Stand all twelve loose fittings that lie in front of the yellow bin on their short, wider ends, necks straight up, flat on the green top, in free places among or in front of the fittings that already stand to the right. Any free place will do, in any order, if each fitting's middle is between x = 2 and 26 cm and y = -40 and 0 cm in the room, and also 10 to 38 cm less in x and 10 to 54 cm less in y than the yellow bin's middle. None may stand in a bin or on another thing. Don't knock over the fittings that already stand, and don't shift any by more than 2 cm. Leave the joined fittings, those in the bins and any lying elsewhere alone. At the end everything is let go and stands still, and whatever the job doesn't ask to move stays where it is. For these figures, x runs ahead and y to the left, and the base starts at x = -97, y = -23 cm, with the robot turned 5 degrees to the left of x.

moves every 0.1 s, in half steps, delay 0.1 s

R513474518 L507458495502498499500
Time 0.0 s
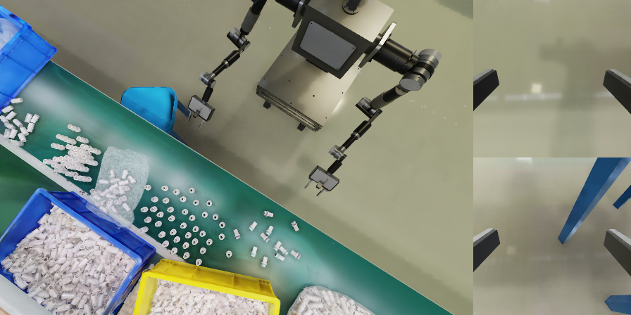C580 R432857365455567441419498559083e514820485 L620871258459569440418501557082e706822372 E500521

R520448539 L515412487502494499500
R524440544 L513390481501492502492
R522440546 L514394485503492500492
R524440544 L513392484503494500489
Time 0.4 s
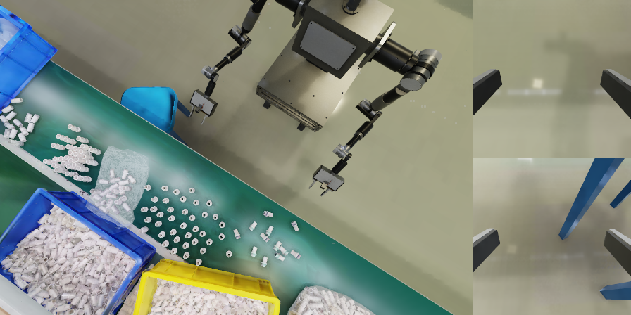C580 R437848371455567441419498559083e516821489 L623856257463572441416501554077e705822369 E500521

R524440544 L515392482503494500491
R521438544 L516392481502492499488
R520438542 L515392482502492499490
R520436540 L512392482501494502488
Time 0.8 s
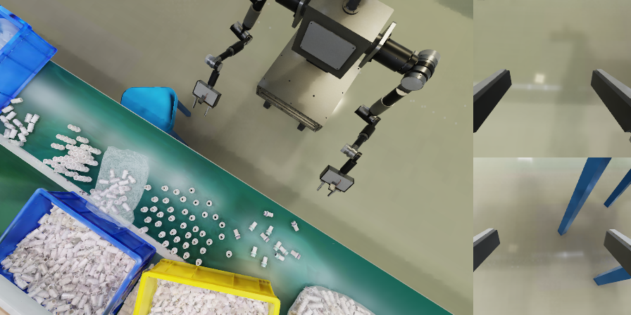C580 R443835380455567441419498559083e517821495 L627836255468575443413500549061e696820361 E500521

R520436540 L513392484501494502490
R519434538 L513392484501492502488e122422584
R519434538 L504398502509488506490e187384533
R517432535 L496398501510490508488
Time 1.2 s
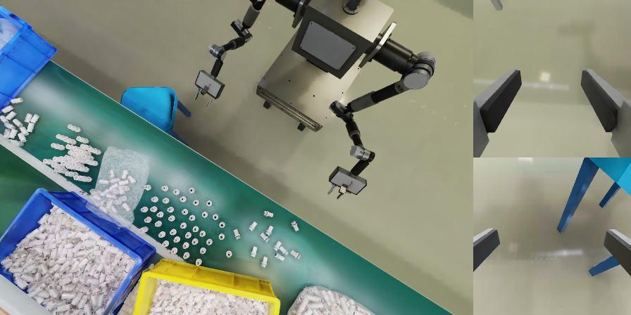C580 R449820389455567441419498559083e517820498 L630812251471577443411500545044e653810362 E500521

R518432536e487484509 L516394489506492501490e436428437
R516430533 L518394485503492500488
R514428530 L518394485500492500490
R507430524499498498500 L518394485502492499500
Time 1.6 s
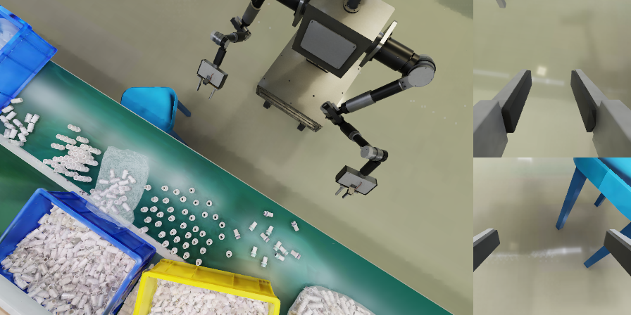C580 R454809396455568441420498559083e512816502 L632794250474580446409499541029e637796353 E500521

R502454520501500502500e362374617 L512434489e540462470
R494454519503500500500e382370590 L512436489500494500500e553470465
R500468517504498502500e473418548 L517458496
R498476511499504508500 L507476493
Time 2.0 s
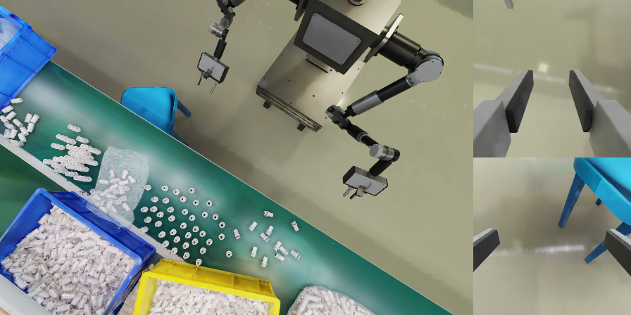C580 R454798399456567441419499559083e492796518 L635778248477580445407499538028e642786345 E500521

R508468511499500498500 L512456496502496499500e546466482
R508468511499500498500e534454517 L509456496e557472477
R500478510499504506500 L509476491
R506470513500500497500 L514456495502496499500
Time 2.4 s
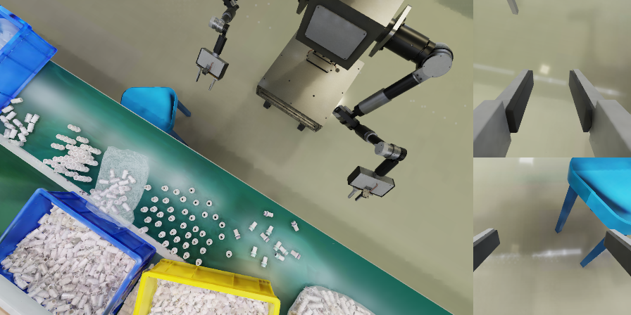C580 R456794400455567441419498559083e497787522 L637773247478581446407499536027e649780342 E500521

R506464513500502500500 L511454495e533462481
R497452510499500498500 L510434490501494502500e534454464
R507466510499500498500 L514458495
R500478510499504506500 L506474491
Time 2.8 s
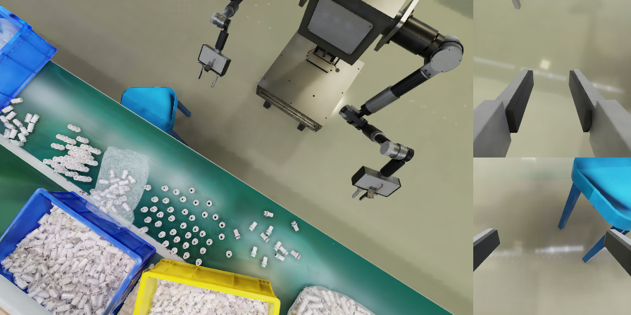C580 R456786402455567440419499559083e503779525 L638762246480582447406499534027e654772340 E500521

R505468511500500497500e538468502 L512456496502496499500
R505464511500500500500e549470500 L511454495e526458484
R499452508497500500500 L509434489500496500500e525448470
R508466511500502500500 L512456496
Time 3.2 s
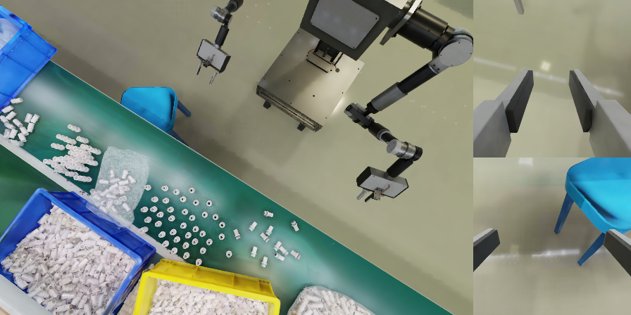C580 R459782404456567440419499559083e509772526 L639757246481584449405499532027e657764339 E500521

R499454508499500498500 L512432489500496500500
R507464510499500498500e538460502 L511454495
R500476510501504504500e543472499 L504474492
R503468508500500497500 L510456498502494499500e513460484
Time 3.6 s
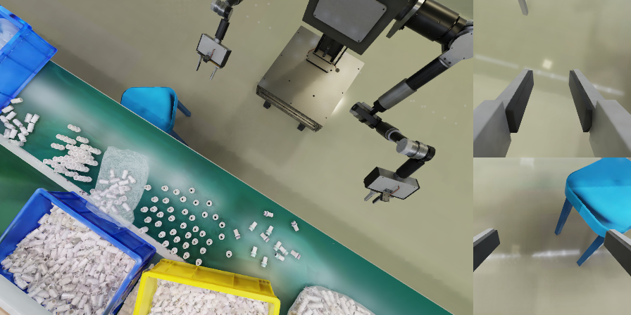C580 R460775406455567441419498559083e515762528 L641747245483584449405499531027e659753336 E500521

R503464508500502500500 L508456494e518456487
R497452510498500501500e532456500 L511434488500496500500
R507462510500502500500 L512456496
R497452510499502498500 L511432488500496500500
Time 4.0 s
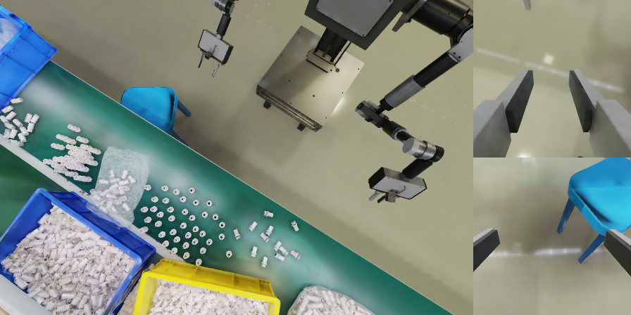C580 R460767407455567441419497559083e521755528 L643737244485585450404499528027e661744334 E500521

R506460508500502500500 L509456496
R497452510498500501500e532452500 L509432489500494500500
R504462509500502500500e540454498 L512456496
R499452508499502498500 L510434490500496500500
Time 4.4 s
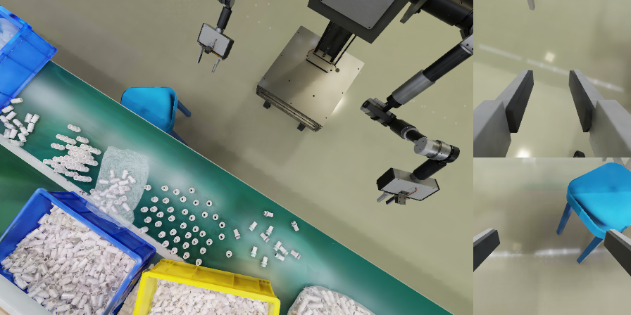C580 R461759409455567441419497559083e527745528 L644726243487586451403500526027e661733332 E500521

R506460508500502500500 L510456498
R499452508498500501500e532452497 L511432488500494503500
R504462509500502500500e540456494 L511456495
R499452508499502498500 L509434489500496500500
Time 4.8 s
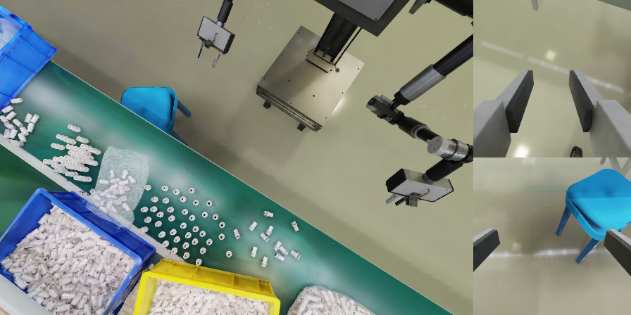C580 R463752409455567440419498559083e532737528 L646718242489588453403500523027e661723331 E500521

R503460508500502500500 L509456496
R496450508498500501500e528452495 L511432488500496500500
R506462508502500499500e536456489 L512454496
R497452510499500498500 L510434490500494500500
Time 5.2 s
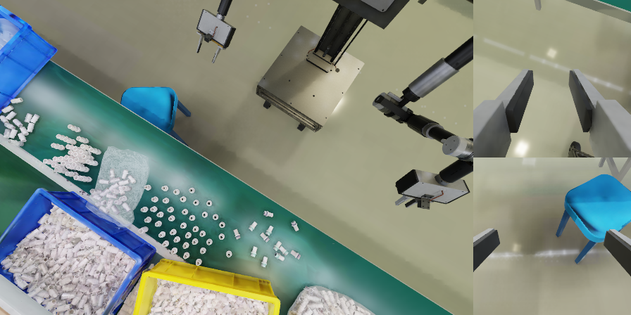C580 R464744410456567440419498558083e537727528 L648708241490589455402500521027e661712329 E500521

R502460506499502498500 L509456496
R494452509498502501500e530454494 L509434489500496500500
R505460507500502500500e540454487 L509456496
R500480507 L504476492
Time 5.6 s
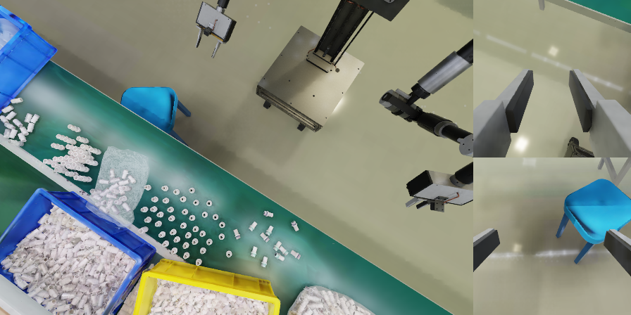C580 R464735412456567440419499559083e542719527 L650698240492590457402501519027e661702327 E500521

R501492502 L503496500
R495498503 L502496499
R495498503 L500496497
R497496502 L500496497
R496496501
R496498501
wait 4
B504500493
B508501488
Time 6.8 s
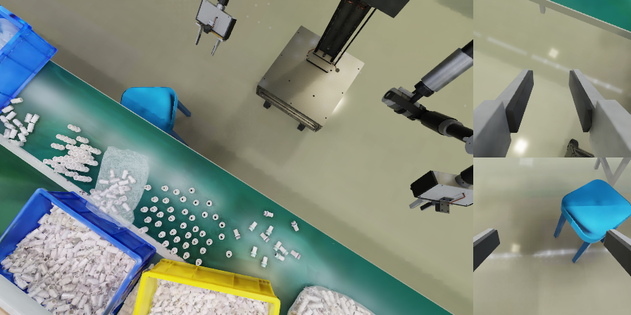C580 R465734412455567441420498560083e544716526 L650696240492590456402501518027e660699327 E500521

B512501482
B514502480
B515502479
B515502478
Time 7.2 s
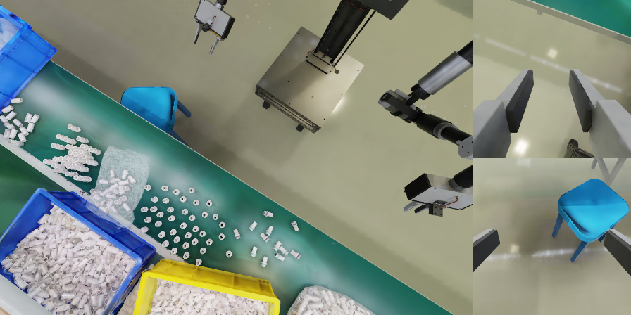C580 R462734415453567442422498562083e545716526 L642696237491590456402500521027e655699323 E500521

B516502479
B516502479
B516503479
B516503479
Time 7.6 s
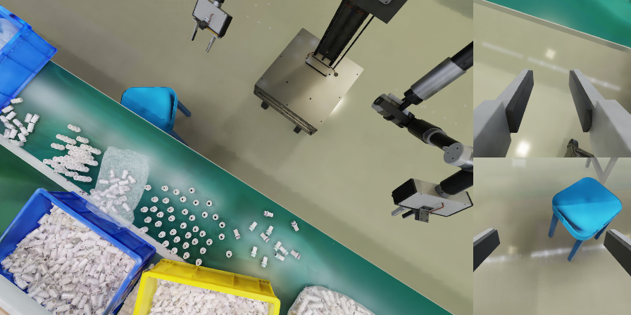C580 R459734417451567444424498565083e546716526 L633696233490590457403500524027e649699319 E500521

B516503478
B516502478
B516502478
B515502478
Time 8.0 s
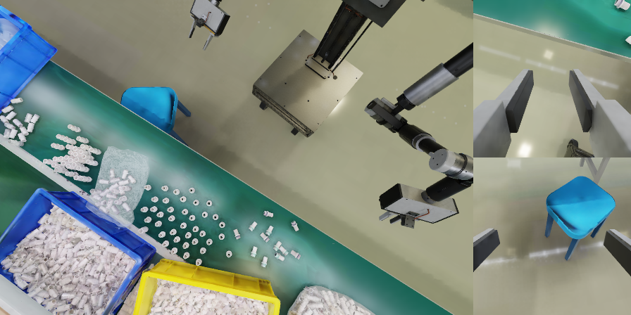C580 R456734420449567446426498568083e547716526 L622696230488590457404500528027e642699315 E500521

B515502479
B515502479
B516502478
B516502478
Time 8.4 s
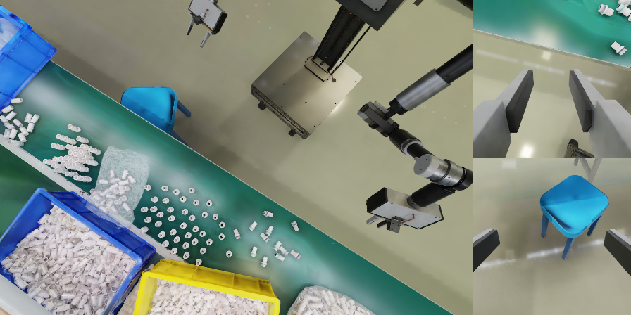C580 R453734424447567448429498571083e548716525 L611696226486590458405500532027e635699311 E500521

B516502478
B516502479
B516502479
B516502479
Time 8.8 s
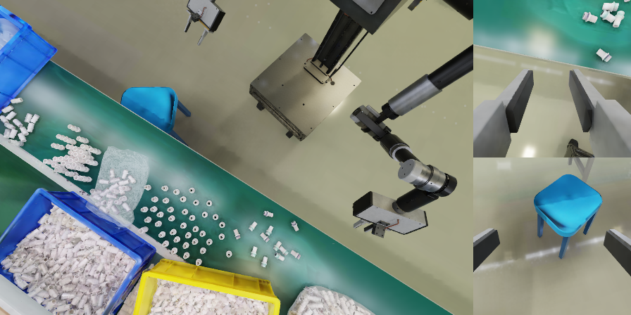C580 R450734428444567451433498574083e550716524 L599696223484590458407500537027e626699306 E500521

B516501479
B516501479
B516501478
B516501478
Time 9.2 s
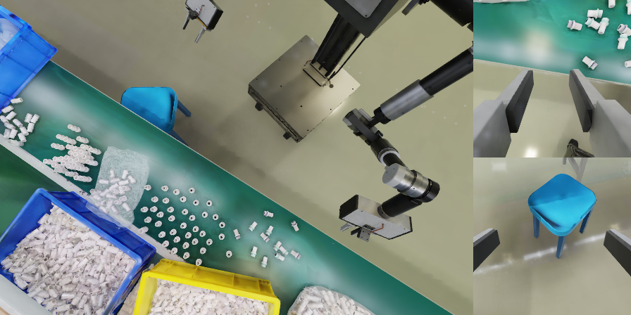C580 R447734431442567453436498576083e551716524 L588696221483590459408500540027e618699303 E500521

B516501478
B516501478
B516501479
B516501479
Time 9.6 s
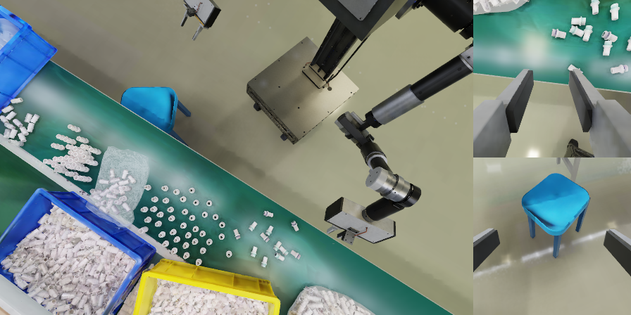C580 R445734434441567455438498579083e552716523 L578696219481590460410500544027e611699300 E500521

B516501479
B516501479
B516501478
B516501478
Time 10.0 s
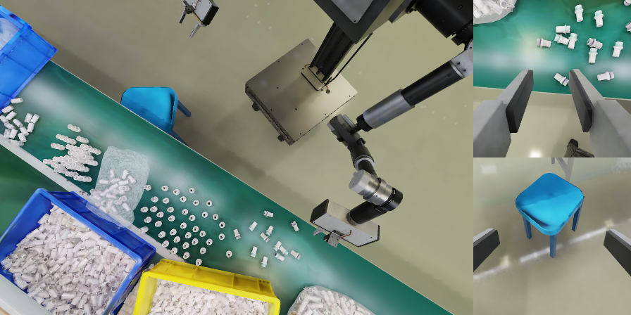C580 R442734438439567458442498581083e553716523 L567696218479590461412500547027e604699297 E500521

B516501478
B516501478
B516501479
B516501479
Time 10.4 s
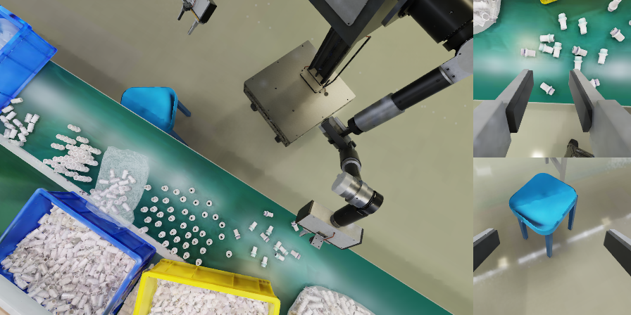C580 R440734442437567460445498584083e554716522 L554696217478590462414500551027e594699294 E500521

B516501479
B516501479
B516501478
B516501478
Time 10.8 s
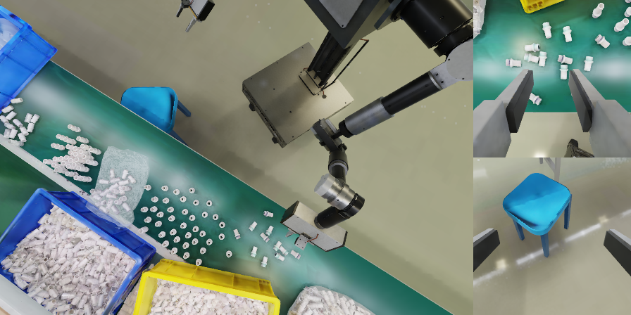C580 R438734446436567463448498586083e555716521 L544696216476590462416500554027e587699292 E500521

B516501478
B516501478
B512500484
B508500490
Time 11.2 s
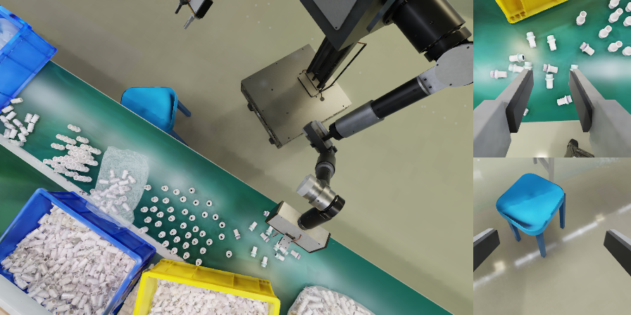C580 R436734450434567466452498588083e556716521 L532696216475590463418500558027e579699291 E500521

B504500495
hold
hold
hold
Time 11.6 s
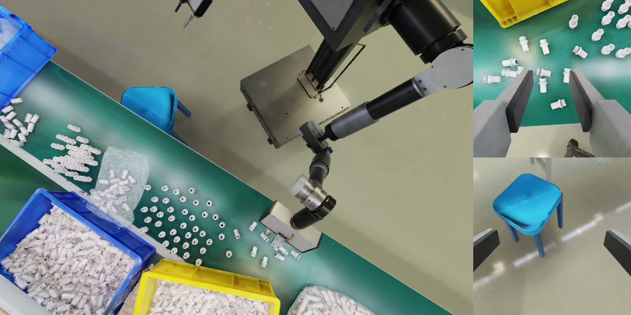C580 R435734452434567466453498588083e556716520 L529696216474590464419500559027e576699290 E506525

hold
E693595
E693595
E650551
E580510
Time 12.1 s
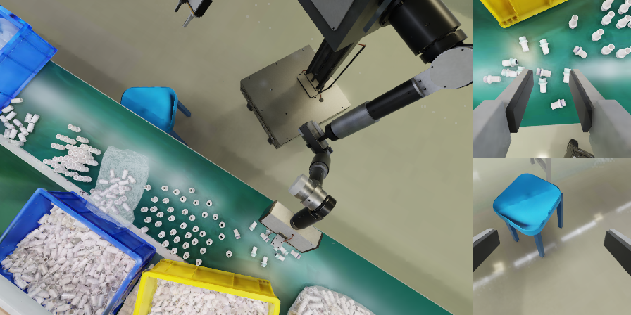C580 R435734452434567466453498588083e556716520 L529696216474590464419500559027e576699290 E525538

E521501
hold
hold
L498508490498496501500e507504497
L495530465494490500500e527514491
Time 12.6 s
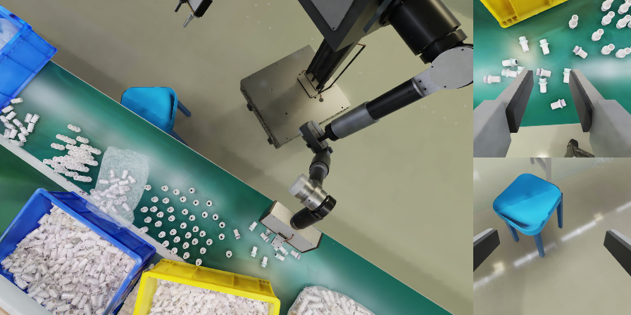C580 R435734452434567466453498588083e556716520 L529696216474589463419500558027e577699290 E539540

L493560440491484499500e550526484
L494588422489480500500e571532478
L500608414486478503500e587536476
L507622417487480505500e596534476
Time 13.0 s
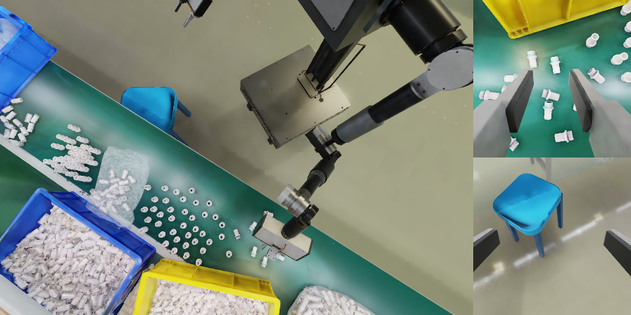C580 R435734452434567466453498588083e556716520 L526709202477585453411502546027e588704287 E539540

L516626427489484505500e594528477
L521616440493486503500e584520479
L522594459495490504500e565512485
L516558476496494502500e542508492
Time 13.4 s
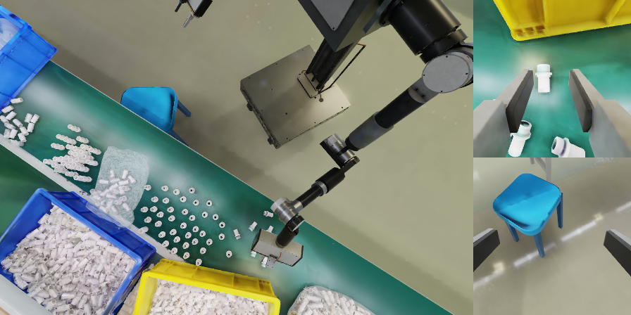C580 R435734452434567466453498588083e556716520 L529736186479580444406500534027e606710282 E539540

L510524492e516502496
L502504499
hold
hold
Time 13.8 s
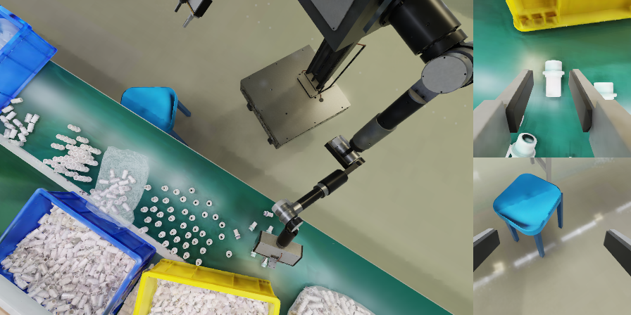C580 R435734452434567466453498588083e556716520 L530740186481580443406501533027e609711282 E539540

hold
L498508501
L497518499
L497520499
L497520499
L500520500
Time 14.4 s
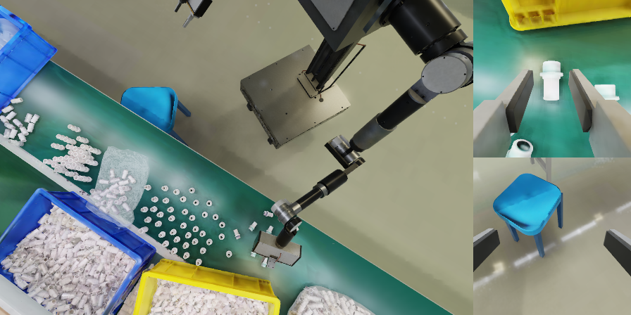C580 R435734452434567466453498588083e556716520 L529743185480580443406501533027e610711282 E539540

L501520502
L501520502
L500520500
L500516500
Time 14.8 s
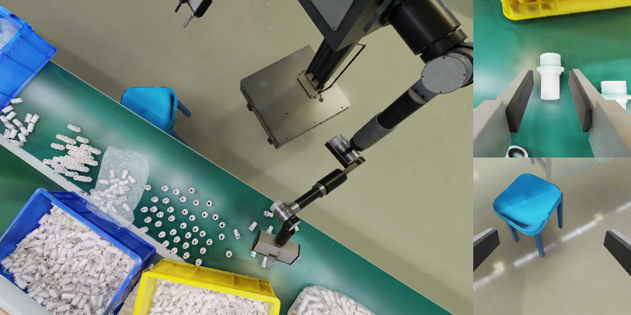C580 R435734452434567466453498588083e556716520 L529747185480580443406501533027e610711283 E539540

L500510500
L500504500501502502483
L500502500501500502483
L501500502500500500494
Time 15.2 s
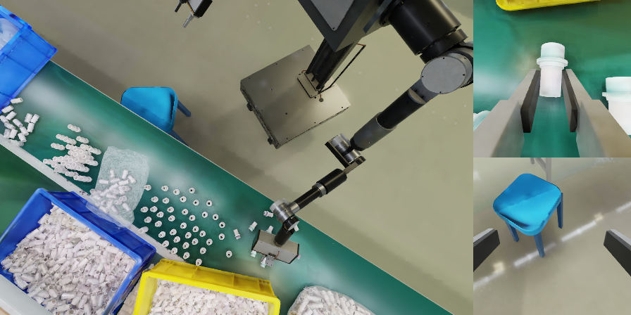C580 R435734452434567466453498588083e556716520 L529749185480580443406500534016e611712283 E539540

L500500500500500500495
L502500499500500500495
L500498500500500500495
L500484500500500500505
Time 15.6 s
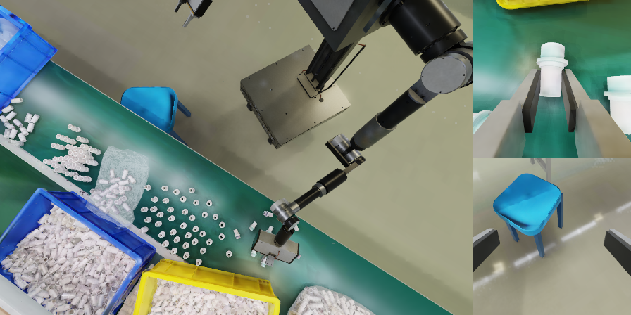C580 R435734452434567466453498588083e556716520 L529749185480580443406500534015e611712283 E539540

L500472500
L500448500
L499430498
L484410513509494511500
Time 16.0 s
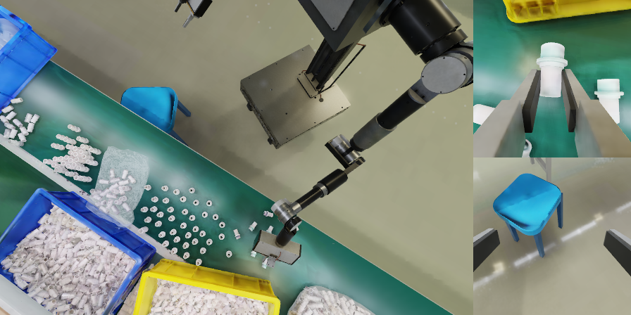C580 R435734452434567466453498588083e556716520 L530739186480580443406500534015e608710282 E539540

L471398531520488522500
L457398543525488524500
L451406550525488524500
L469444530513492516500
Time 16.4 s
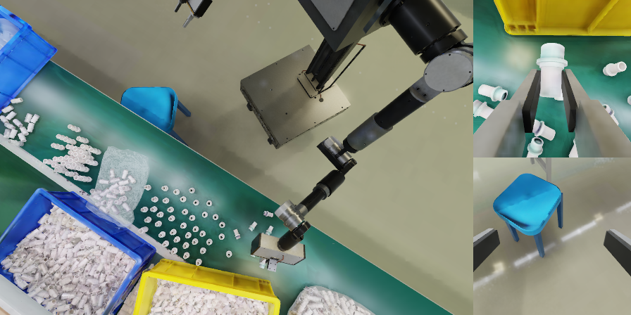C580 R435734452434567466453498588083e556716520 L523719194472585456405481523015e599706280 E539540

L490484506
hold
hold
hold
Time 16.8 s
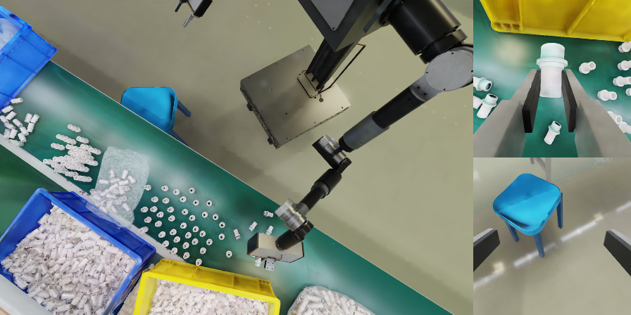C580 R435734452434567466453498588083e556716520 L521717195470584456405478522015e594705280 E539540

hold
L497502503503500501500e499498498
L487514512511496506500e498498501
L475530523520490513500e498500501
L462542535530486520500e499500503
L454552547540482525500e498500505
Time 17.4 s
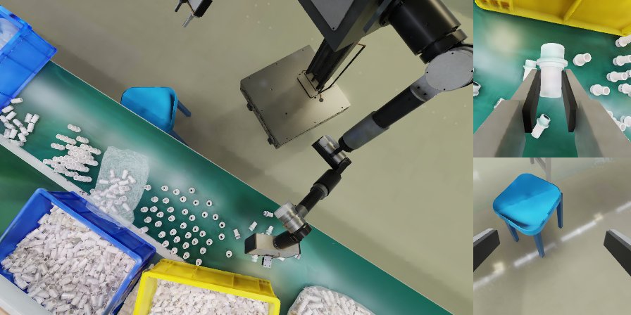C580 R435734452434567466453498588083e556716520 L515723200464587467407466512015e594705281 E539540

L450554557547476526500e498500505
L445552567556472527500e498502505
L442548575563470528500e498500505
L440538576567466527500e499502507
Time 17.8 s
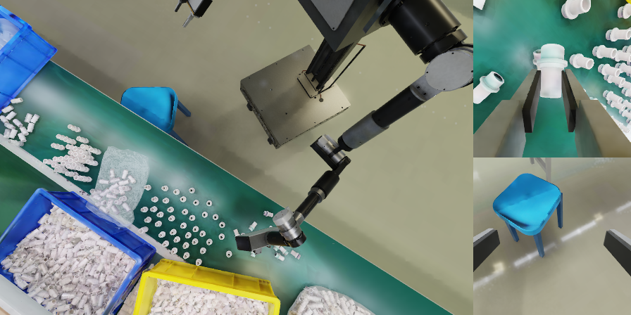C580 R435734452434567466453498588083e556716520 L503734215449586495417450474015e594705282 E539540

L441526578570466523500e496500506
L444514579571466521500e496500506
L449504572572468518500e497500508
L455496564571472515500e496500506
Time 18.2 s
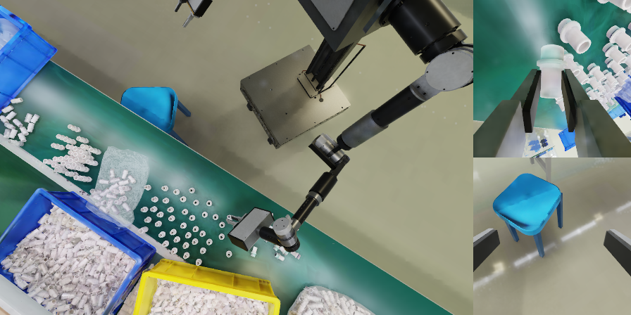C580 R435734452434567466453498588083e556716520 L492737230436574520435461435015e593705283 E539540

L458486551565474510500e497500503
L465482542558478509500e498500505
L474482532548482506500e498502505
L482486520534486504500e500500504
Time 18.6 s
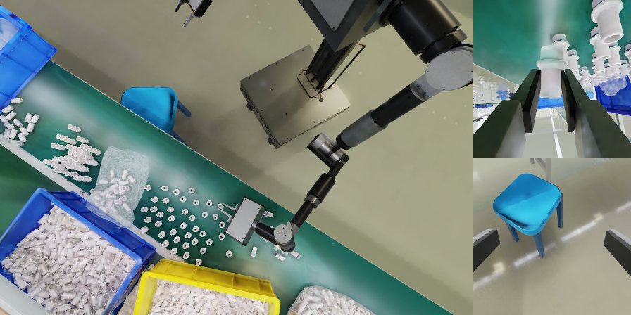C580 R435734452434567466453498588083e556716520 L484735241425555537452493413015e593705284 E539540

L490492513519492503500e499500503
L497496503507498501500e500500500
hold
hold
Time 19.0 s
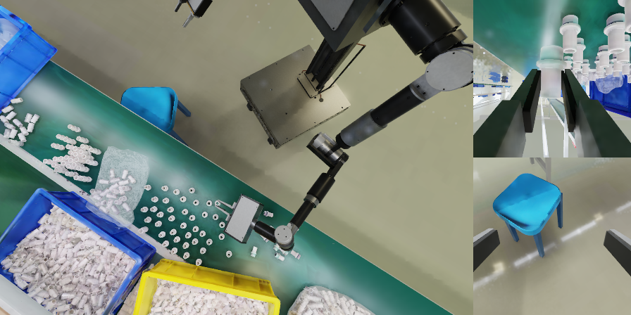C580 R435734452434567466453498588083e556716520 L482733243422549540456503410015e592706285 E539540

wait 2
L500508500
L500518500
L501522502
L501520502
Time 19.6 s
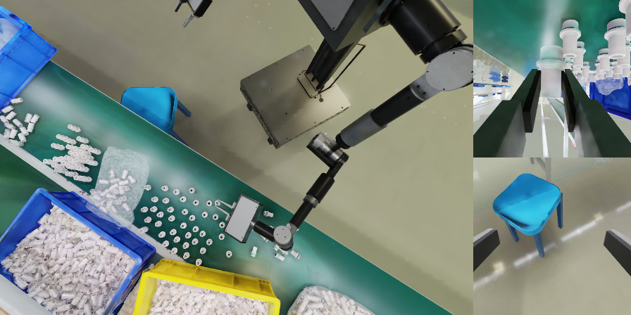C580 R435734452434567466453498588083e556716520 L482736243422549540456504410015e592706285 E539540

L501520502
L502520499
L502520499
L500520500
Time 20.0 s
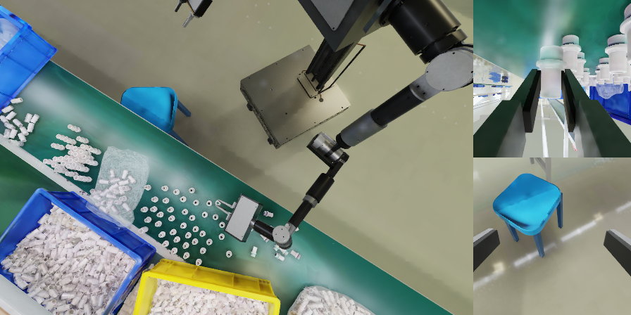C580 R435734452434567466453498588083e556716520 L482739243422549540456504410015e593706285 E539540

L500520500
L500520500
L500516500
L500510500
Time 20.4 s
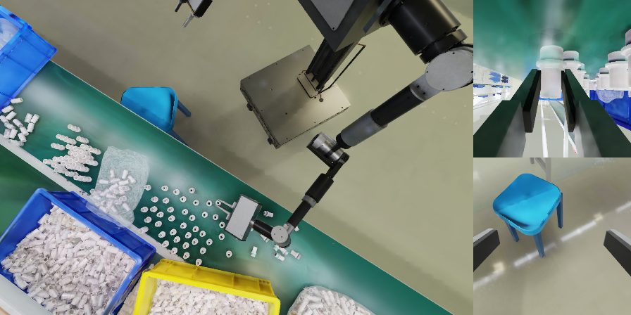C580 R435734452434567466453498588083e556716520 L482744243422549540456504410015e593706285 E539540

L500506500
L500504500
L500502500500502500514
L502500499500502500510
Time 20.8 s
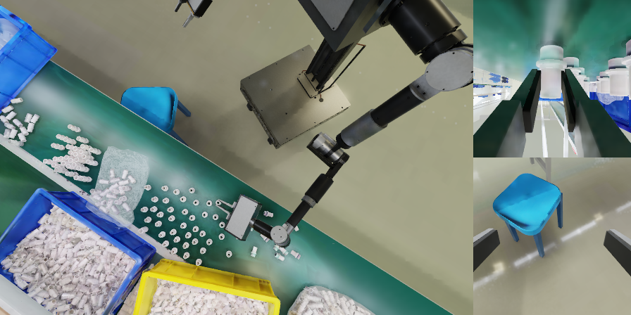C580 R435734452434567466453498588083e556716520 L482745244423549540456504410024e593706285 E539540

hold
hold
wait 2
L500486500
L500472500
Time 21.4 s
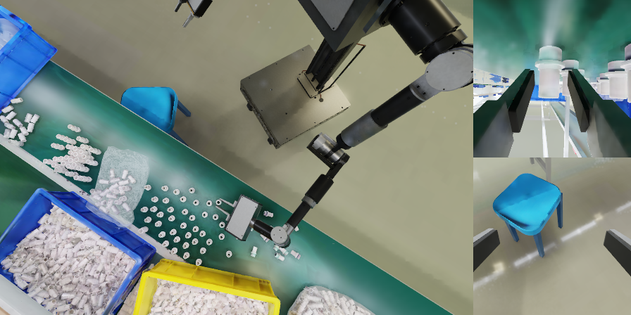C580 R435734452434567466453498588083e556716520 L482745244423549541455504411025e593706284 E539540

L500448500
L500430500
L517412493494488490500
L537402489489478479500
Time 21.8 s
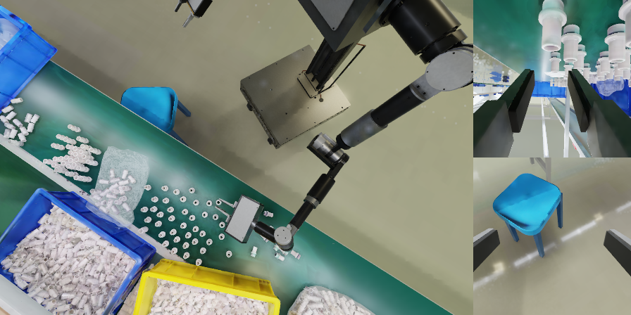C580 R435734452434567466453498588083e556716520 L484730242423552537459504409025e593706285 E539540

L524442497493488488500
L504486500
hold
hold
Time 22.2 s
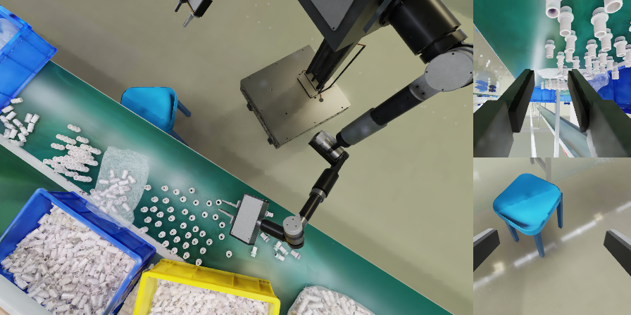C580 R435734452434567466453498588083e556716520 L487722242424557531465504407025e594708287 E539540

hold
L557524481498496496500e528514510
L688572448492490486500e590542530
L790600432486484476500e635554544
L750576450488486475500e617540538
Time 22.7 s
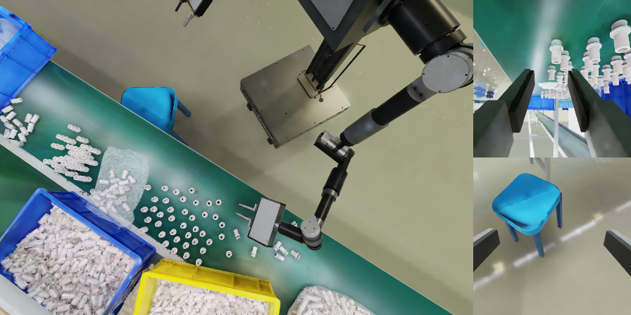C580 R435734452434567466453498588083e557716521 L520735234428566524469501405025e605712291 E539540

L613530480495492487500e554514517
L522504495
hold
hold
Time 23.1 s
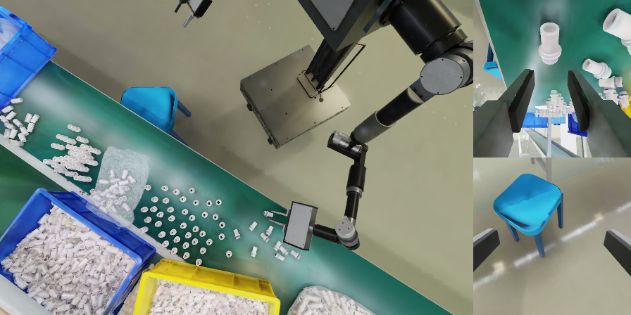C580 R435734451434567466453498588083e556716520 L536739231432571519473501404025e617716294 E539540

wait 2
L498510501
L497518503
L495520504
L495522504
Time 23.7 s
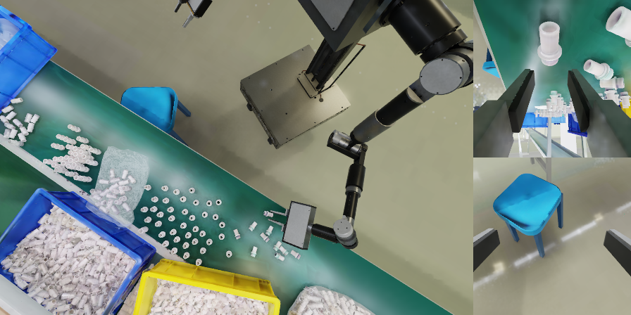C580 R435734451434567466453498588083e556716520 L535741231431570519474500404025e617716295 E539540

L499522503
L500522500
L500520500
L500520500
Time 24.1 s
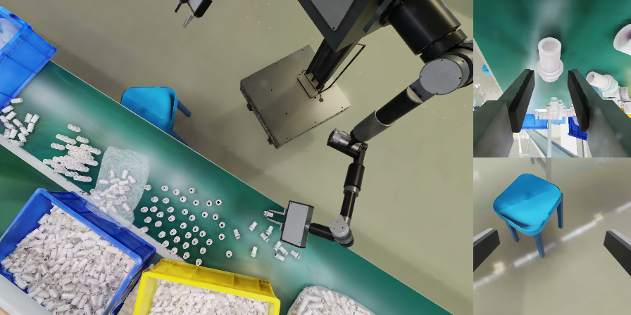C580 R435734451434567466453498588083e556716520 L535745231431570519473500404025e617717296 E539540

L500516500
L501510502
L501504502500502500485
L500502500501502502485
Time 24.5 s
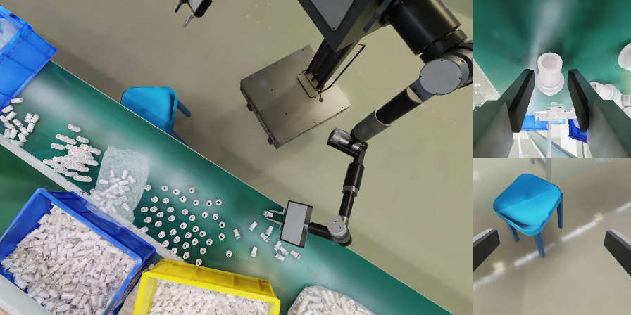C580 R435734451434567466453498588083e556716520 L535748231431570519473500404021e617717297 E539540

L499500498500500500494
hold
hold
hold
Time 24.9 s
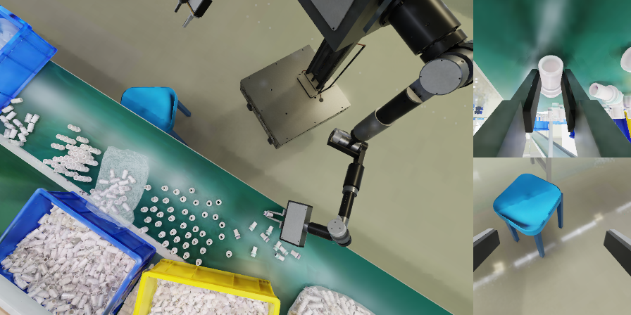C580 R435734451434567466453498588083e556716520 L535748232431570520472500404015e617717297 E539540

L502486499500500500505
L500472500
L500448500
L499430498
L480412504488506498500
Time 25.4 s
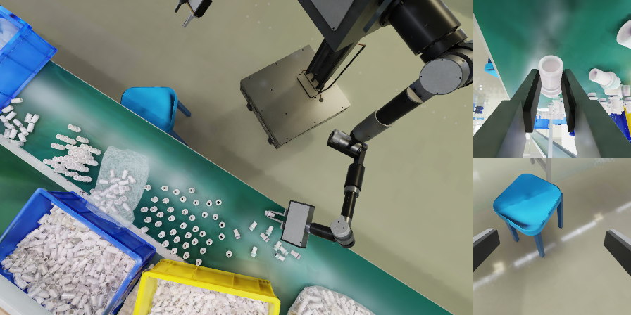C580 R435734451434567466453498588083e556716520 L535741232432570520473501404015e616716295 E539540

L461400511479514496500
L471438507486510497500
L491480499
hold
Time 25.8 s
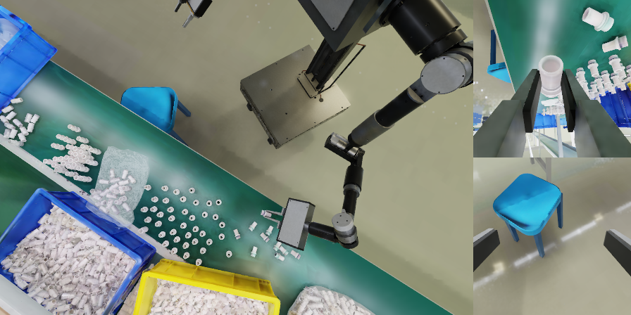C580 R435734452434567466453498588083e556716520 L529726233434573518466492406015e612714290 E539540

hold
hold
L496502500497502499500e500500500
L487504494490506497500e500498494
L475508491481512495500e499496487
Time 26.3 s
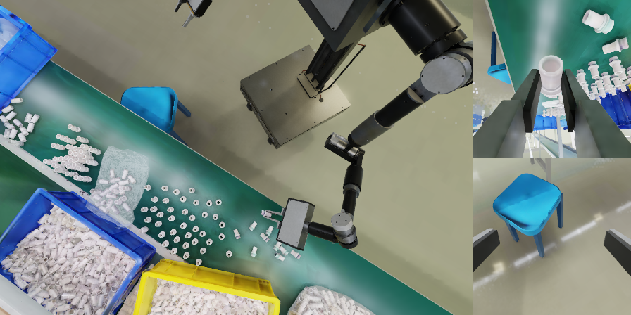C580 R435734452434567466453498588083e556716520 L529727233436575517465490407015e612714289 E539540

L462510487468518491500e498492479
L449512486461526490500e498490473
L441512487454532488500e495486467
L436512485446538485500e494484464
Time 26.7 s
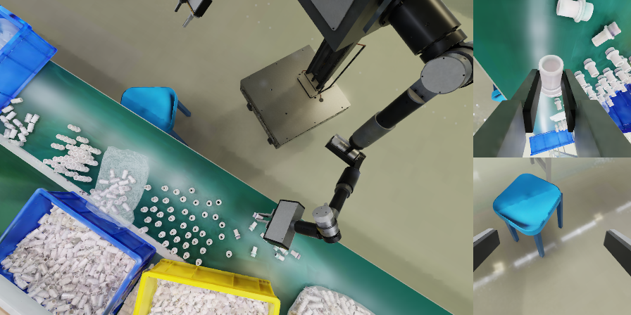C580 R435734452434567466453498588083e556716520 L519730229443582505448468421015e611712284 E539540

L428512488439544484500e492482460
L422508493435548483500e492480460
L419504503432554482500e491478461
L418500510430558483500e491478461
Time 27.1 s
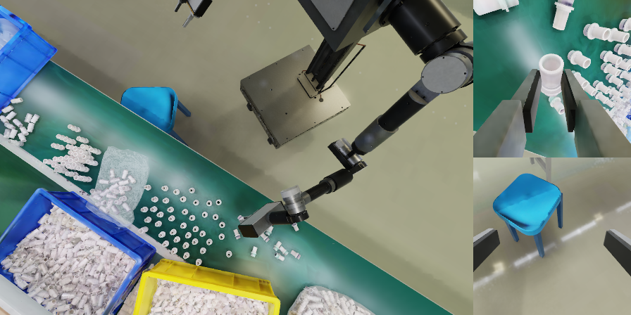C580 R435734452434567466453498588083e556716520 L505732227451586485424449459015e610709277 E539540

L418500520430560483500e491478463
L418500533430562483500e490478465
L421500545432562482500e489478468
L428502557435562483500e491478471
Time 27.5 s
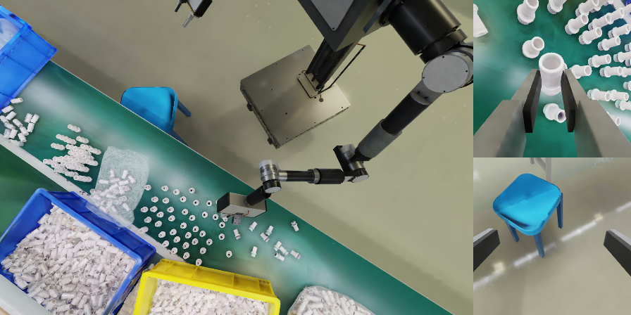C580 R435734452434567466453498588083e556716520 L487731231449578464414455524015e608704270 E539540

L437504564440558485500e492480475
L449510566447552487500e494484479
L457510565454548488500e495486483
L469510558464538491500e496488484
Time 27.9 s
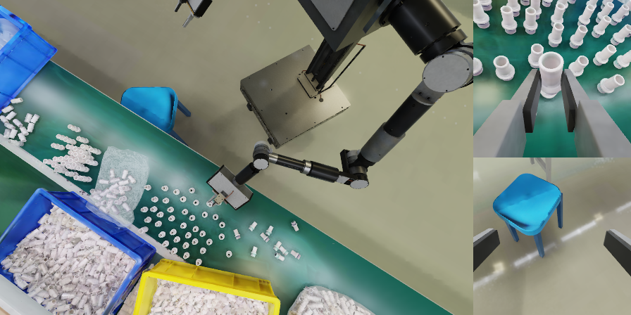C580 R435734452434567466453498588083e556716520 L473733246438565456435488575015e606700264 E539540

L481510544474528493500e497490488
L491506525485516495500e500494494
L497502510495506498500e499498498
hold
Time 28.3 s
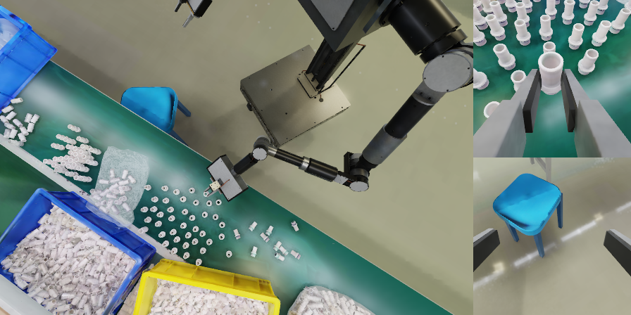C580 R435734452434567466453498588083e556716520 L471734252435562457445500583015e606699263 E539540

hold
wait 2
L498508501
L499518503502500499500
L499522503
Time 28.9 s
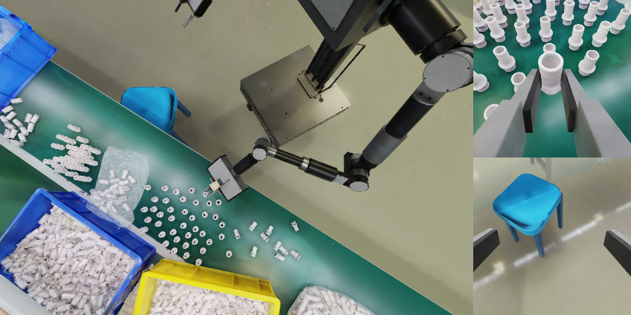C580 R435734452434567466453498588083e556716520 L470735252434562457445501584015e606699263 E539540

L499522503
L501522502501500497500
L501522502
L499520503
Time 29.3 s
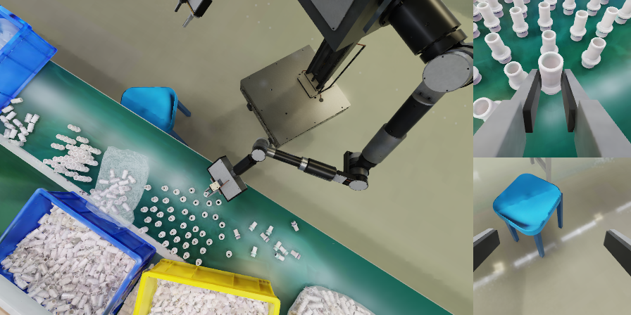C580 R435734452434567466453498588083e556716520 L470740252435563457445500584015e606700264 E539540

L501522502
L500520500
L500520500
L501514502
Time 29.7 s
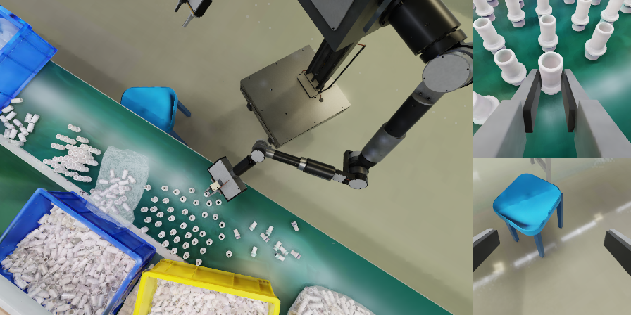C580 R435734452434567466453498588083e556716520 L470744252435563457445501584015e606701265 E539540

L501512502
L500506500
L500504500
L500502500502500499514
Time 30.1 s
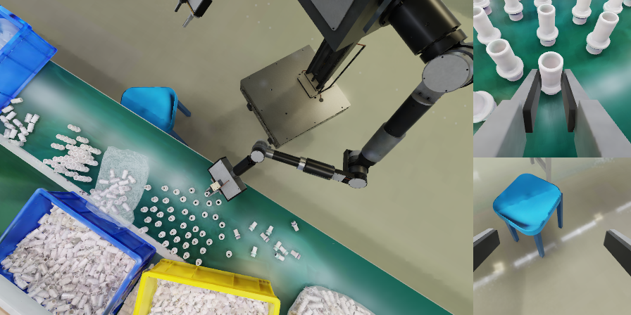C580 R435734452434567466453498588083e556716520 L470746252435563457445501584015e606701266 E539540

L500502500502500499510
hold
hold
hold
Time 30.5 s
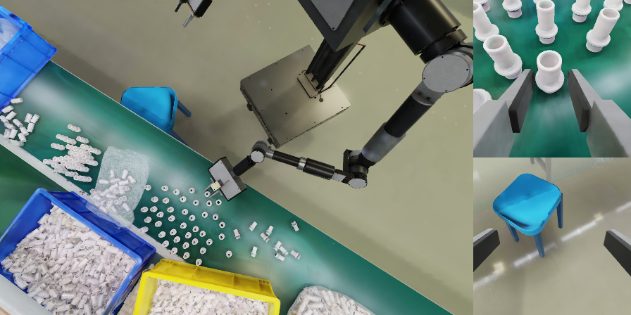C580 R435734452434567466453498588083e556716520 L470746253435564458445500584025e606701266 E539540

hold
L500484500
L500470500
L500448500
L500430500
L514410488506486493500
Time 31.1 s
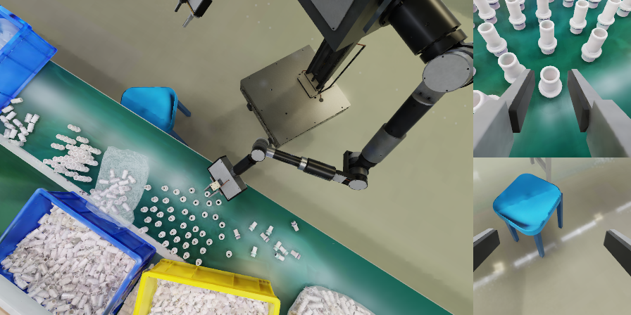C580 R435734452434567466453498588083e556716520 L471739253436564458445500584025e605699264 E539540

L533400476512474487500
L514432486509486494500
L497478497
hold
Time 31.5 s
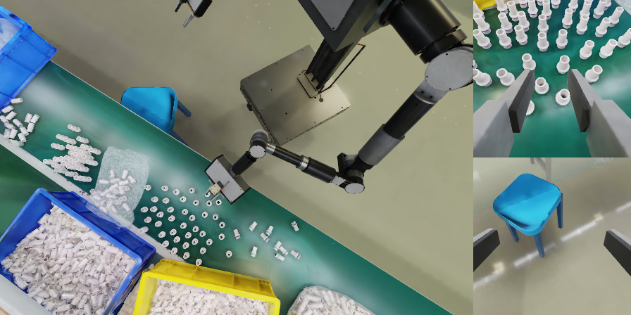C580 R435734452434567466453498588083e556716520 L474723249444569455436499577025e600695261 E539540

hold
hold
L527514481501496497500e523506497
L589548432508488493500e577518493
L659576381514482486500e633524487
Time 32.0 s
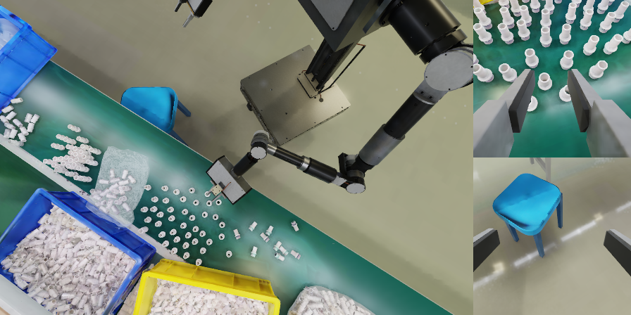C580 R435734452434567466453498588083e556716520 L481728244447572455434498575025e608696260 E539540

L700576360513478484500e661516486
L688548378507480486500e649500489
L626524423503488490500e599494494
L551506471e540496499
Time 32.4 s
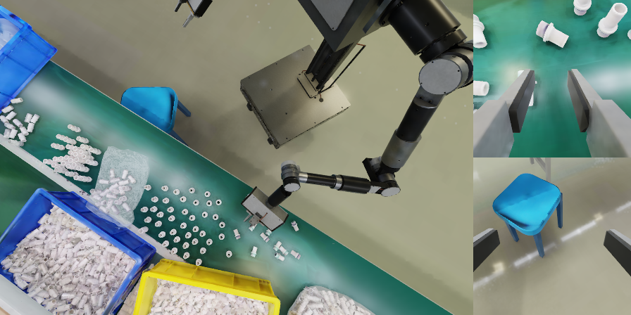C580 R435734451434567466453498588083e556716520 L518739219461580453424501565025e631698258 E539540

L510502494
hold
hold
hold
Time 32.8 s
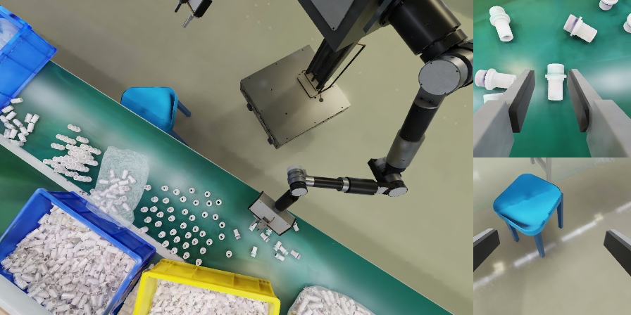C580 R435734451434567466453498588083e556716520 L519739219462580453424501565025e636698258 E539540

hold
L499508503
L498518505501502502500
L498520505
L500522504
L499522503
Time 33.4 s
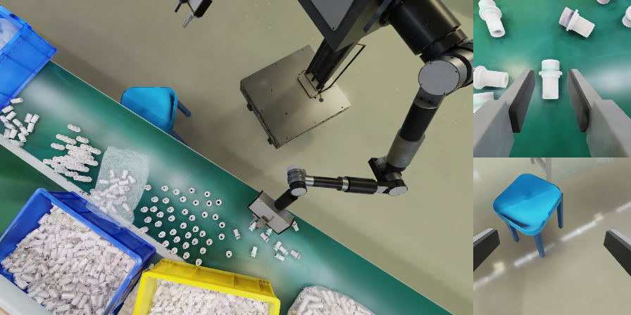C580 R435734451434567466453498588083e556716520 L519742220460579454425500566025e636699259 E539540

L501522502
L502520499
L500520500
L501516502
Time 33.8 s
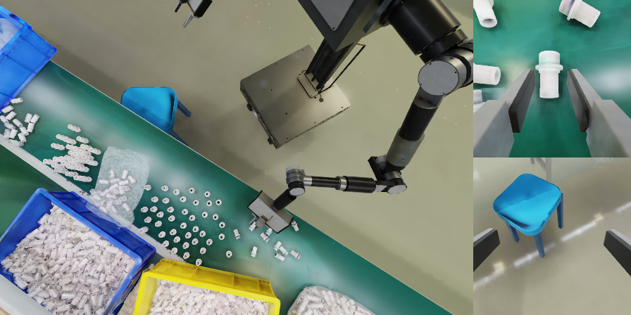C580 R435734451434567466453498588083e556716520 L518747220460579454425500566025e637700261 E539540

L501512502
L500506500500500500485
L500502500500500500485
L500500500500500500495
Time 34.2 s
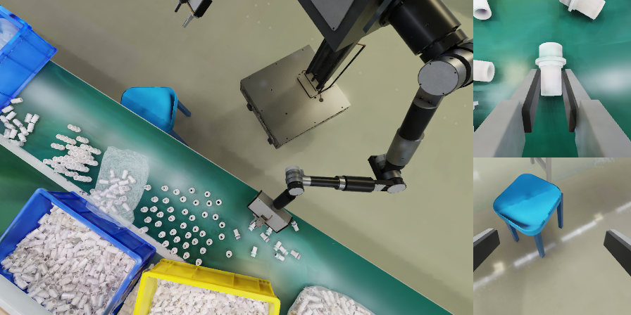C580 R435734451434567466453498588083e556716520 L518749220460579454425500566015e637701261 E539540

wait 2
L500498500500500500505
L500484500
L500472500
L499448498
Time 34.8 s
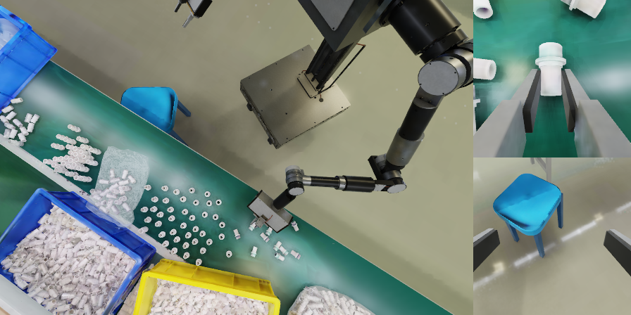C580 R435734451434567466453498588083e556716520 L519748221461580454425500566015e636700261 E539540

L499428498
L479408506510490503500
L460400514520478503500
L437396519522474506500
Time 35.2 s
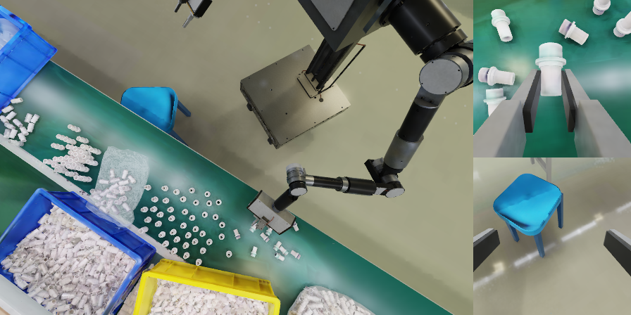C580 R435734451434567466453498588083e556716520 L516730222465583457419496559015e627697257 E539540

L427402523522472506500
L452442515512486504500
L481478506
hold
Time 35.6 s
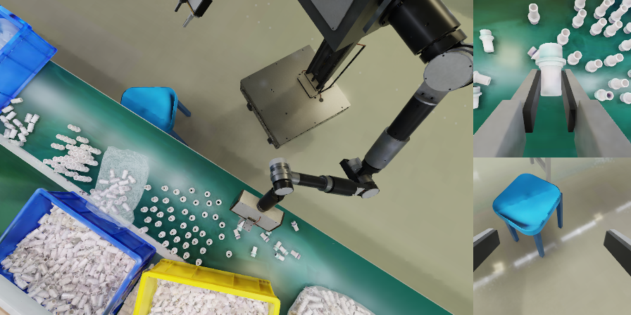C580 R435734452434567466453498588083e556716521 L506717225466586461413488548015e609694257 E539540

hold
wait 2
L500504496504496500500e498500501
L503516486513488501500e492498501
L505534474524480501500e488498503
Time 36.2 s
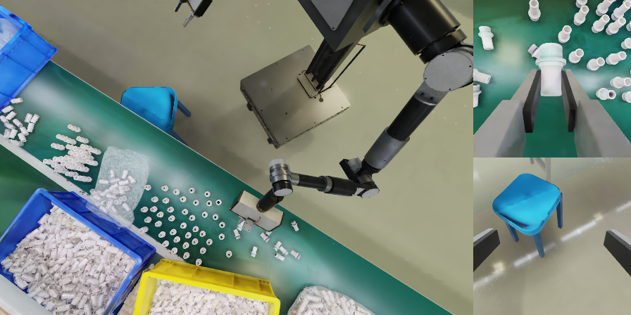C580 R435734452434567466453498588083e557716521 L506719225468587463412487546015e609694257 E539540

L503546471538470502500e480496504
L503552471549462504500e474494504
L500556478559456506500e470492506
L495554493567452510500e466492507
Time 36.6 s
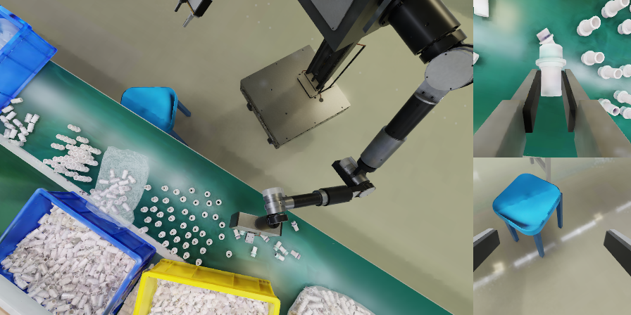C580 R435734452434567466453498588083e556716521 L507729220473595485405475518015e605693258 E539540

L485546510574450511500e464492508
L473534524579450513500e463490509
L460518536582450516500e463490511
L453502543580454517500e464490512
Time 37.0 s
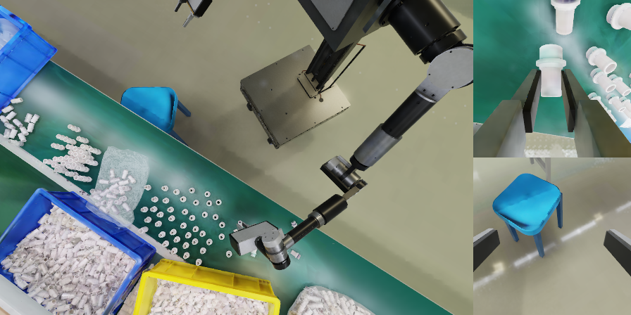C580 R435734452434567466453498588083e556716521 L502739225459586532413473460015e597691260 E539540

L449486544576460517500e466490512
L450474542569468515500e470490510
L455470533558474515500e475490508
L464474523544480512500e481494506
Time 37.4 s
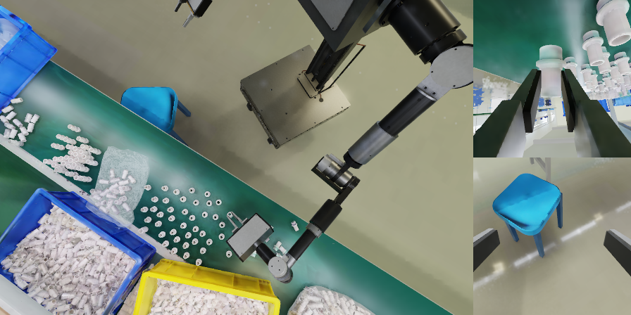C580 R435734452434567466453498588083e556716521 L492735233439556556429493430015e591690262 E539540

L479484513526490505500e488494503
L493492503510498503500e493494499
hold
hold
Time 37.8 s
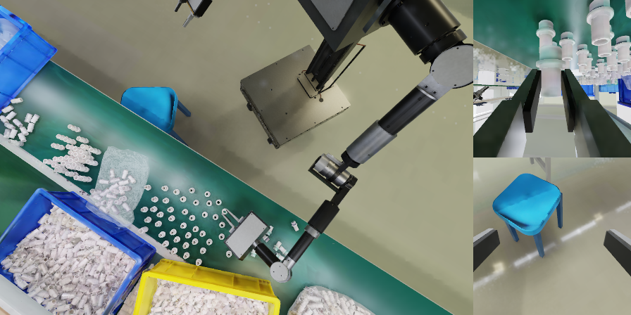C580 R435734452434567466453498588083e556716521 L489733235435548559432500426015e589689262 E539540

hold
hold
L501510502
L501522502
L499526503
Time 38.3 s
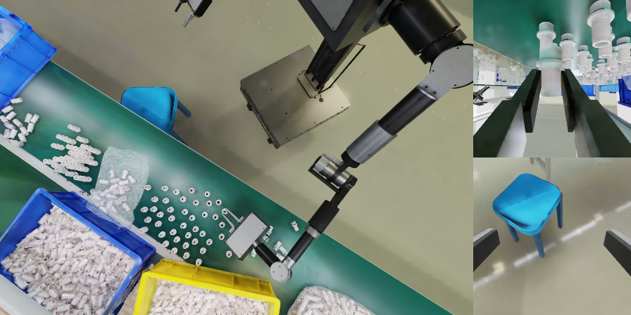C580 R435734452434567466453498588083e556716521 L490734235435548559432500426015e589689262 E539540

L500526504497500499500
L501526502
L501528502
L500524500
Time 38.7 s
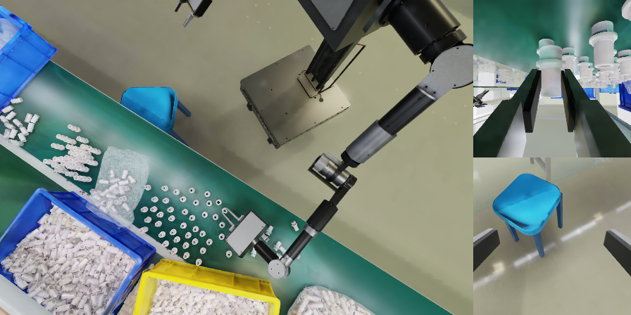C580 R435734452434567466453498588083e556716521 L489740236435549559432499426015e589689263 E539540

L500518500
L500512500
L500510500
L500506500
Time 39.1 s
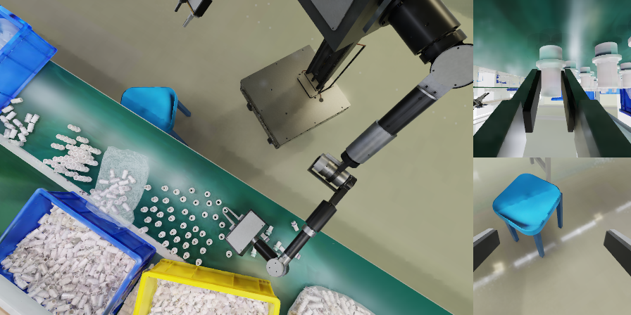C580 R435734452434567466453498588083e556716521 L489744236436549559432499426015e588688262 E539540

L500504500
L499502498500500500514
L500500500500500500510
hold
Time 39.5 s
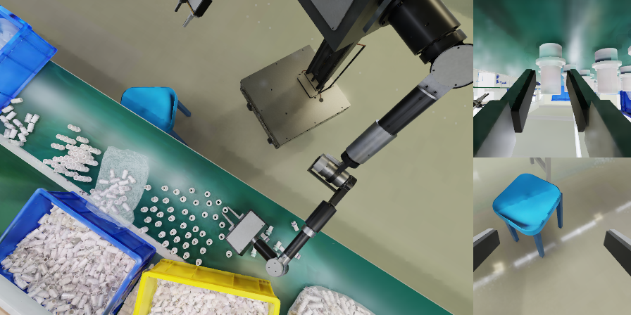C580 R435734452434567466453498588083e556716521 L489745236436549559432499426025e588688262 E539540

hold
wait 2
L500486500
L500472500
L499448498
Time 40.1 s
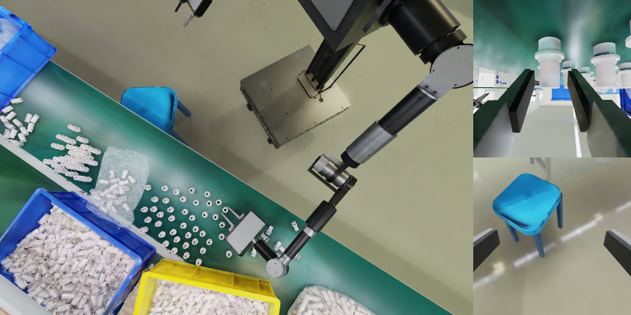C580 R435734452434567466453498588083e556716521 L489743235436549559432499426025e588688262 E539540

L500432500
L520414496494514496500
L540404492488528492500
L523438487490516496500
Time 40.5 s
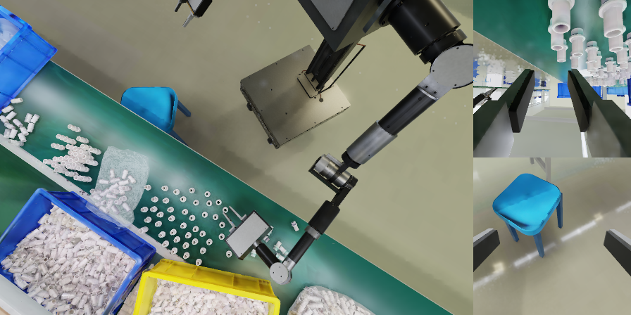C580 R435734452434567466453498588083e556716521 L493728236442552563427500432025e589688261 E539540

L504482494
hold
hold
hold
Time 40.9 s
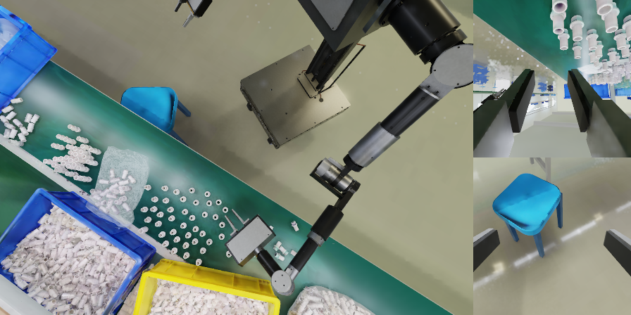C580 R435734452434567466453498588083e556716521 L494722234444554563424498435025e591684257 E539540

hold
L529514491500504500500e513498490
L604548469497514497500e555500471
L693576443493522492500e601500450
L753580431494526490500e630494443
L763558436496526491500e633480446
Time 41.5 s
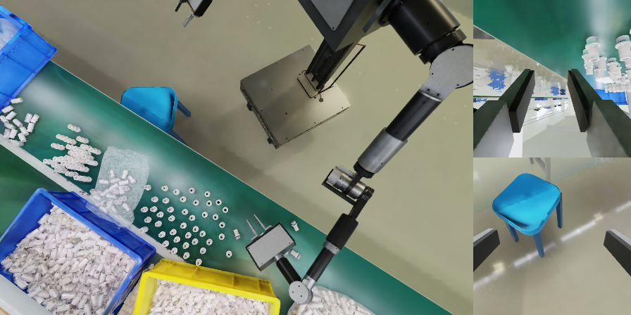C580 R435734452434567466453498588083e557716521 L522733227455558568416498446025e602684252 E539540

L726528451500522494500e614474456
L647508468501512497500e573478472
L559502487e530490490
L511500496
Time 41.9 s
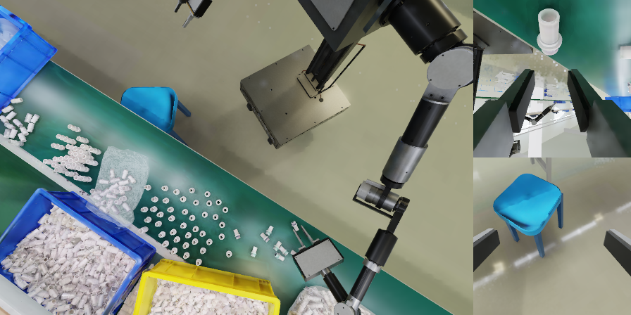C580 R435734451434567466453498588083e556716520 L563738218465559573410501457025e623680244 E539540

hold
hold
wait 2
L499510503
L497520503
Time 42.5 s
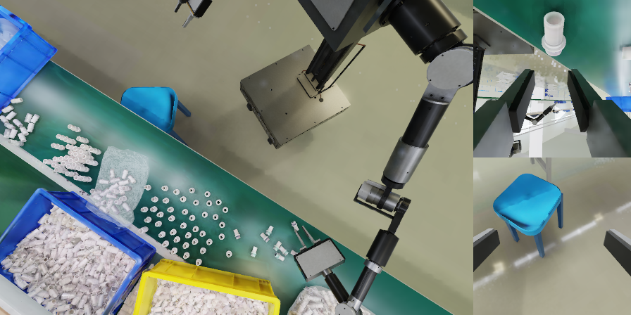C580 R435734451434567466453498588083e556716520 L563739218465559573410501457025e623680243 E539540

L495524504499498498500
L494522502
L498522501
L501524502
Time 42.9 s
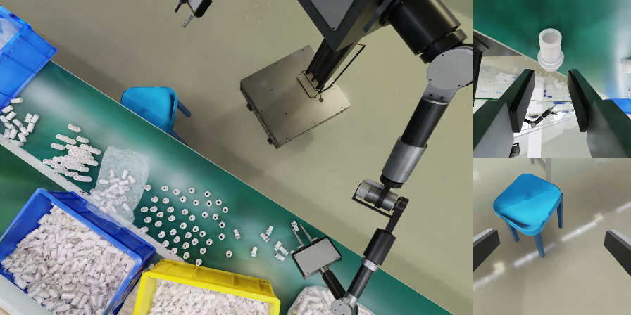C580 R435734451434567466453498588083e556716520 L562744219465559573410501456025e622680244 E539540

L498522501
L500518500
L500512500
L500510500
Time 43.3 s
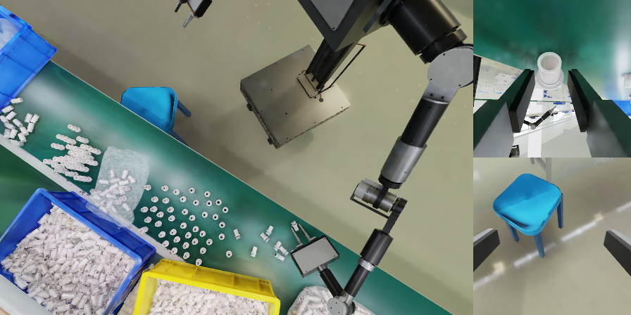C580 R435734451434567466453498588083e556716520 L562748219465559573410501456025e620679243 E539540

L498506501500500500485
L500502500500500500485
L500500500500500500495
hold
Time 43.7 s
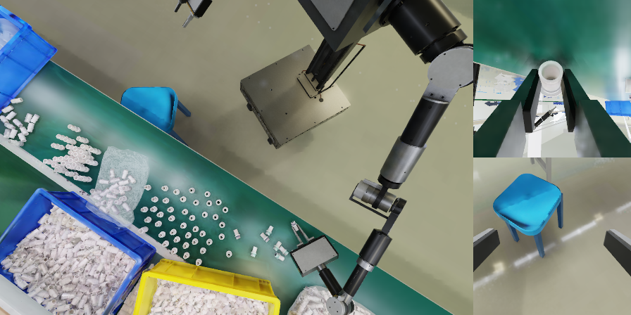C580 R435734451434567466453498588083e556716520 L562749219465559573410501456015e620679243 E539540

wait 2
L500484500500500500505
L500470500
L501450502
L500432500
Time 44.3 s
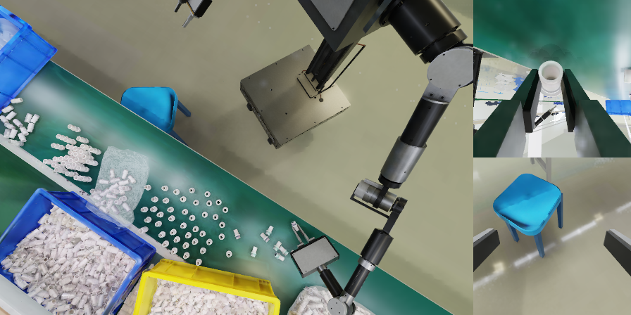C580 R435734451434567466453498588083e556716520 L562743219465559573410501456015e621680244 E539540

L482416503493504492500
L464404508484510483500
L444406512482514481500
L432414514484514481500
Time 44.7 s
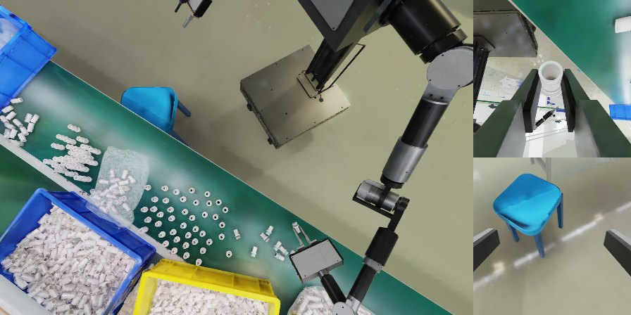C580 R435734451434567466453498588083e556716520 L557726220474567570409506460015e621679243 E539540

L428414514479516480500
L428412514476518477500
L456448509487510488500
L484484502
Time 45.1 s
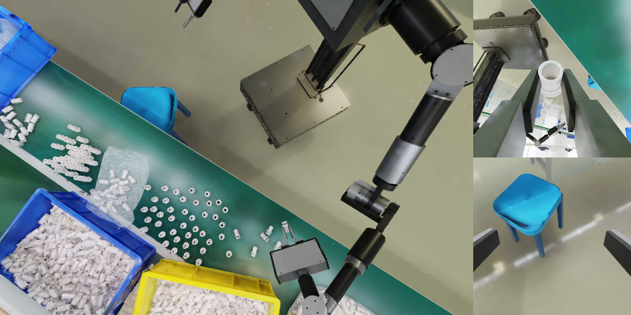C580 R435734452434567466453498588083e556716520 L541708223493579561406515469015e608671240 E539540

hold
hold
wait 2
L500504500497500497500e498500501
L498520496490502491500e497504503
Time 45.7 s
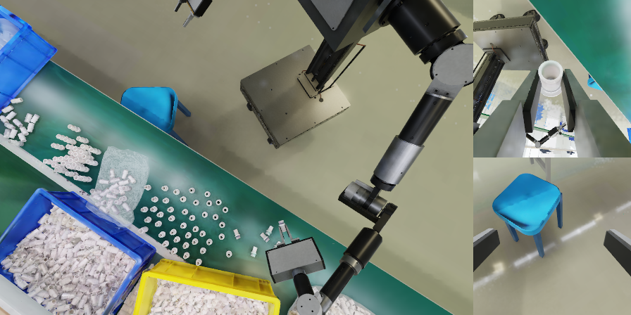C580 R435734452434567466453498588083e556716521 L542709223494580560406516469015e605670240 E539540

L499540492481504486500e493506505
L497556488471506482500e492512507
L495566483461508477500e489516511
L491570478454512478500e486518514
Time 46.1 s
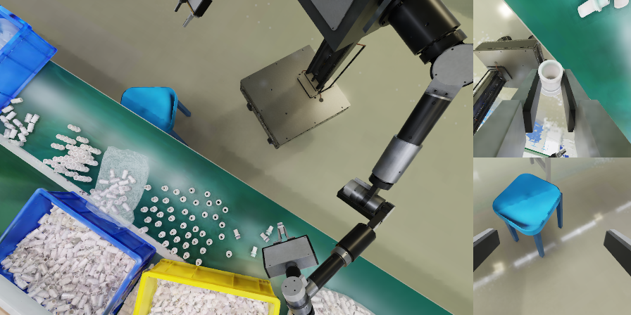C580 R435734452434567466453498588083e556716521 L541720219507591541408522468015e604672242 E539540

L483568474449516480500e483520516
L474562474445520481500e482522518
L461552477442524485500e480522521
L445538486441530492500e479524524
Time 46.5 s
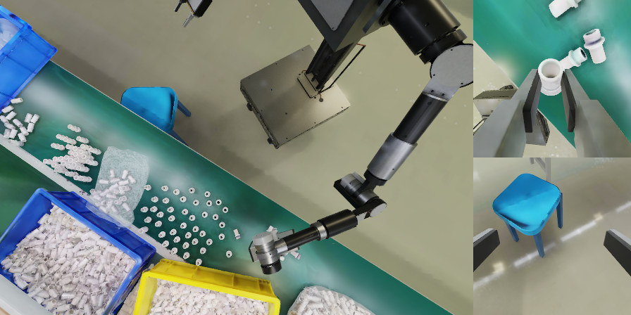C580 R435734452434567466453498588083e556716521 L536733213523597499407522472015e600676245 E539540

L429526496443536497500e482526525
L418516512445538503500e482526525
L410504528451540507500e484524524
L406496545459540510500e484522524
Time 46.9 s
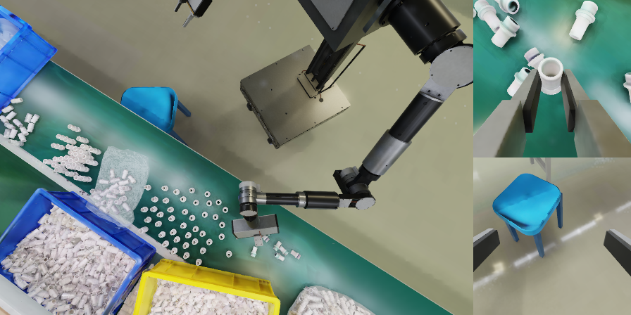C580 R435734452434567466453498588083e556716521 L519736213514587454401512492015e596681250 E539540

L409492557464538512500e486522523
L420490563471534514500e489520522
L434490561479528513500e492516516
L451492550484522509500e492510512
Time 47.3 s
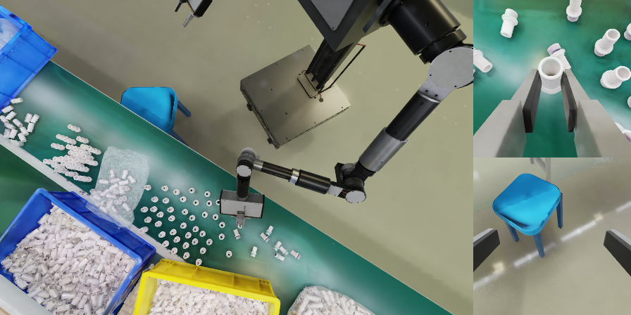C580 R435734452434567466453498588083e556716521 L503734223495576435401504513015e594685254 E539540

L472494531491512506500e495506509
L490498513e499502503
hold
hold
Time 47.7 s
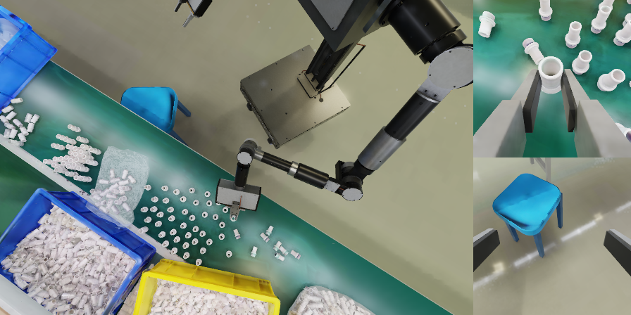C580 R435734452434567466453498588083e556716521 L498733228487572432402501520015e593686256 E539540

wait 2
L499508503
L500518504
L499522507502502499500
L500524506e505526524
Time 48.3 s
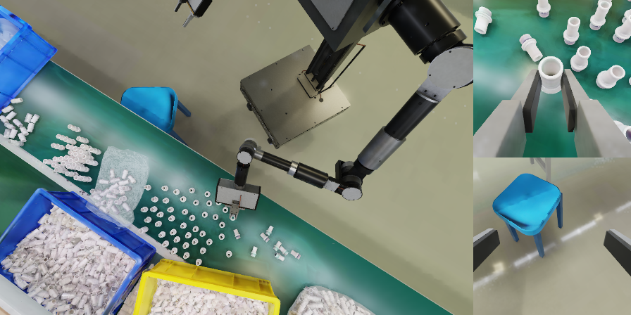C580 R435734452434567466453498588083e556716521 L497735229486572432402501521015e593687256 E539540

L500522504502500499500e503530529
L499526509
L500522504
L500522500
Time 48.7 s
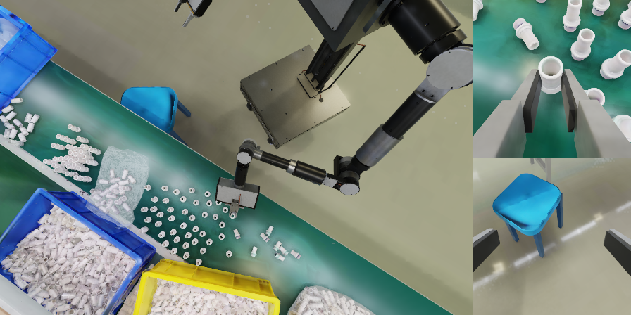C580 R435734452434567466453498588083e556716521 L497740230486573433402501521015e594692260 E539540

L502522499
L500520500e504516516
L501514502e502516516
L502512504
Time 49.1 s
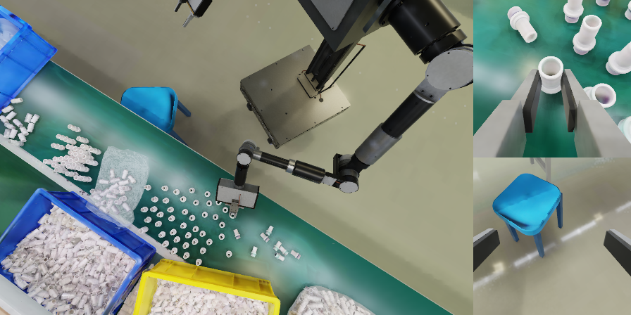C580 R435734452434567466453498588083e556716521 L497745231486573433402501521015e594694262 E539540

L500508500
L500504500
L500500500502500499514
L500500500502500499510
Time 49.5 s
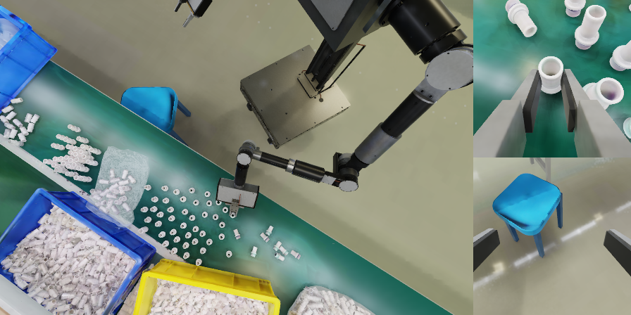C580 R435734452434567466453498588083e556716521 L497746231486573433402501521023e595694263 E539540

hold
hold
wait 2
L500486500
L500472500
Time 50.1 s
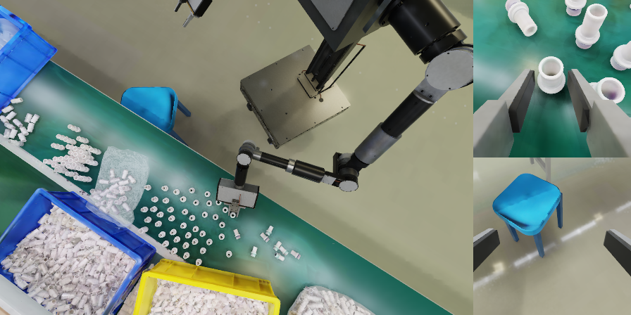C580 R435734452434567466453498588083e556716521 L498745231487574434402501521025e594694262 E539540

L499448498
L499430498
L506410483493510509500
L516398465485520517500
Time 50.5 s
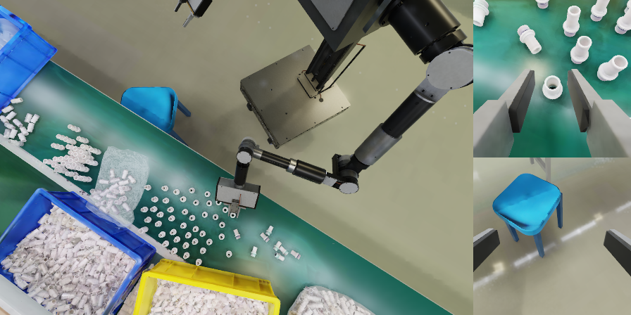C580 R435734452434567466453498588083e556716520 L497731230482572433403498524025e596691259 E539540

L517442474491514510500
L507488491
Le500506506
Le499506507
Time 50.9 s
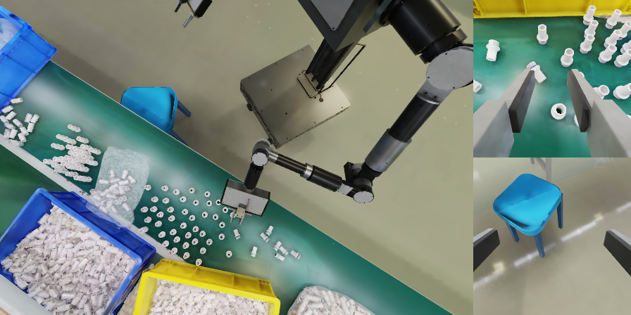C580 R435734451434567466453498588083e556716520 L500723226475568431405495530025e603689254 E539540

hold
hold
hold
L510510481e514508503
L532538435496500501500e553522504
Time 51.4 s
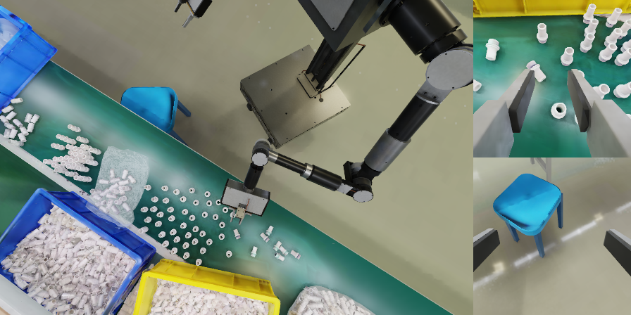C580 R435734452434567466453498588083e556716520 L500724225474569432405495530025e607691254 E539540

L563566384489500500500e593532506
L594574358484500498500e615532507
L600562369483502494500e610522509
L577540413487502495500e574512507
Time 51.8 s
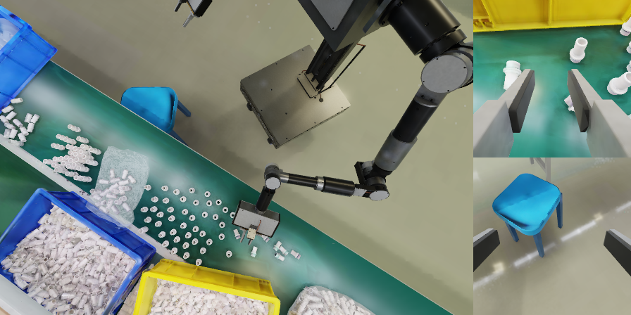C580 R435734452434567466453498588083e556716521 L512735202473562426405497533025e620695255 E539540

L536518466e532504504
L508502493
hold
hold
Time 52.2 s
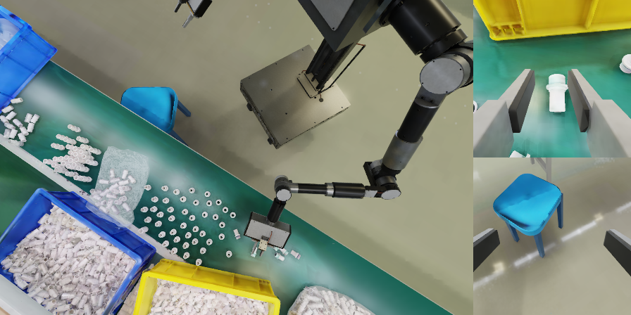C580 R435734451434567466453498588083e556716520 L520739194474560424405501532025e629697256 E539540

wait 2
L499510503
L496520506
L494522507
L496520506502502499500
L497522503
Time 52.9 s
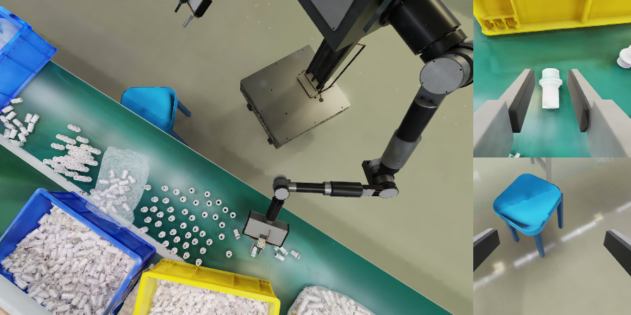C580 R435734451434567466453498588083e556716520 L519742195474559424406500533025e628698257 E539540

L500522500
L500522500
L502518499
L501514502
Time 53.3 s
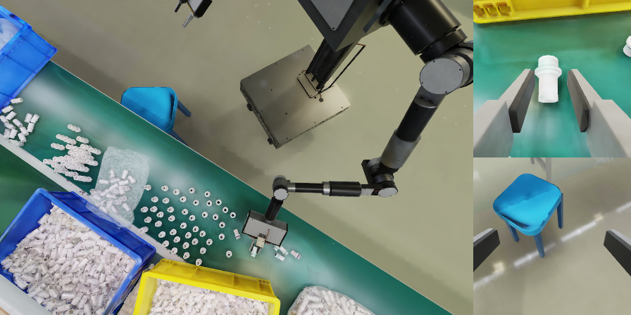C580 R435734451434567466453498588083e556716520 L519747195473560425406500534025e628698258 E539540

L500510500
L500506500500498500485
L500502500500498500485
L500500500500500500495
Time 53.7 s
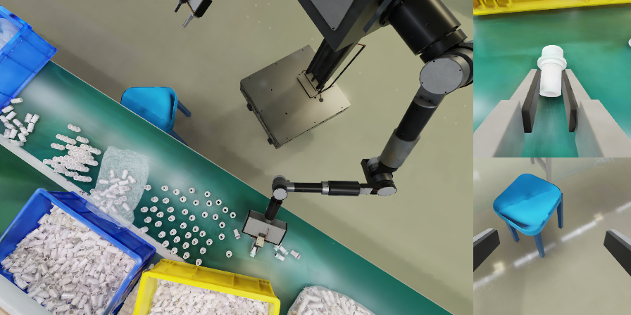C580 R435734451434567466453498588083e556716520 L519748195474560424406501533015e628699259 E539540

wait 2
L500500500500500500505
L500486500
L500472500
L498448501
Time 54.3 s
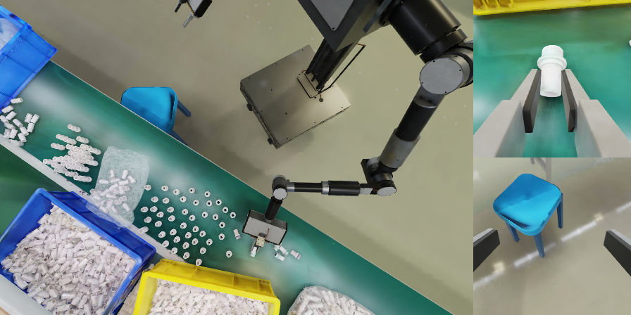C580 R435734451434567466453498588083e556716520 L519747195474560424406501533015e627699258 E539540

L500428500
L483410511507494508500
L466400522516488517500
L448400536517488521500
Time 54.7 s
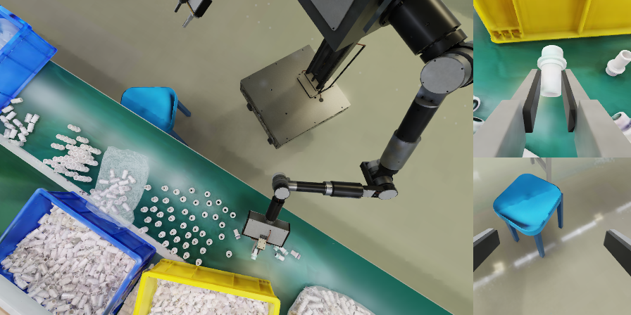C580 R435734451434567466453498588083e556716520 L518732197475562426404497529015e624696256 E539540

L442408543519488520500
L437410547519488520500
L436408545519486520500
L461446526512492513500
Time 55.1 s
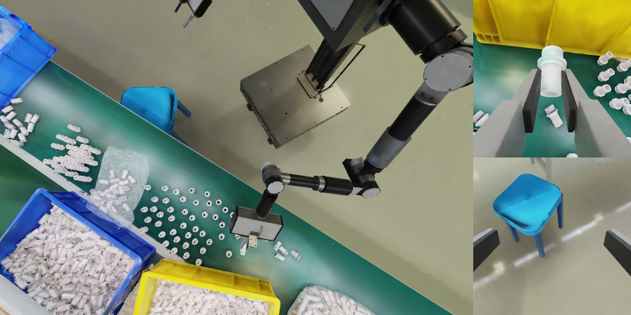C580 R435734451434567466453498588083e556716520 L504711207473569433404478516015e609695258 E539540

L486482508
hold
hold
hold
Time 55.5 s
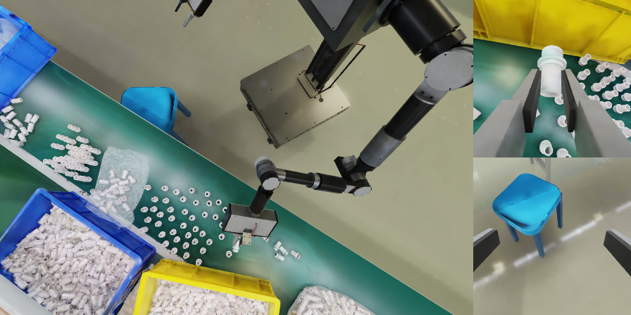C580 R435734452434567466453498588083e556716521 L501708209471569434405475516015e603694259 E539540

hold
L496502502501500502500e498500501
L483512505507496508500e491502506
L464524512518490517500e479502513
L446534522527486524500e467504520
L428540531535482527500e459504525
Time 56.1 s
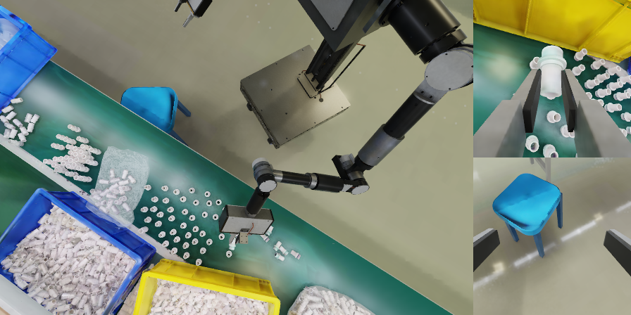C580 R435734452434567466453498588083e556716521 L495713212467574441407463506015e600695262 E539540

L415546541541478533500e449502529
L405546554549474536500e445500535
L399546565556470536500e440498539
L391540577560466536500e436494543
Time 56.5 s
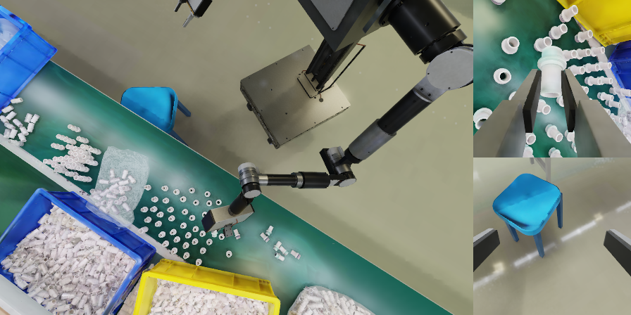C580 R435734452434567466453498588083e556716521 L475724223456581462422444471015e589695269 E539540

L388536586564464535500e436492545
L388530595565464532500e436488545
L392522602565466528500e439486546
L398512606566466525500e443484547
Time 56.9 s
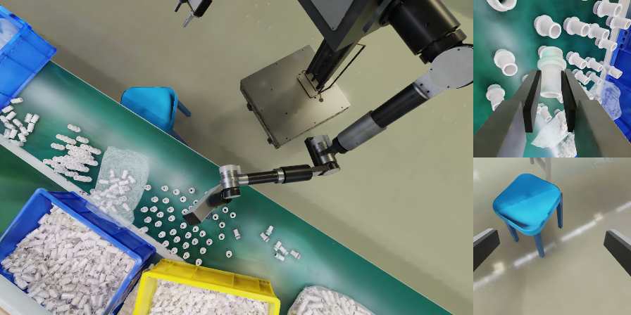C580 R435734452434567466453498588083e556716521 L452731243443582488450454426015e576693278 E539540

L405504601564466519500e446482543
L418500596558472515500e452480541
L429494587550476512500e460484535
L445494572542480509500e469484530
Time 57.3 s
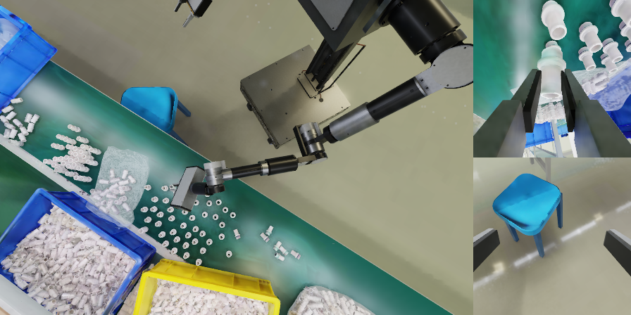C580 R435734452434567466453498588083e556716521 L435732261435575507472484406015e568690285 E539540

L459494553532486504500e477488522
L476498531518492501500e486490512
L489496511507496501500e495496504
hold
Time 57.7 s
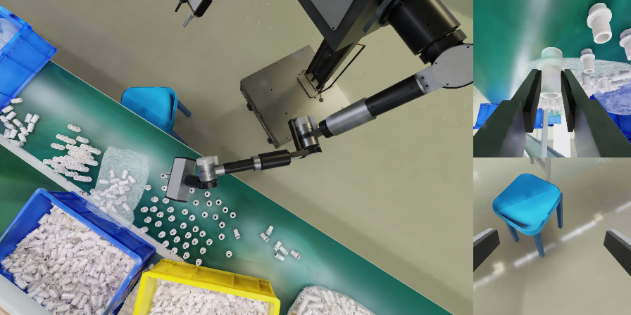C580 R435734452434567466453498588083e556716521 L428731270431571515481502402014e563688289 E539540

hold
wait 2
L500510500
L503522501498502501500
L503526501
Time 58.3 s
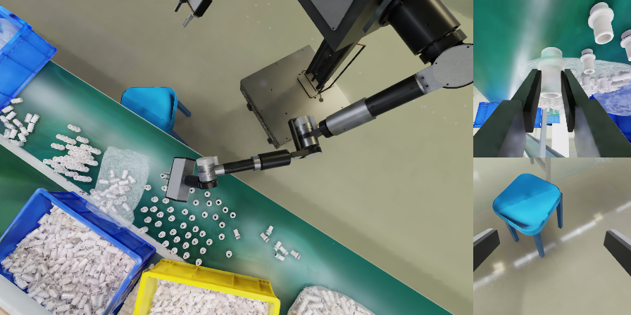C580 R435734452434567466453498588083e556716521 L428732270431571515481502402014e563689290 E539540

L503526503
L503526501499500503500e501510519
L503526501e501510519
L502528504
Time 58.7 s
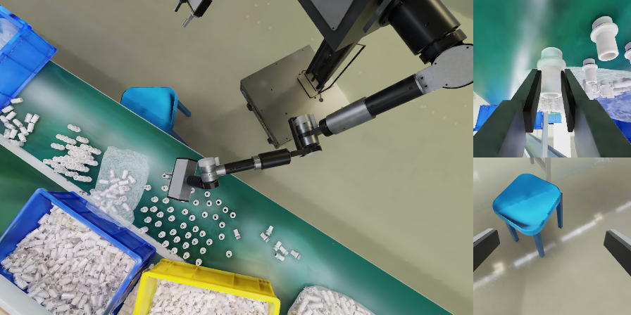C580 R435734452434567466453498588083e556716521 L428738271430570515481501402014e564690291 E539540

L501526502
L500524500
L500520500
L502516499
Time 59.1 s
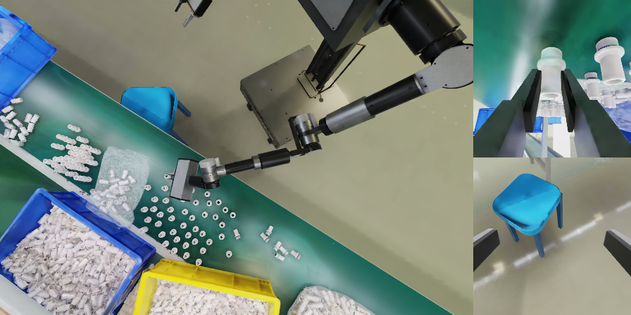C580 R435734452434567466453498588083e556716521 L428743271430570514481501402014e564691292 E539540

L500510500
L500506500
L500504500
L500502500500502500514
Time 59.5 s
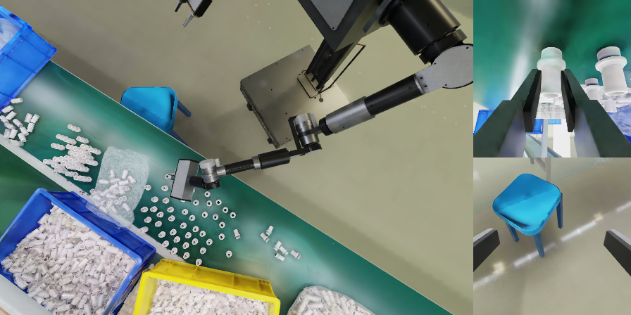C580 R435734452434567466453498588083e556716521 L428744270430570514481501402014e564691292 E539540

L500500500500502500511
hold
hold
hold
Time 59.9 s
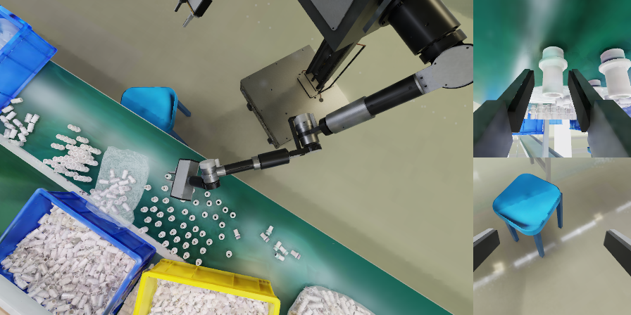C580 R435734452434567466453498588083e556716521 L428745271430570515480501402026e564691292 E539540

hold
L500484500
L500472500
L498448501
L500430500
L514410486489506494500
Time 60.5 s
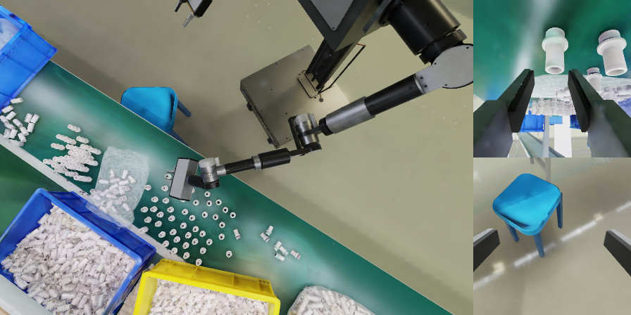C580 R435734452434567466453498588083e556716521 L429735271431570516480502402026e564689291 E539540

L531402475477514486500
L542400459474516485500
L552408453474516485500e486466467
L553410450474516485500e485462469
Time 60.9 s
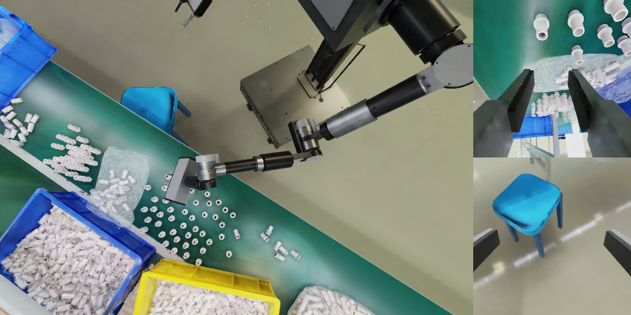C580 R435734452434567466453498588083e556716521 L437718265440579511470490405026e562685285 E539540

L552410453476516484500
L553408450475516482500
L553410450475514482500
L529446471485508491500
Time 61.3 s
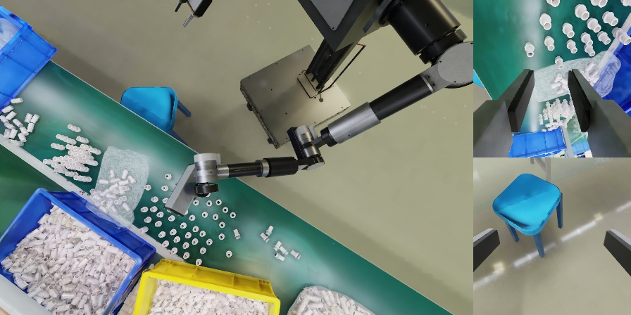C580 R435734452434567466453498588083e556716521 L449700255453588502456479413026e560676278 E539540

L504482490
hold
hold
hold
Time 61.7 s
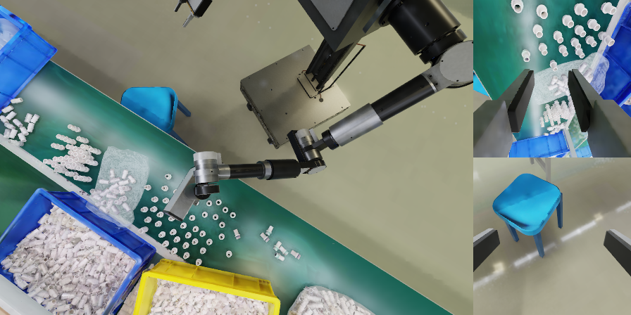C580 R435734452434567466453498588083e556716521 L451695252454589499454476415026e559673274 E539540

hold
L511522491495502493500e502502499
L541578462477510475500e509510496
L582636426454520452500e517518493
L625664398440528432500e524526490
L653656382435534419500e529530491
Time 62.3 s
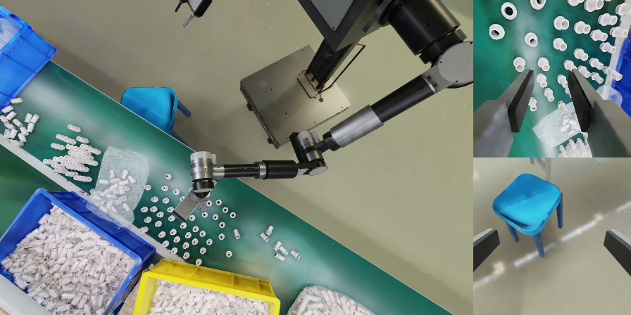C580 R435734452434567466453498588083e556716521 L467719238483595475434470431026e562676273 E539540

L662624378437536413500e530530490
L649582390445534419500e529528492
L616544414458526433500e524522495
L568520451475516459500e514514497
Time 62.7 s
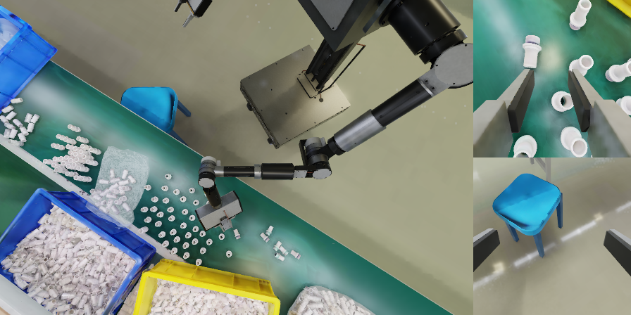C580 R435734452434567466453498588083e556716521 L495737217521578441410492457026e567681272 E539540

L525508481491506484500e506506500
L505502496
hold
hold
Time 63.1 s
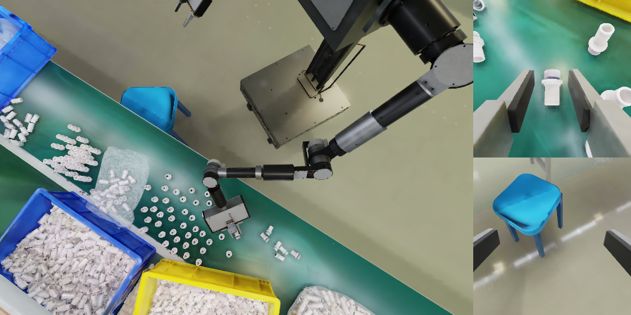C580 R435734452434567466453498588083e556716520 L501739212528570434408501462026e568682272 E539540

hold
L500508500
L498518501
L499522503
L499522503500502500500
L499522503
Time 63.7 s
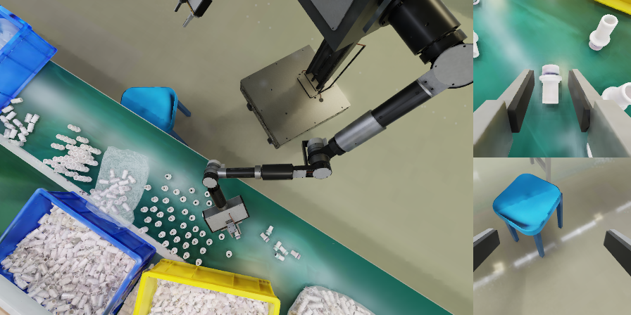C580 R435734452434567466453498588083e556716520 L501742212528570434407501462026e568683273 E539540

L501524502
L500522500
L500520500
L501514502
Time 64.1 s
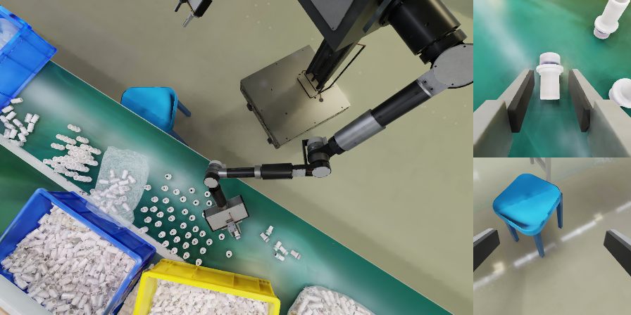C580 R435734452434567466453498588083e556716521 L501747212527570434407501463026e568683274 E539540

L501510502
L500506500500500500484
L500502500500500500484
L500500500498500501495
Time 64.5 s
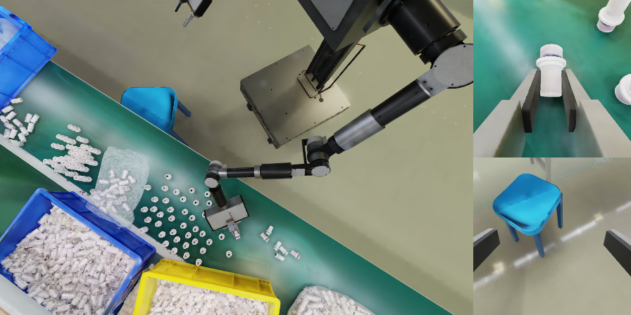C580 R435734452434567466453498588083e556716521 L501748212527570434407501463015e568684274 E539540

hold
hold
hold
L498484501500500500505
L500472500
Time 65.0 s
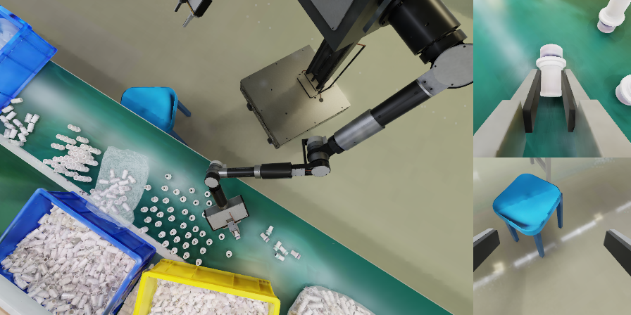C580 R435734452434567466453498588083e556716521 L501748212527570434407501463015e568684274 E539540

L500450500
L500430500
L484412515507498512500
L471402529516498524500
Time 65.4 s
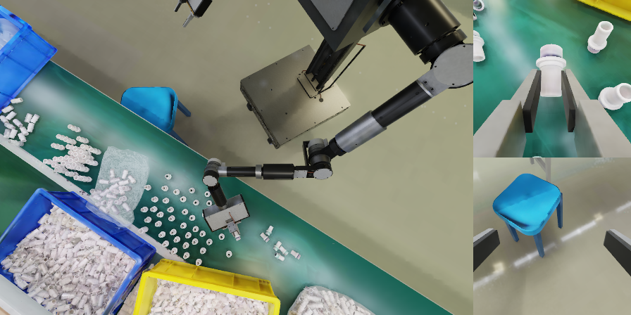C580 R435734452434567466453498588083e556716520 L501737213527571434407500462015e568682272 E539540

L458404541519496527500
L451412550519496527500
L447414556519496527500
L449414555519494527500
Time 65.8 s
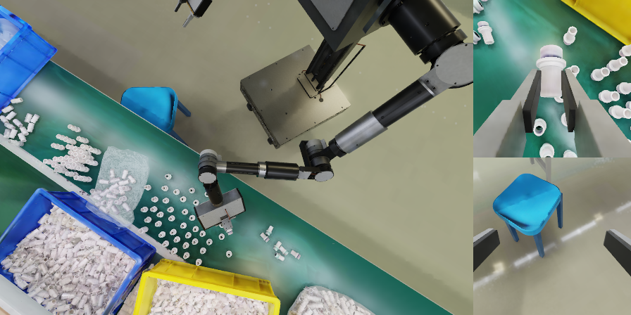C580 R435734452434567466453498588083e556716520 L492718223514583446410489459015e567679270 E539540

L468448532511496517500
L490484508
hold
hold
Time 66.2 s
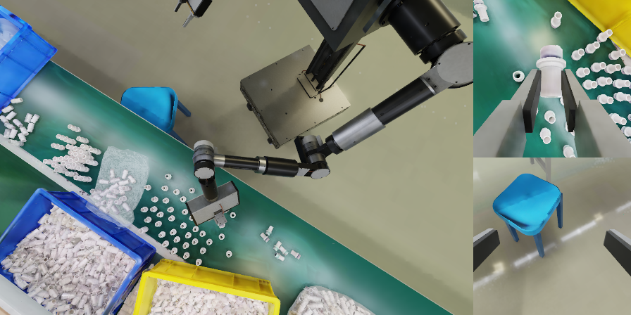C580 R435734452434567466453498588083e556716520 L486708228506587452412482456015e563676272 E539540

hold
L491510506503500503500e501504502
L471536525512498514500e506516510
L446566552524496531500e515536520
L425588582535492544500e525552529
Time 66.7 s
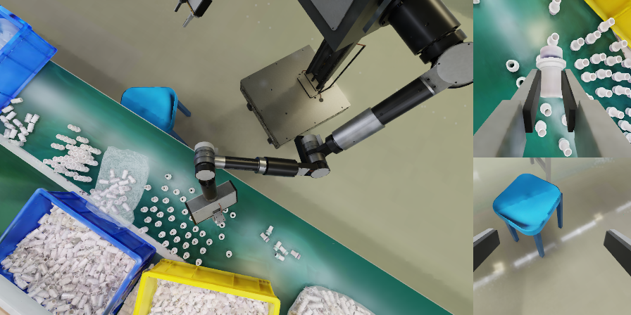C580 R435734452434567466453498588083e556716520 L482714232499591458414478454015e564679273 E539540

L413594604547484552500e530560537
L408582619556476557500e535566544
L413562620563468559500e541568548
L421538610568464556500e544566551
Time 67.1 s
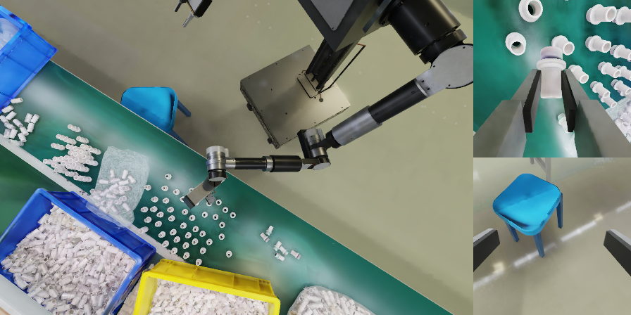C580 R435734452434567466453498588083e556716521 L459733258459591494439467428015e572692282 E539540

L433514590566462551500e544560551
L448496564561460544500e543552547
L465488540556464536500e541542542
L480488521543472526500e531530533
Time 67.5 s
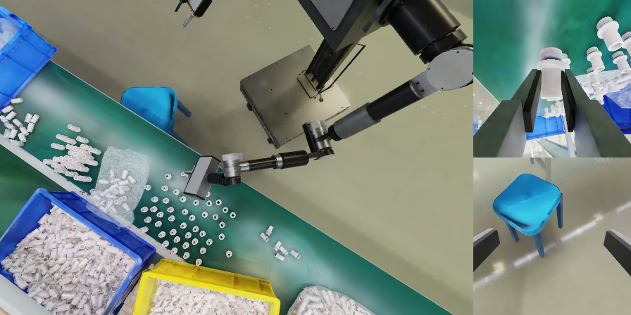C580 R435734452434567466453498588083e556716521 L446732273429568515472492404015e580703291 E539540

L490492508524484516500e519518520
L497498503509494505500e507506508
hold
hold
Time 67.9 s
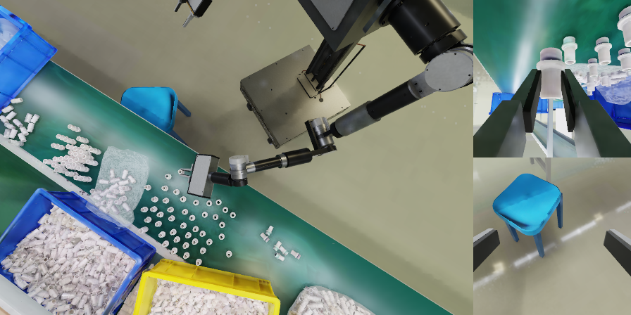C580 R435734452434567466453498588083e556716521 L445731274423562517479501402015e583706295 E539540

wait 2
L502510499
L502520499
L500524500498502501500
L503526501e500506522
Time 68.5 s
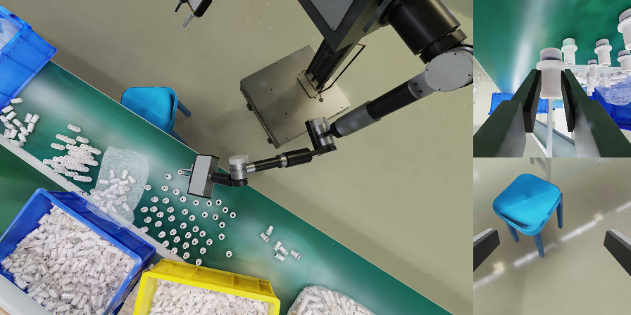C580 R435734452434567466453498588083e556716521 L445733274423561517479500402015e584707295 E539540

L503526501e499506524
L500524504
L501526502
L500526500
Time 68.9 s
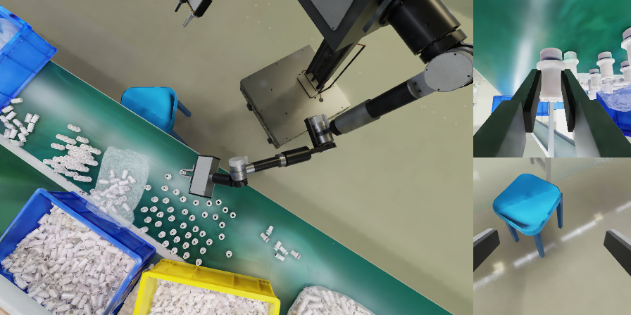C580 R435734452434567466453498588083e556716521 L445739274423561517479500402015e584707298 E539540

L500522500
L502520499
L500516500
L500512500
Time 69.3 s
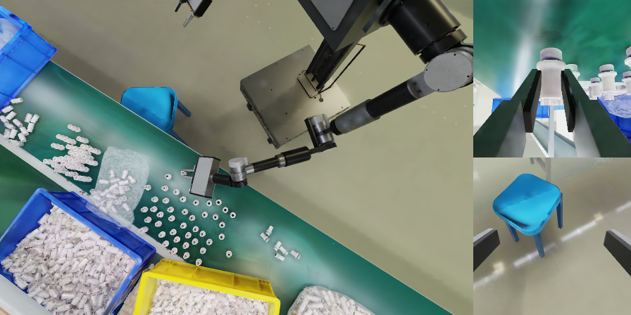C580 R435734452434567466453498588083e556716521 L445743274423561517479500402015e584708298 E539540

L500506500
L500504500
L500502500501500502514
L500500500501500502510
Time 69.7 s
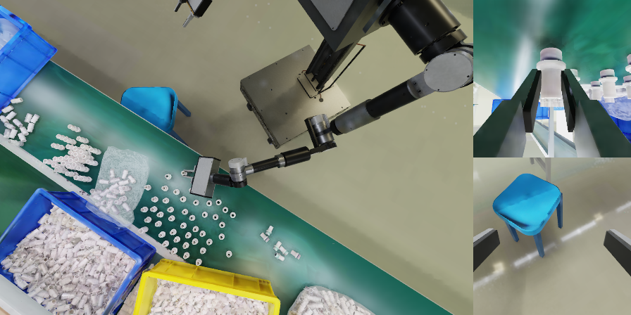C580 R435734452434567466453498588083e556716521 L445744274422561517479500402019e584708298 E539540

hold
hold
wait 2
L500486500
L500472500
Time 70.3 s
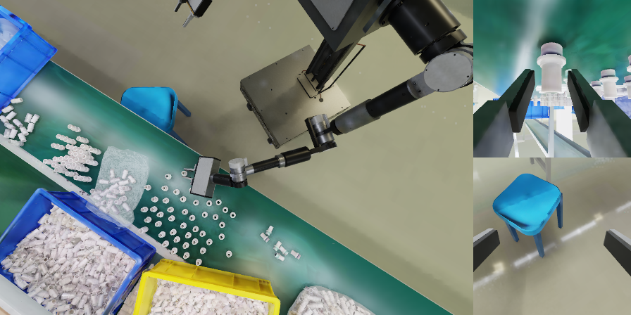C580 R435734452434567466453498588083e556716521 L445744275422561517478500402025e585708298 E539540

L500448500
L500428500
L514410488485504500500
L531400476471506499500
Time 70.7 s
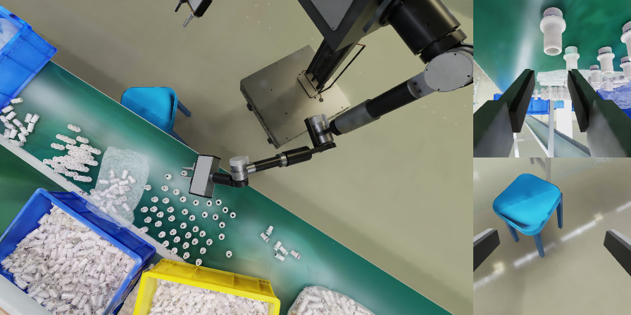C580 R435734452434567466453498588083e556716521 L447731274423562516477496403025e584707296 E539540

L547404468469506498500
L558410461468508496500e505496481
L561412458468508496500e502492478
L557410460470508495500
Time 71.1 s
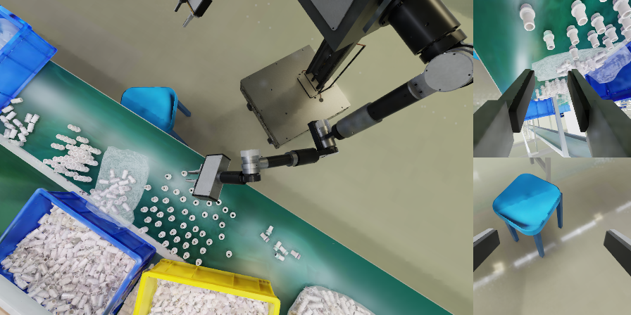C580 R435734452434567466453498588083e556716521 L457714267426567506472477407025e585706292 E539540

L533450476481506497500
L505482491
L500502500
hold
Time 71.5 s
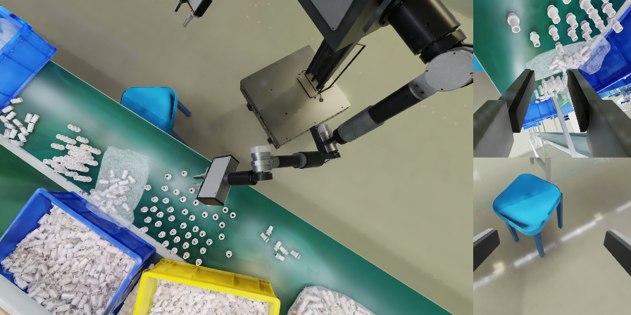C580 R435734452434567466453498588083e556716521 L463704263426568501469467411025e586705287 E539540

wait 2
L509508490495500498500e507502497
L531536459479500491500e532508483
L564570422458502482500e564516466
L596592392439508473500e593518453
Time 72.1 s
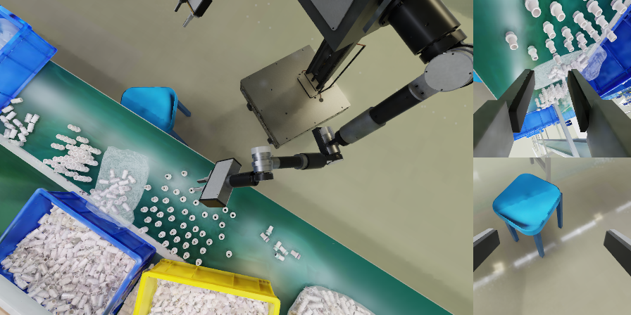C580 R435734452434567466453498588083e556716521 L469712254431572490465455417025e594706283 E539540

L624600376425514464500e617514444
L644596372415522457500e636504436
L656584380412532447500e648490433
L656564395411538441500e647472432
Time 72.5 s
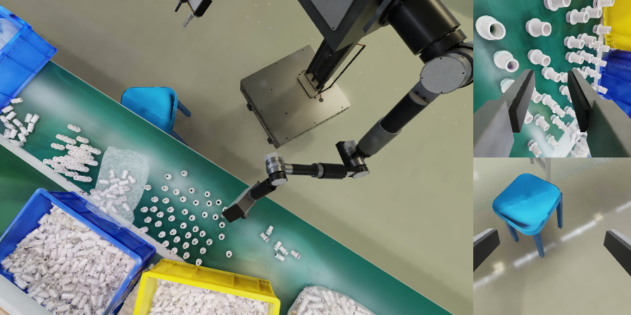C580 R435734452434567466453498588083e556716521 L498730227450573454436432463025e619706271 E539540

L644546420412546439500e642458436
L629534445419550438500e631446440
L609524471428550441500e614436445
L588518492439550445500e593434452
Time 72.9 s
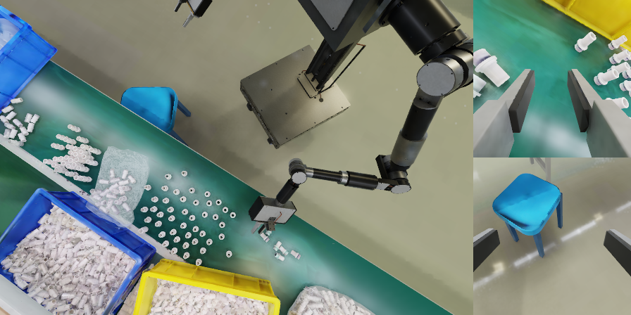C580 R435734452434567466453498588083e556716521 L522736214457558431411459520025e643698260 E539540

L567514505451544453500e570440461
L549512510464532465500e547452472
L528508510481518480500e526472483
L510504504493508492500e510488494
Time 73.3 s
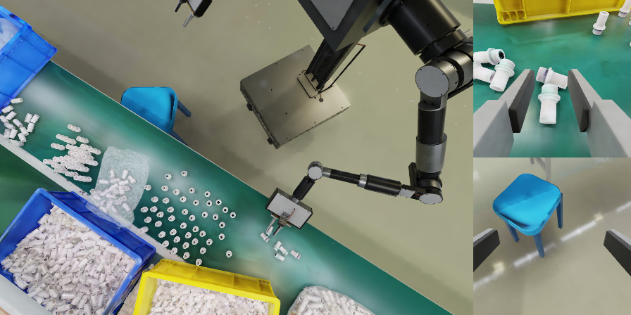C580 R435734452434567466453498588083e556716520 L536739215453548426415500553025e656688252 E539540

hold
hold
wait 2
L500508500
L499518503
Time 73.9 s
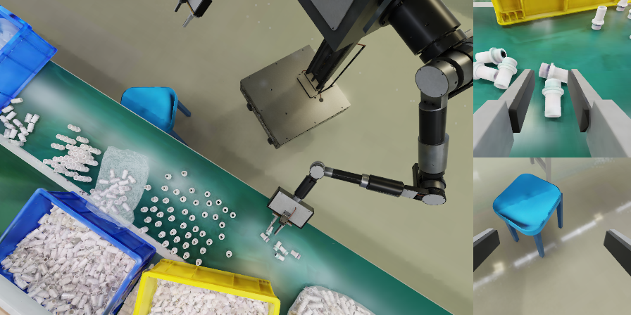C580 R435734452434567466453498588083e556716520 L536739215452548426416501555025e657687252 E539540

L499522503
L500524504
L501524502
L500522500
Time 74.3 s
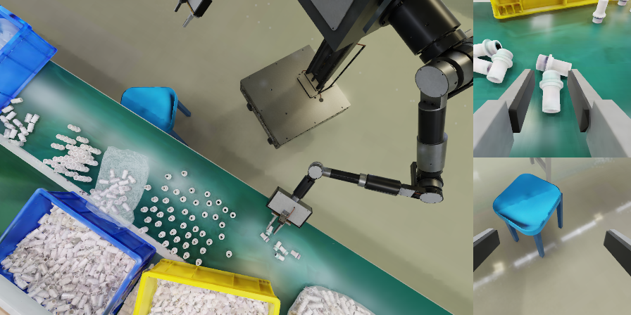C580 R435734452434567466453498588083e556716520 L535743215452547426416501555025e657688253 E539540

L500520500e499500498
L500520500e499498498
L500514500
L500510500
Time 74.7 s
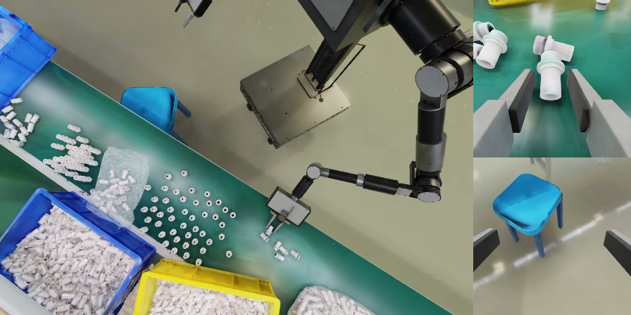C580 R435734452434567466453498588083e556716520 L536748215452548426416501555025e656689254 E539540

L500506500502502499485
L501502502502502499485
L502500499500500500495
hold
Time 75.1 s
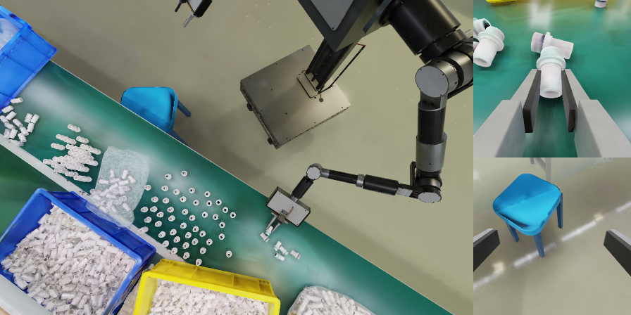C580 R435734452434567466453498588083e556716520 L535749216451548427417501556015e657689253 E539540

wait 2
L500486500500500500505
L500472500
L500448500
L500430500
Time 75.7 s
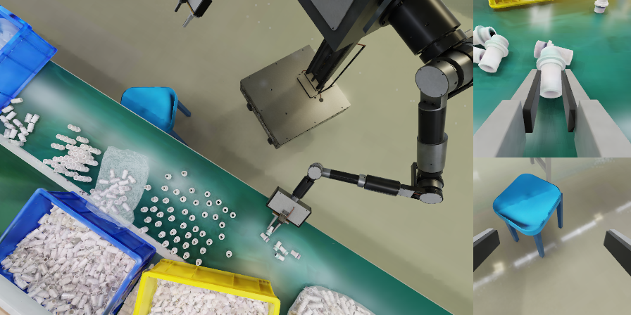C580 R435734452434567466453498588083e556716520 L536745216452549427417501555015e656688252 E539540

L478410500507490506500
L461400499513480510500
L435400500514478514500
L425406500515478516500
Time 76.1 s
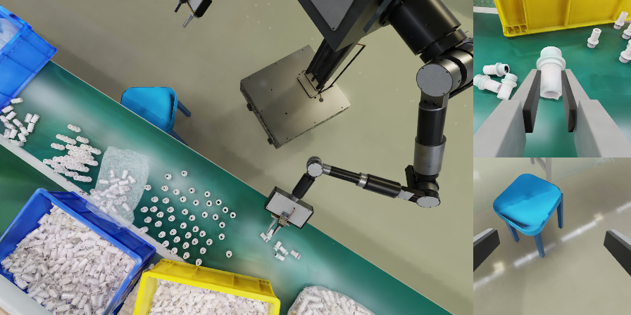C580 R435734451434567466453498588083e556716520 L530724215459552425411493544015e649688250 E539540

L451444500508488510500
L481480501
hold
hold
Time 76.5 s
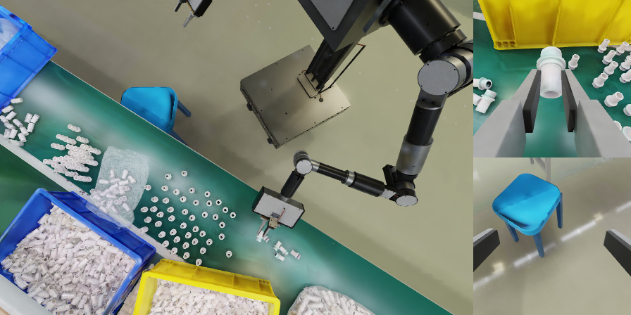C580 R435734452434567466453498588083e557716521 L522717216460553425409487540015e638691251 E539540

hold
L499500492503496503500e498502501
L492502469511486511500e483506505
L484504440521470520500e461514511
L478506418534456530500e438520519
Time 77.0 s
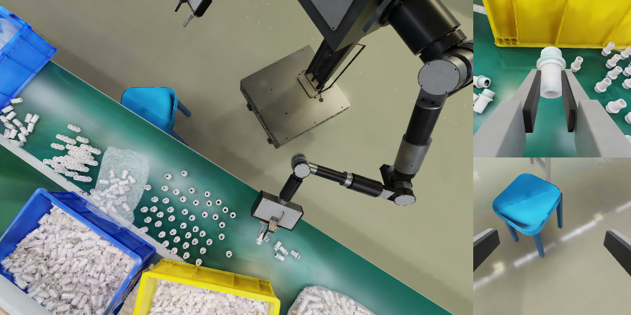C580 R435734452434567466453498588083e556716521 L522718211463555425407481531015e635692252 E539540

L470512411546446539500e421520523
L465520419559440545500e405518528
L453530443570436549500e392512531
L434536475578436555500e382504535
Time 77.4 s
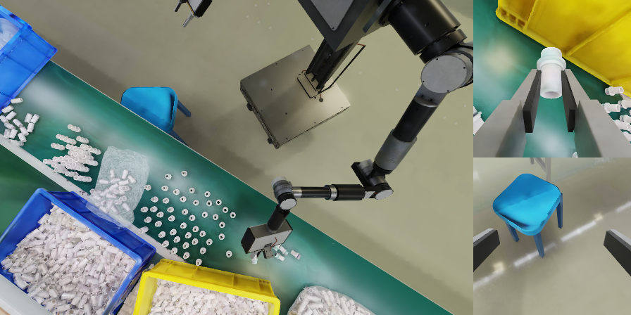C580 R435734452434567466453498588083e556716520 L515724193474577441419450470015e615696258 E539540

L412536512585440556500e380494540
L394526547590446552500e380486540
L381512579590454547500e387478541
L376496593582464542500e402474540
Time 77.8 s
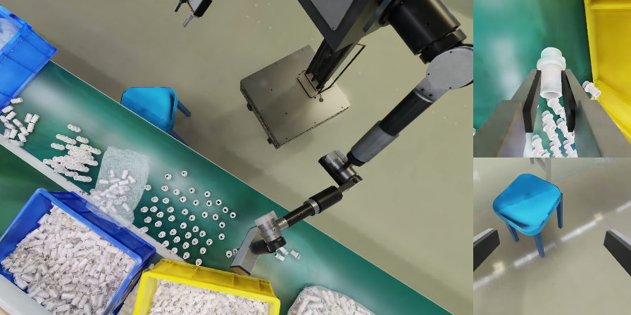C580 R435734452434567466453498588083e556716520 L494731202457589485462467414015e593694266 E539540

L389484593570474534500e420474537
L413478578555482525500e438478529
L447482550534490514500e464484517
L478490520511498506500e485494506
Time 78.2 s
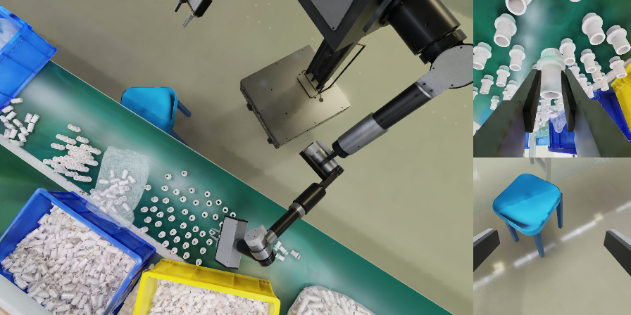C580 R435734452434567466453498588083e556716521 L475728218442580512479500402015e579690272 E539540

L496498502
L500500500
hold
hold
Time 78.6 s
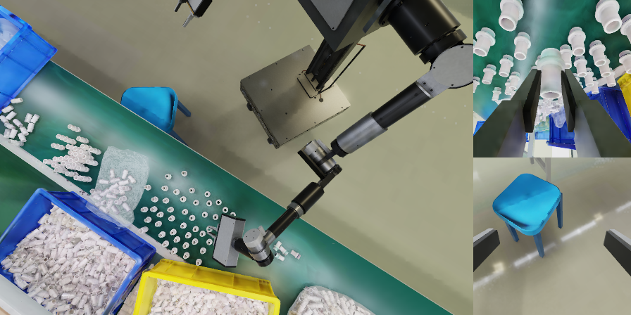C580 R435734452434567466453498588083e556716521 L475728219441580513479500402015e578690272 E539540

L500510500
L500522500
L503526501
L503526501
L503526501
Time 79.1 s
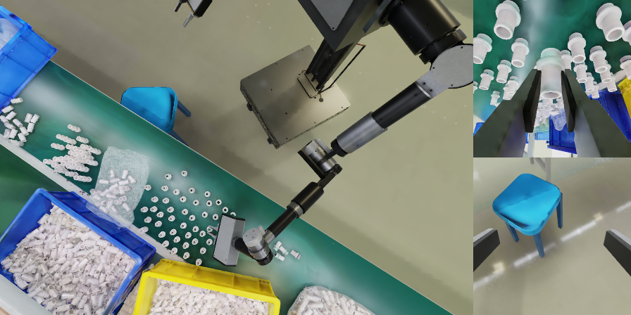C580 R435734452434567466453498588083e556716521 L475732219441580513479500402015e579691273 E539540

L503526501501500502500
L501526502
L501526502
L500526500
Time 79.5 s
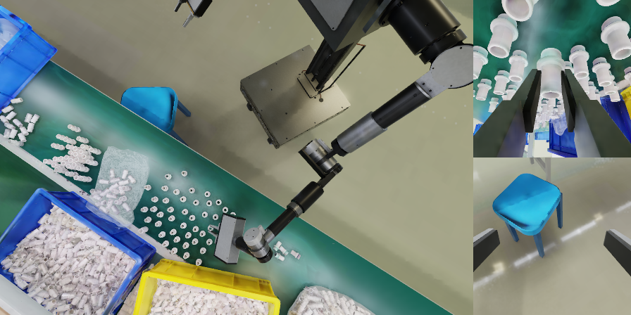C580 R435734452434567466453498588083e556716521 L475737219440579513479500402015e580692273 E539540

L500526500
L501524502
L501520502
L500516500
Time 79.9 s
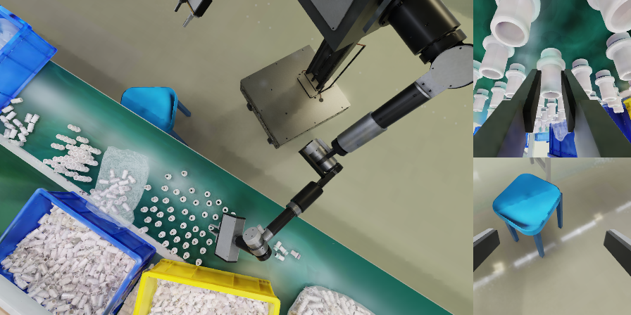C580 R435734452434567466453498588083e556716521 L475743219440579513479500402015e580693274 E539540

L500510500
L500506500
L500504500
L500502500500500500514
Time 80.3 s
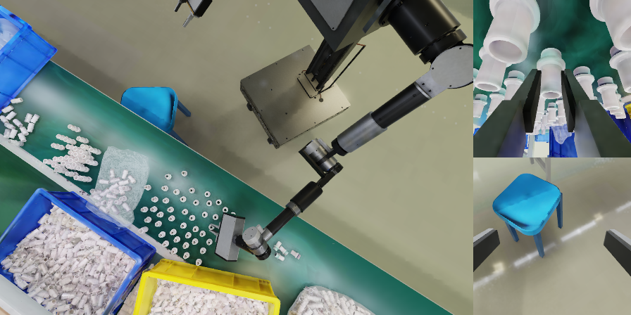C580 R435734452434567466453498588083e556716521 L475745219440579513479500402015e581693274 E539540

L500500500500500500510
hold
hold
hold
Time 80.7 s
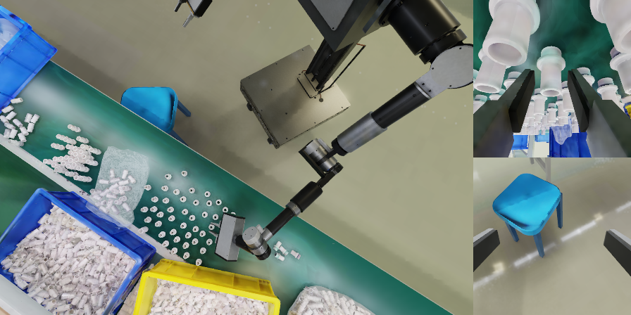C580 R435734452434567466453498588083e556716521 L475745219440579513479500402025e580693274 E539540

hold
L500486500
L500472500
L500448500
L498428501
L517410495494506491500
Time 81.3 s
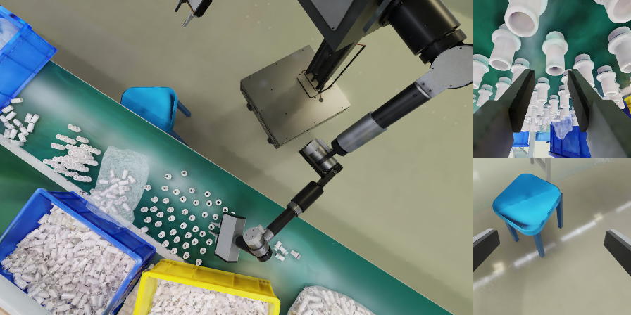C580 R435734452434567466453498588083e556716521 L475738219440579514478501402025e580692273 E539540

L539402491490514480500
L554400484488514477500
L564406483488514477500
L538448487492508486500
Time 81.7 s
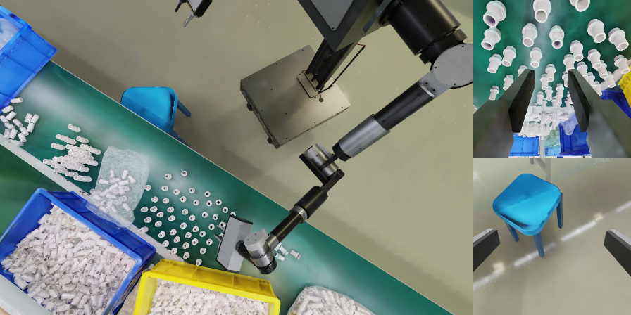C580 R435734452434567466453498588083e556716521 L487716218456589514468499405025e578685267 E539540

L508484493
hold
hold
hold
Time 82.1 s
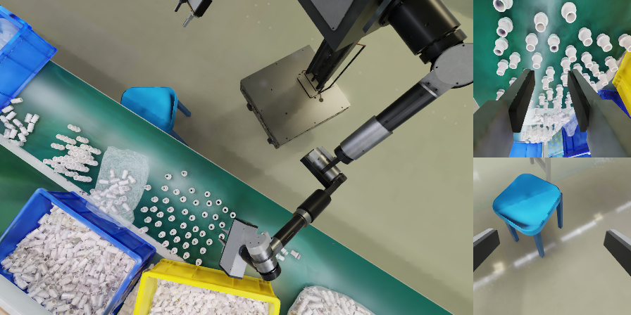C580 R435734452434567466453498588083e556716521 L488713216457590512467497406025e578682264 E539540

hold
L505512502498502494500e501502502
L521544509492508480500e499502503
L545584514483514459500e498504505
L568606513474520441500e494504507
L591608506464524428500e490504508
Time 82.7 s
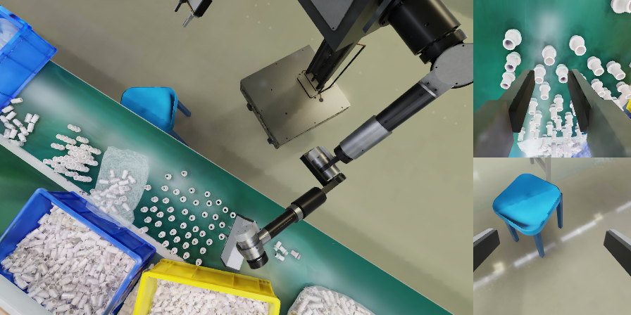C580 R435734452434567466453498588083e556716521 L495726218479598505460496408025e577683265 E539540

L605592494458526422500e489504511
L606564481455528421500e489504511
L598530471452528424500e487502512
L582500467453526433500e488504513
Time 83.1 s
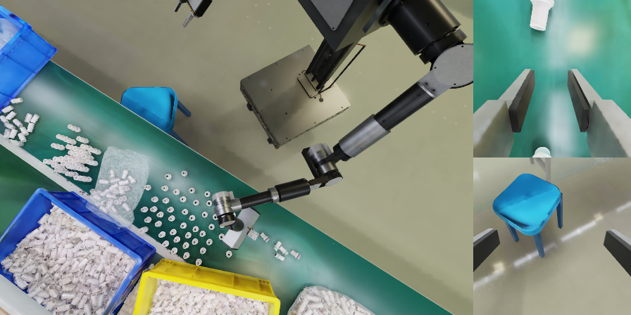C580 R435734452434567466453498588083e556716520 L518742215533590473441497419025e575684267 E539540

L559482470458522444500e490504513
L537476479466518458500e491502510
L519482488479510476500e496502506
L505494496493504492500e497500503
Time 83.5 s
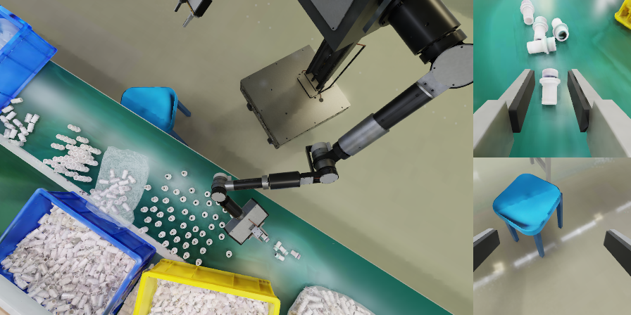C580 R435734452434567466453498588083e556716520 L529738209556560443429500430025e573685269 E539540

hold
hold
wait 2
L500508500
L500520500
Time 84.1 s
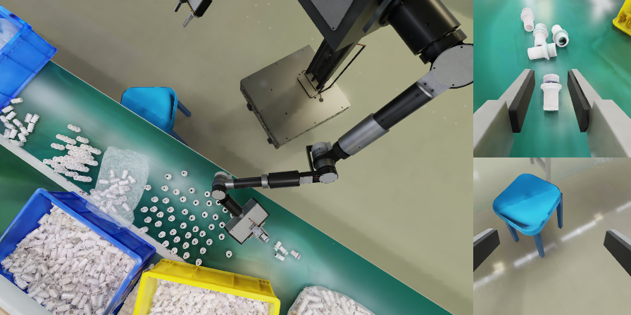C580 R435734452434567466453498588083e556716520 L529739209557559443429500430025e573685269 E539540

L501524502
L501524502
L500524500
L500522500
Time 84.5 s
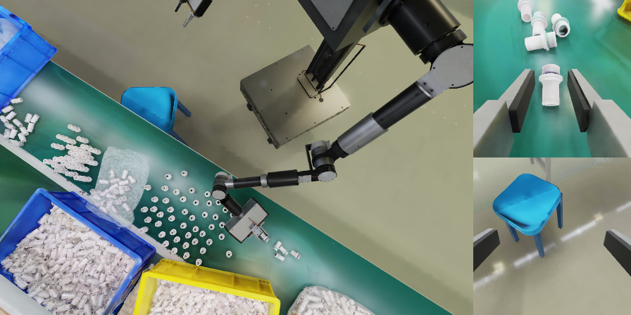C580 R435734452434567466453498588083e556716520 L529744209557559443429500430025e572685271 E539540

L501520502
L501520502
L500514500
L500510500
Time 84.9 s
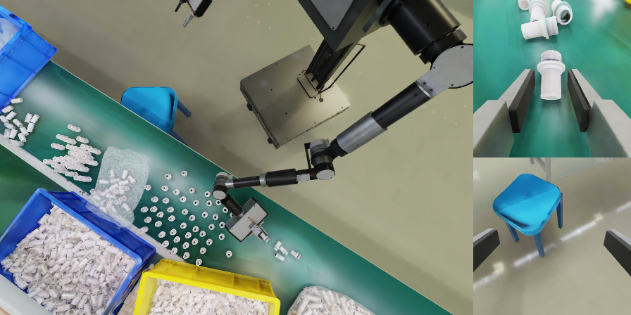C580 R435734452434567466453498588083e556716520 L530748209557559443429501430025e572686272 E539540

L500506500500500500485
L500502500500500500485
L500500500500500500495
hold
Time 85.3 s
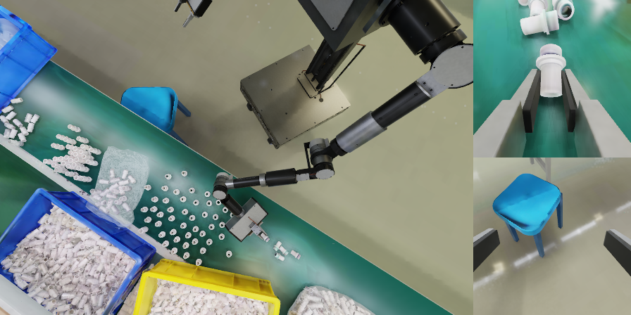C580 R435734452434567466453498588083e556716520 L530749209557559443429501430015e571686272 E539540

hold
L498498501500500500505
L500484500
L500472500
L498450501
L500432500
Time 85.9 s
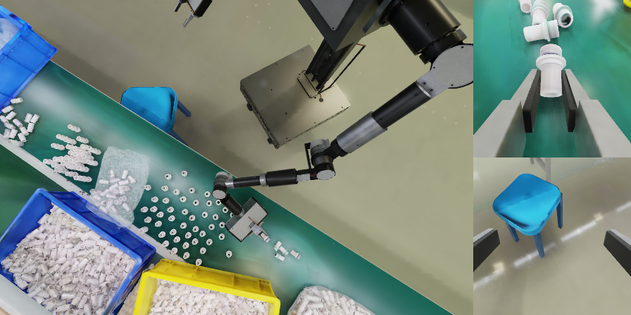C580 R435734452434567466453498588083e556716521 L530743210557559443429501430015e573685270 E539540

L481414508508502514500
L463404519516502528500
L449406527516500534500
L440412533518498534500
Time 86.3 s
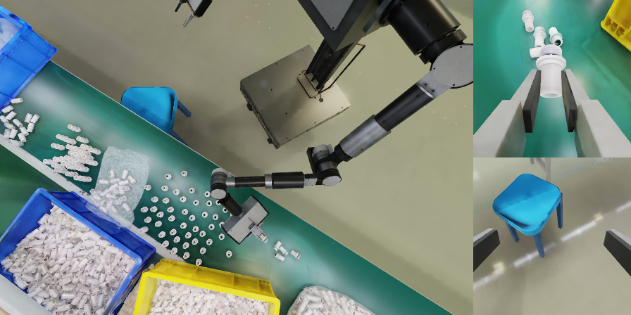C580 R435734452434567466453498588083e556716520 L523724213546572448429495430015e574683267 E539540

L435414537517498532500
L433412538515498531500
L434414540516498528500
L434412540516498528500
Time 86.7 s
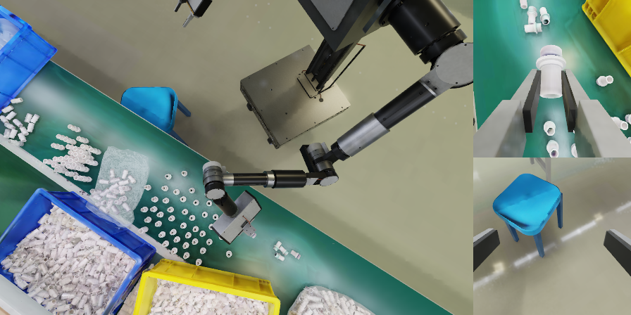C580 R435734452434567466453498588083e556716520 L510707221529586459432489428015e569677267 E539540

L460448523509498516500
L487484505
hold
hold
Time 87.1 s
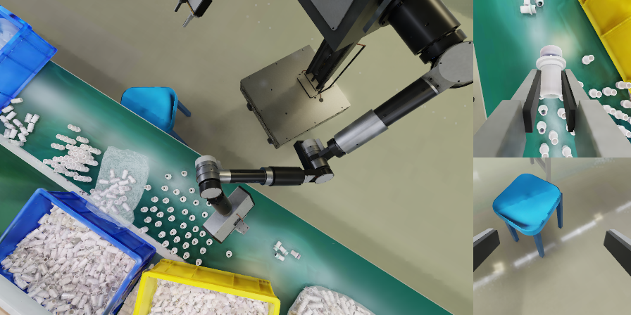C580 R435734452434567466453498588083e556716521 L504700224523590462433486427015e564673268 E539540

hold
L493506503501500502500e501502502
L474524511504502509500e500508506
L450546520510502520500e503518512
L429566533516502528500e505524517
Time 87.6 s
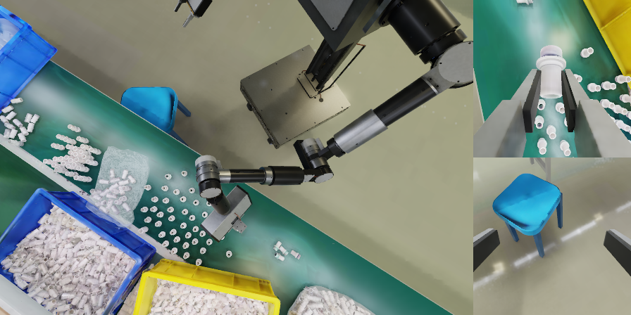C580 R435734452434567466453498588083e556716521 L498705226515593465434484427015e564675269 E539540

L409576546520500537500e507530523
L396582562525496541500e508536529
L389580573530492546500e508538531
L387570583535488548500e512540534
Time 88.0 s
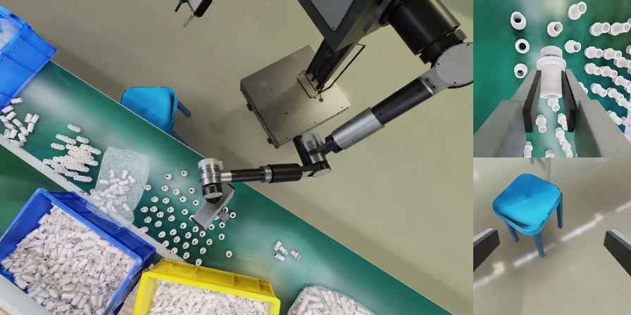C580 R435734452434567466453498588083e556716521 L475722238485597482442477422015e566681275 E539540

L388558586537486548500e512538536
L392542585538482547500e512538536
L403528576541478544500e514536535
L418516564540478540500e514532533
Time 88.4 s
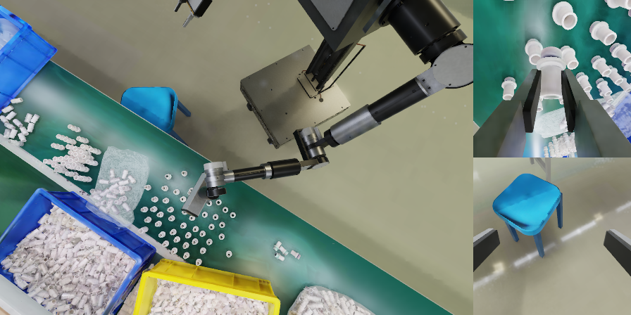C580 R435734452434567466453498588083e556716521 L454730254455589502459482411015e568688281 E539540

L432506551535478533500e514528529
L449500538530480527500e512522523
L464498523521486520500e508516519
L481500512513492510500e505510513
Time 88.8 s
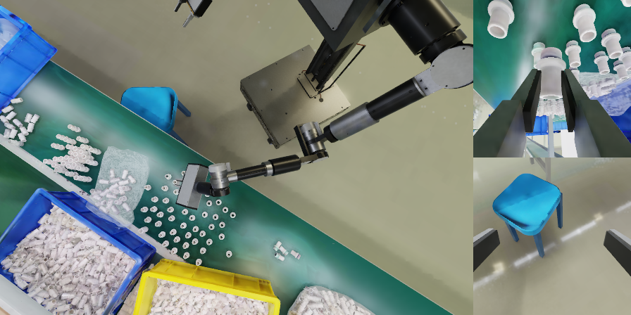C580 R435734452434567466453498588083e556716521 L439730264433572514477498403015e570694286 E539540

L493500505506496504500e502504506
hold
hold
hold
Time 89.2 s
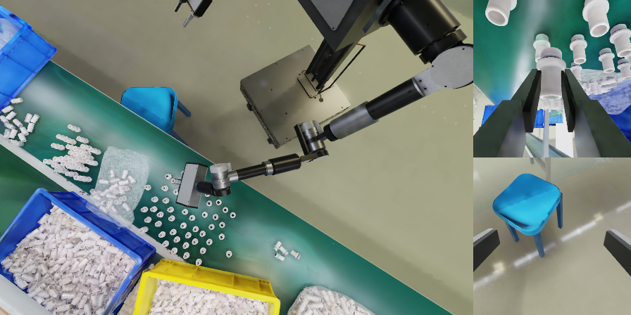C580 R435734452434567466453498588083e556716521 L438731265431571515479500402015e571695288 E539540

hold
L500510500
L501522502
L502526504
L501528502e498508520
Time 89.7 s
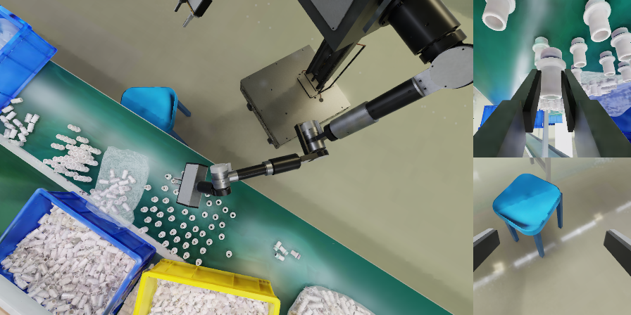C580 R435734452434567466453498588083e556716521 L438733265431571515479500402015e571695288 E539540

L501528502e496506523
L500526504
L501526502
L501526502
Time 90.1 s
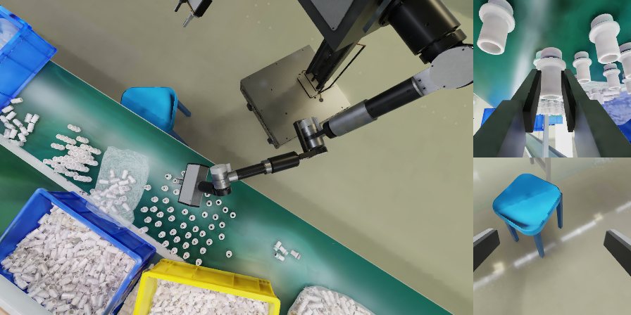C580 R435734452434567466453498588083e556716521 L438740266431571515479500402015e571696291 E539540

L500522500
L500520500
L500514500
L501510502
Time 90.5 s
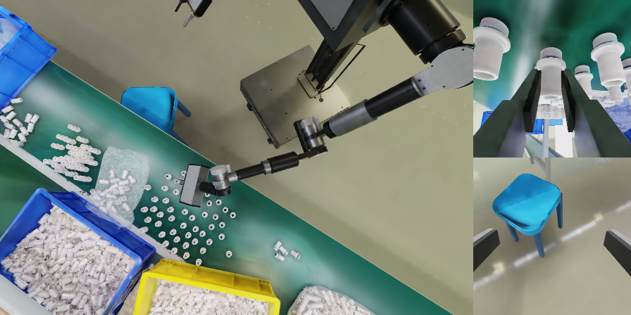C580 R435734452434567466453498588083e556716521 L438743266431571515479500402015e571697291 E539540

L501506502
L500506500
L500502500500500500514
L500500500500500500510
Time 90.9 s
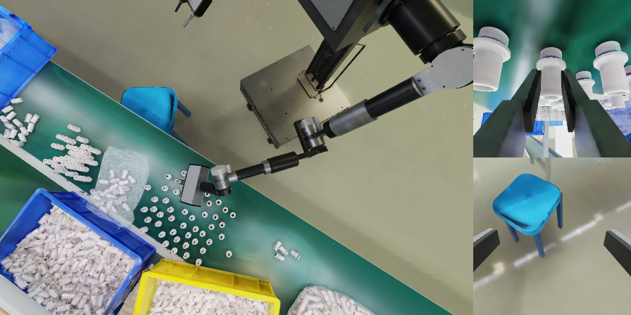C580 R435734452434567466453498588083e556716521 L438745266431571515479500402023e571697292 E539540

hold
hold
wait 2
L500486500
L500472500
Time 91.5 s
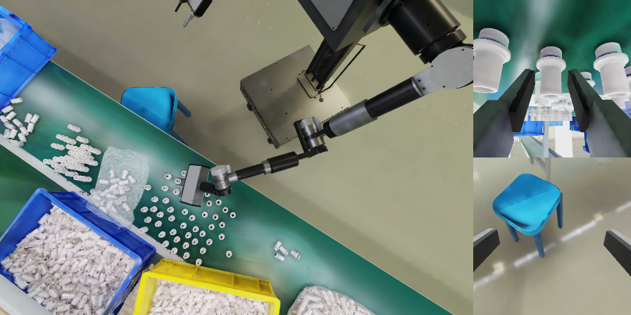C580 R435734452434567466453498588083e556716521 L439745266431571515479500402025e571697292 E539540

L500448500
L500430500
L514410488490504491500
L534400478478508479500
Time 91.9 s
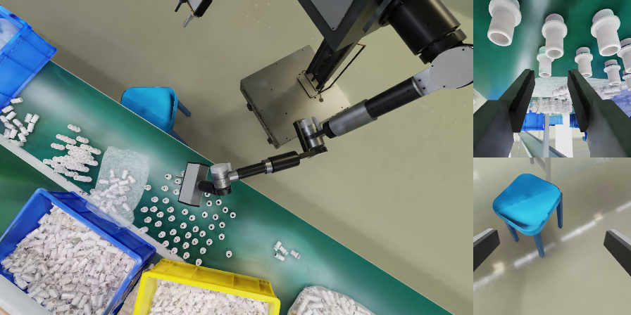C580 R435734452434567466453498588083e556716521 L440734266433573515478500402025e570695290 E539540

L546398464475510476500
L555406460476510477500e471458477
L558410457478510477500e467456483
L556410462479510476500
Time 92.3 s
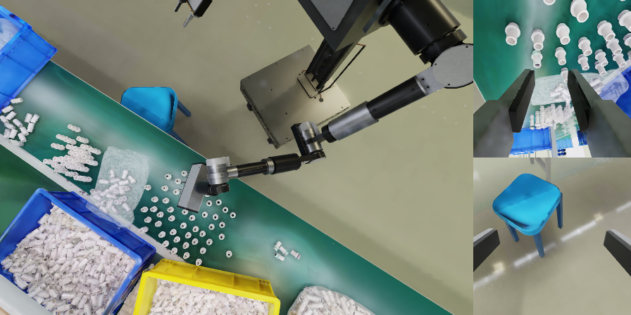C580 R435734452434567466453498588083e556716521 L453712258451587505469488406025e565687284 E539540

L530444477488504486500
L505482491
hold
hold
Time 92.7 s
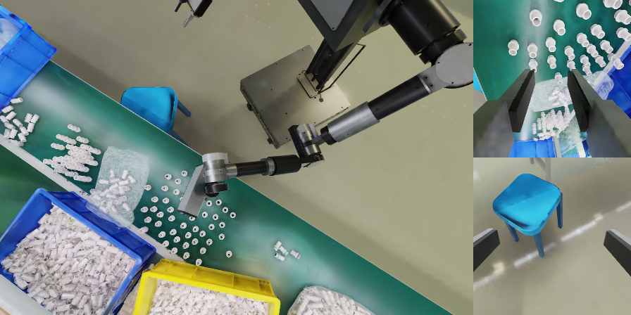C580 R435734452434567466453498588083e556716521 L456704254456590500466484407025e562682280 E539540

hold
L521520478495502493500e510506494
L584574420483502474500e534518473
L670630351469504450500e568534451
L752652307462506427500e595540436
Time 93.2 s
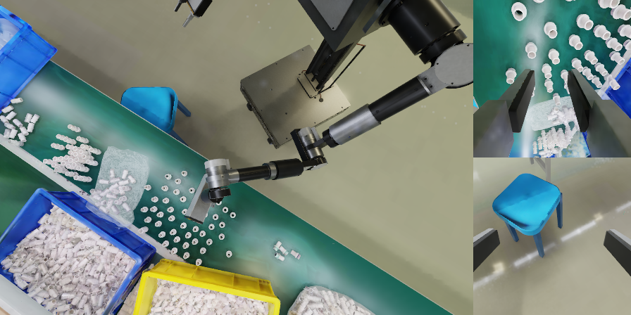C580 R435734452434567466453498588083e556716521 L469715243469595493461480410025e566684277 E539540

L664588383479502453500e561522460
L686568385481504449500e568518459
L781568346477508421500e600522443
L694544399485500448500e570514461
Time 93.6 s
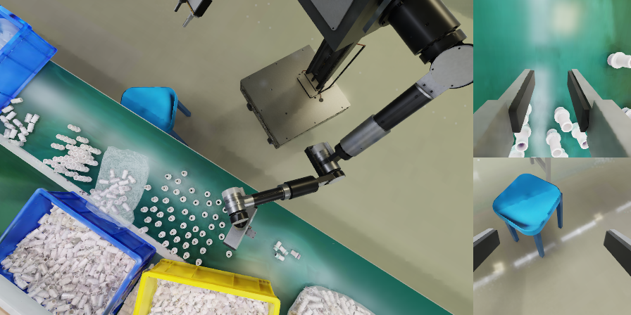C580 R435734452434567466453498588083e556716521 L525738207521594472447487416025e584690266 E539540

L665514422490502454500e561508469
L697500417490504444500e570504465
L653496440494498457500e556502473
L558496479498498484500e521498489
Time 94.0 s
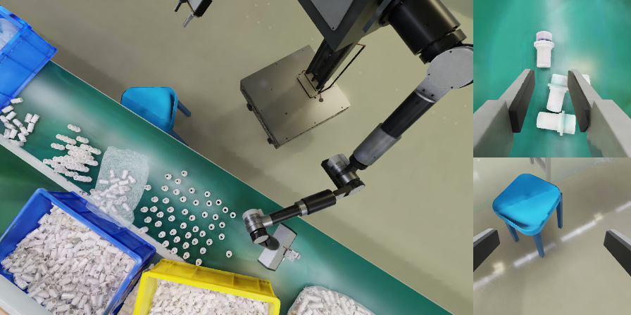C580 R435734452434567466453498588083e556716521 L556739194547581467444499417025e597692260 E539540

L510498494
hold
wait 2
L498510501
L498520501500502500500
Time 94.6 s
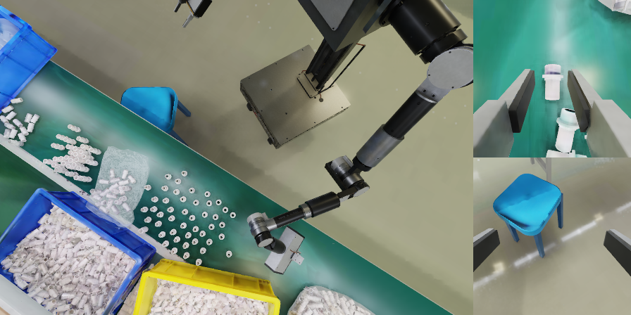C580 R435734451434567466453498588083e556716520 L560739192551579466444500417025e600692258 E539540

L498522501
L498522501500502500500
L500522500
L500524500
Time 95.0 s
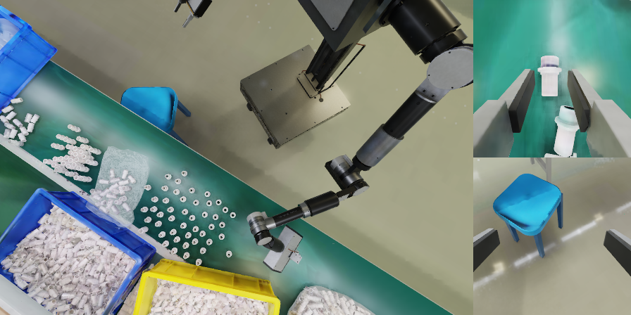C580 R435734451434567466453498588083e556716520 L560743192550579466443500418025e600692259 E539540

L500522500
L500520500
L500514500
L500510500
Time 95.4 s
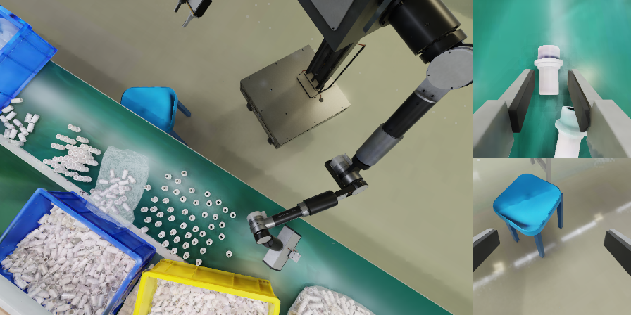C580 R435734451434567466453498588083e556716520 L560748192550579466443500418025e600693260 E539540

L500506500500500500485
L501502502500500500485
L500500500500500500495
hold
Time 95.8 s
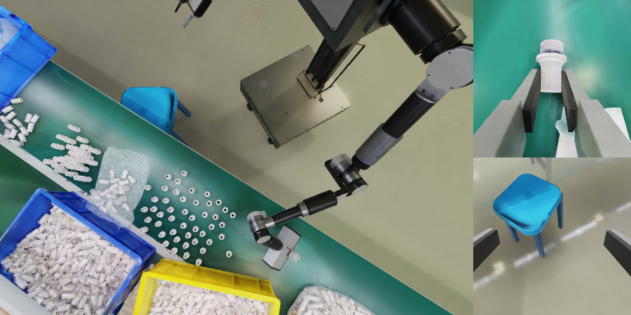C580 R435734451434567466453498588083e556716520 L560749192550579465443500418015e600693260 E539540

hold
L500498500499500498505
L500484500
L500472500
L500450500
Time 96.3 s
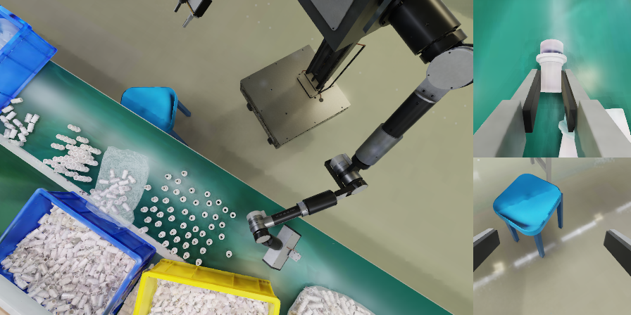C580 R435734451434567466453498588083e556716520 L560747192551579466443501418015e600693260 E539540

L500430500
L482412509505516496500
L465400521510530492500
L450404531511532489500
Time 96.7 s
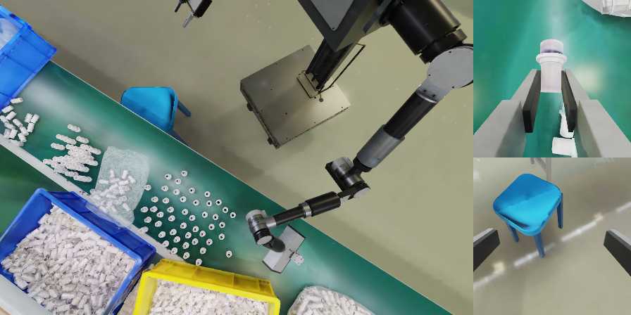C580 R435734451434567466453498588083e556716520 L558732194550579464437505423015e599690257 E539540

L441410537510532487500
L437412541508534488500
L437412541509534490500
L438412540510534487500
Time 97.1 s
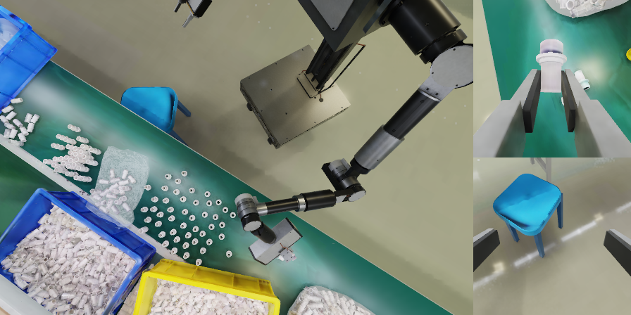C580 R435734451434567466453498588083e556716520 L546713202548577458421517441015e591683255 E539540

L438410540510534487500
L462448524506518493500
L487484505
hold
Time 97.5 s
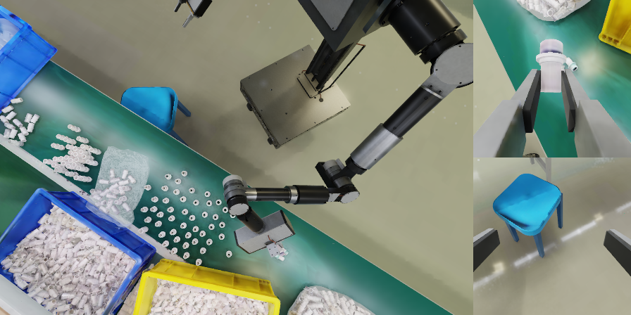C580 R435734452434567466453498588083e556716520 L536699209545577454413526458015e583676254 E539540

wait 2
Le502502499
L498502501499504498500e501502502
L494504500501508497500e499504503
L490508502504512494500e498504505
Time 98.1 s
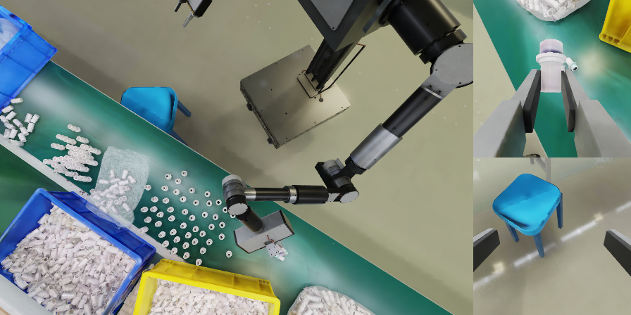C580 R435734452434567466453498588083e556716521 L535699208545576453412527460015e583676254 E539540

L486510503505516491500e496504506
L483512505505520491500e496506506
L480514504506524489500e495506509
L478516505506526487500e494508511
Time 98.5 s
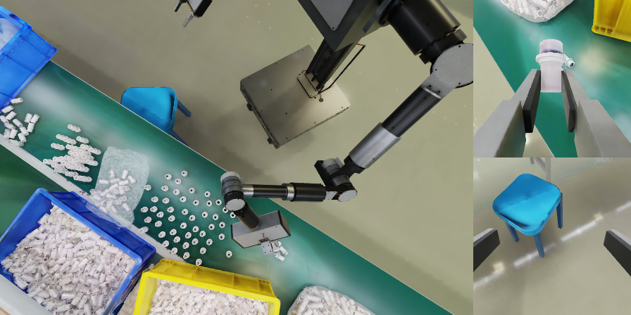C580 R435734452434567466453498588083e556716521 L532701209543576451410533473015e582677255 E539540

L474516506507528486500e492508512
L471518508508532484500e490508513
L467520509508536482500e491510515
L466522512507538480500e492510516
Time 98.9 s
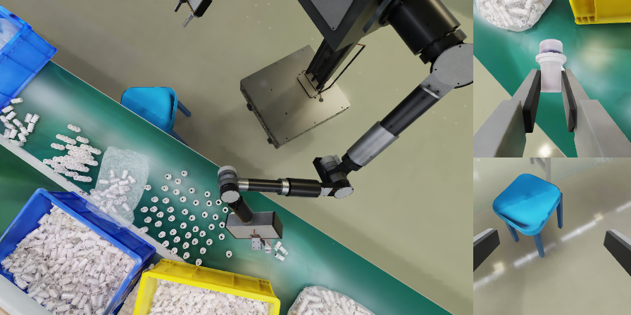C580 R435734452434567466453498588083e556716521 L525706210539574444411546500015e580679258 E539540

L464522512509538479500e490510517
L462522513508540477500e488510518
L458522515507544475500e490512519
L457524517508546473500e489512520
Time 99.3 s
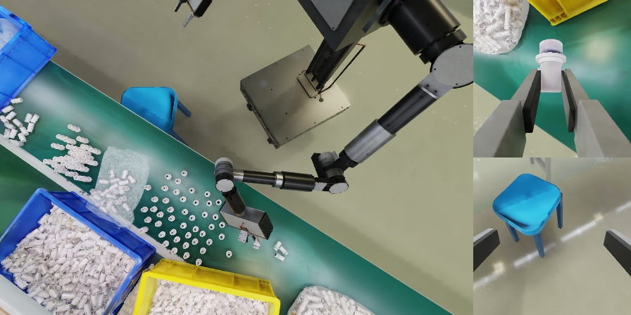C580 R435734452434567466453498588083e556716521 L517710213533571438425560529015e578681262 E539540

L456524520508546471500e489512520
L454524521506548472500e489512522
L453524523505548470500e489512522
L452524526504548468500e487512522
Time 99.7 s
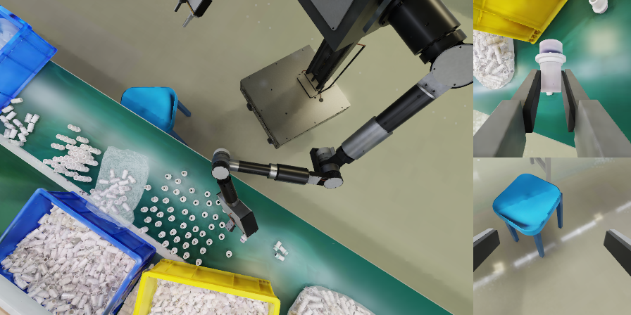C580 R435734452434567466453498588083e556716521 L507715217524568431456571555015e575684266 E539540

L449522527504550466500e488512524
L449522529503550464500e488512524
L449522534501550465500e490512523
L450522536499550466500e493512525
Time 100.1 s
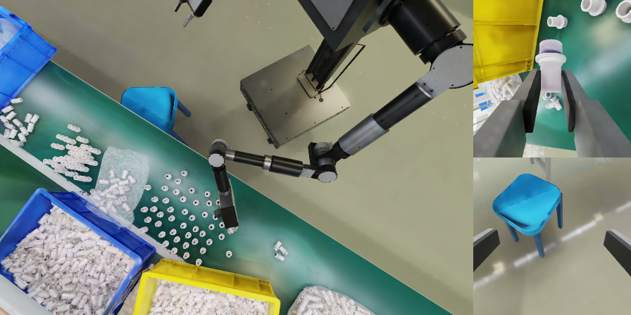C580 R435734452434567466453498588083e556716521 L496720223514565425500576565015e573686271 E539540

L450520536498550464500e491512525
L449520538498550462500e491512525
L447518541496550463500e491510525
L451518544494548464500e493510525
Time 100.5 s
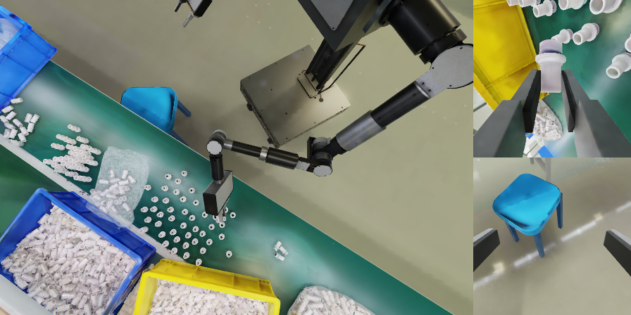C580 R435734452434567466453498588083e556716521 L485724230502561421545571555015e571689276 E539540

L452516546495548465500e493510525
L452516546492546464500e493510525
L453514545490544465500e491508525
L454512547491544467500e492508523
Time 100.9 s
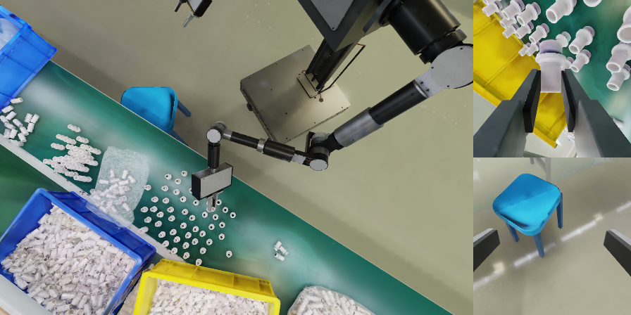C580 R435734452434567466453498588083e556716521 L475727240489557419578556529015e569691281 E539540

L457512548489542468500e494508522
L459512547487538468500e492506523
L460510546488536470500e494506522
L464508545487536473500e497506519
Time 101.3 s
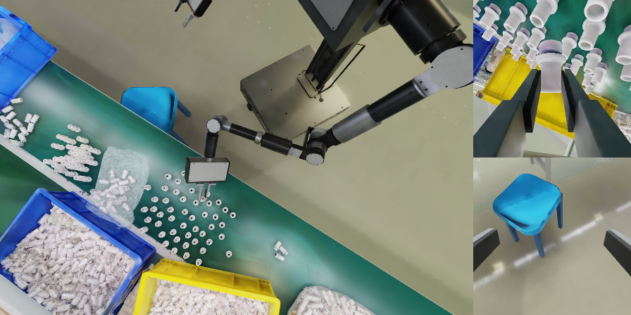C580 R435734452434567466453498588083e556716521 L465729249478554419593536499015e568692286 E539540

L468508543488534475500e498508516
L470508542488530477500e496506517
L471504540489528479500e496504517
L476504536488526481500e497504514
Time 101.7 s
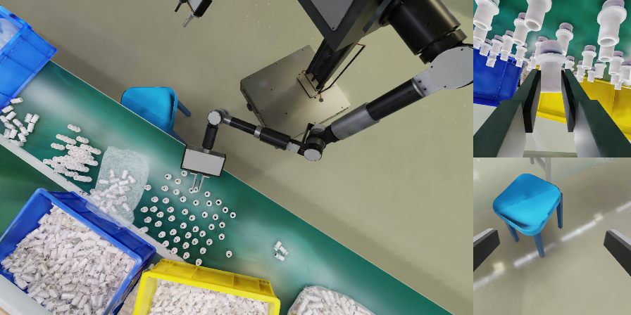C580 R435734452434567466453498588083e556716521 L460731257470552420595520477015e567693289 E539540

L479504532489522483500e496504512
L482504529491518484500e496502512
L484502524493516488500e497502510
L488502518494512491500e500502506
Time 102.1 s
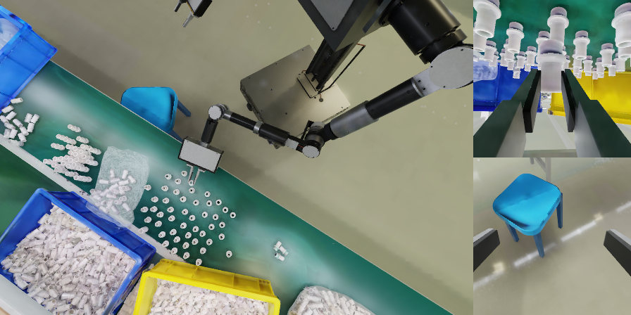C580 R435734452434567466453498588083e556716521 L455732264463550422591504459015e566694292 E539540

L493502514496508495500e500502504
L495500509497504497500e499500503
Le501500502
hold
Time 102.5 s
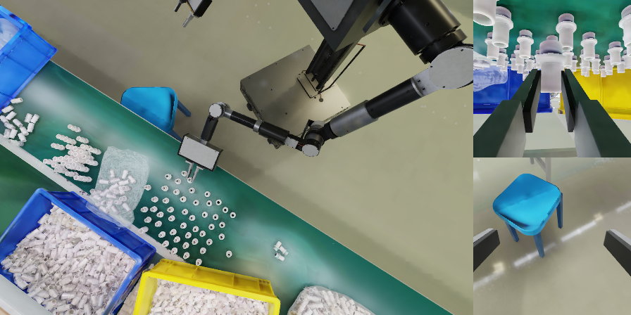C580 R435734452434567466453498588083e556716521 L454732266461550422590501456015e566694293 E539540

hold
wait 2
L501508502
L501518502499502498500
L501522502
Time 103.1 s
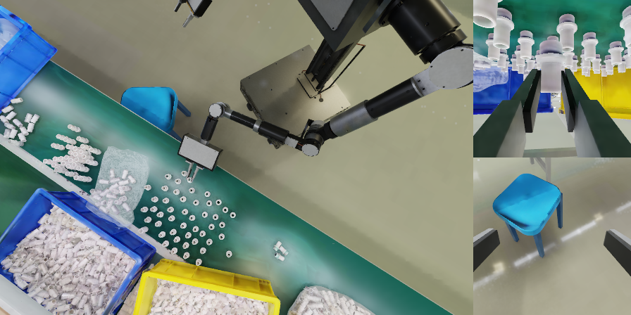C580 R435734452434567466453498588083e556716521 L453734266461550422589500455015e566695294 E539540

L503522501497502499500e514522529
L502520504e514526533
L505528507
L501522502
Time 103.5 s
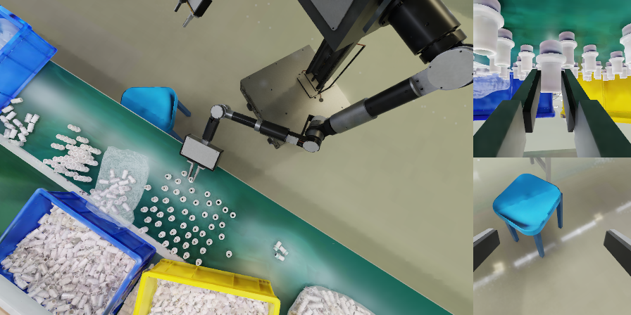C580 R435734452434567466453498588083e556716521 L454738267461549422589499454015e568698297 E539540

L502520499
L500520500
L500520500e505508517
L500516500e505510517
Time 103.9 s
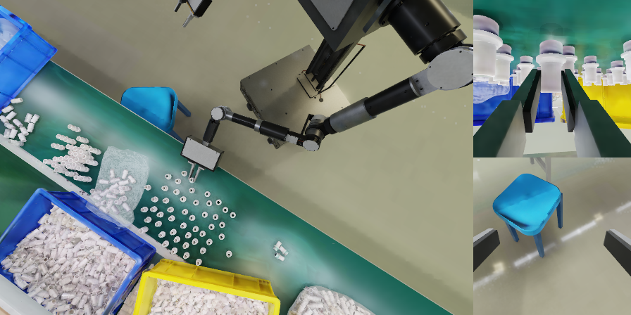C580 R435734452434567466453498588083e556716521 L454742267461549422589499454015e568698299 E539540

L503514501
L500506500
L500504500
L501502502498500501514
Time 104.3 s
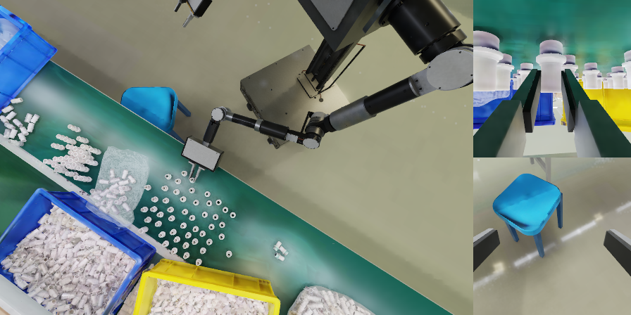C580 R435734452434567466453498588083e556716521 L454744267461549422589499454015e569699301 E539540

L500500500498500501510
hold
hold
hold
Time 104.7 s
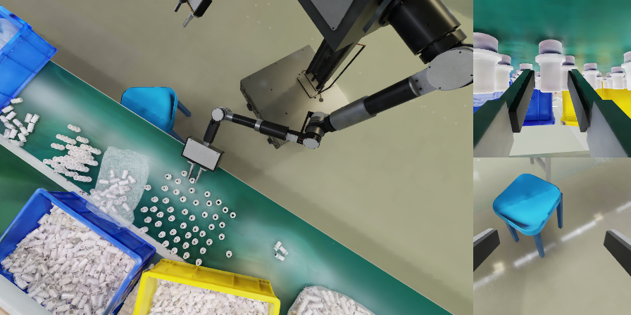C580 R435734452434567466453498588083e556716521 L454744267461548422589499454025e569699301 E539540

hold
L500486500
L500472500
L500448500
L499430498
L514412488507488501500
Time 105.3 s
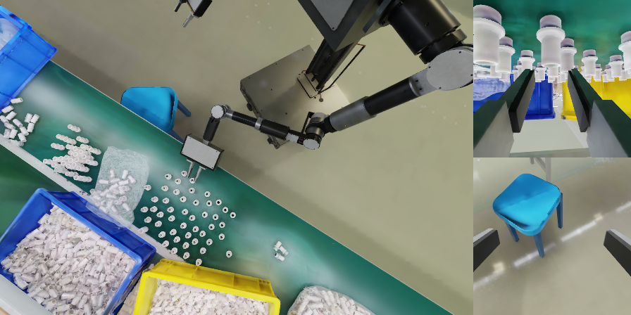C580 R435734452434567466453498588083e556716521 L454735267461548422589499454025e568698300 E539540

L531402475516474502500
L541402464519472503500
L550410458516472502500
L531450475509484501500
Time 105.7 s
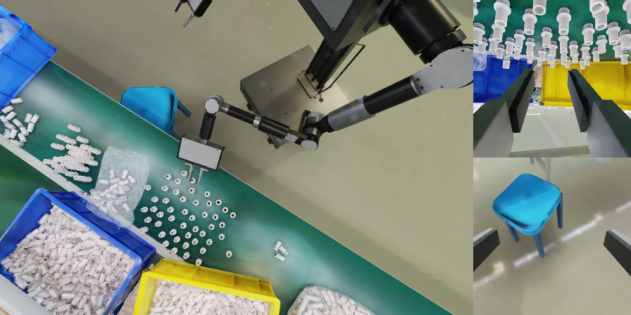C580 R435734452434567466453498588083e556716521 L464715260477557421596503474025e565695298 E539540

L504486494e497492488
Le500496489
hold
hold
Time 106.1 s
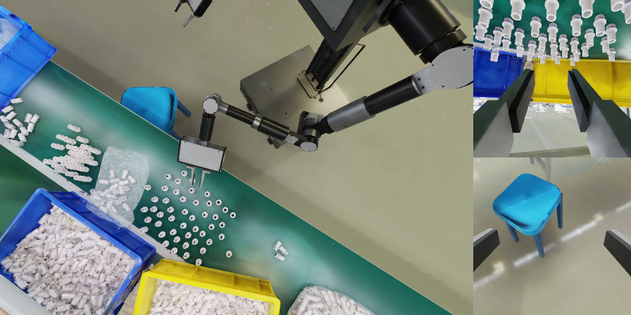C580 R435734452434567466453498588083e556716521 L464713259477558422597504475025e564694296 E539540

hold
L523518476504494500500e514506486
L580564416518474501500e545520456
L656608346532448504500e582530421
L720620302538428508500e616532397
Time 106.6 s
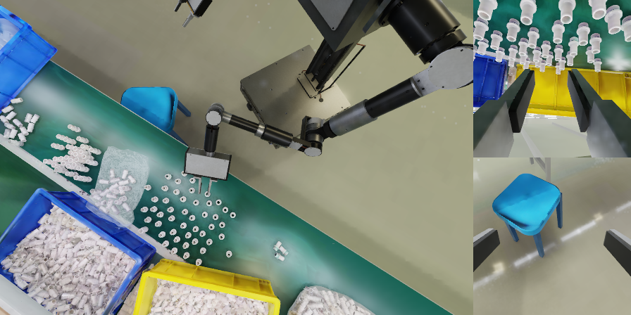C580 R435734452434567466453498588083e556716521 L480726243491568427600508495025e573696288 E539540

L758600295537418511500e640522387
L657546382517452506500e586510435
L652520395513454510500e588500440
L695514379517438517500e617492425
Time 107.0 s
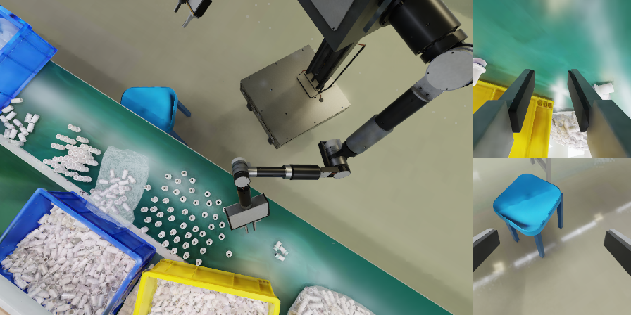C580 R435734452434567466453498588083e556716520 L520740213514582444590513542025e596699270 E539540

L691492379510442515500e613484428
L612484431505466511500e571486458
L543492474502488504500e528494484
L509498494
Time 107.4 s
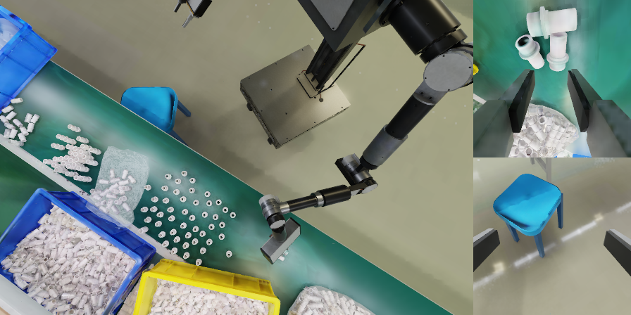C580 R435734451434567466453498588083e556716520 L548738196523586454573516566025e611698261 E539540

hold
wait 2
L498510501
L496518501
L497522503
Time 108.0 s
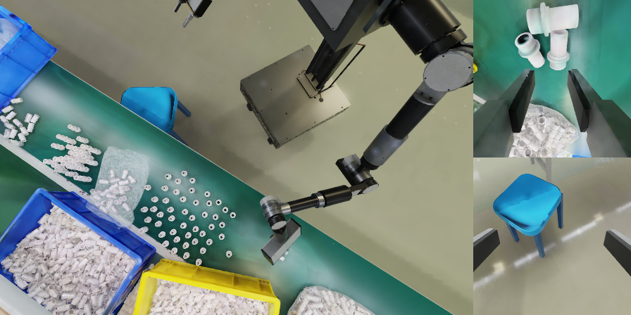C580 R435734451434567466453498588083e556716520 L548740196523586454573516566025e611698261 E539540

L497524503
L498524501
L500522500
L502520499
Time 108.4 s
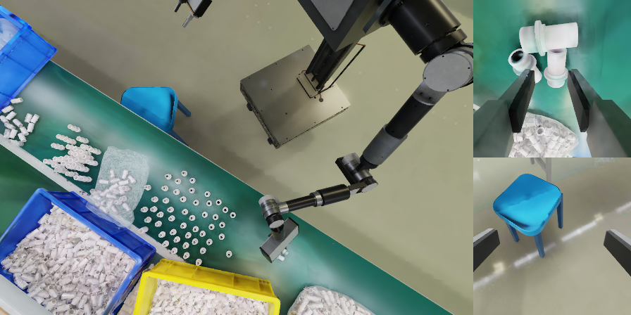C580 R435734451434567466453498588083e556716520 L547745196523586454573516566025e611699262 E539540

L500520500
L501516502
L501512502
L500504500497498499485
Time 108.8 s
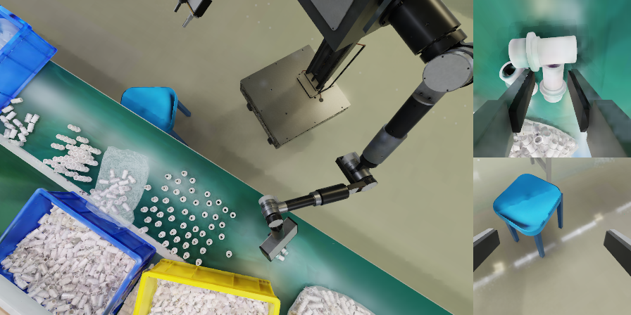C580 R435734451434567466453498588083e556716520 L547748196523586454573516566025e612700263 E539540

L500500500497498499485
L500500500500500500495
hold
hold
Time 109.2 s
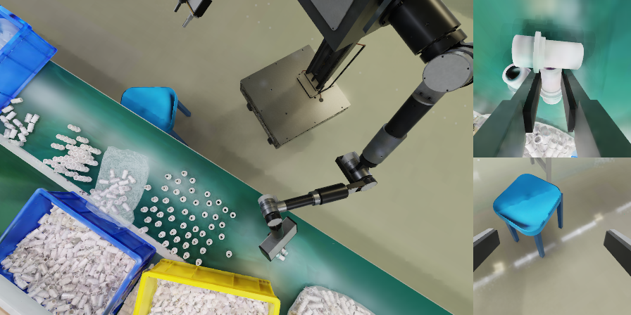C580 R435734451434567466453498588083e556716520 L547748196523585453573517566015e611700263 E539540

hold
L500486500500500500505
L500472500
L500450500
L499430498
L480412510493496514500
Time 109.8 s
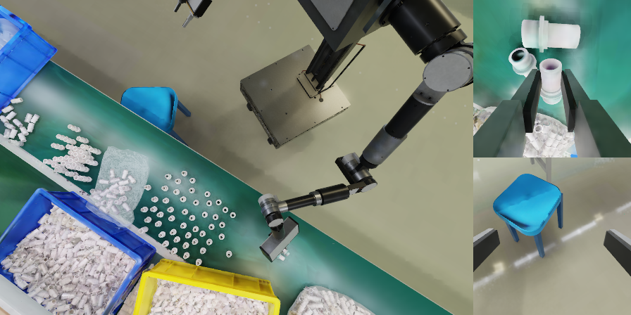C580 R435734451434567466453498588083e556716520 L548741197524585454573516567015e611699262 E539540

L464400523485490528500
L451404533485488532500
L441412541487488531500
L438414544489490532500
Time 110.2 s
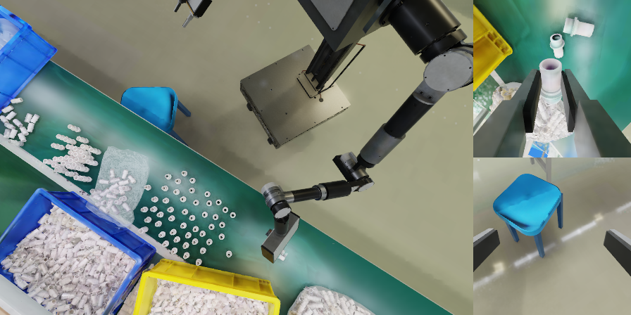C580 R435734451434567466453498588083e556716520 L538719203510584446561538570015e606699264 E539540

L436414545490490534500
L463450526495494519500
L490486506
hold
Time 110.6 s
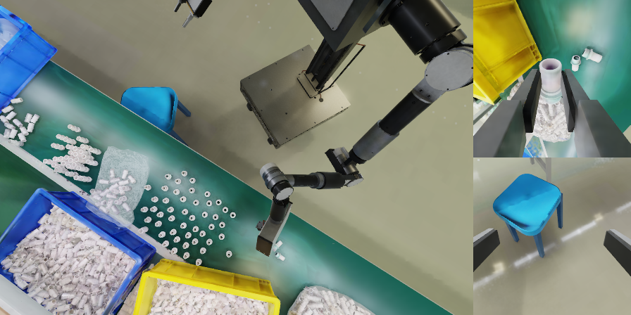C580 R435734452434567466453498588083e556716520 L529708209500582442551549570015e600699266 E539540

hold
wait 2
L496502500499500503500e503502501
L487506499499498507500e503504503
L478512498496496512500e504506505
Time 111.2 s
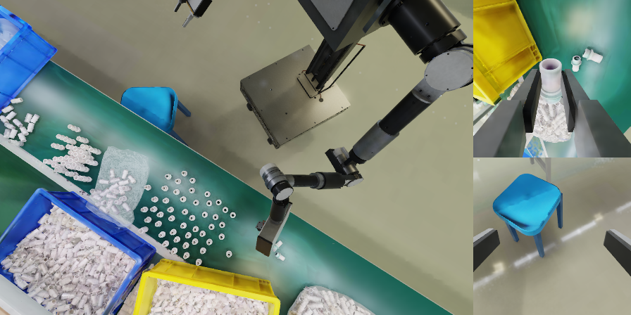C580 R435734452434567466453498588083e556716520 L528708208498581442550551570015e600699267 E539540

L464514497495494519500e507508508
L454520499495492524500e509510511
L444524501494490528500e510514513
L437528504495490535500e513516516
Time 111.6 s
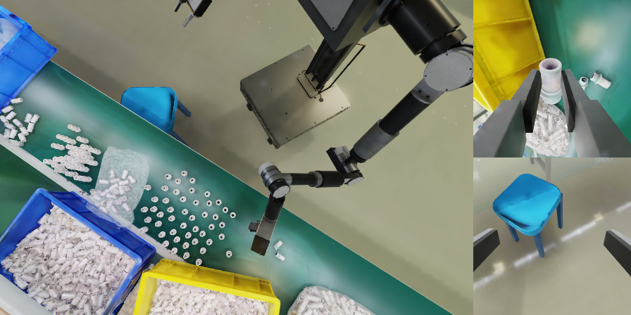C580 R435734452434567466453498588083e556716520 L520711208489578439538560570015e602701268 E539540

L430530509496492538500e516518517
L425532517499492541500e516518519
L422532525503492544500e516518519
L419534535506494547500e517520521
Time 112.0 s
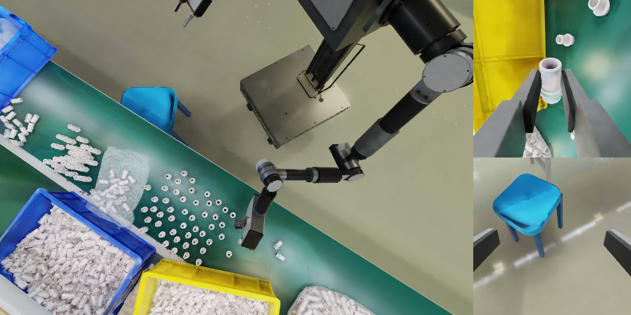C580 R435734452434567466453498588083e556716520 L502718211467569436508570571015e605705273 E539540

L420534543511496547500e520520522
L422534553515498548500e518518523
L423530561518498549500e521518524
L429530570521500546500e519518525
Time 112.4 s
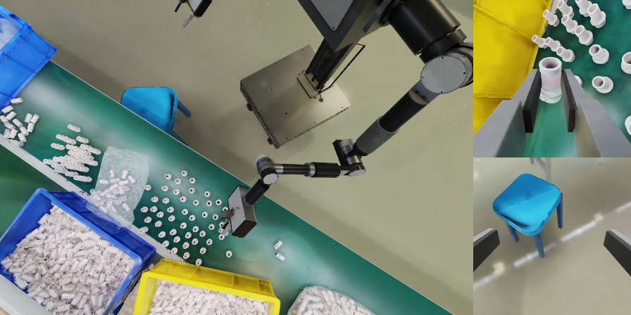C580 R435734452434567466453498588083e556716520 L484724221444559441480560578015e609709277 E539540

L436528576524504542500e518516523
L442526580527504541500e520516522
L449524581528506538500e520514522
L458522582529508534500e519514520
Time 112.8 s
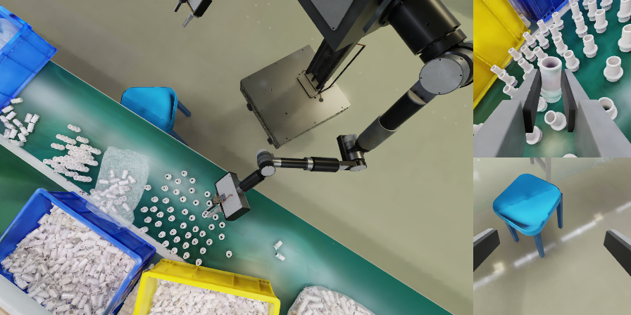C580 R435734452434567466453498588083e556716520 L472728236427549452468538587015e613712281 E539540

L467520578528506527500e516512519
L472516574525506524500e513510516
L477512565522508521500e514508514
L487512553519506516500e511506511
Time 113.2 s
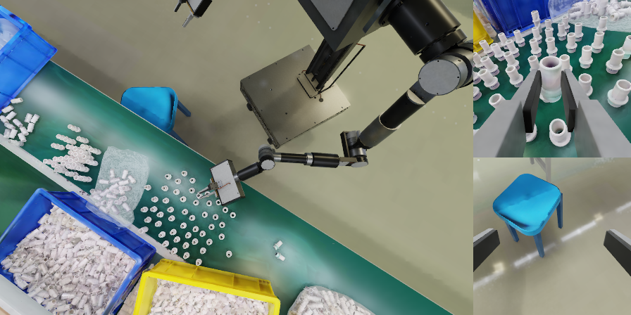C580 R435734452434567466453498588083e556716520 L463731254414540467468510594014e616714285 E539540

L492508538515504511500e507504508
L496504521509504505500e504502505
L499502509e501500502
hold
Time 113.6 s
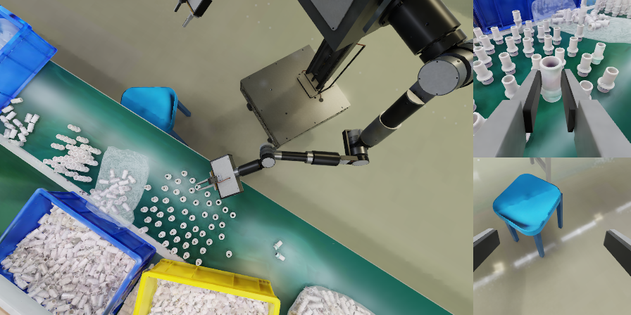C580 R435734452434567466453498588083e556716520 L462733259412538471470502595014e617715286 E539540

hold
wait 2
L500508500
L501516502
L501520502499498498500
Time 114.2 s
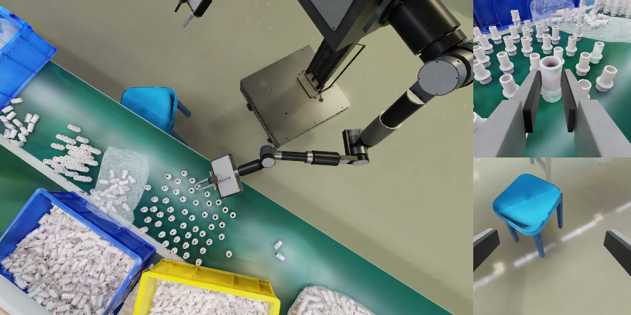C580 R435734452434567466453498588083e556716520 L462734259412537472470502595014e618716287 E539540

L501522502
L502520504
L502522504
L501522502
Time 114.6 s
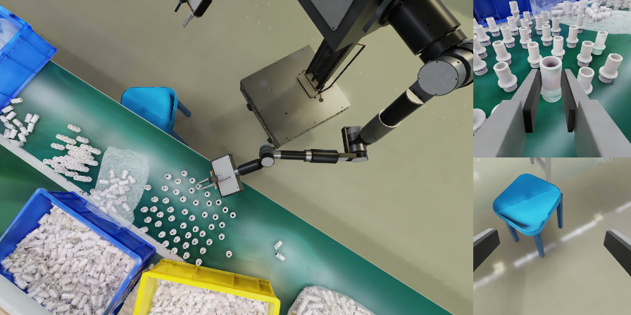C580 R435734452434567466453498588083e556716520 L462738260412538471469502595014e618716290 E539540

L500520500
L500518500
L500520500
L500516500
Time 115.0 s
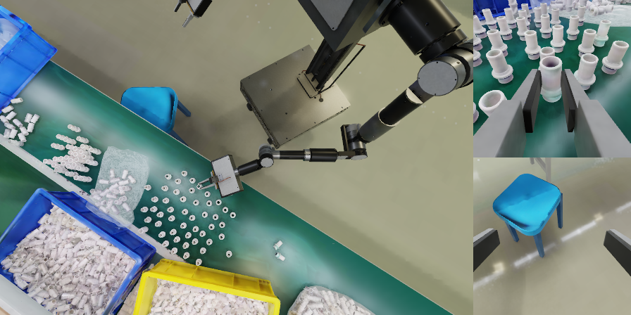C580 R435734452434567466453498588083e556716520 L462742260412538471469502595014e618717292 E539540

L500512500
L500506500
L502504499
L500502500499500498514
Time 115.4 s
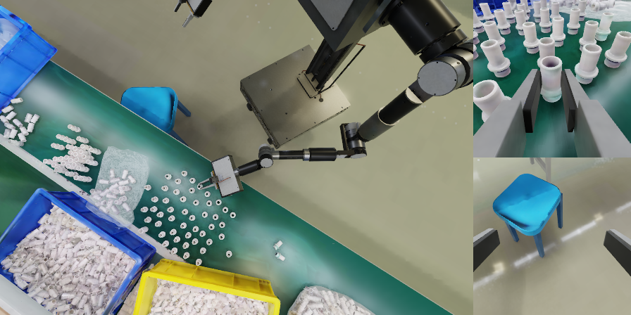C580 R435734452434567466453498588083e556716520 L462744260412538471469502595014e617718294 E539540

L500502500499500498511
hold
hold
hold
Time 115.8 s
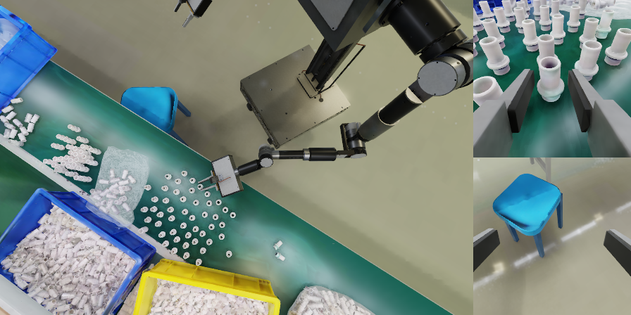C580 R435734452434567466453498588083e556716520 L463745260412538471469503595026e617717293 E539540

hold
L500484500
L500470500
L500448500
L500430500
L514410488502488495500
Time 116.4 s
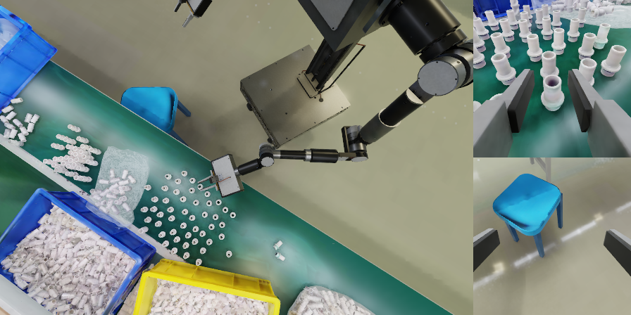C580 R435734452434567466453498588083e556716520 L463737260413539470469502595026e617716290 E539540

L531400475508474488500
L516434487506484493500
L501476502
hold
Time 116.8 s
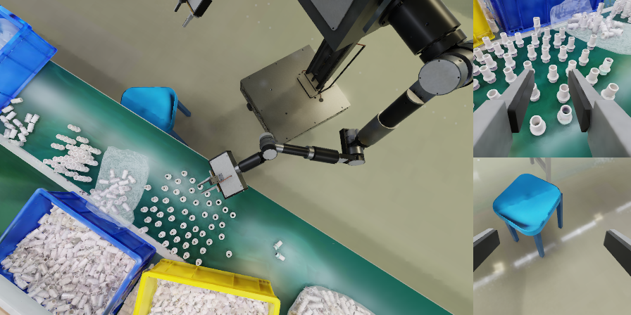C580 R435734452434567466453498588083e556716520 L466721256419544462458501591026e613715287 E539540

hold
hold
L515510479501496497500e506500500
L556530425506486489500e526500494
L614554365513472480500e547500488
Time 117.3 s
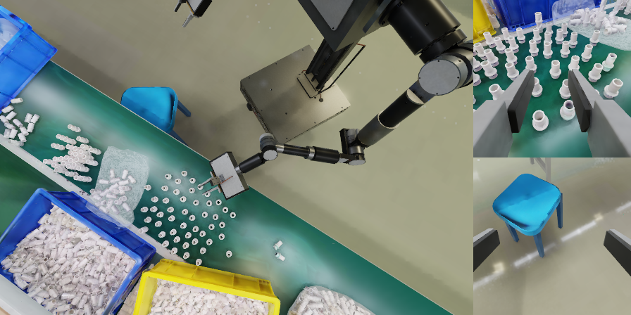C580 R435734452434567466453498588083e556716521 L469724253421547461456501590026e615715286 E539540

L663564328517464474500e567498484
L700562323520464470500e579494481
L718546340522464474500e583490481
L715528369521468476500e582488484
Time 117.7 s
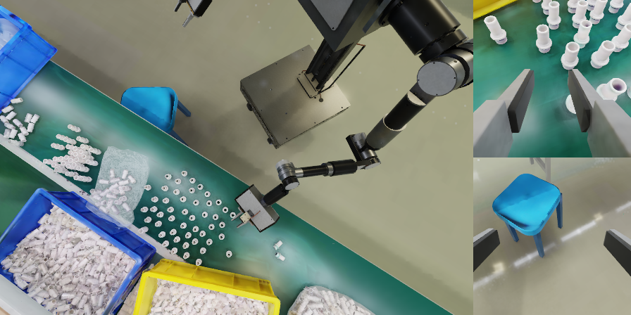C580 R435734452434567466453498588083e556716521 L505737219444567452436500576026e628714283 E539540

L690512403518476480500e570486487
L646498434514484488500e555488491
L587494465509492494500e533492495
L533496486e512496497
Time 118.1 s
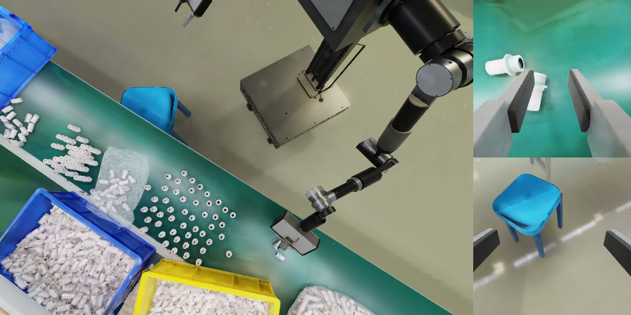C580 R435734452434567466453498588083e556716520 L543739200461580454424500565026e642712281 E539540

L506498498
hold
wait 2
L501508502500510500500
L501518504500522500500
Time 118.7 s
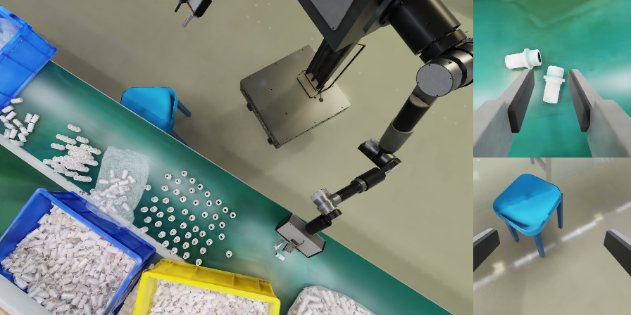C580 R435734452434567466453498588083e556716520 L543740201459580456426500568026e645711280 E539540

L508522503499524498500
L508522503499522498500
L504522500502512499500
L504522499
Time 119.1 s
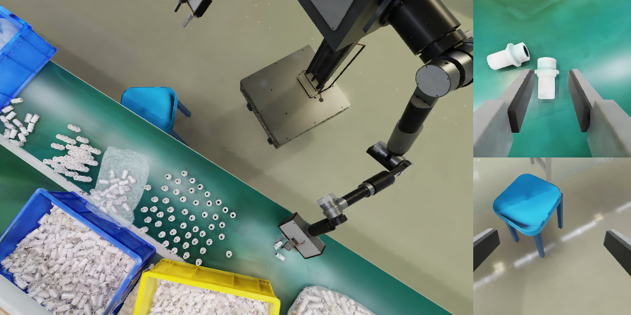C580 R435734452434567466453498588083e556716520 L544744202453580462437500577026e650709278 E539540

L502520499
L501520502
L501516502
L500512500
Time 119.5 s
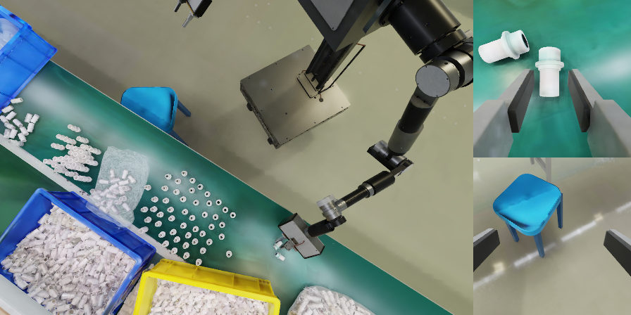C580 R435734452434567466453498588083e556716520 L544748201453580463437499578026e651709279 E539540

L502506499499500498484e493506509
L500500500499500498484e495506509
L498500501500500500495
hold
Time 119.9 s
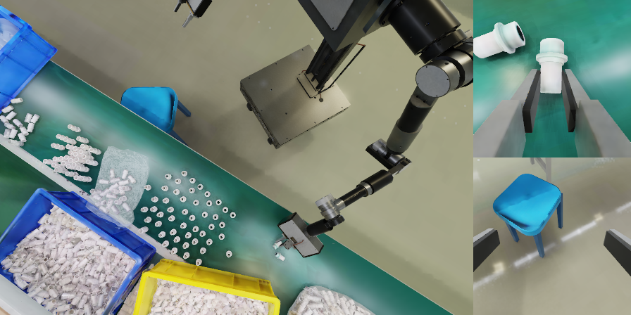C580 R435734452434567466453498588083e556716520 L544749202454580463437500578015e650710280 E539540

L500498500500500500495
L500498500500500500505
L500486500
L500472500
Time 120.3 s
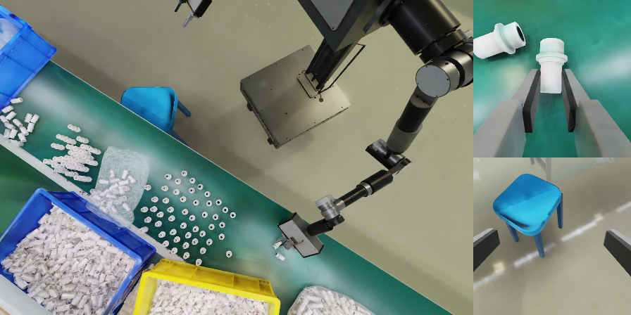C580 R435734452434567466453498588083e556716520 L545749202454581463437500578015e650709279 E539540

L499448498
L499428498
L478408505509492505500
L460398512519482510500
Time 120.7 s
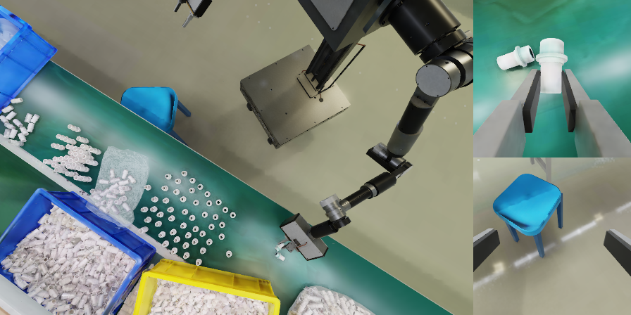C580 R435734451434567466453498588083e556716520 L544735202455582464435497576015e648707275 E539540

L467434505510488509500
L487478499
hold
hold
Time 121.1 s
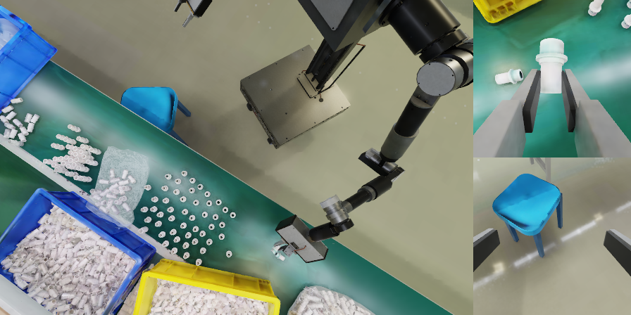C580 R435734452434567466453498588083e556716521 L539726203453581465431491572015e641706271 E539540

hold
L499502498503498501500e497500499
L500508494510492503500e491500499
L495514489518482508500e480500499
L491518482527472513500e471502499
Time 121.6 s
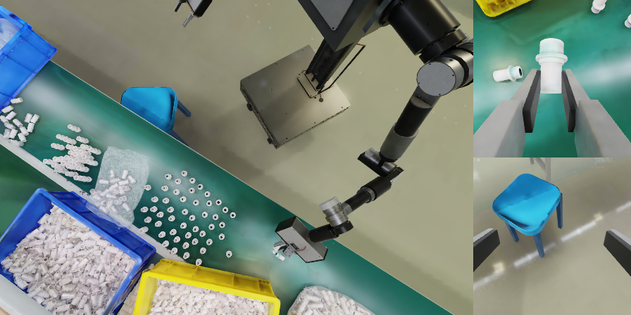C580 R435734452434567466453498588083e556716521 L539728202453582468427485566015e638707271 E539540

L488524481536464514500e461502499
L484528481543458515500e451500496
L475528486549454519500e445498498
L469528493556452521500e441498498
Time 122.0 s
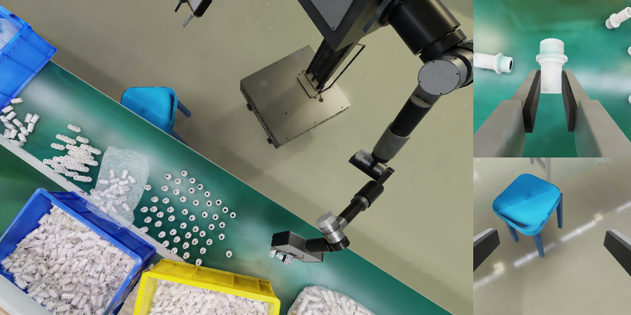C580 R435734452434567466453498588083e556716521 L535735199452585480415459532015e629707271 E539540

L460528501560450521500e435494498
L449522508565448521500e430492498
L440516518568450520500e428488497
L435508526572454518500e428484497
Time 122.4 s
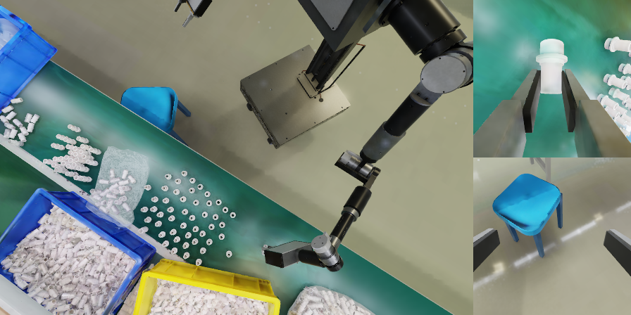C580 R435734452434567466453498588083e556716521 L527740200444583498419445481015e618705271 E539540

L428500536572458518500e430482498
L423490540571462516500e433480499
L423484544570468513500e437478500
L426476545565472510500e442478500
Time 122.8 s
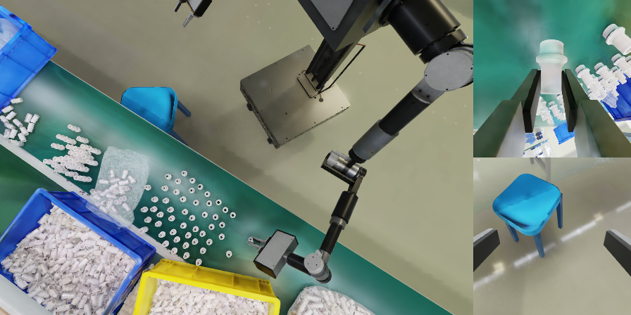C580 R435734452434567466453498588083e556716521 L512740208432570521438461431015e604702270 E539540

L431472543559478508500e449480501
L439472540553484509500e455480501
L449472534542488507500e465484504
L463476526529492503500e474488504
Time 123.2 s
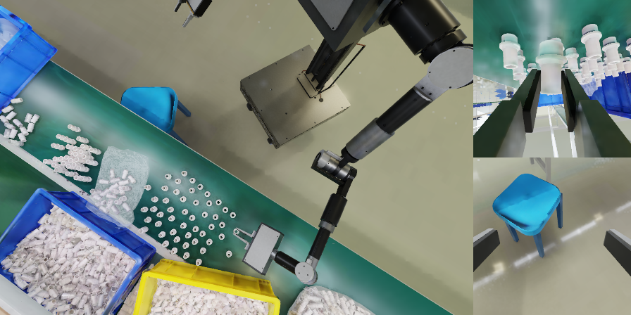C580 R435734452434567466453498588083e556716521 L498734218423552538453495412015e593697270 E539540

L478486515518496501500e484492502
L491494506507498501500e494498500
hold
hold
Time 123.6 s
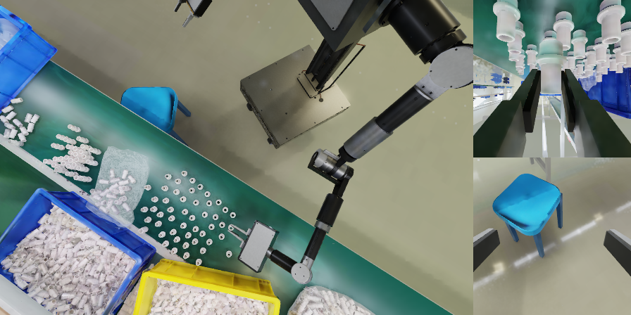C580 R435734452434567466453498588083e556716521 L495732220422548540455501411015e591696270 E539540

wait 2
L500510500
L500518500
L503520501
L503520501501500502500
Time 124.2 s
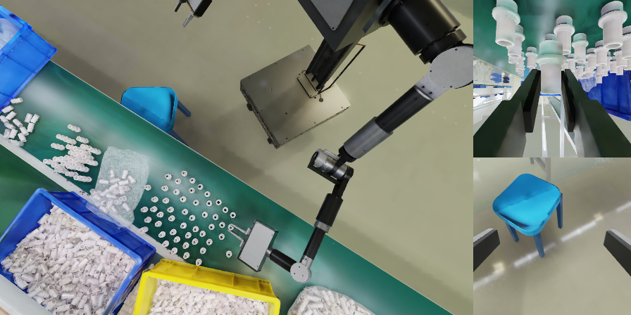C580 R435734452434567466453498588083e556716521 L495735220422548540455502411015e591696270 E539540

L501520502
L502522499
L500520500
L500520500
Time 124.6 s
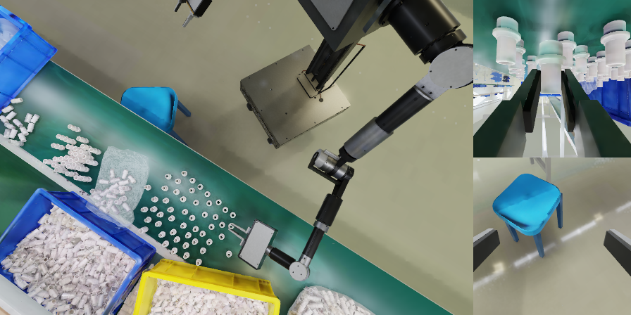C580 R435734452434567466453498588083e556716521 L495739220422547541455502411015e591696270 E539540

L500520500
L500518500
L500514500
L500510500
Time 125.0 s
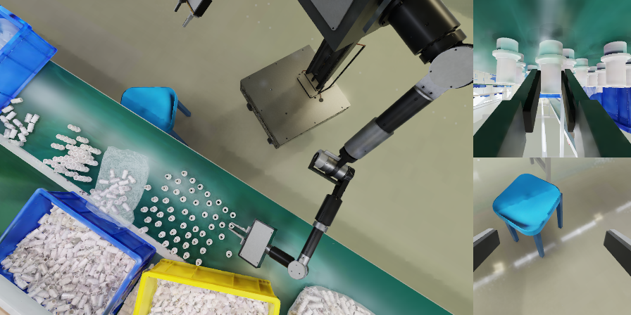C580 R435734452434567466453498588083e556716521 L495743220422547541455502411015e591696270 E539540

L500506500
L500504500
L500502500499500503514
L500500500498500501510
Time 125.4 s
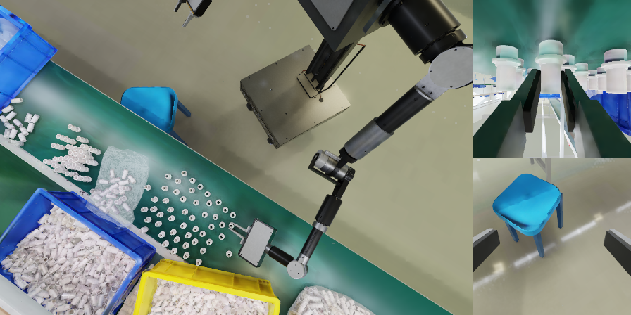C580 R435734452434567466453498588083e556716521 L495744220422547540455501411023e592696270 E539540

hold
hold
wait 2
L502486499
L500472500
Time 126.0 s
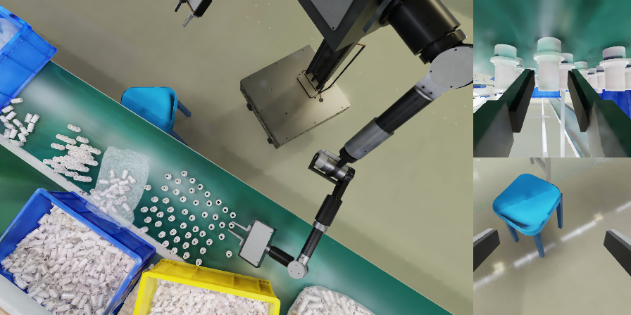C580 R435734452434567466453498588083e556716521 L495743220421547540455501411025e591696270 E539540

L500448500
L500430500
L517414489491506489500
L534406478482510477500
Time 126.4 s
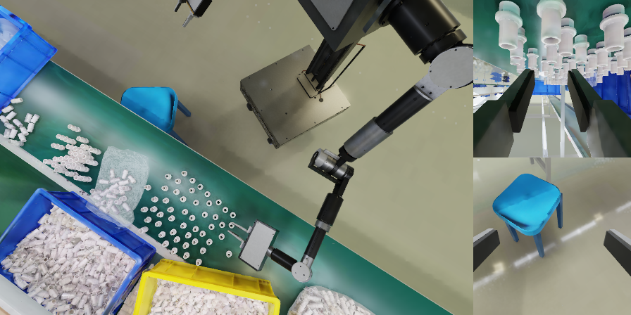C580 R435734452434567466453498588083e556716521 L497730220425551541453502412025e591696270 E539540

L520438479486506486500
L504482494
hold
hold
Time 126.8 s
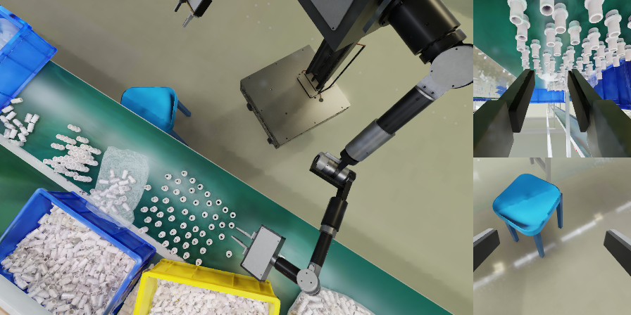C580 R435734452434567466453498588083e556716521 L500722217429558539451499413025e592693265 E539540

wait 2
L557518460498500494500e523492476
L690542382491504484500e578472427
L787536340489504479500e620450397
L681510400495500487500e576466438
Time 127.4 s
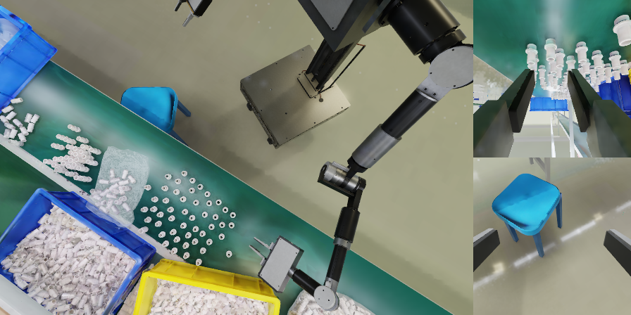C580 R435734452434567467454498589083e557716521 L525727203435564540448499415025e599690259 E539540

L607496445498500494500e546474464
L559496474e526486483
L523496487
hold
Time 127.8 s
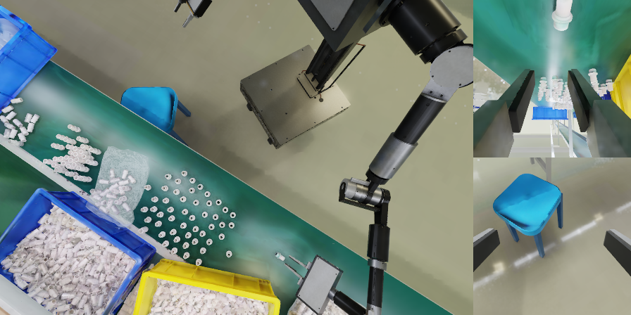C580 R435734451434567466453498588083e556716520 L549728191438568538448500415025e611684249 E539540

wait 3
L495504498e501496497
L485518495500506500500e502482484
L481536490499510498500e505464470
L490544485499510496500e507456465
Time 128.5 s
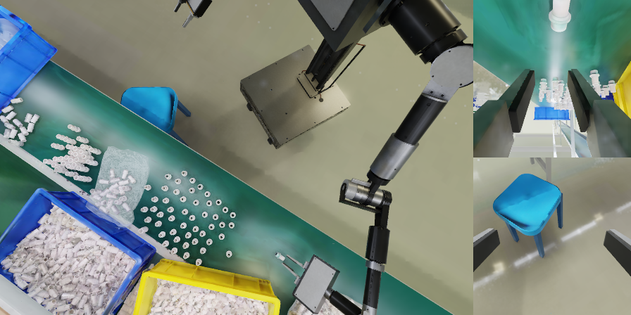C580 R435734452434567466453498588083e556716520 L545732191439568540445500417025e612681247 E539540

L503544486498508494500e509458468
L509530490e507472480
L505512496e503488492
hold
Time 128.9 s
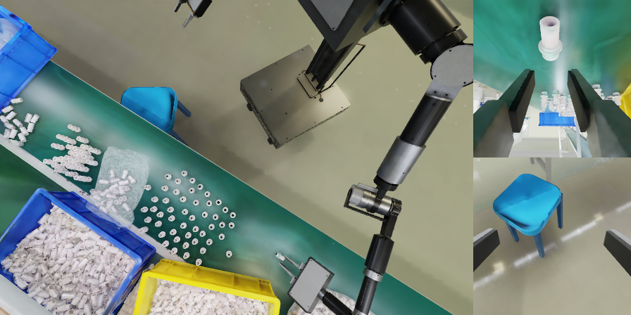C580 R435734452434567466453498588083e556716520 L546739189442570542442501419025e613675242 E539540

hold
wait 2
L500508500
L501518502
L501522502502498499500
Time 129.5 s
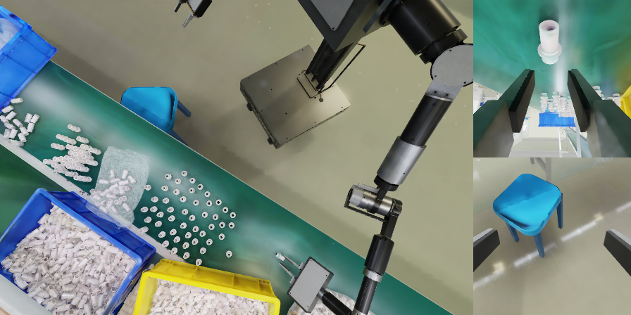C580 R435734452434567466453498588083e556716520 L546740189442570542442500419025e613675242 E539540

L501522502
L501522502
L500522500
L498520501
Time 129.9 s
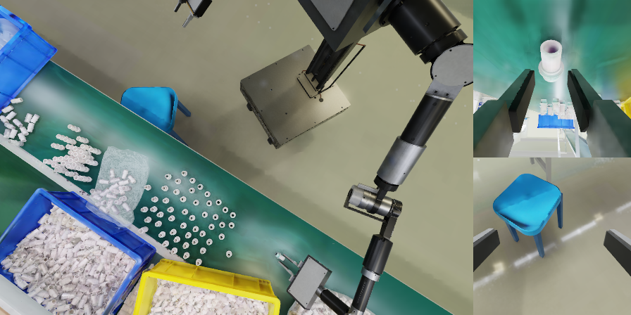C580 R435734452434567466453498588083e556716520 L546746189442570542443501418025e612673241 E539540

L498518501e495496498
L500514500
L500510500
L500504500500500500485
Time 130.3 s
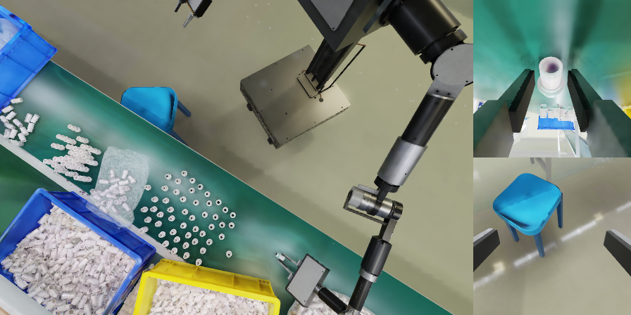C580 R435734452434567466453498588083e556716520 L546749189442570542443501418025e611671240 E539540

L500502500500500500485
L500502500500500500495
hold
hold
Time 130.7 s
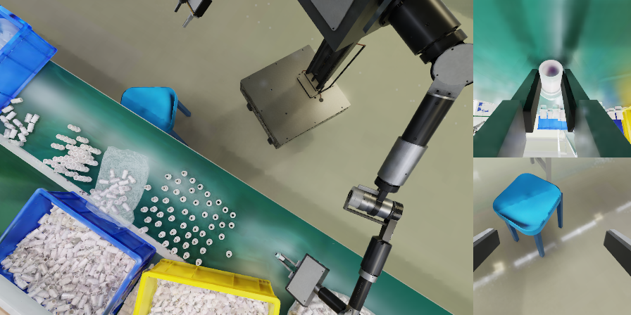C580 R435734452434567466453498588083e556716520 L546749189442570542443501418014e611672241 E539540

hold
L500486500500500500505
L500472500
L500452500
L500434500
L486418512489506494500
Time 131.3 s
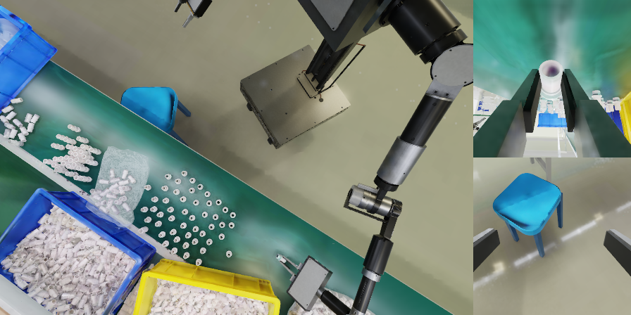C580 R435734452434567466453498588083e556716520 L546738189442570542442501418014e612676243 E539540

L471406525480514487500
L455410538477518486500
L446416543475518486500
L444418548476520488500
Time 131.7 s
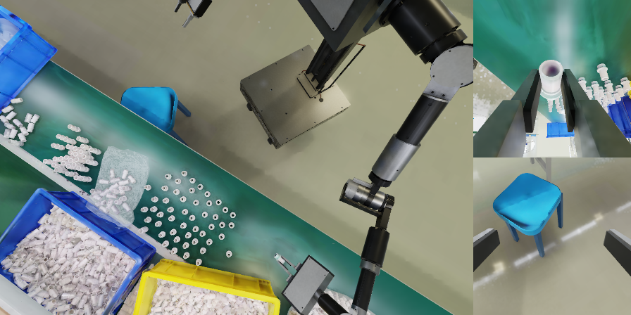C580 R435734452434567466453498588083e556716520 L538719196455582535433495426014e609679246 E539540

L443416547476520488500
L443414545476520488500
L441414547477522490500
L466450527487512494500
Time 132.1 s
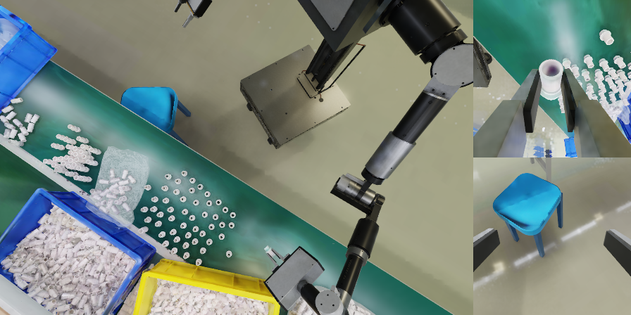C580 R435734452434567466453498588083e556716520 L528704204466590528424491436014e602677246 E539540

L488486507
hold
hold
hold
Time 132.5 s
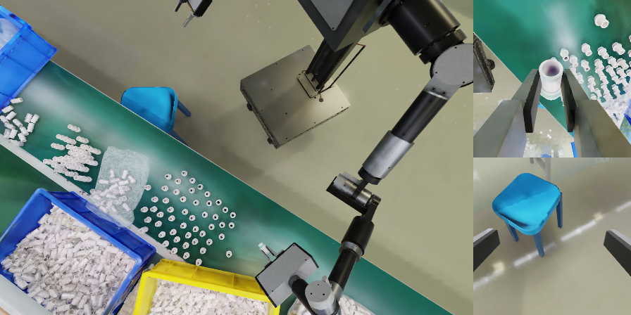C580 R435734452434567466453498588083e556716521 L524699207468591525421489440014e598675246 E539540

L496508500498502501500e501504502
L480522498488506498500e496508506
L460542497477512496500e489512511
L438560501468520496500e483516516
L420570504461530494500e478518520
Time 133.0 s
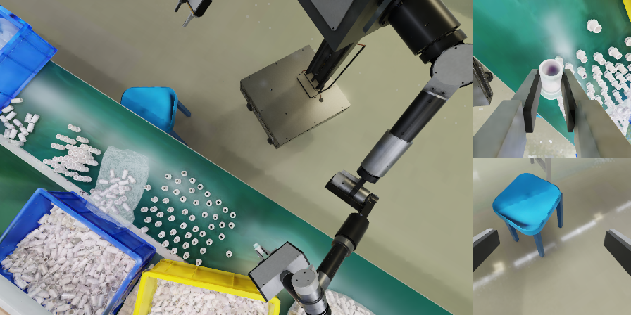C580 R435734452434567466453498588083e556716520 L518706205471594516418483446014e596677248 E539540

L405576510452540493500e472520526
L388576522445548496500e470526532
L373570543441556498500e469528536
L360560565439566499500e468528539
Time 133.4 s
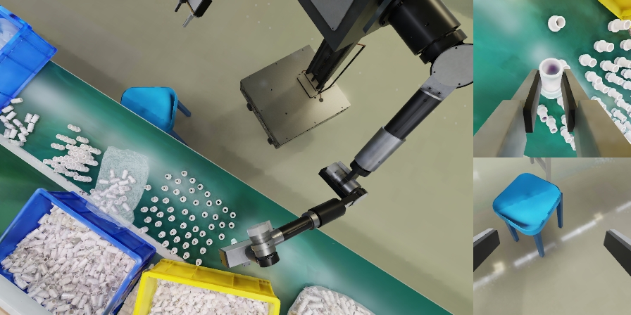C580 R435734452434567466453498588083e556716520 L493722208473595483405471490014e590682254 E539540

L350550593439574503500e468528543
L348538626439576505500e469530545
L352530657444578505500e469528547
L364520680447580508500e471524546
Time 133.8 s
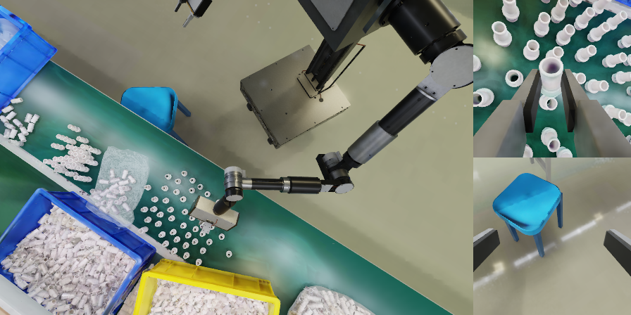C580 R435734452434567466453498588083e556716520 L460729232452580463420478555014e584687263 E539540

L384510689452574511500e478524541
L410508688461566509500e481520538
L435504669470556510500e483516533
L457502629478540509500e490512523
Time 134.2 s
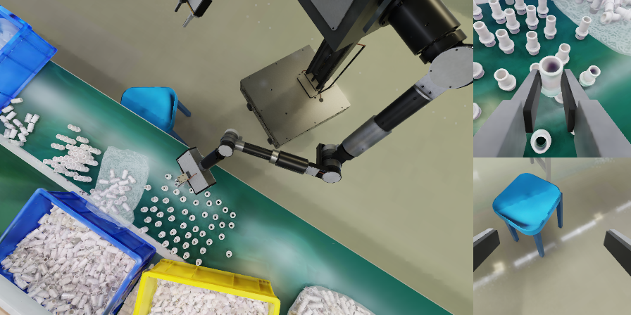C580 R435734452434567466453498588083e556716520 L440730266431566469454494589014e579691270 E539540

L480504577486524503500e493508516
L493502531496510500500e496504506
L499502507
hold
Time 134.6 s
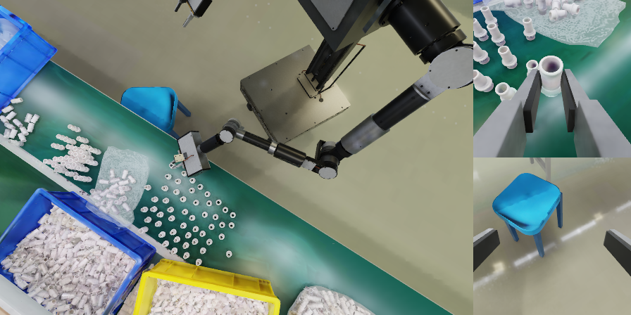C580 R435734452434567466453498588083e556716521 L436731280425561475469500595014e578693273 E539540

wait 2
L501510502
L501518502
L503524503e508522525
L503524503e508526529
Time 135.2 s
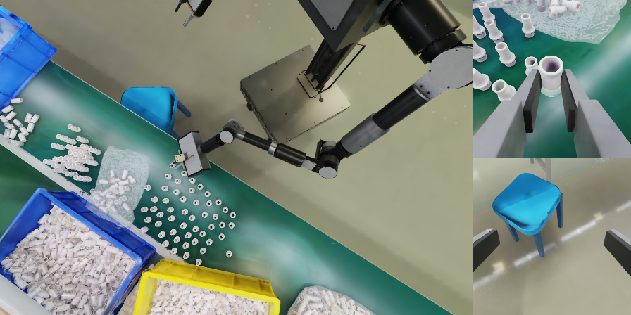C580 R435734452434567466453498588083e556716521 L436733280425561475469501595014e578694274 E539540

L504526505
L503524503502498499500
L502524504
L501524502
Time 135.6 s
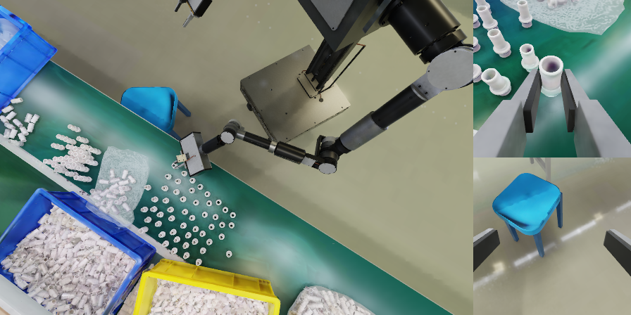C580 R435734452434567466453498588083e556716521 L437738281425562475469500595014e580697278 E539540

L500524500
L500524500e504514520
L500522500e504514520
L501522502
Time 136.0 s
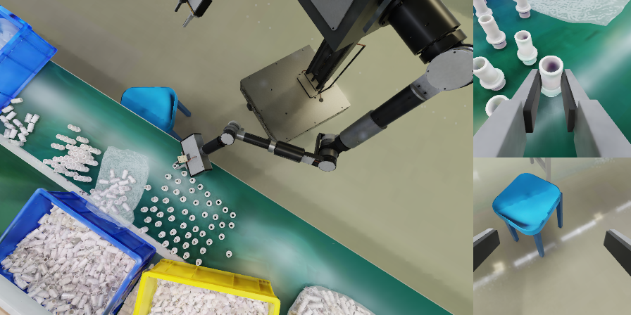C580 R435734452434567466453498588083e556716521 L437742281425562475468500595014e580699280 E539540

L502518499
L502514499
L500508500
L500504500
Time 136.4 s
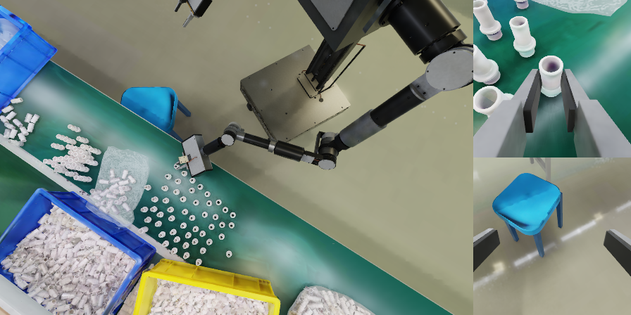C580 R435734452434567466453498588083e556716521 L437745281425562475469500595014e581700282 E539540

L500502500500500500514
L500502500500500500511
hold
hold
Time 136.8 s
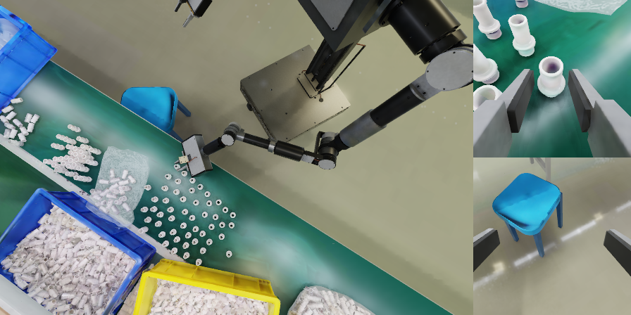C580 R435734452434567466453498588083e556716521 L437745281425562475469500595026e581700282 E539540

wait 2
L501488502
L500472500
L500448500500500500505
L500430500500500500505
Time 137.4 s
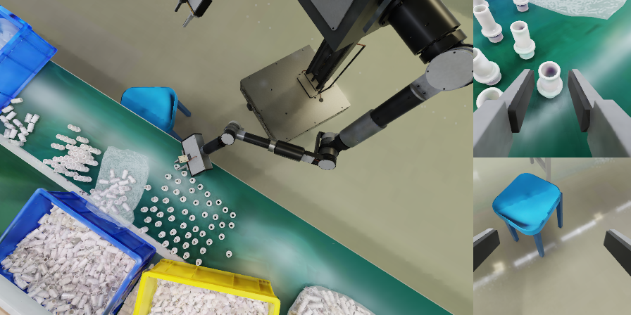C580 R435734452434567466453498588083e556716521 L437742281426562475468500595027e580699281 E539540

L514410488503486497522
L531402475507470491520
L516436485505482496505
L500478500
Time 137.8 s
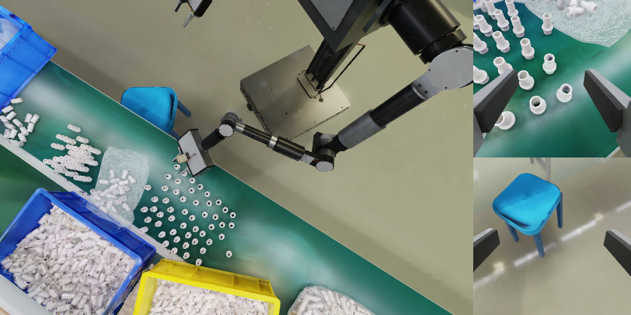C580 R435734452434567466453498588083e556716521 L440722278431565468457498590051e577696280 E539540

L500502500
hold
hold
hold
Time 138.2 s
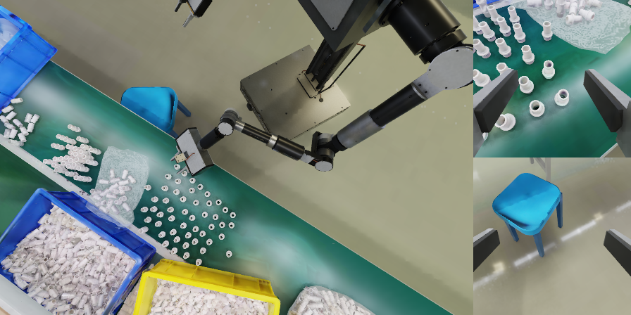C580 R435734452434567466453498588083e556716521 L441723278432565468456499590051e577695279 E539540

hold
L513504480503494497500e504500494
L547514429510480492500e519500477
L592520370517464484500e538498454
L639518327523452478500e554492437
L675506310527444476500e569486425
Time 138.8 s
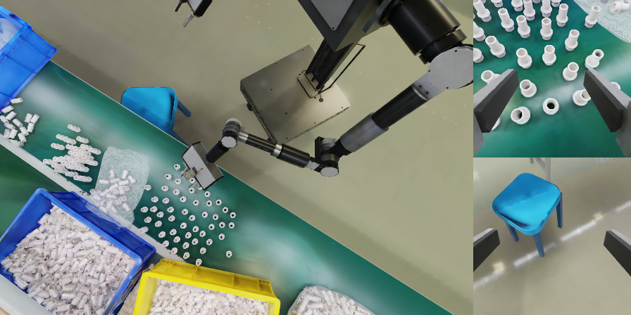C580 R435734452434567466453498588083e556716521 L460727254449577462436495576051e584694271 E539540

L701490315529440475500e578480421
L714468335528440478500e582474421
L711448367525446481500e585470427
L695438397521454483500e580466437
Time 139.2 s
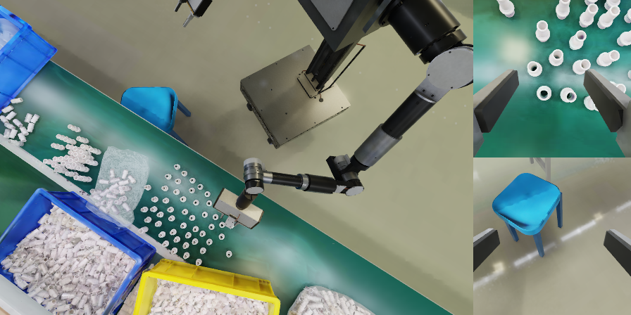C580 R435734452434567466453498588083e556716521 L505722221481592465409496541051e599689256 E539540

L666436426516464487500e568468449
L627444451511474491500e552474464
L573464473507484495500e530484479
L526486489e511494491
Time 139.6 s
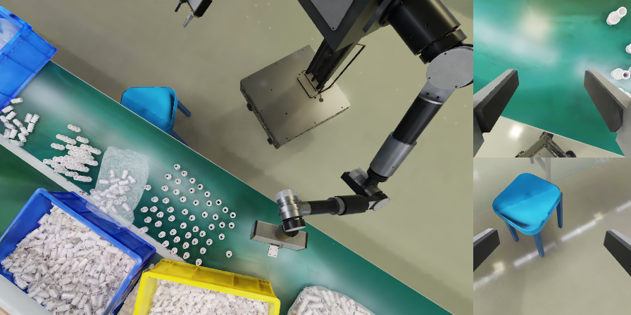C580 R435734452434567466453498588083e556716520 L531711210494596471402500522051e610684248 E539540

L504498499
hold
hold
hold
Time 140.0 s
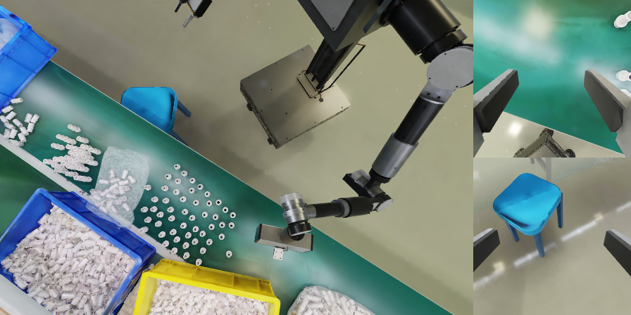C580 R435734452434567466453498588083e556716520 L533710209495596472402500520051e612684247 E539540

hold
hold
hold
hold
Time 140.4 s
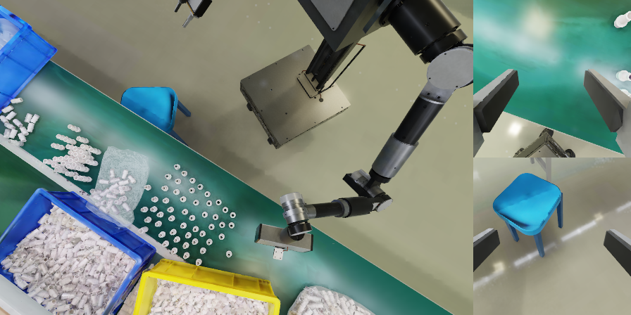C580 R435734452434567466453498588083e556716520 L533710209495596472402500520051e612684247 E539540

hold
hold
hold
hold
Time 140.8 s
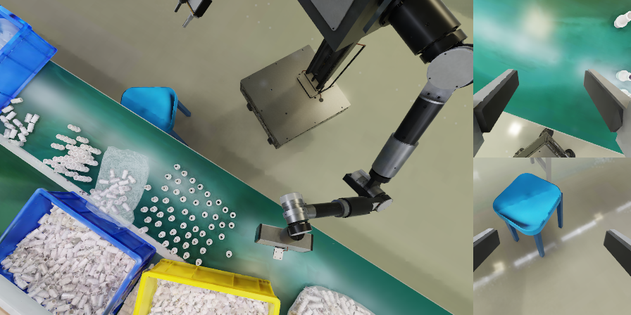C580 R435734452434567466453498588083e556716520 L533710209495596472402500520051e612684247 E539540

hold
hold
hold
hold
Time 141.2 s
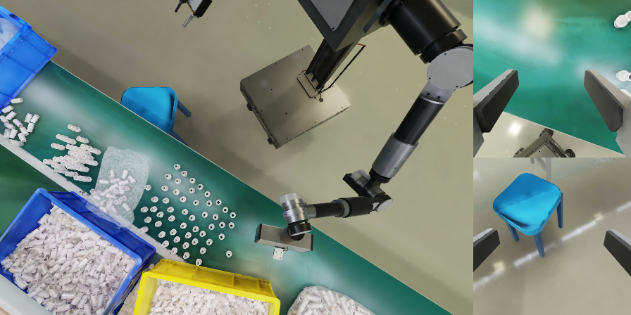C580 R435734452434567466453498588083e556716520 L533710209495596472402500520051e612684247 E539540

done
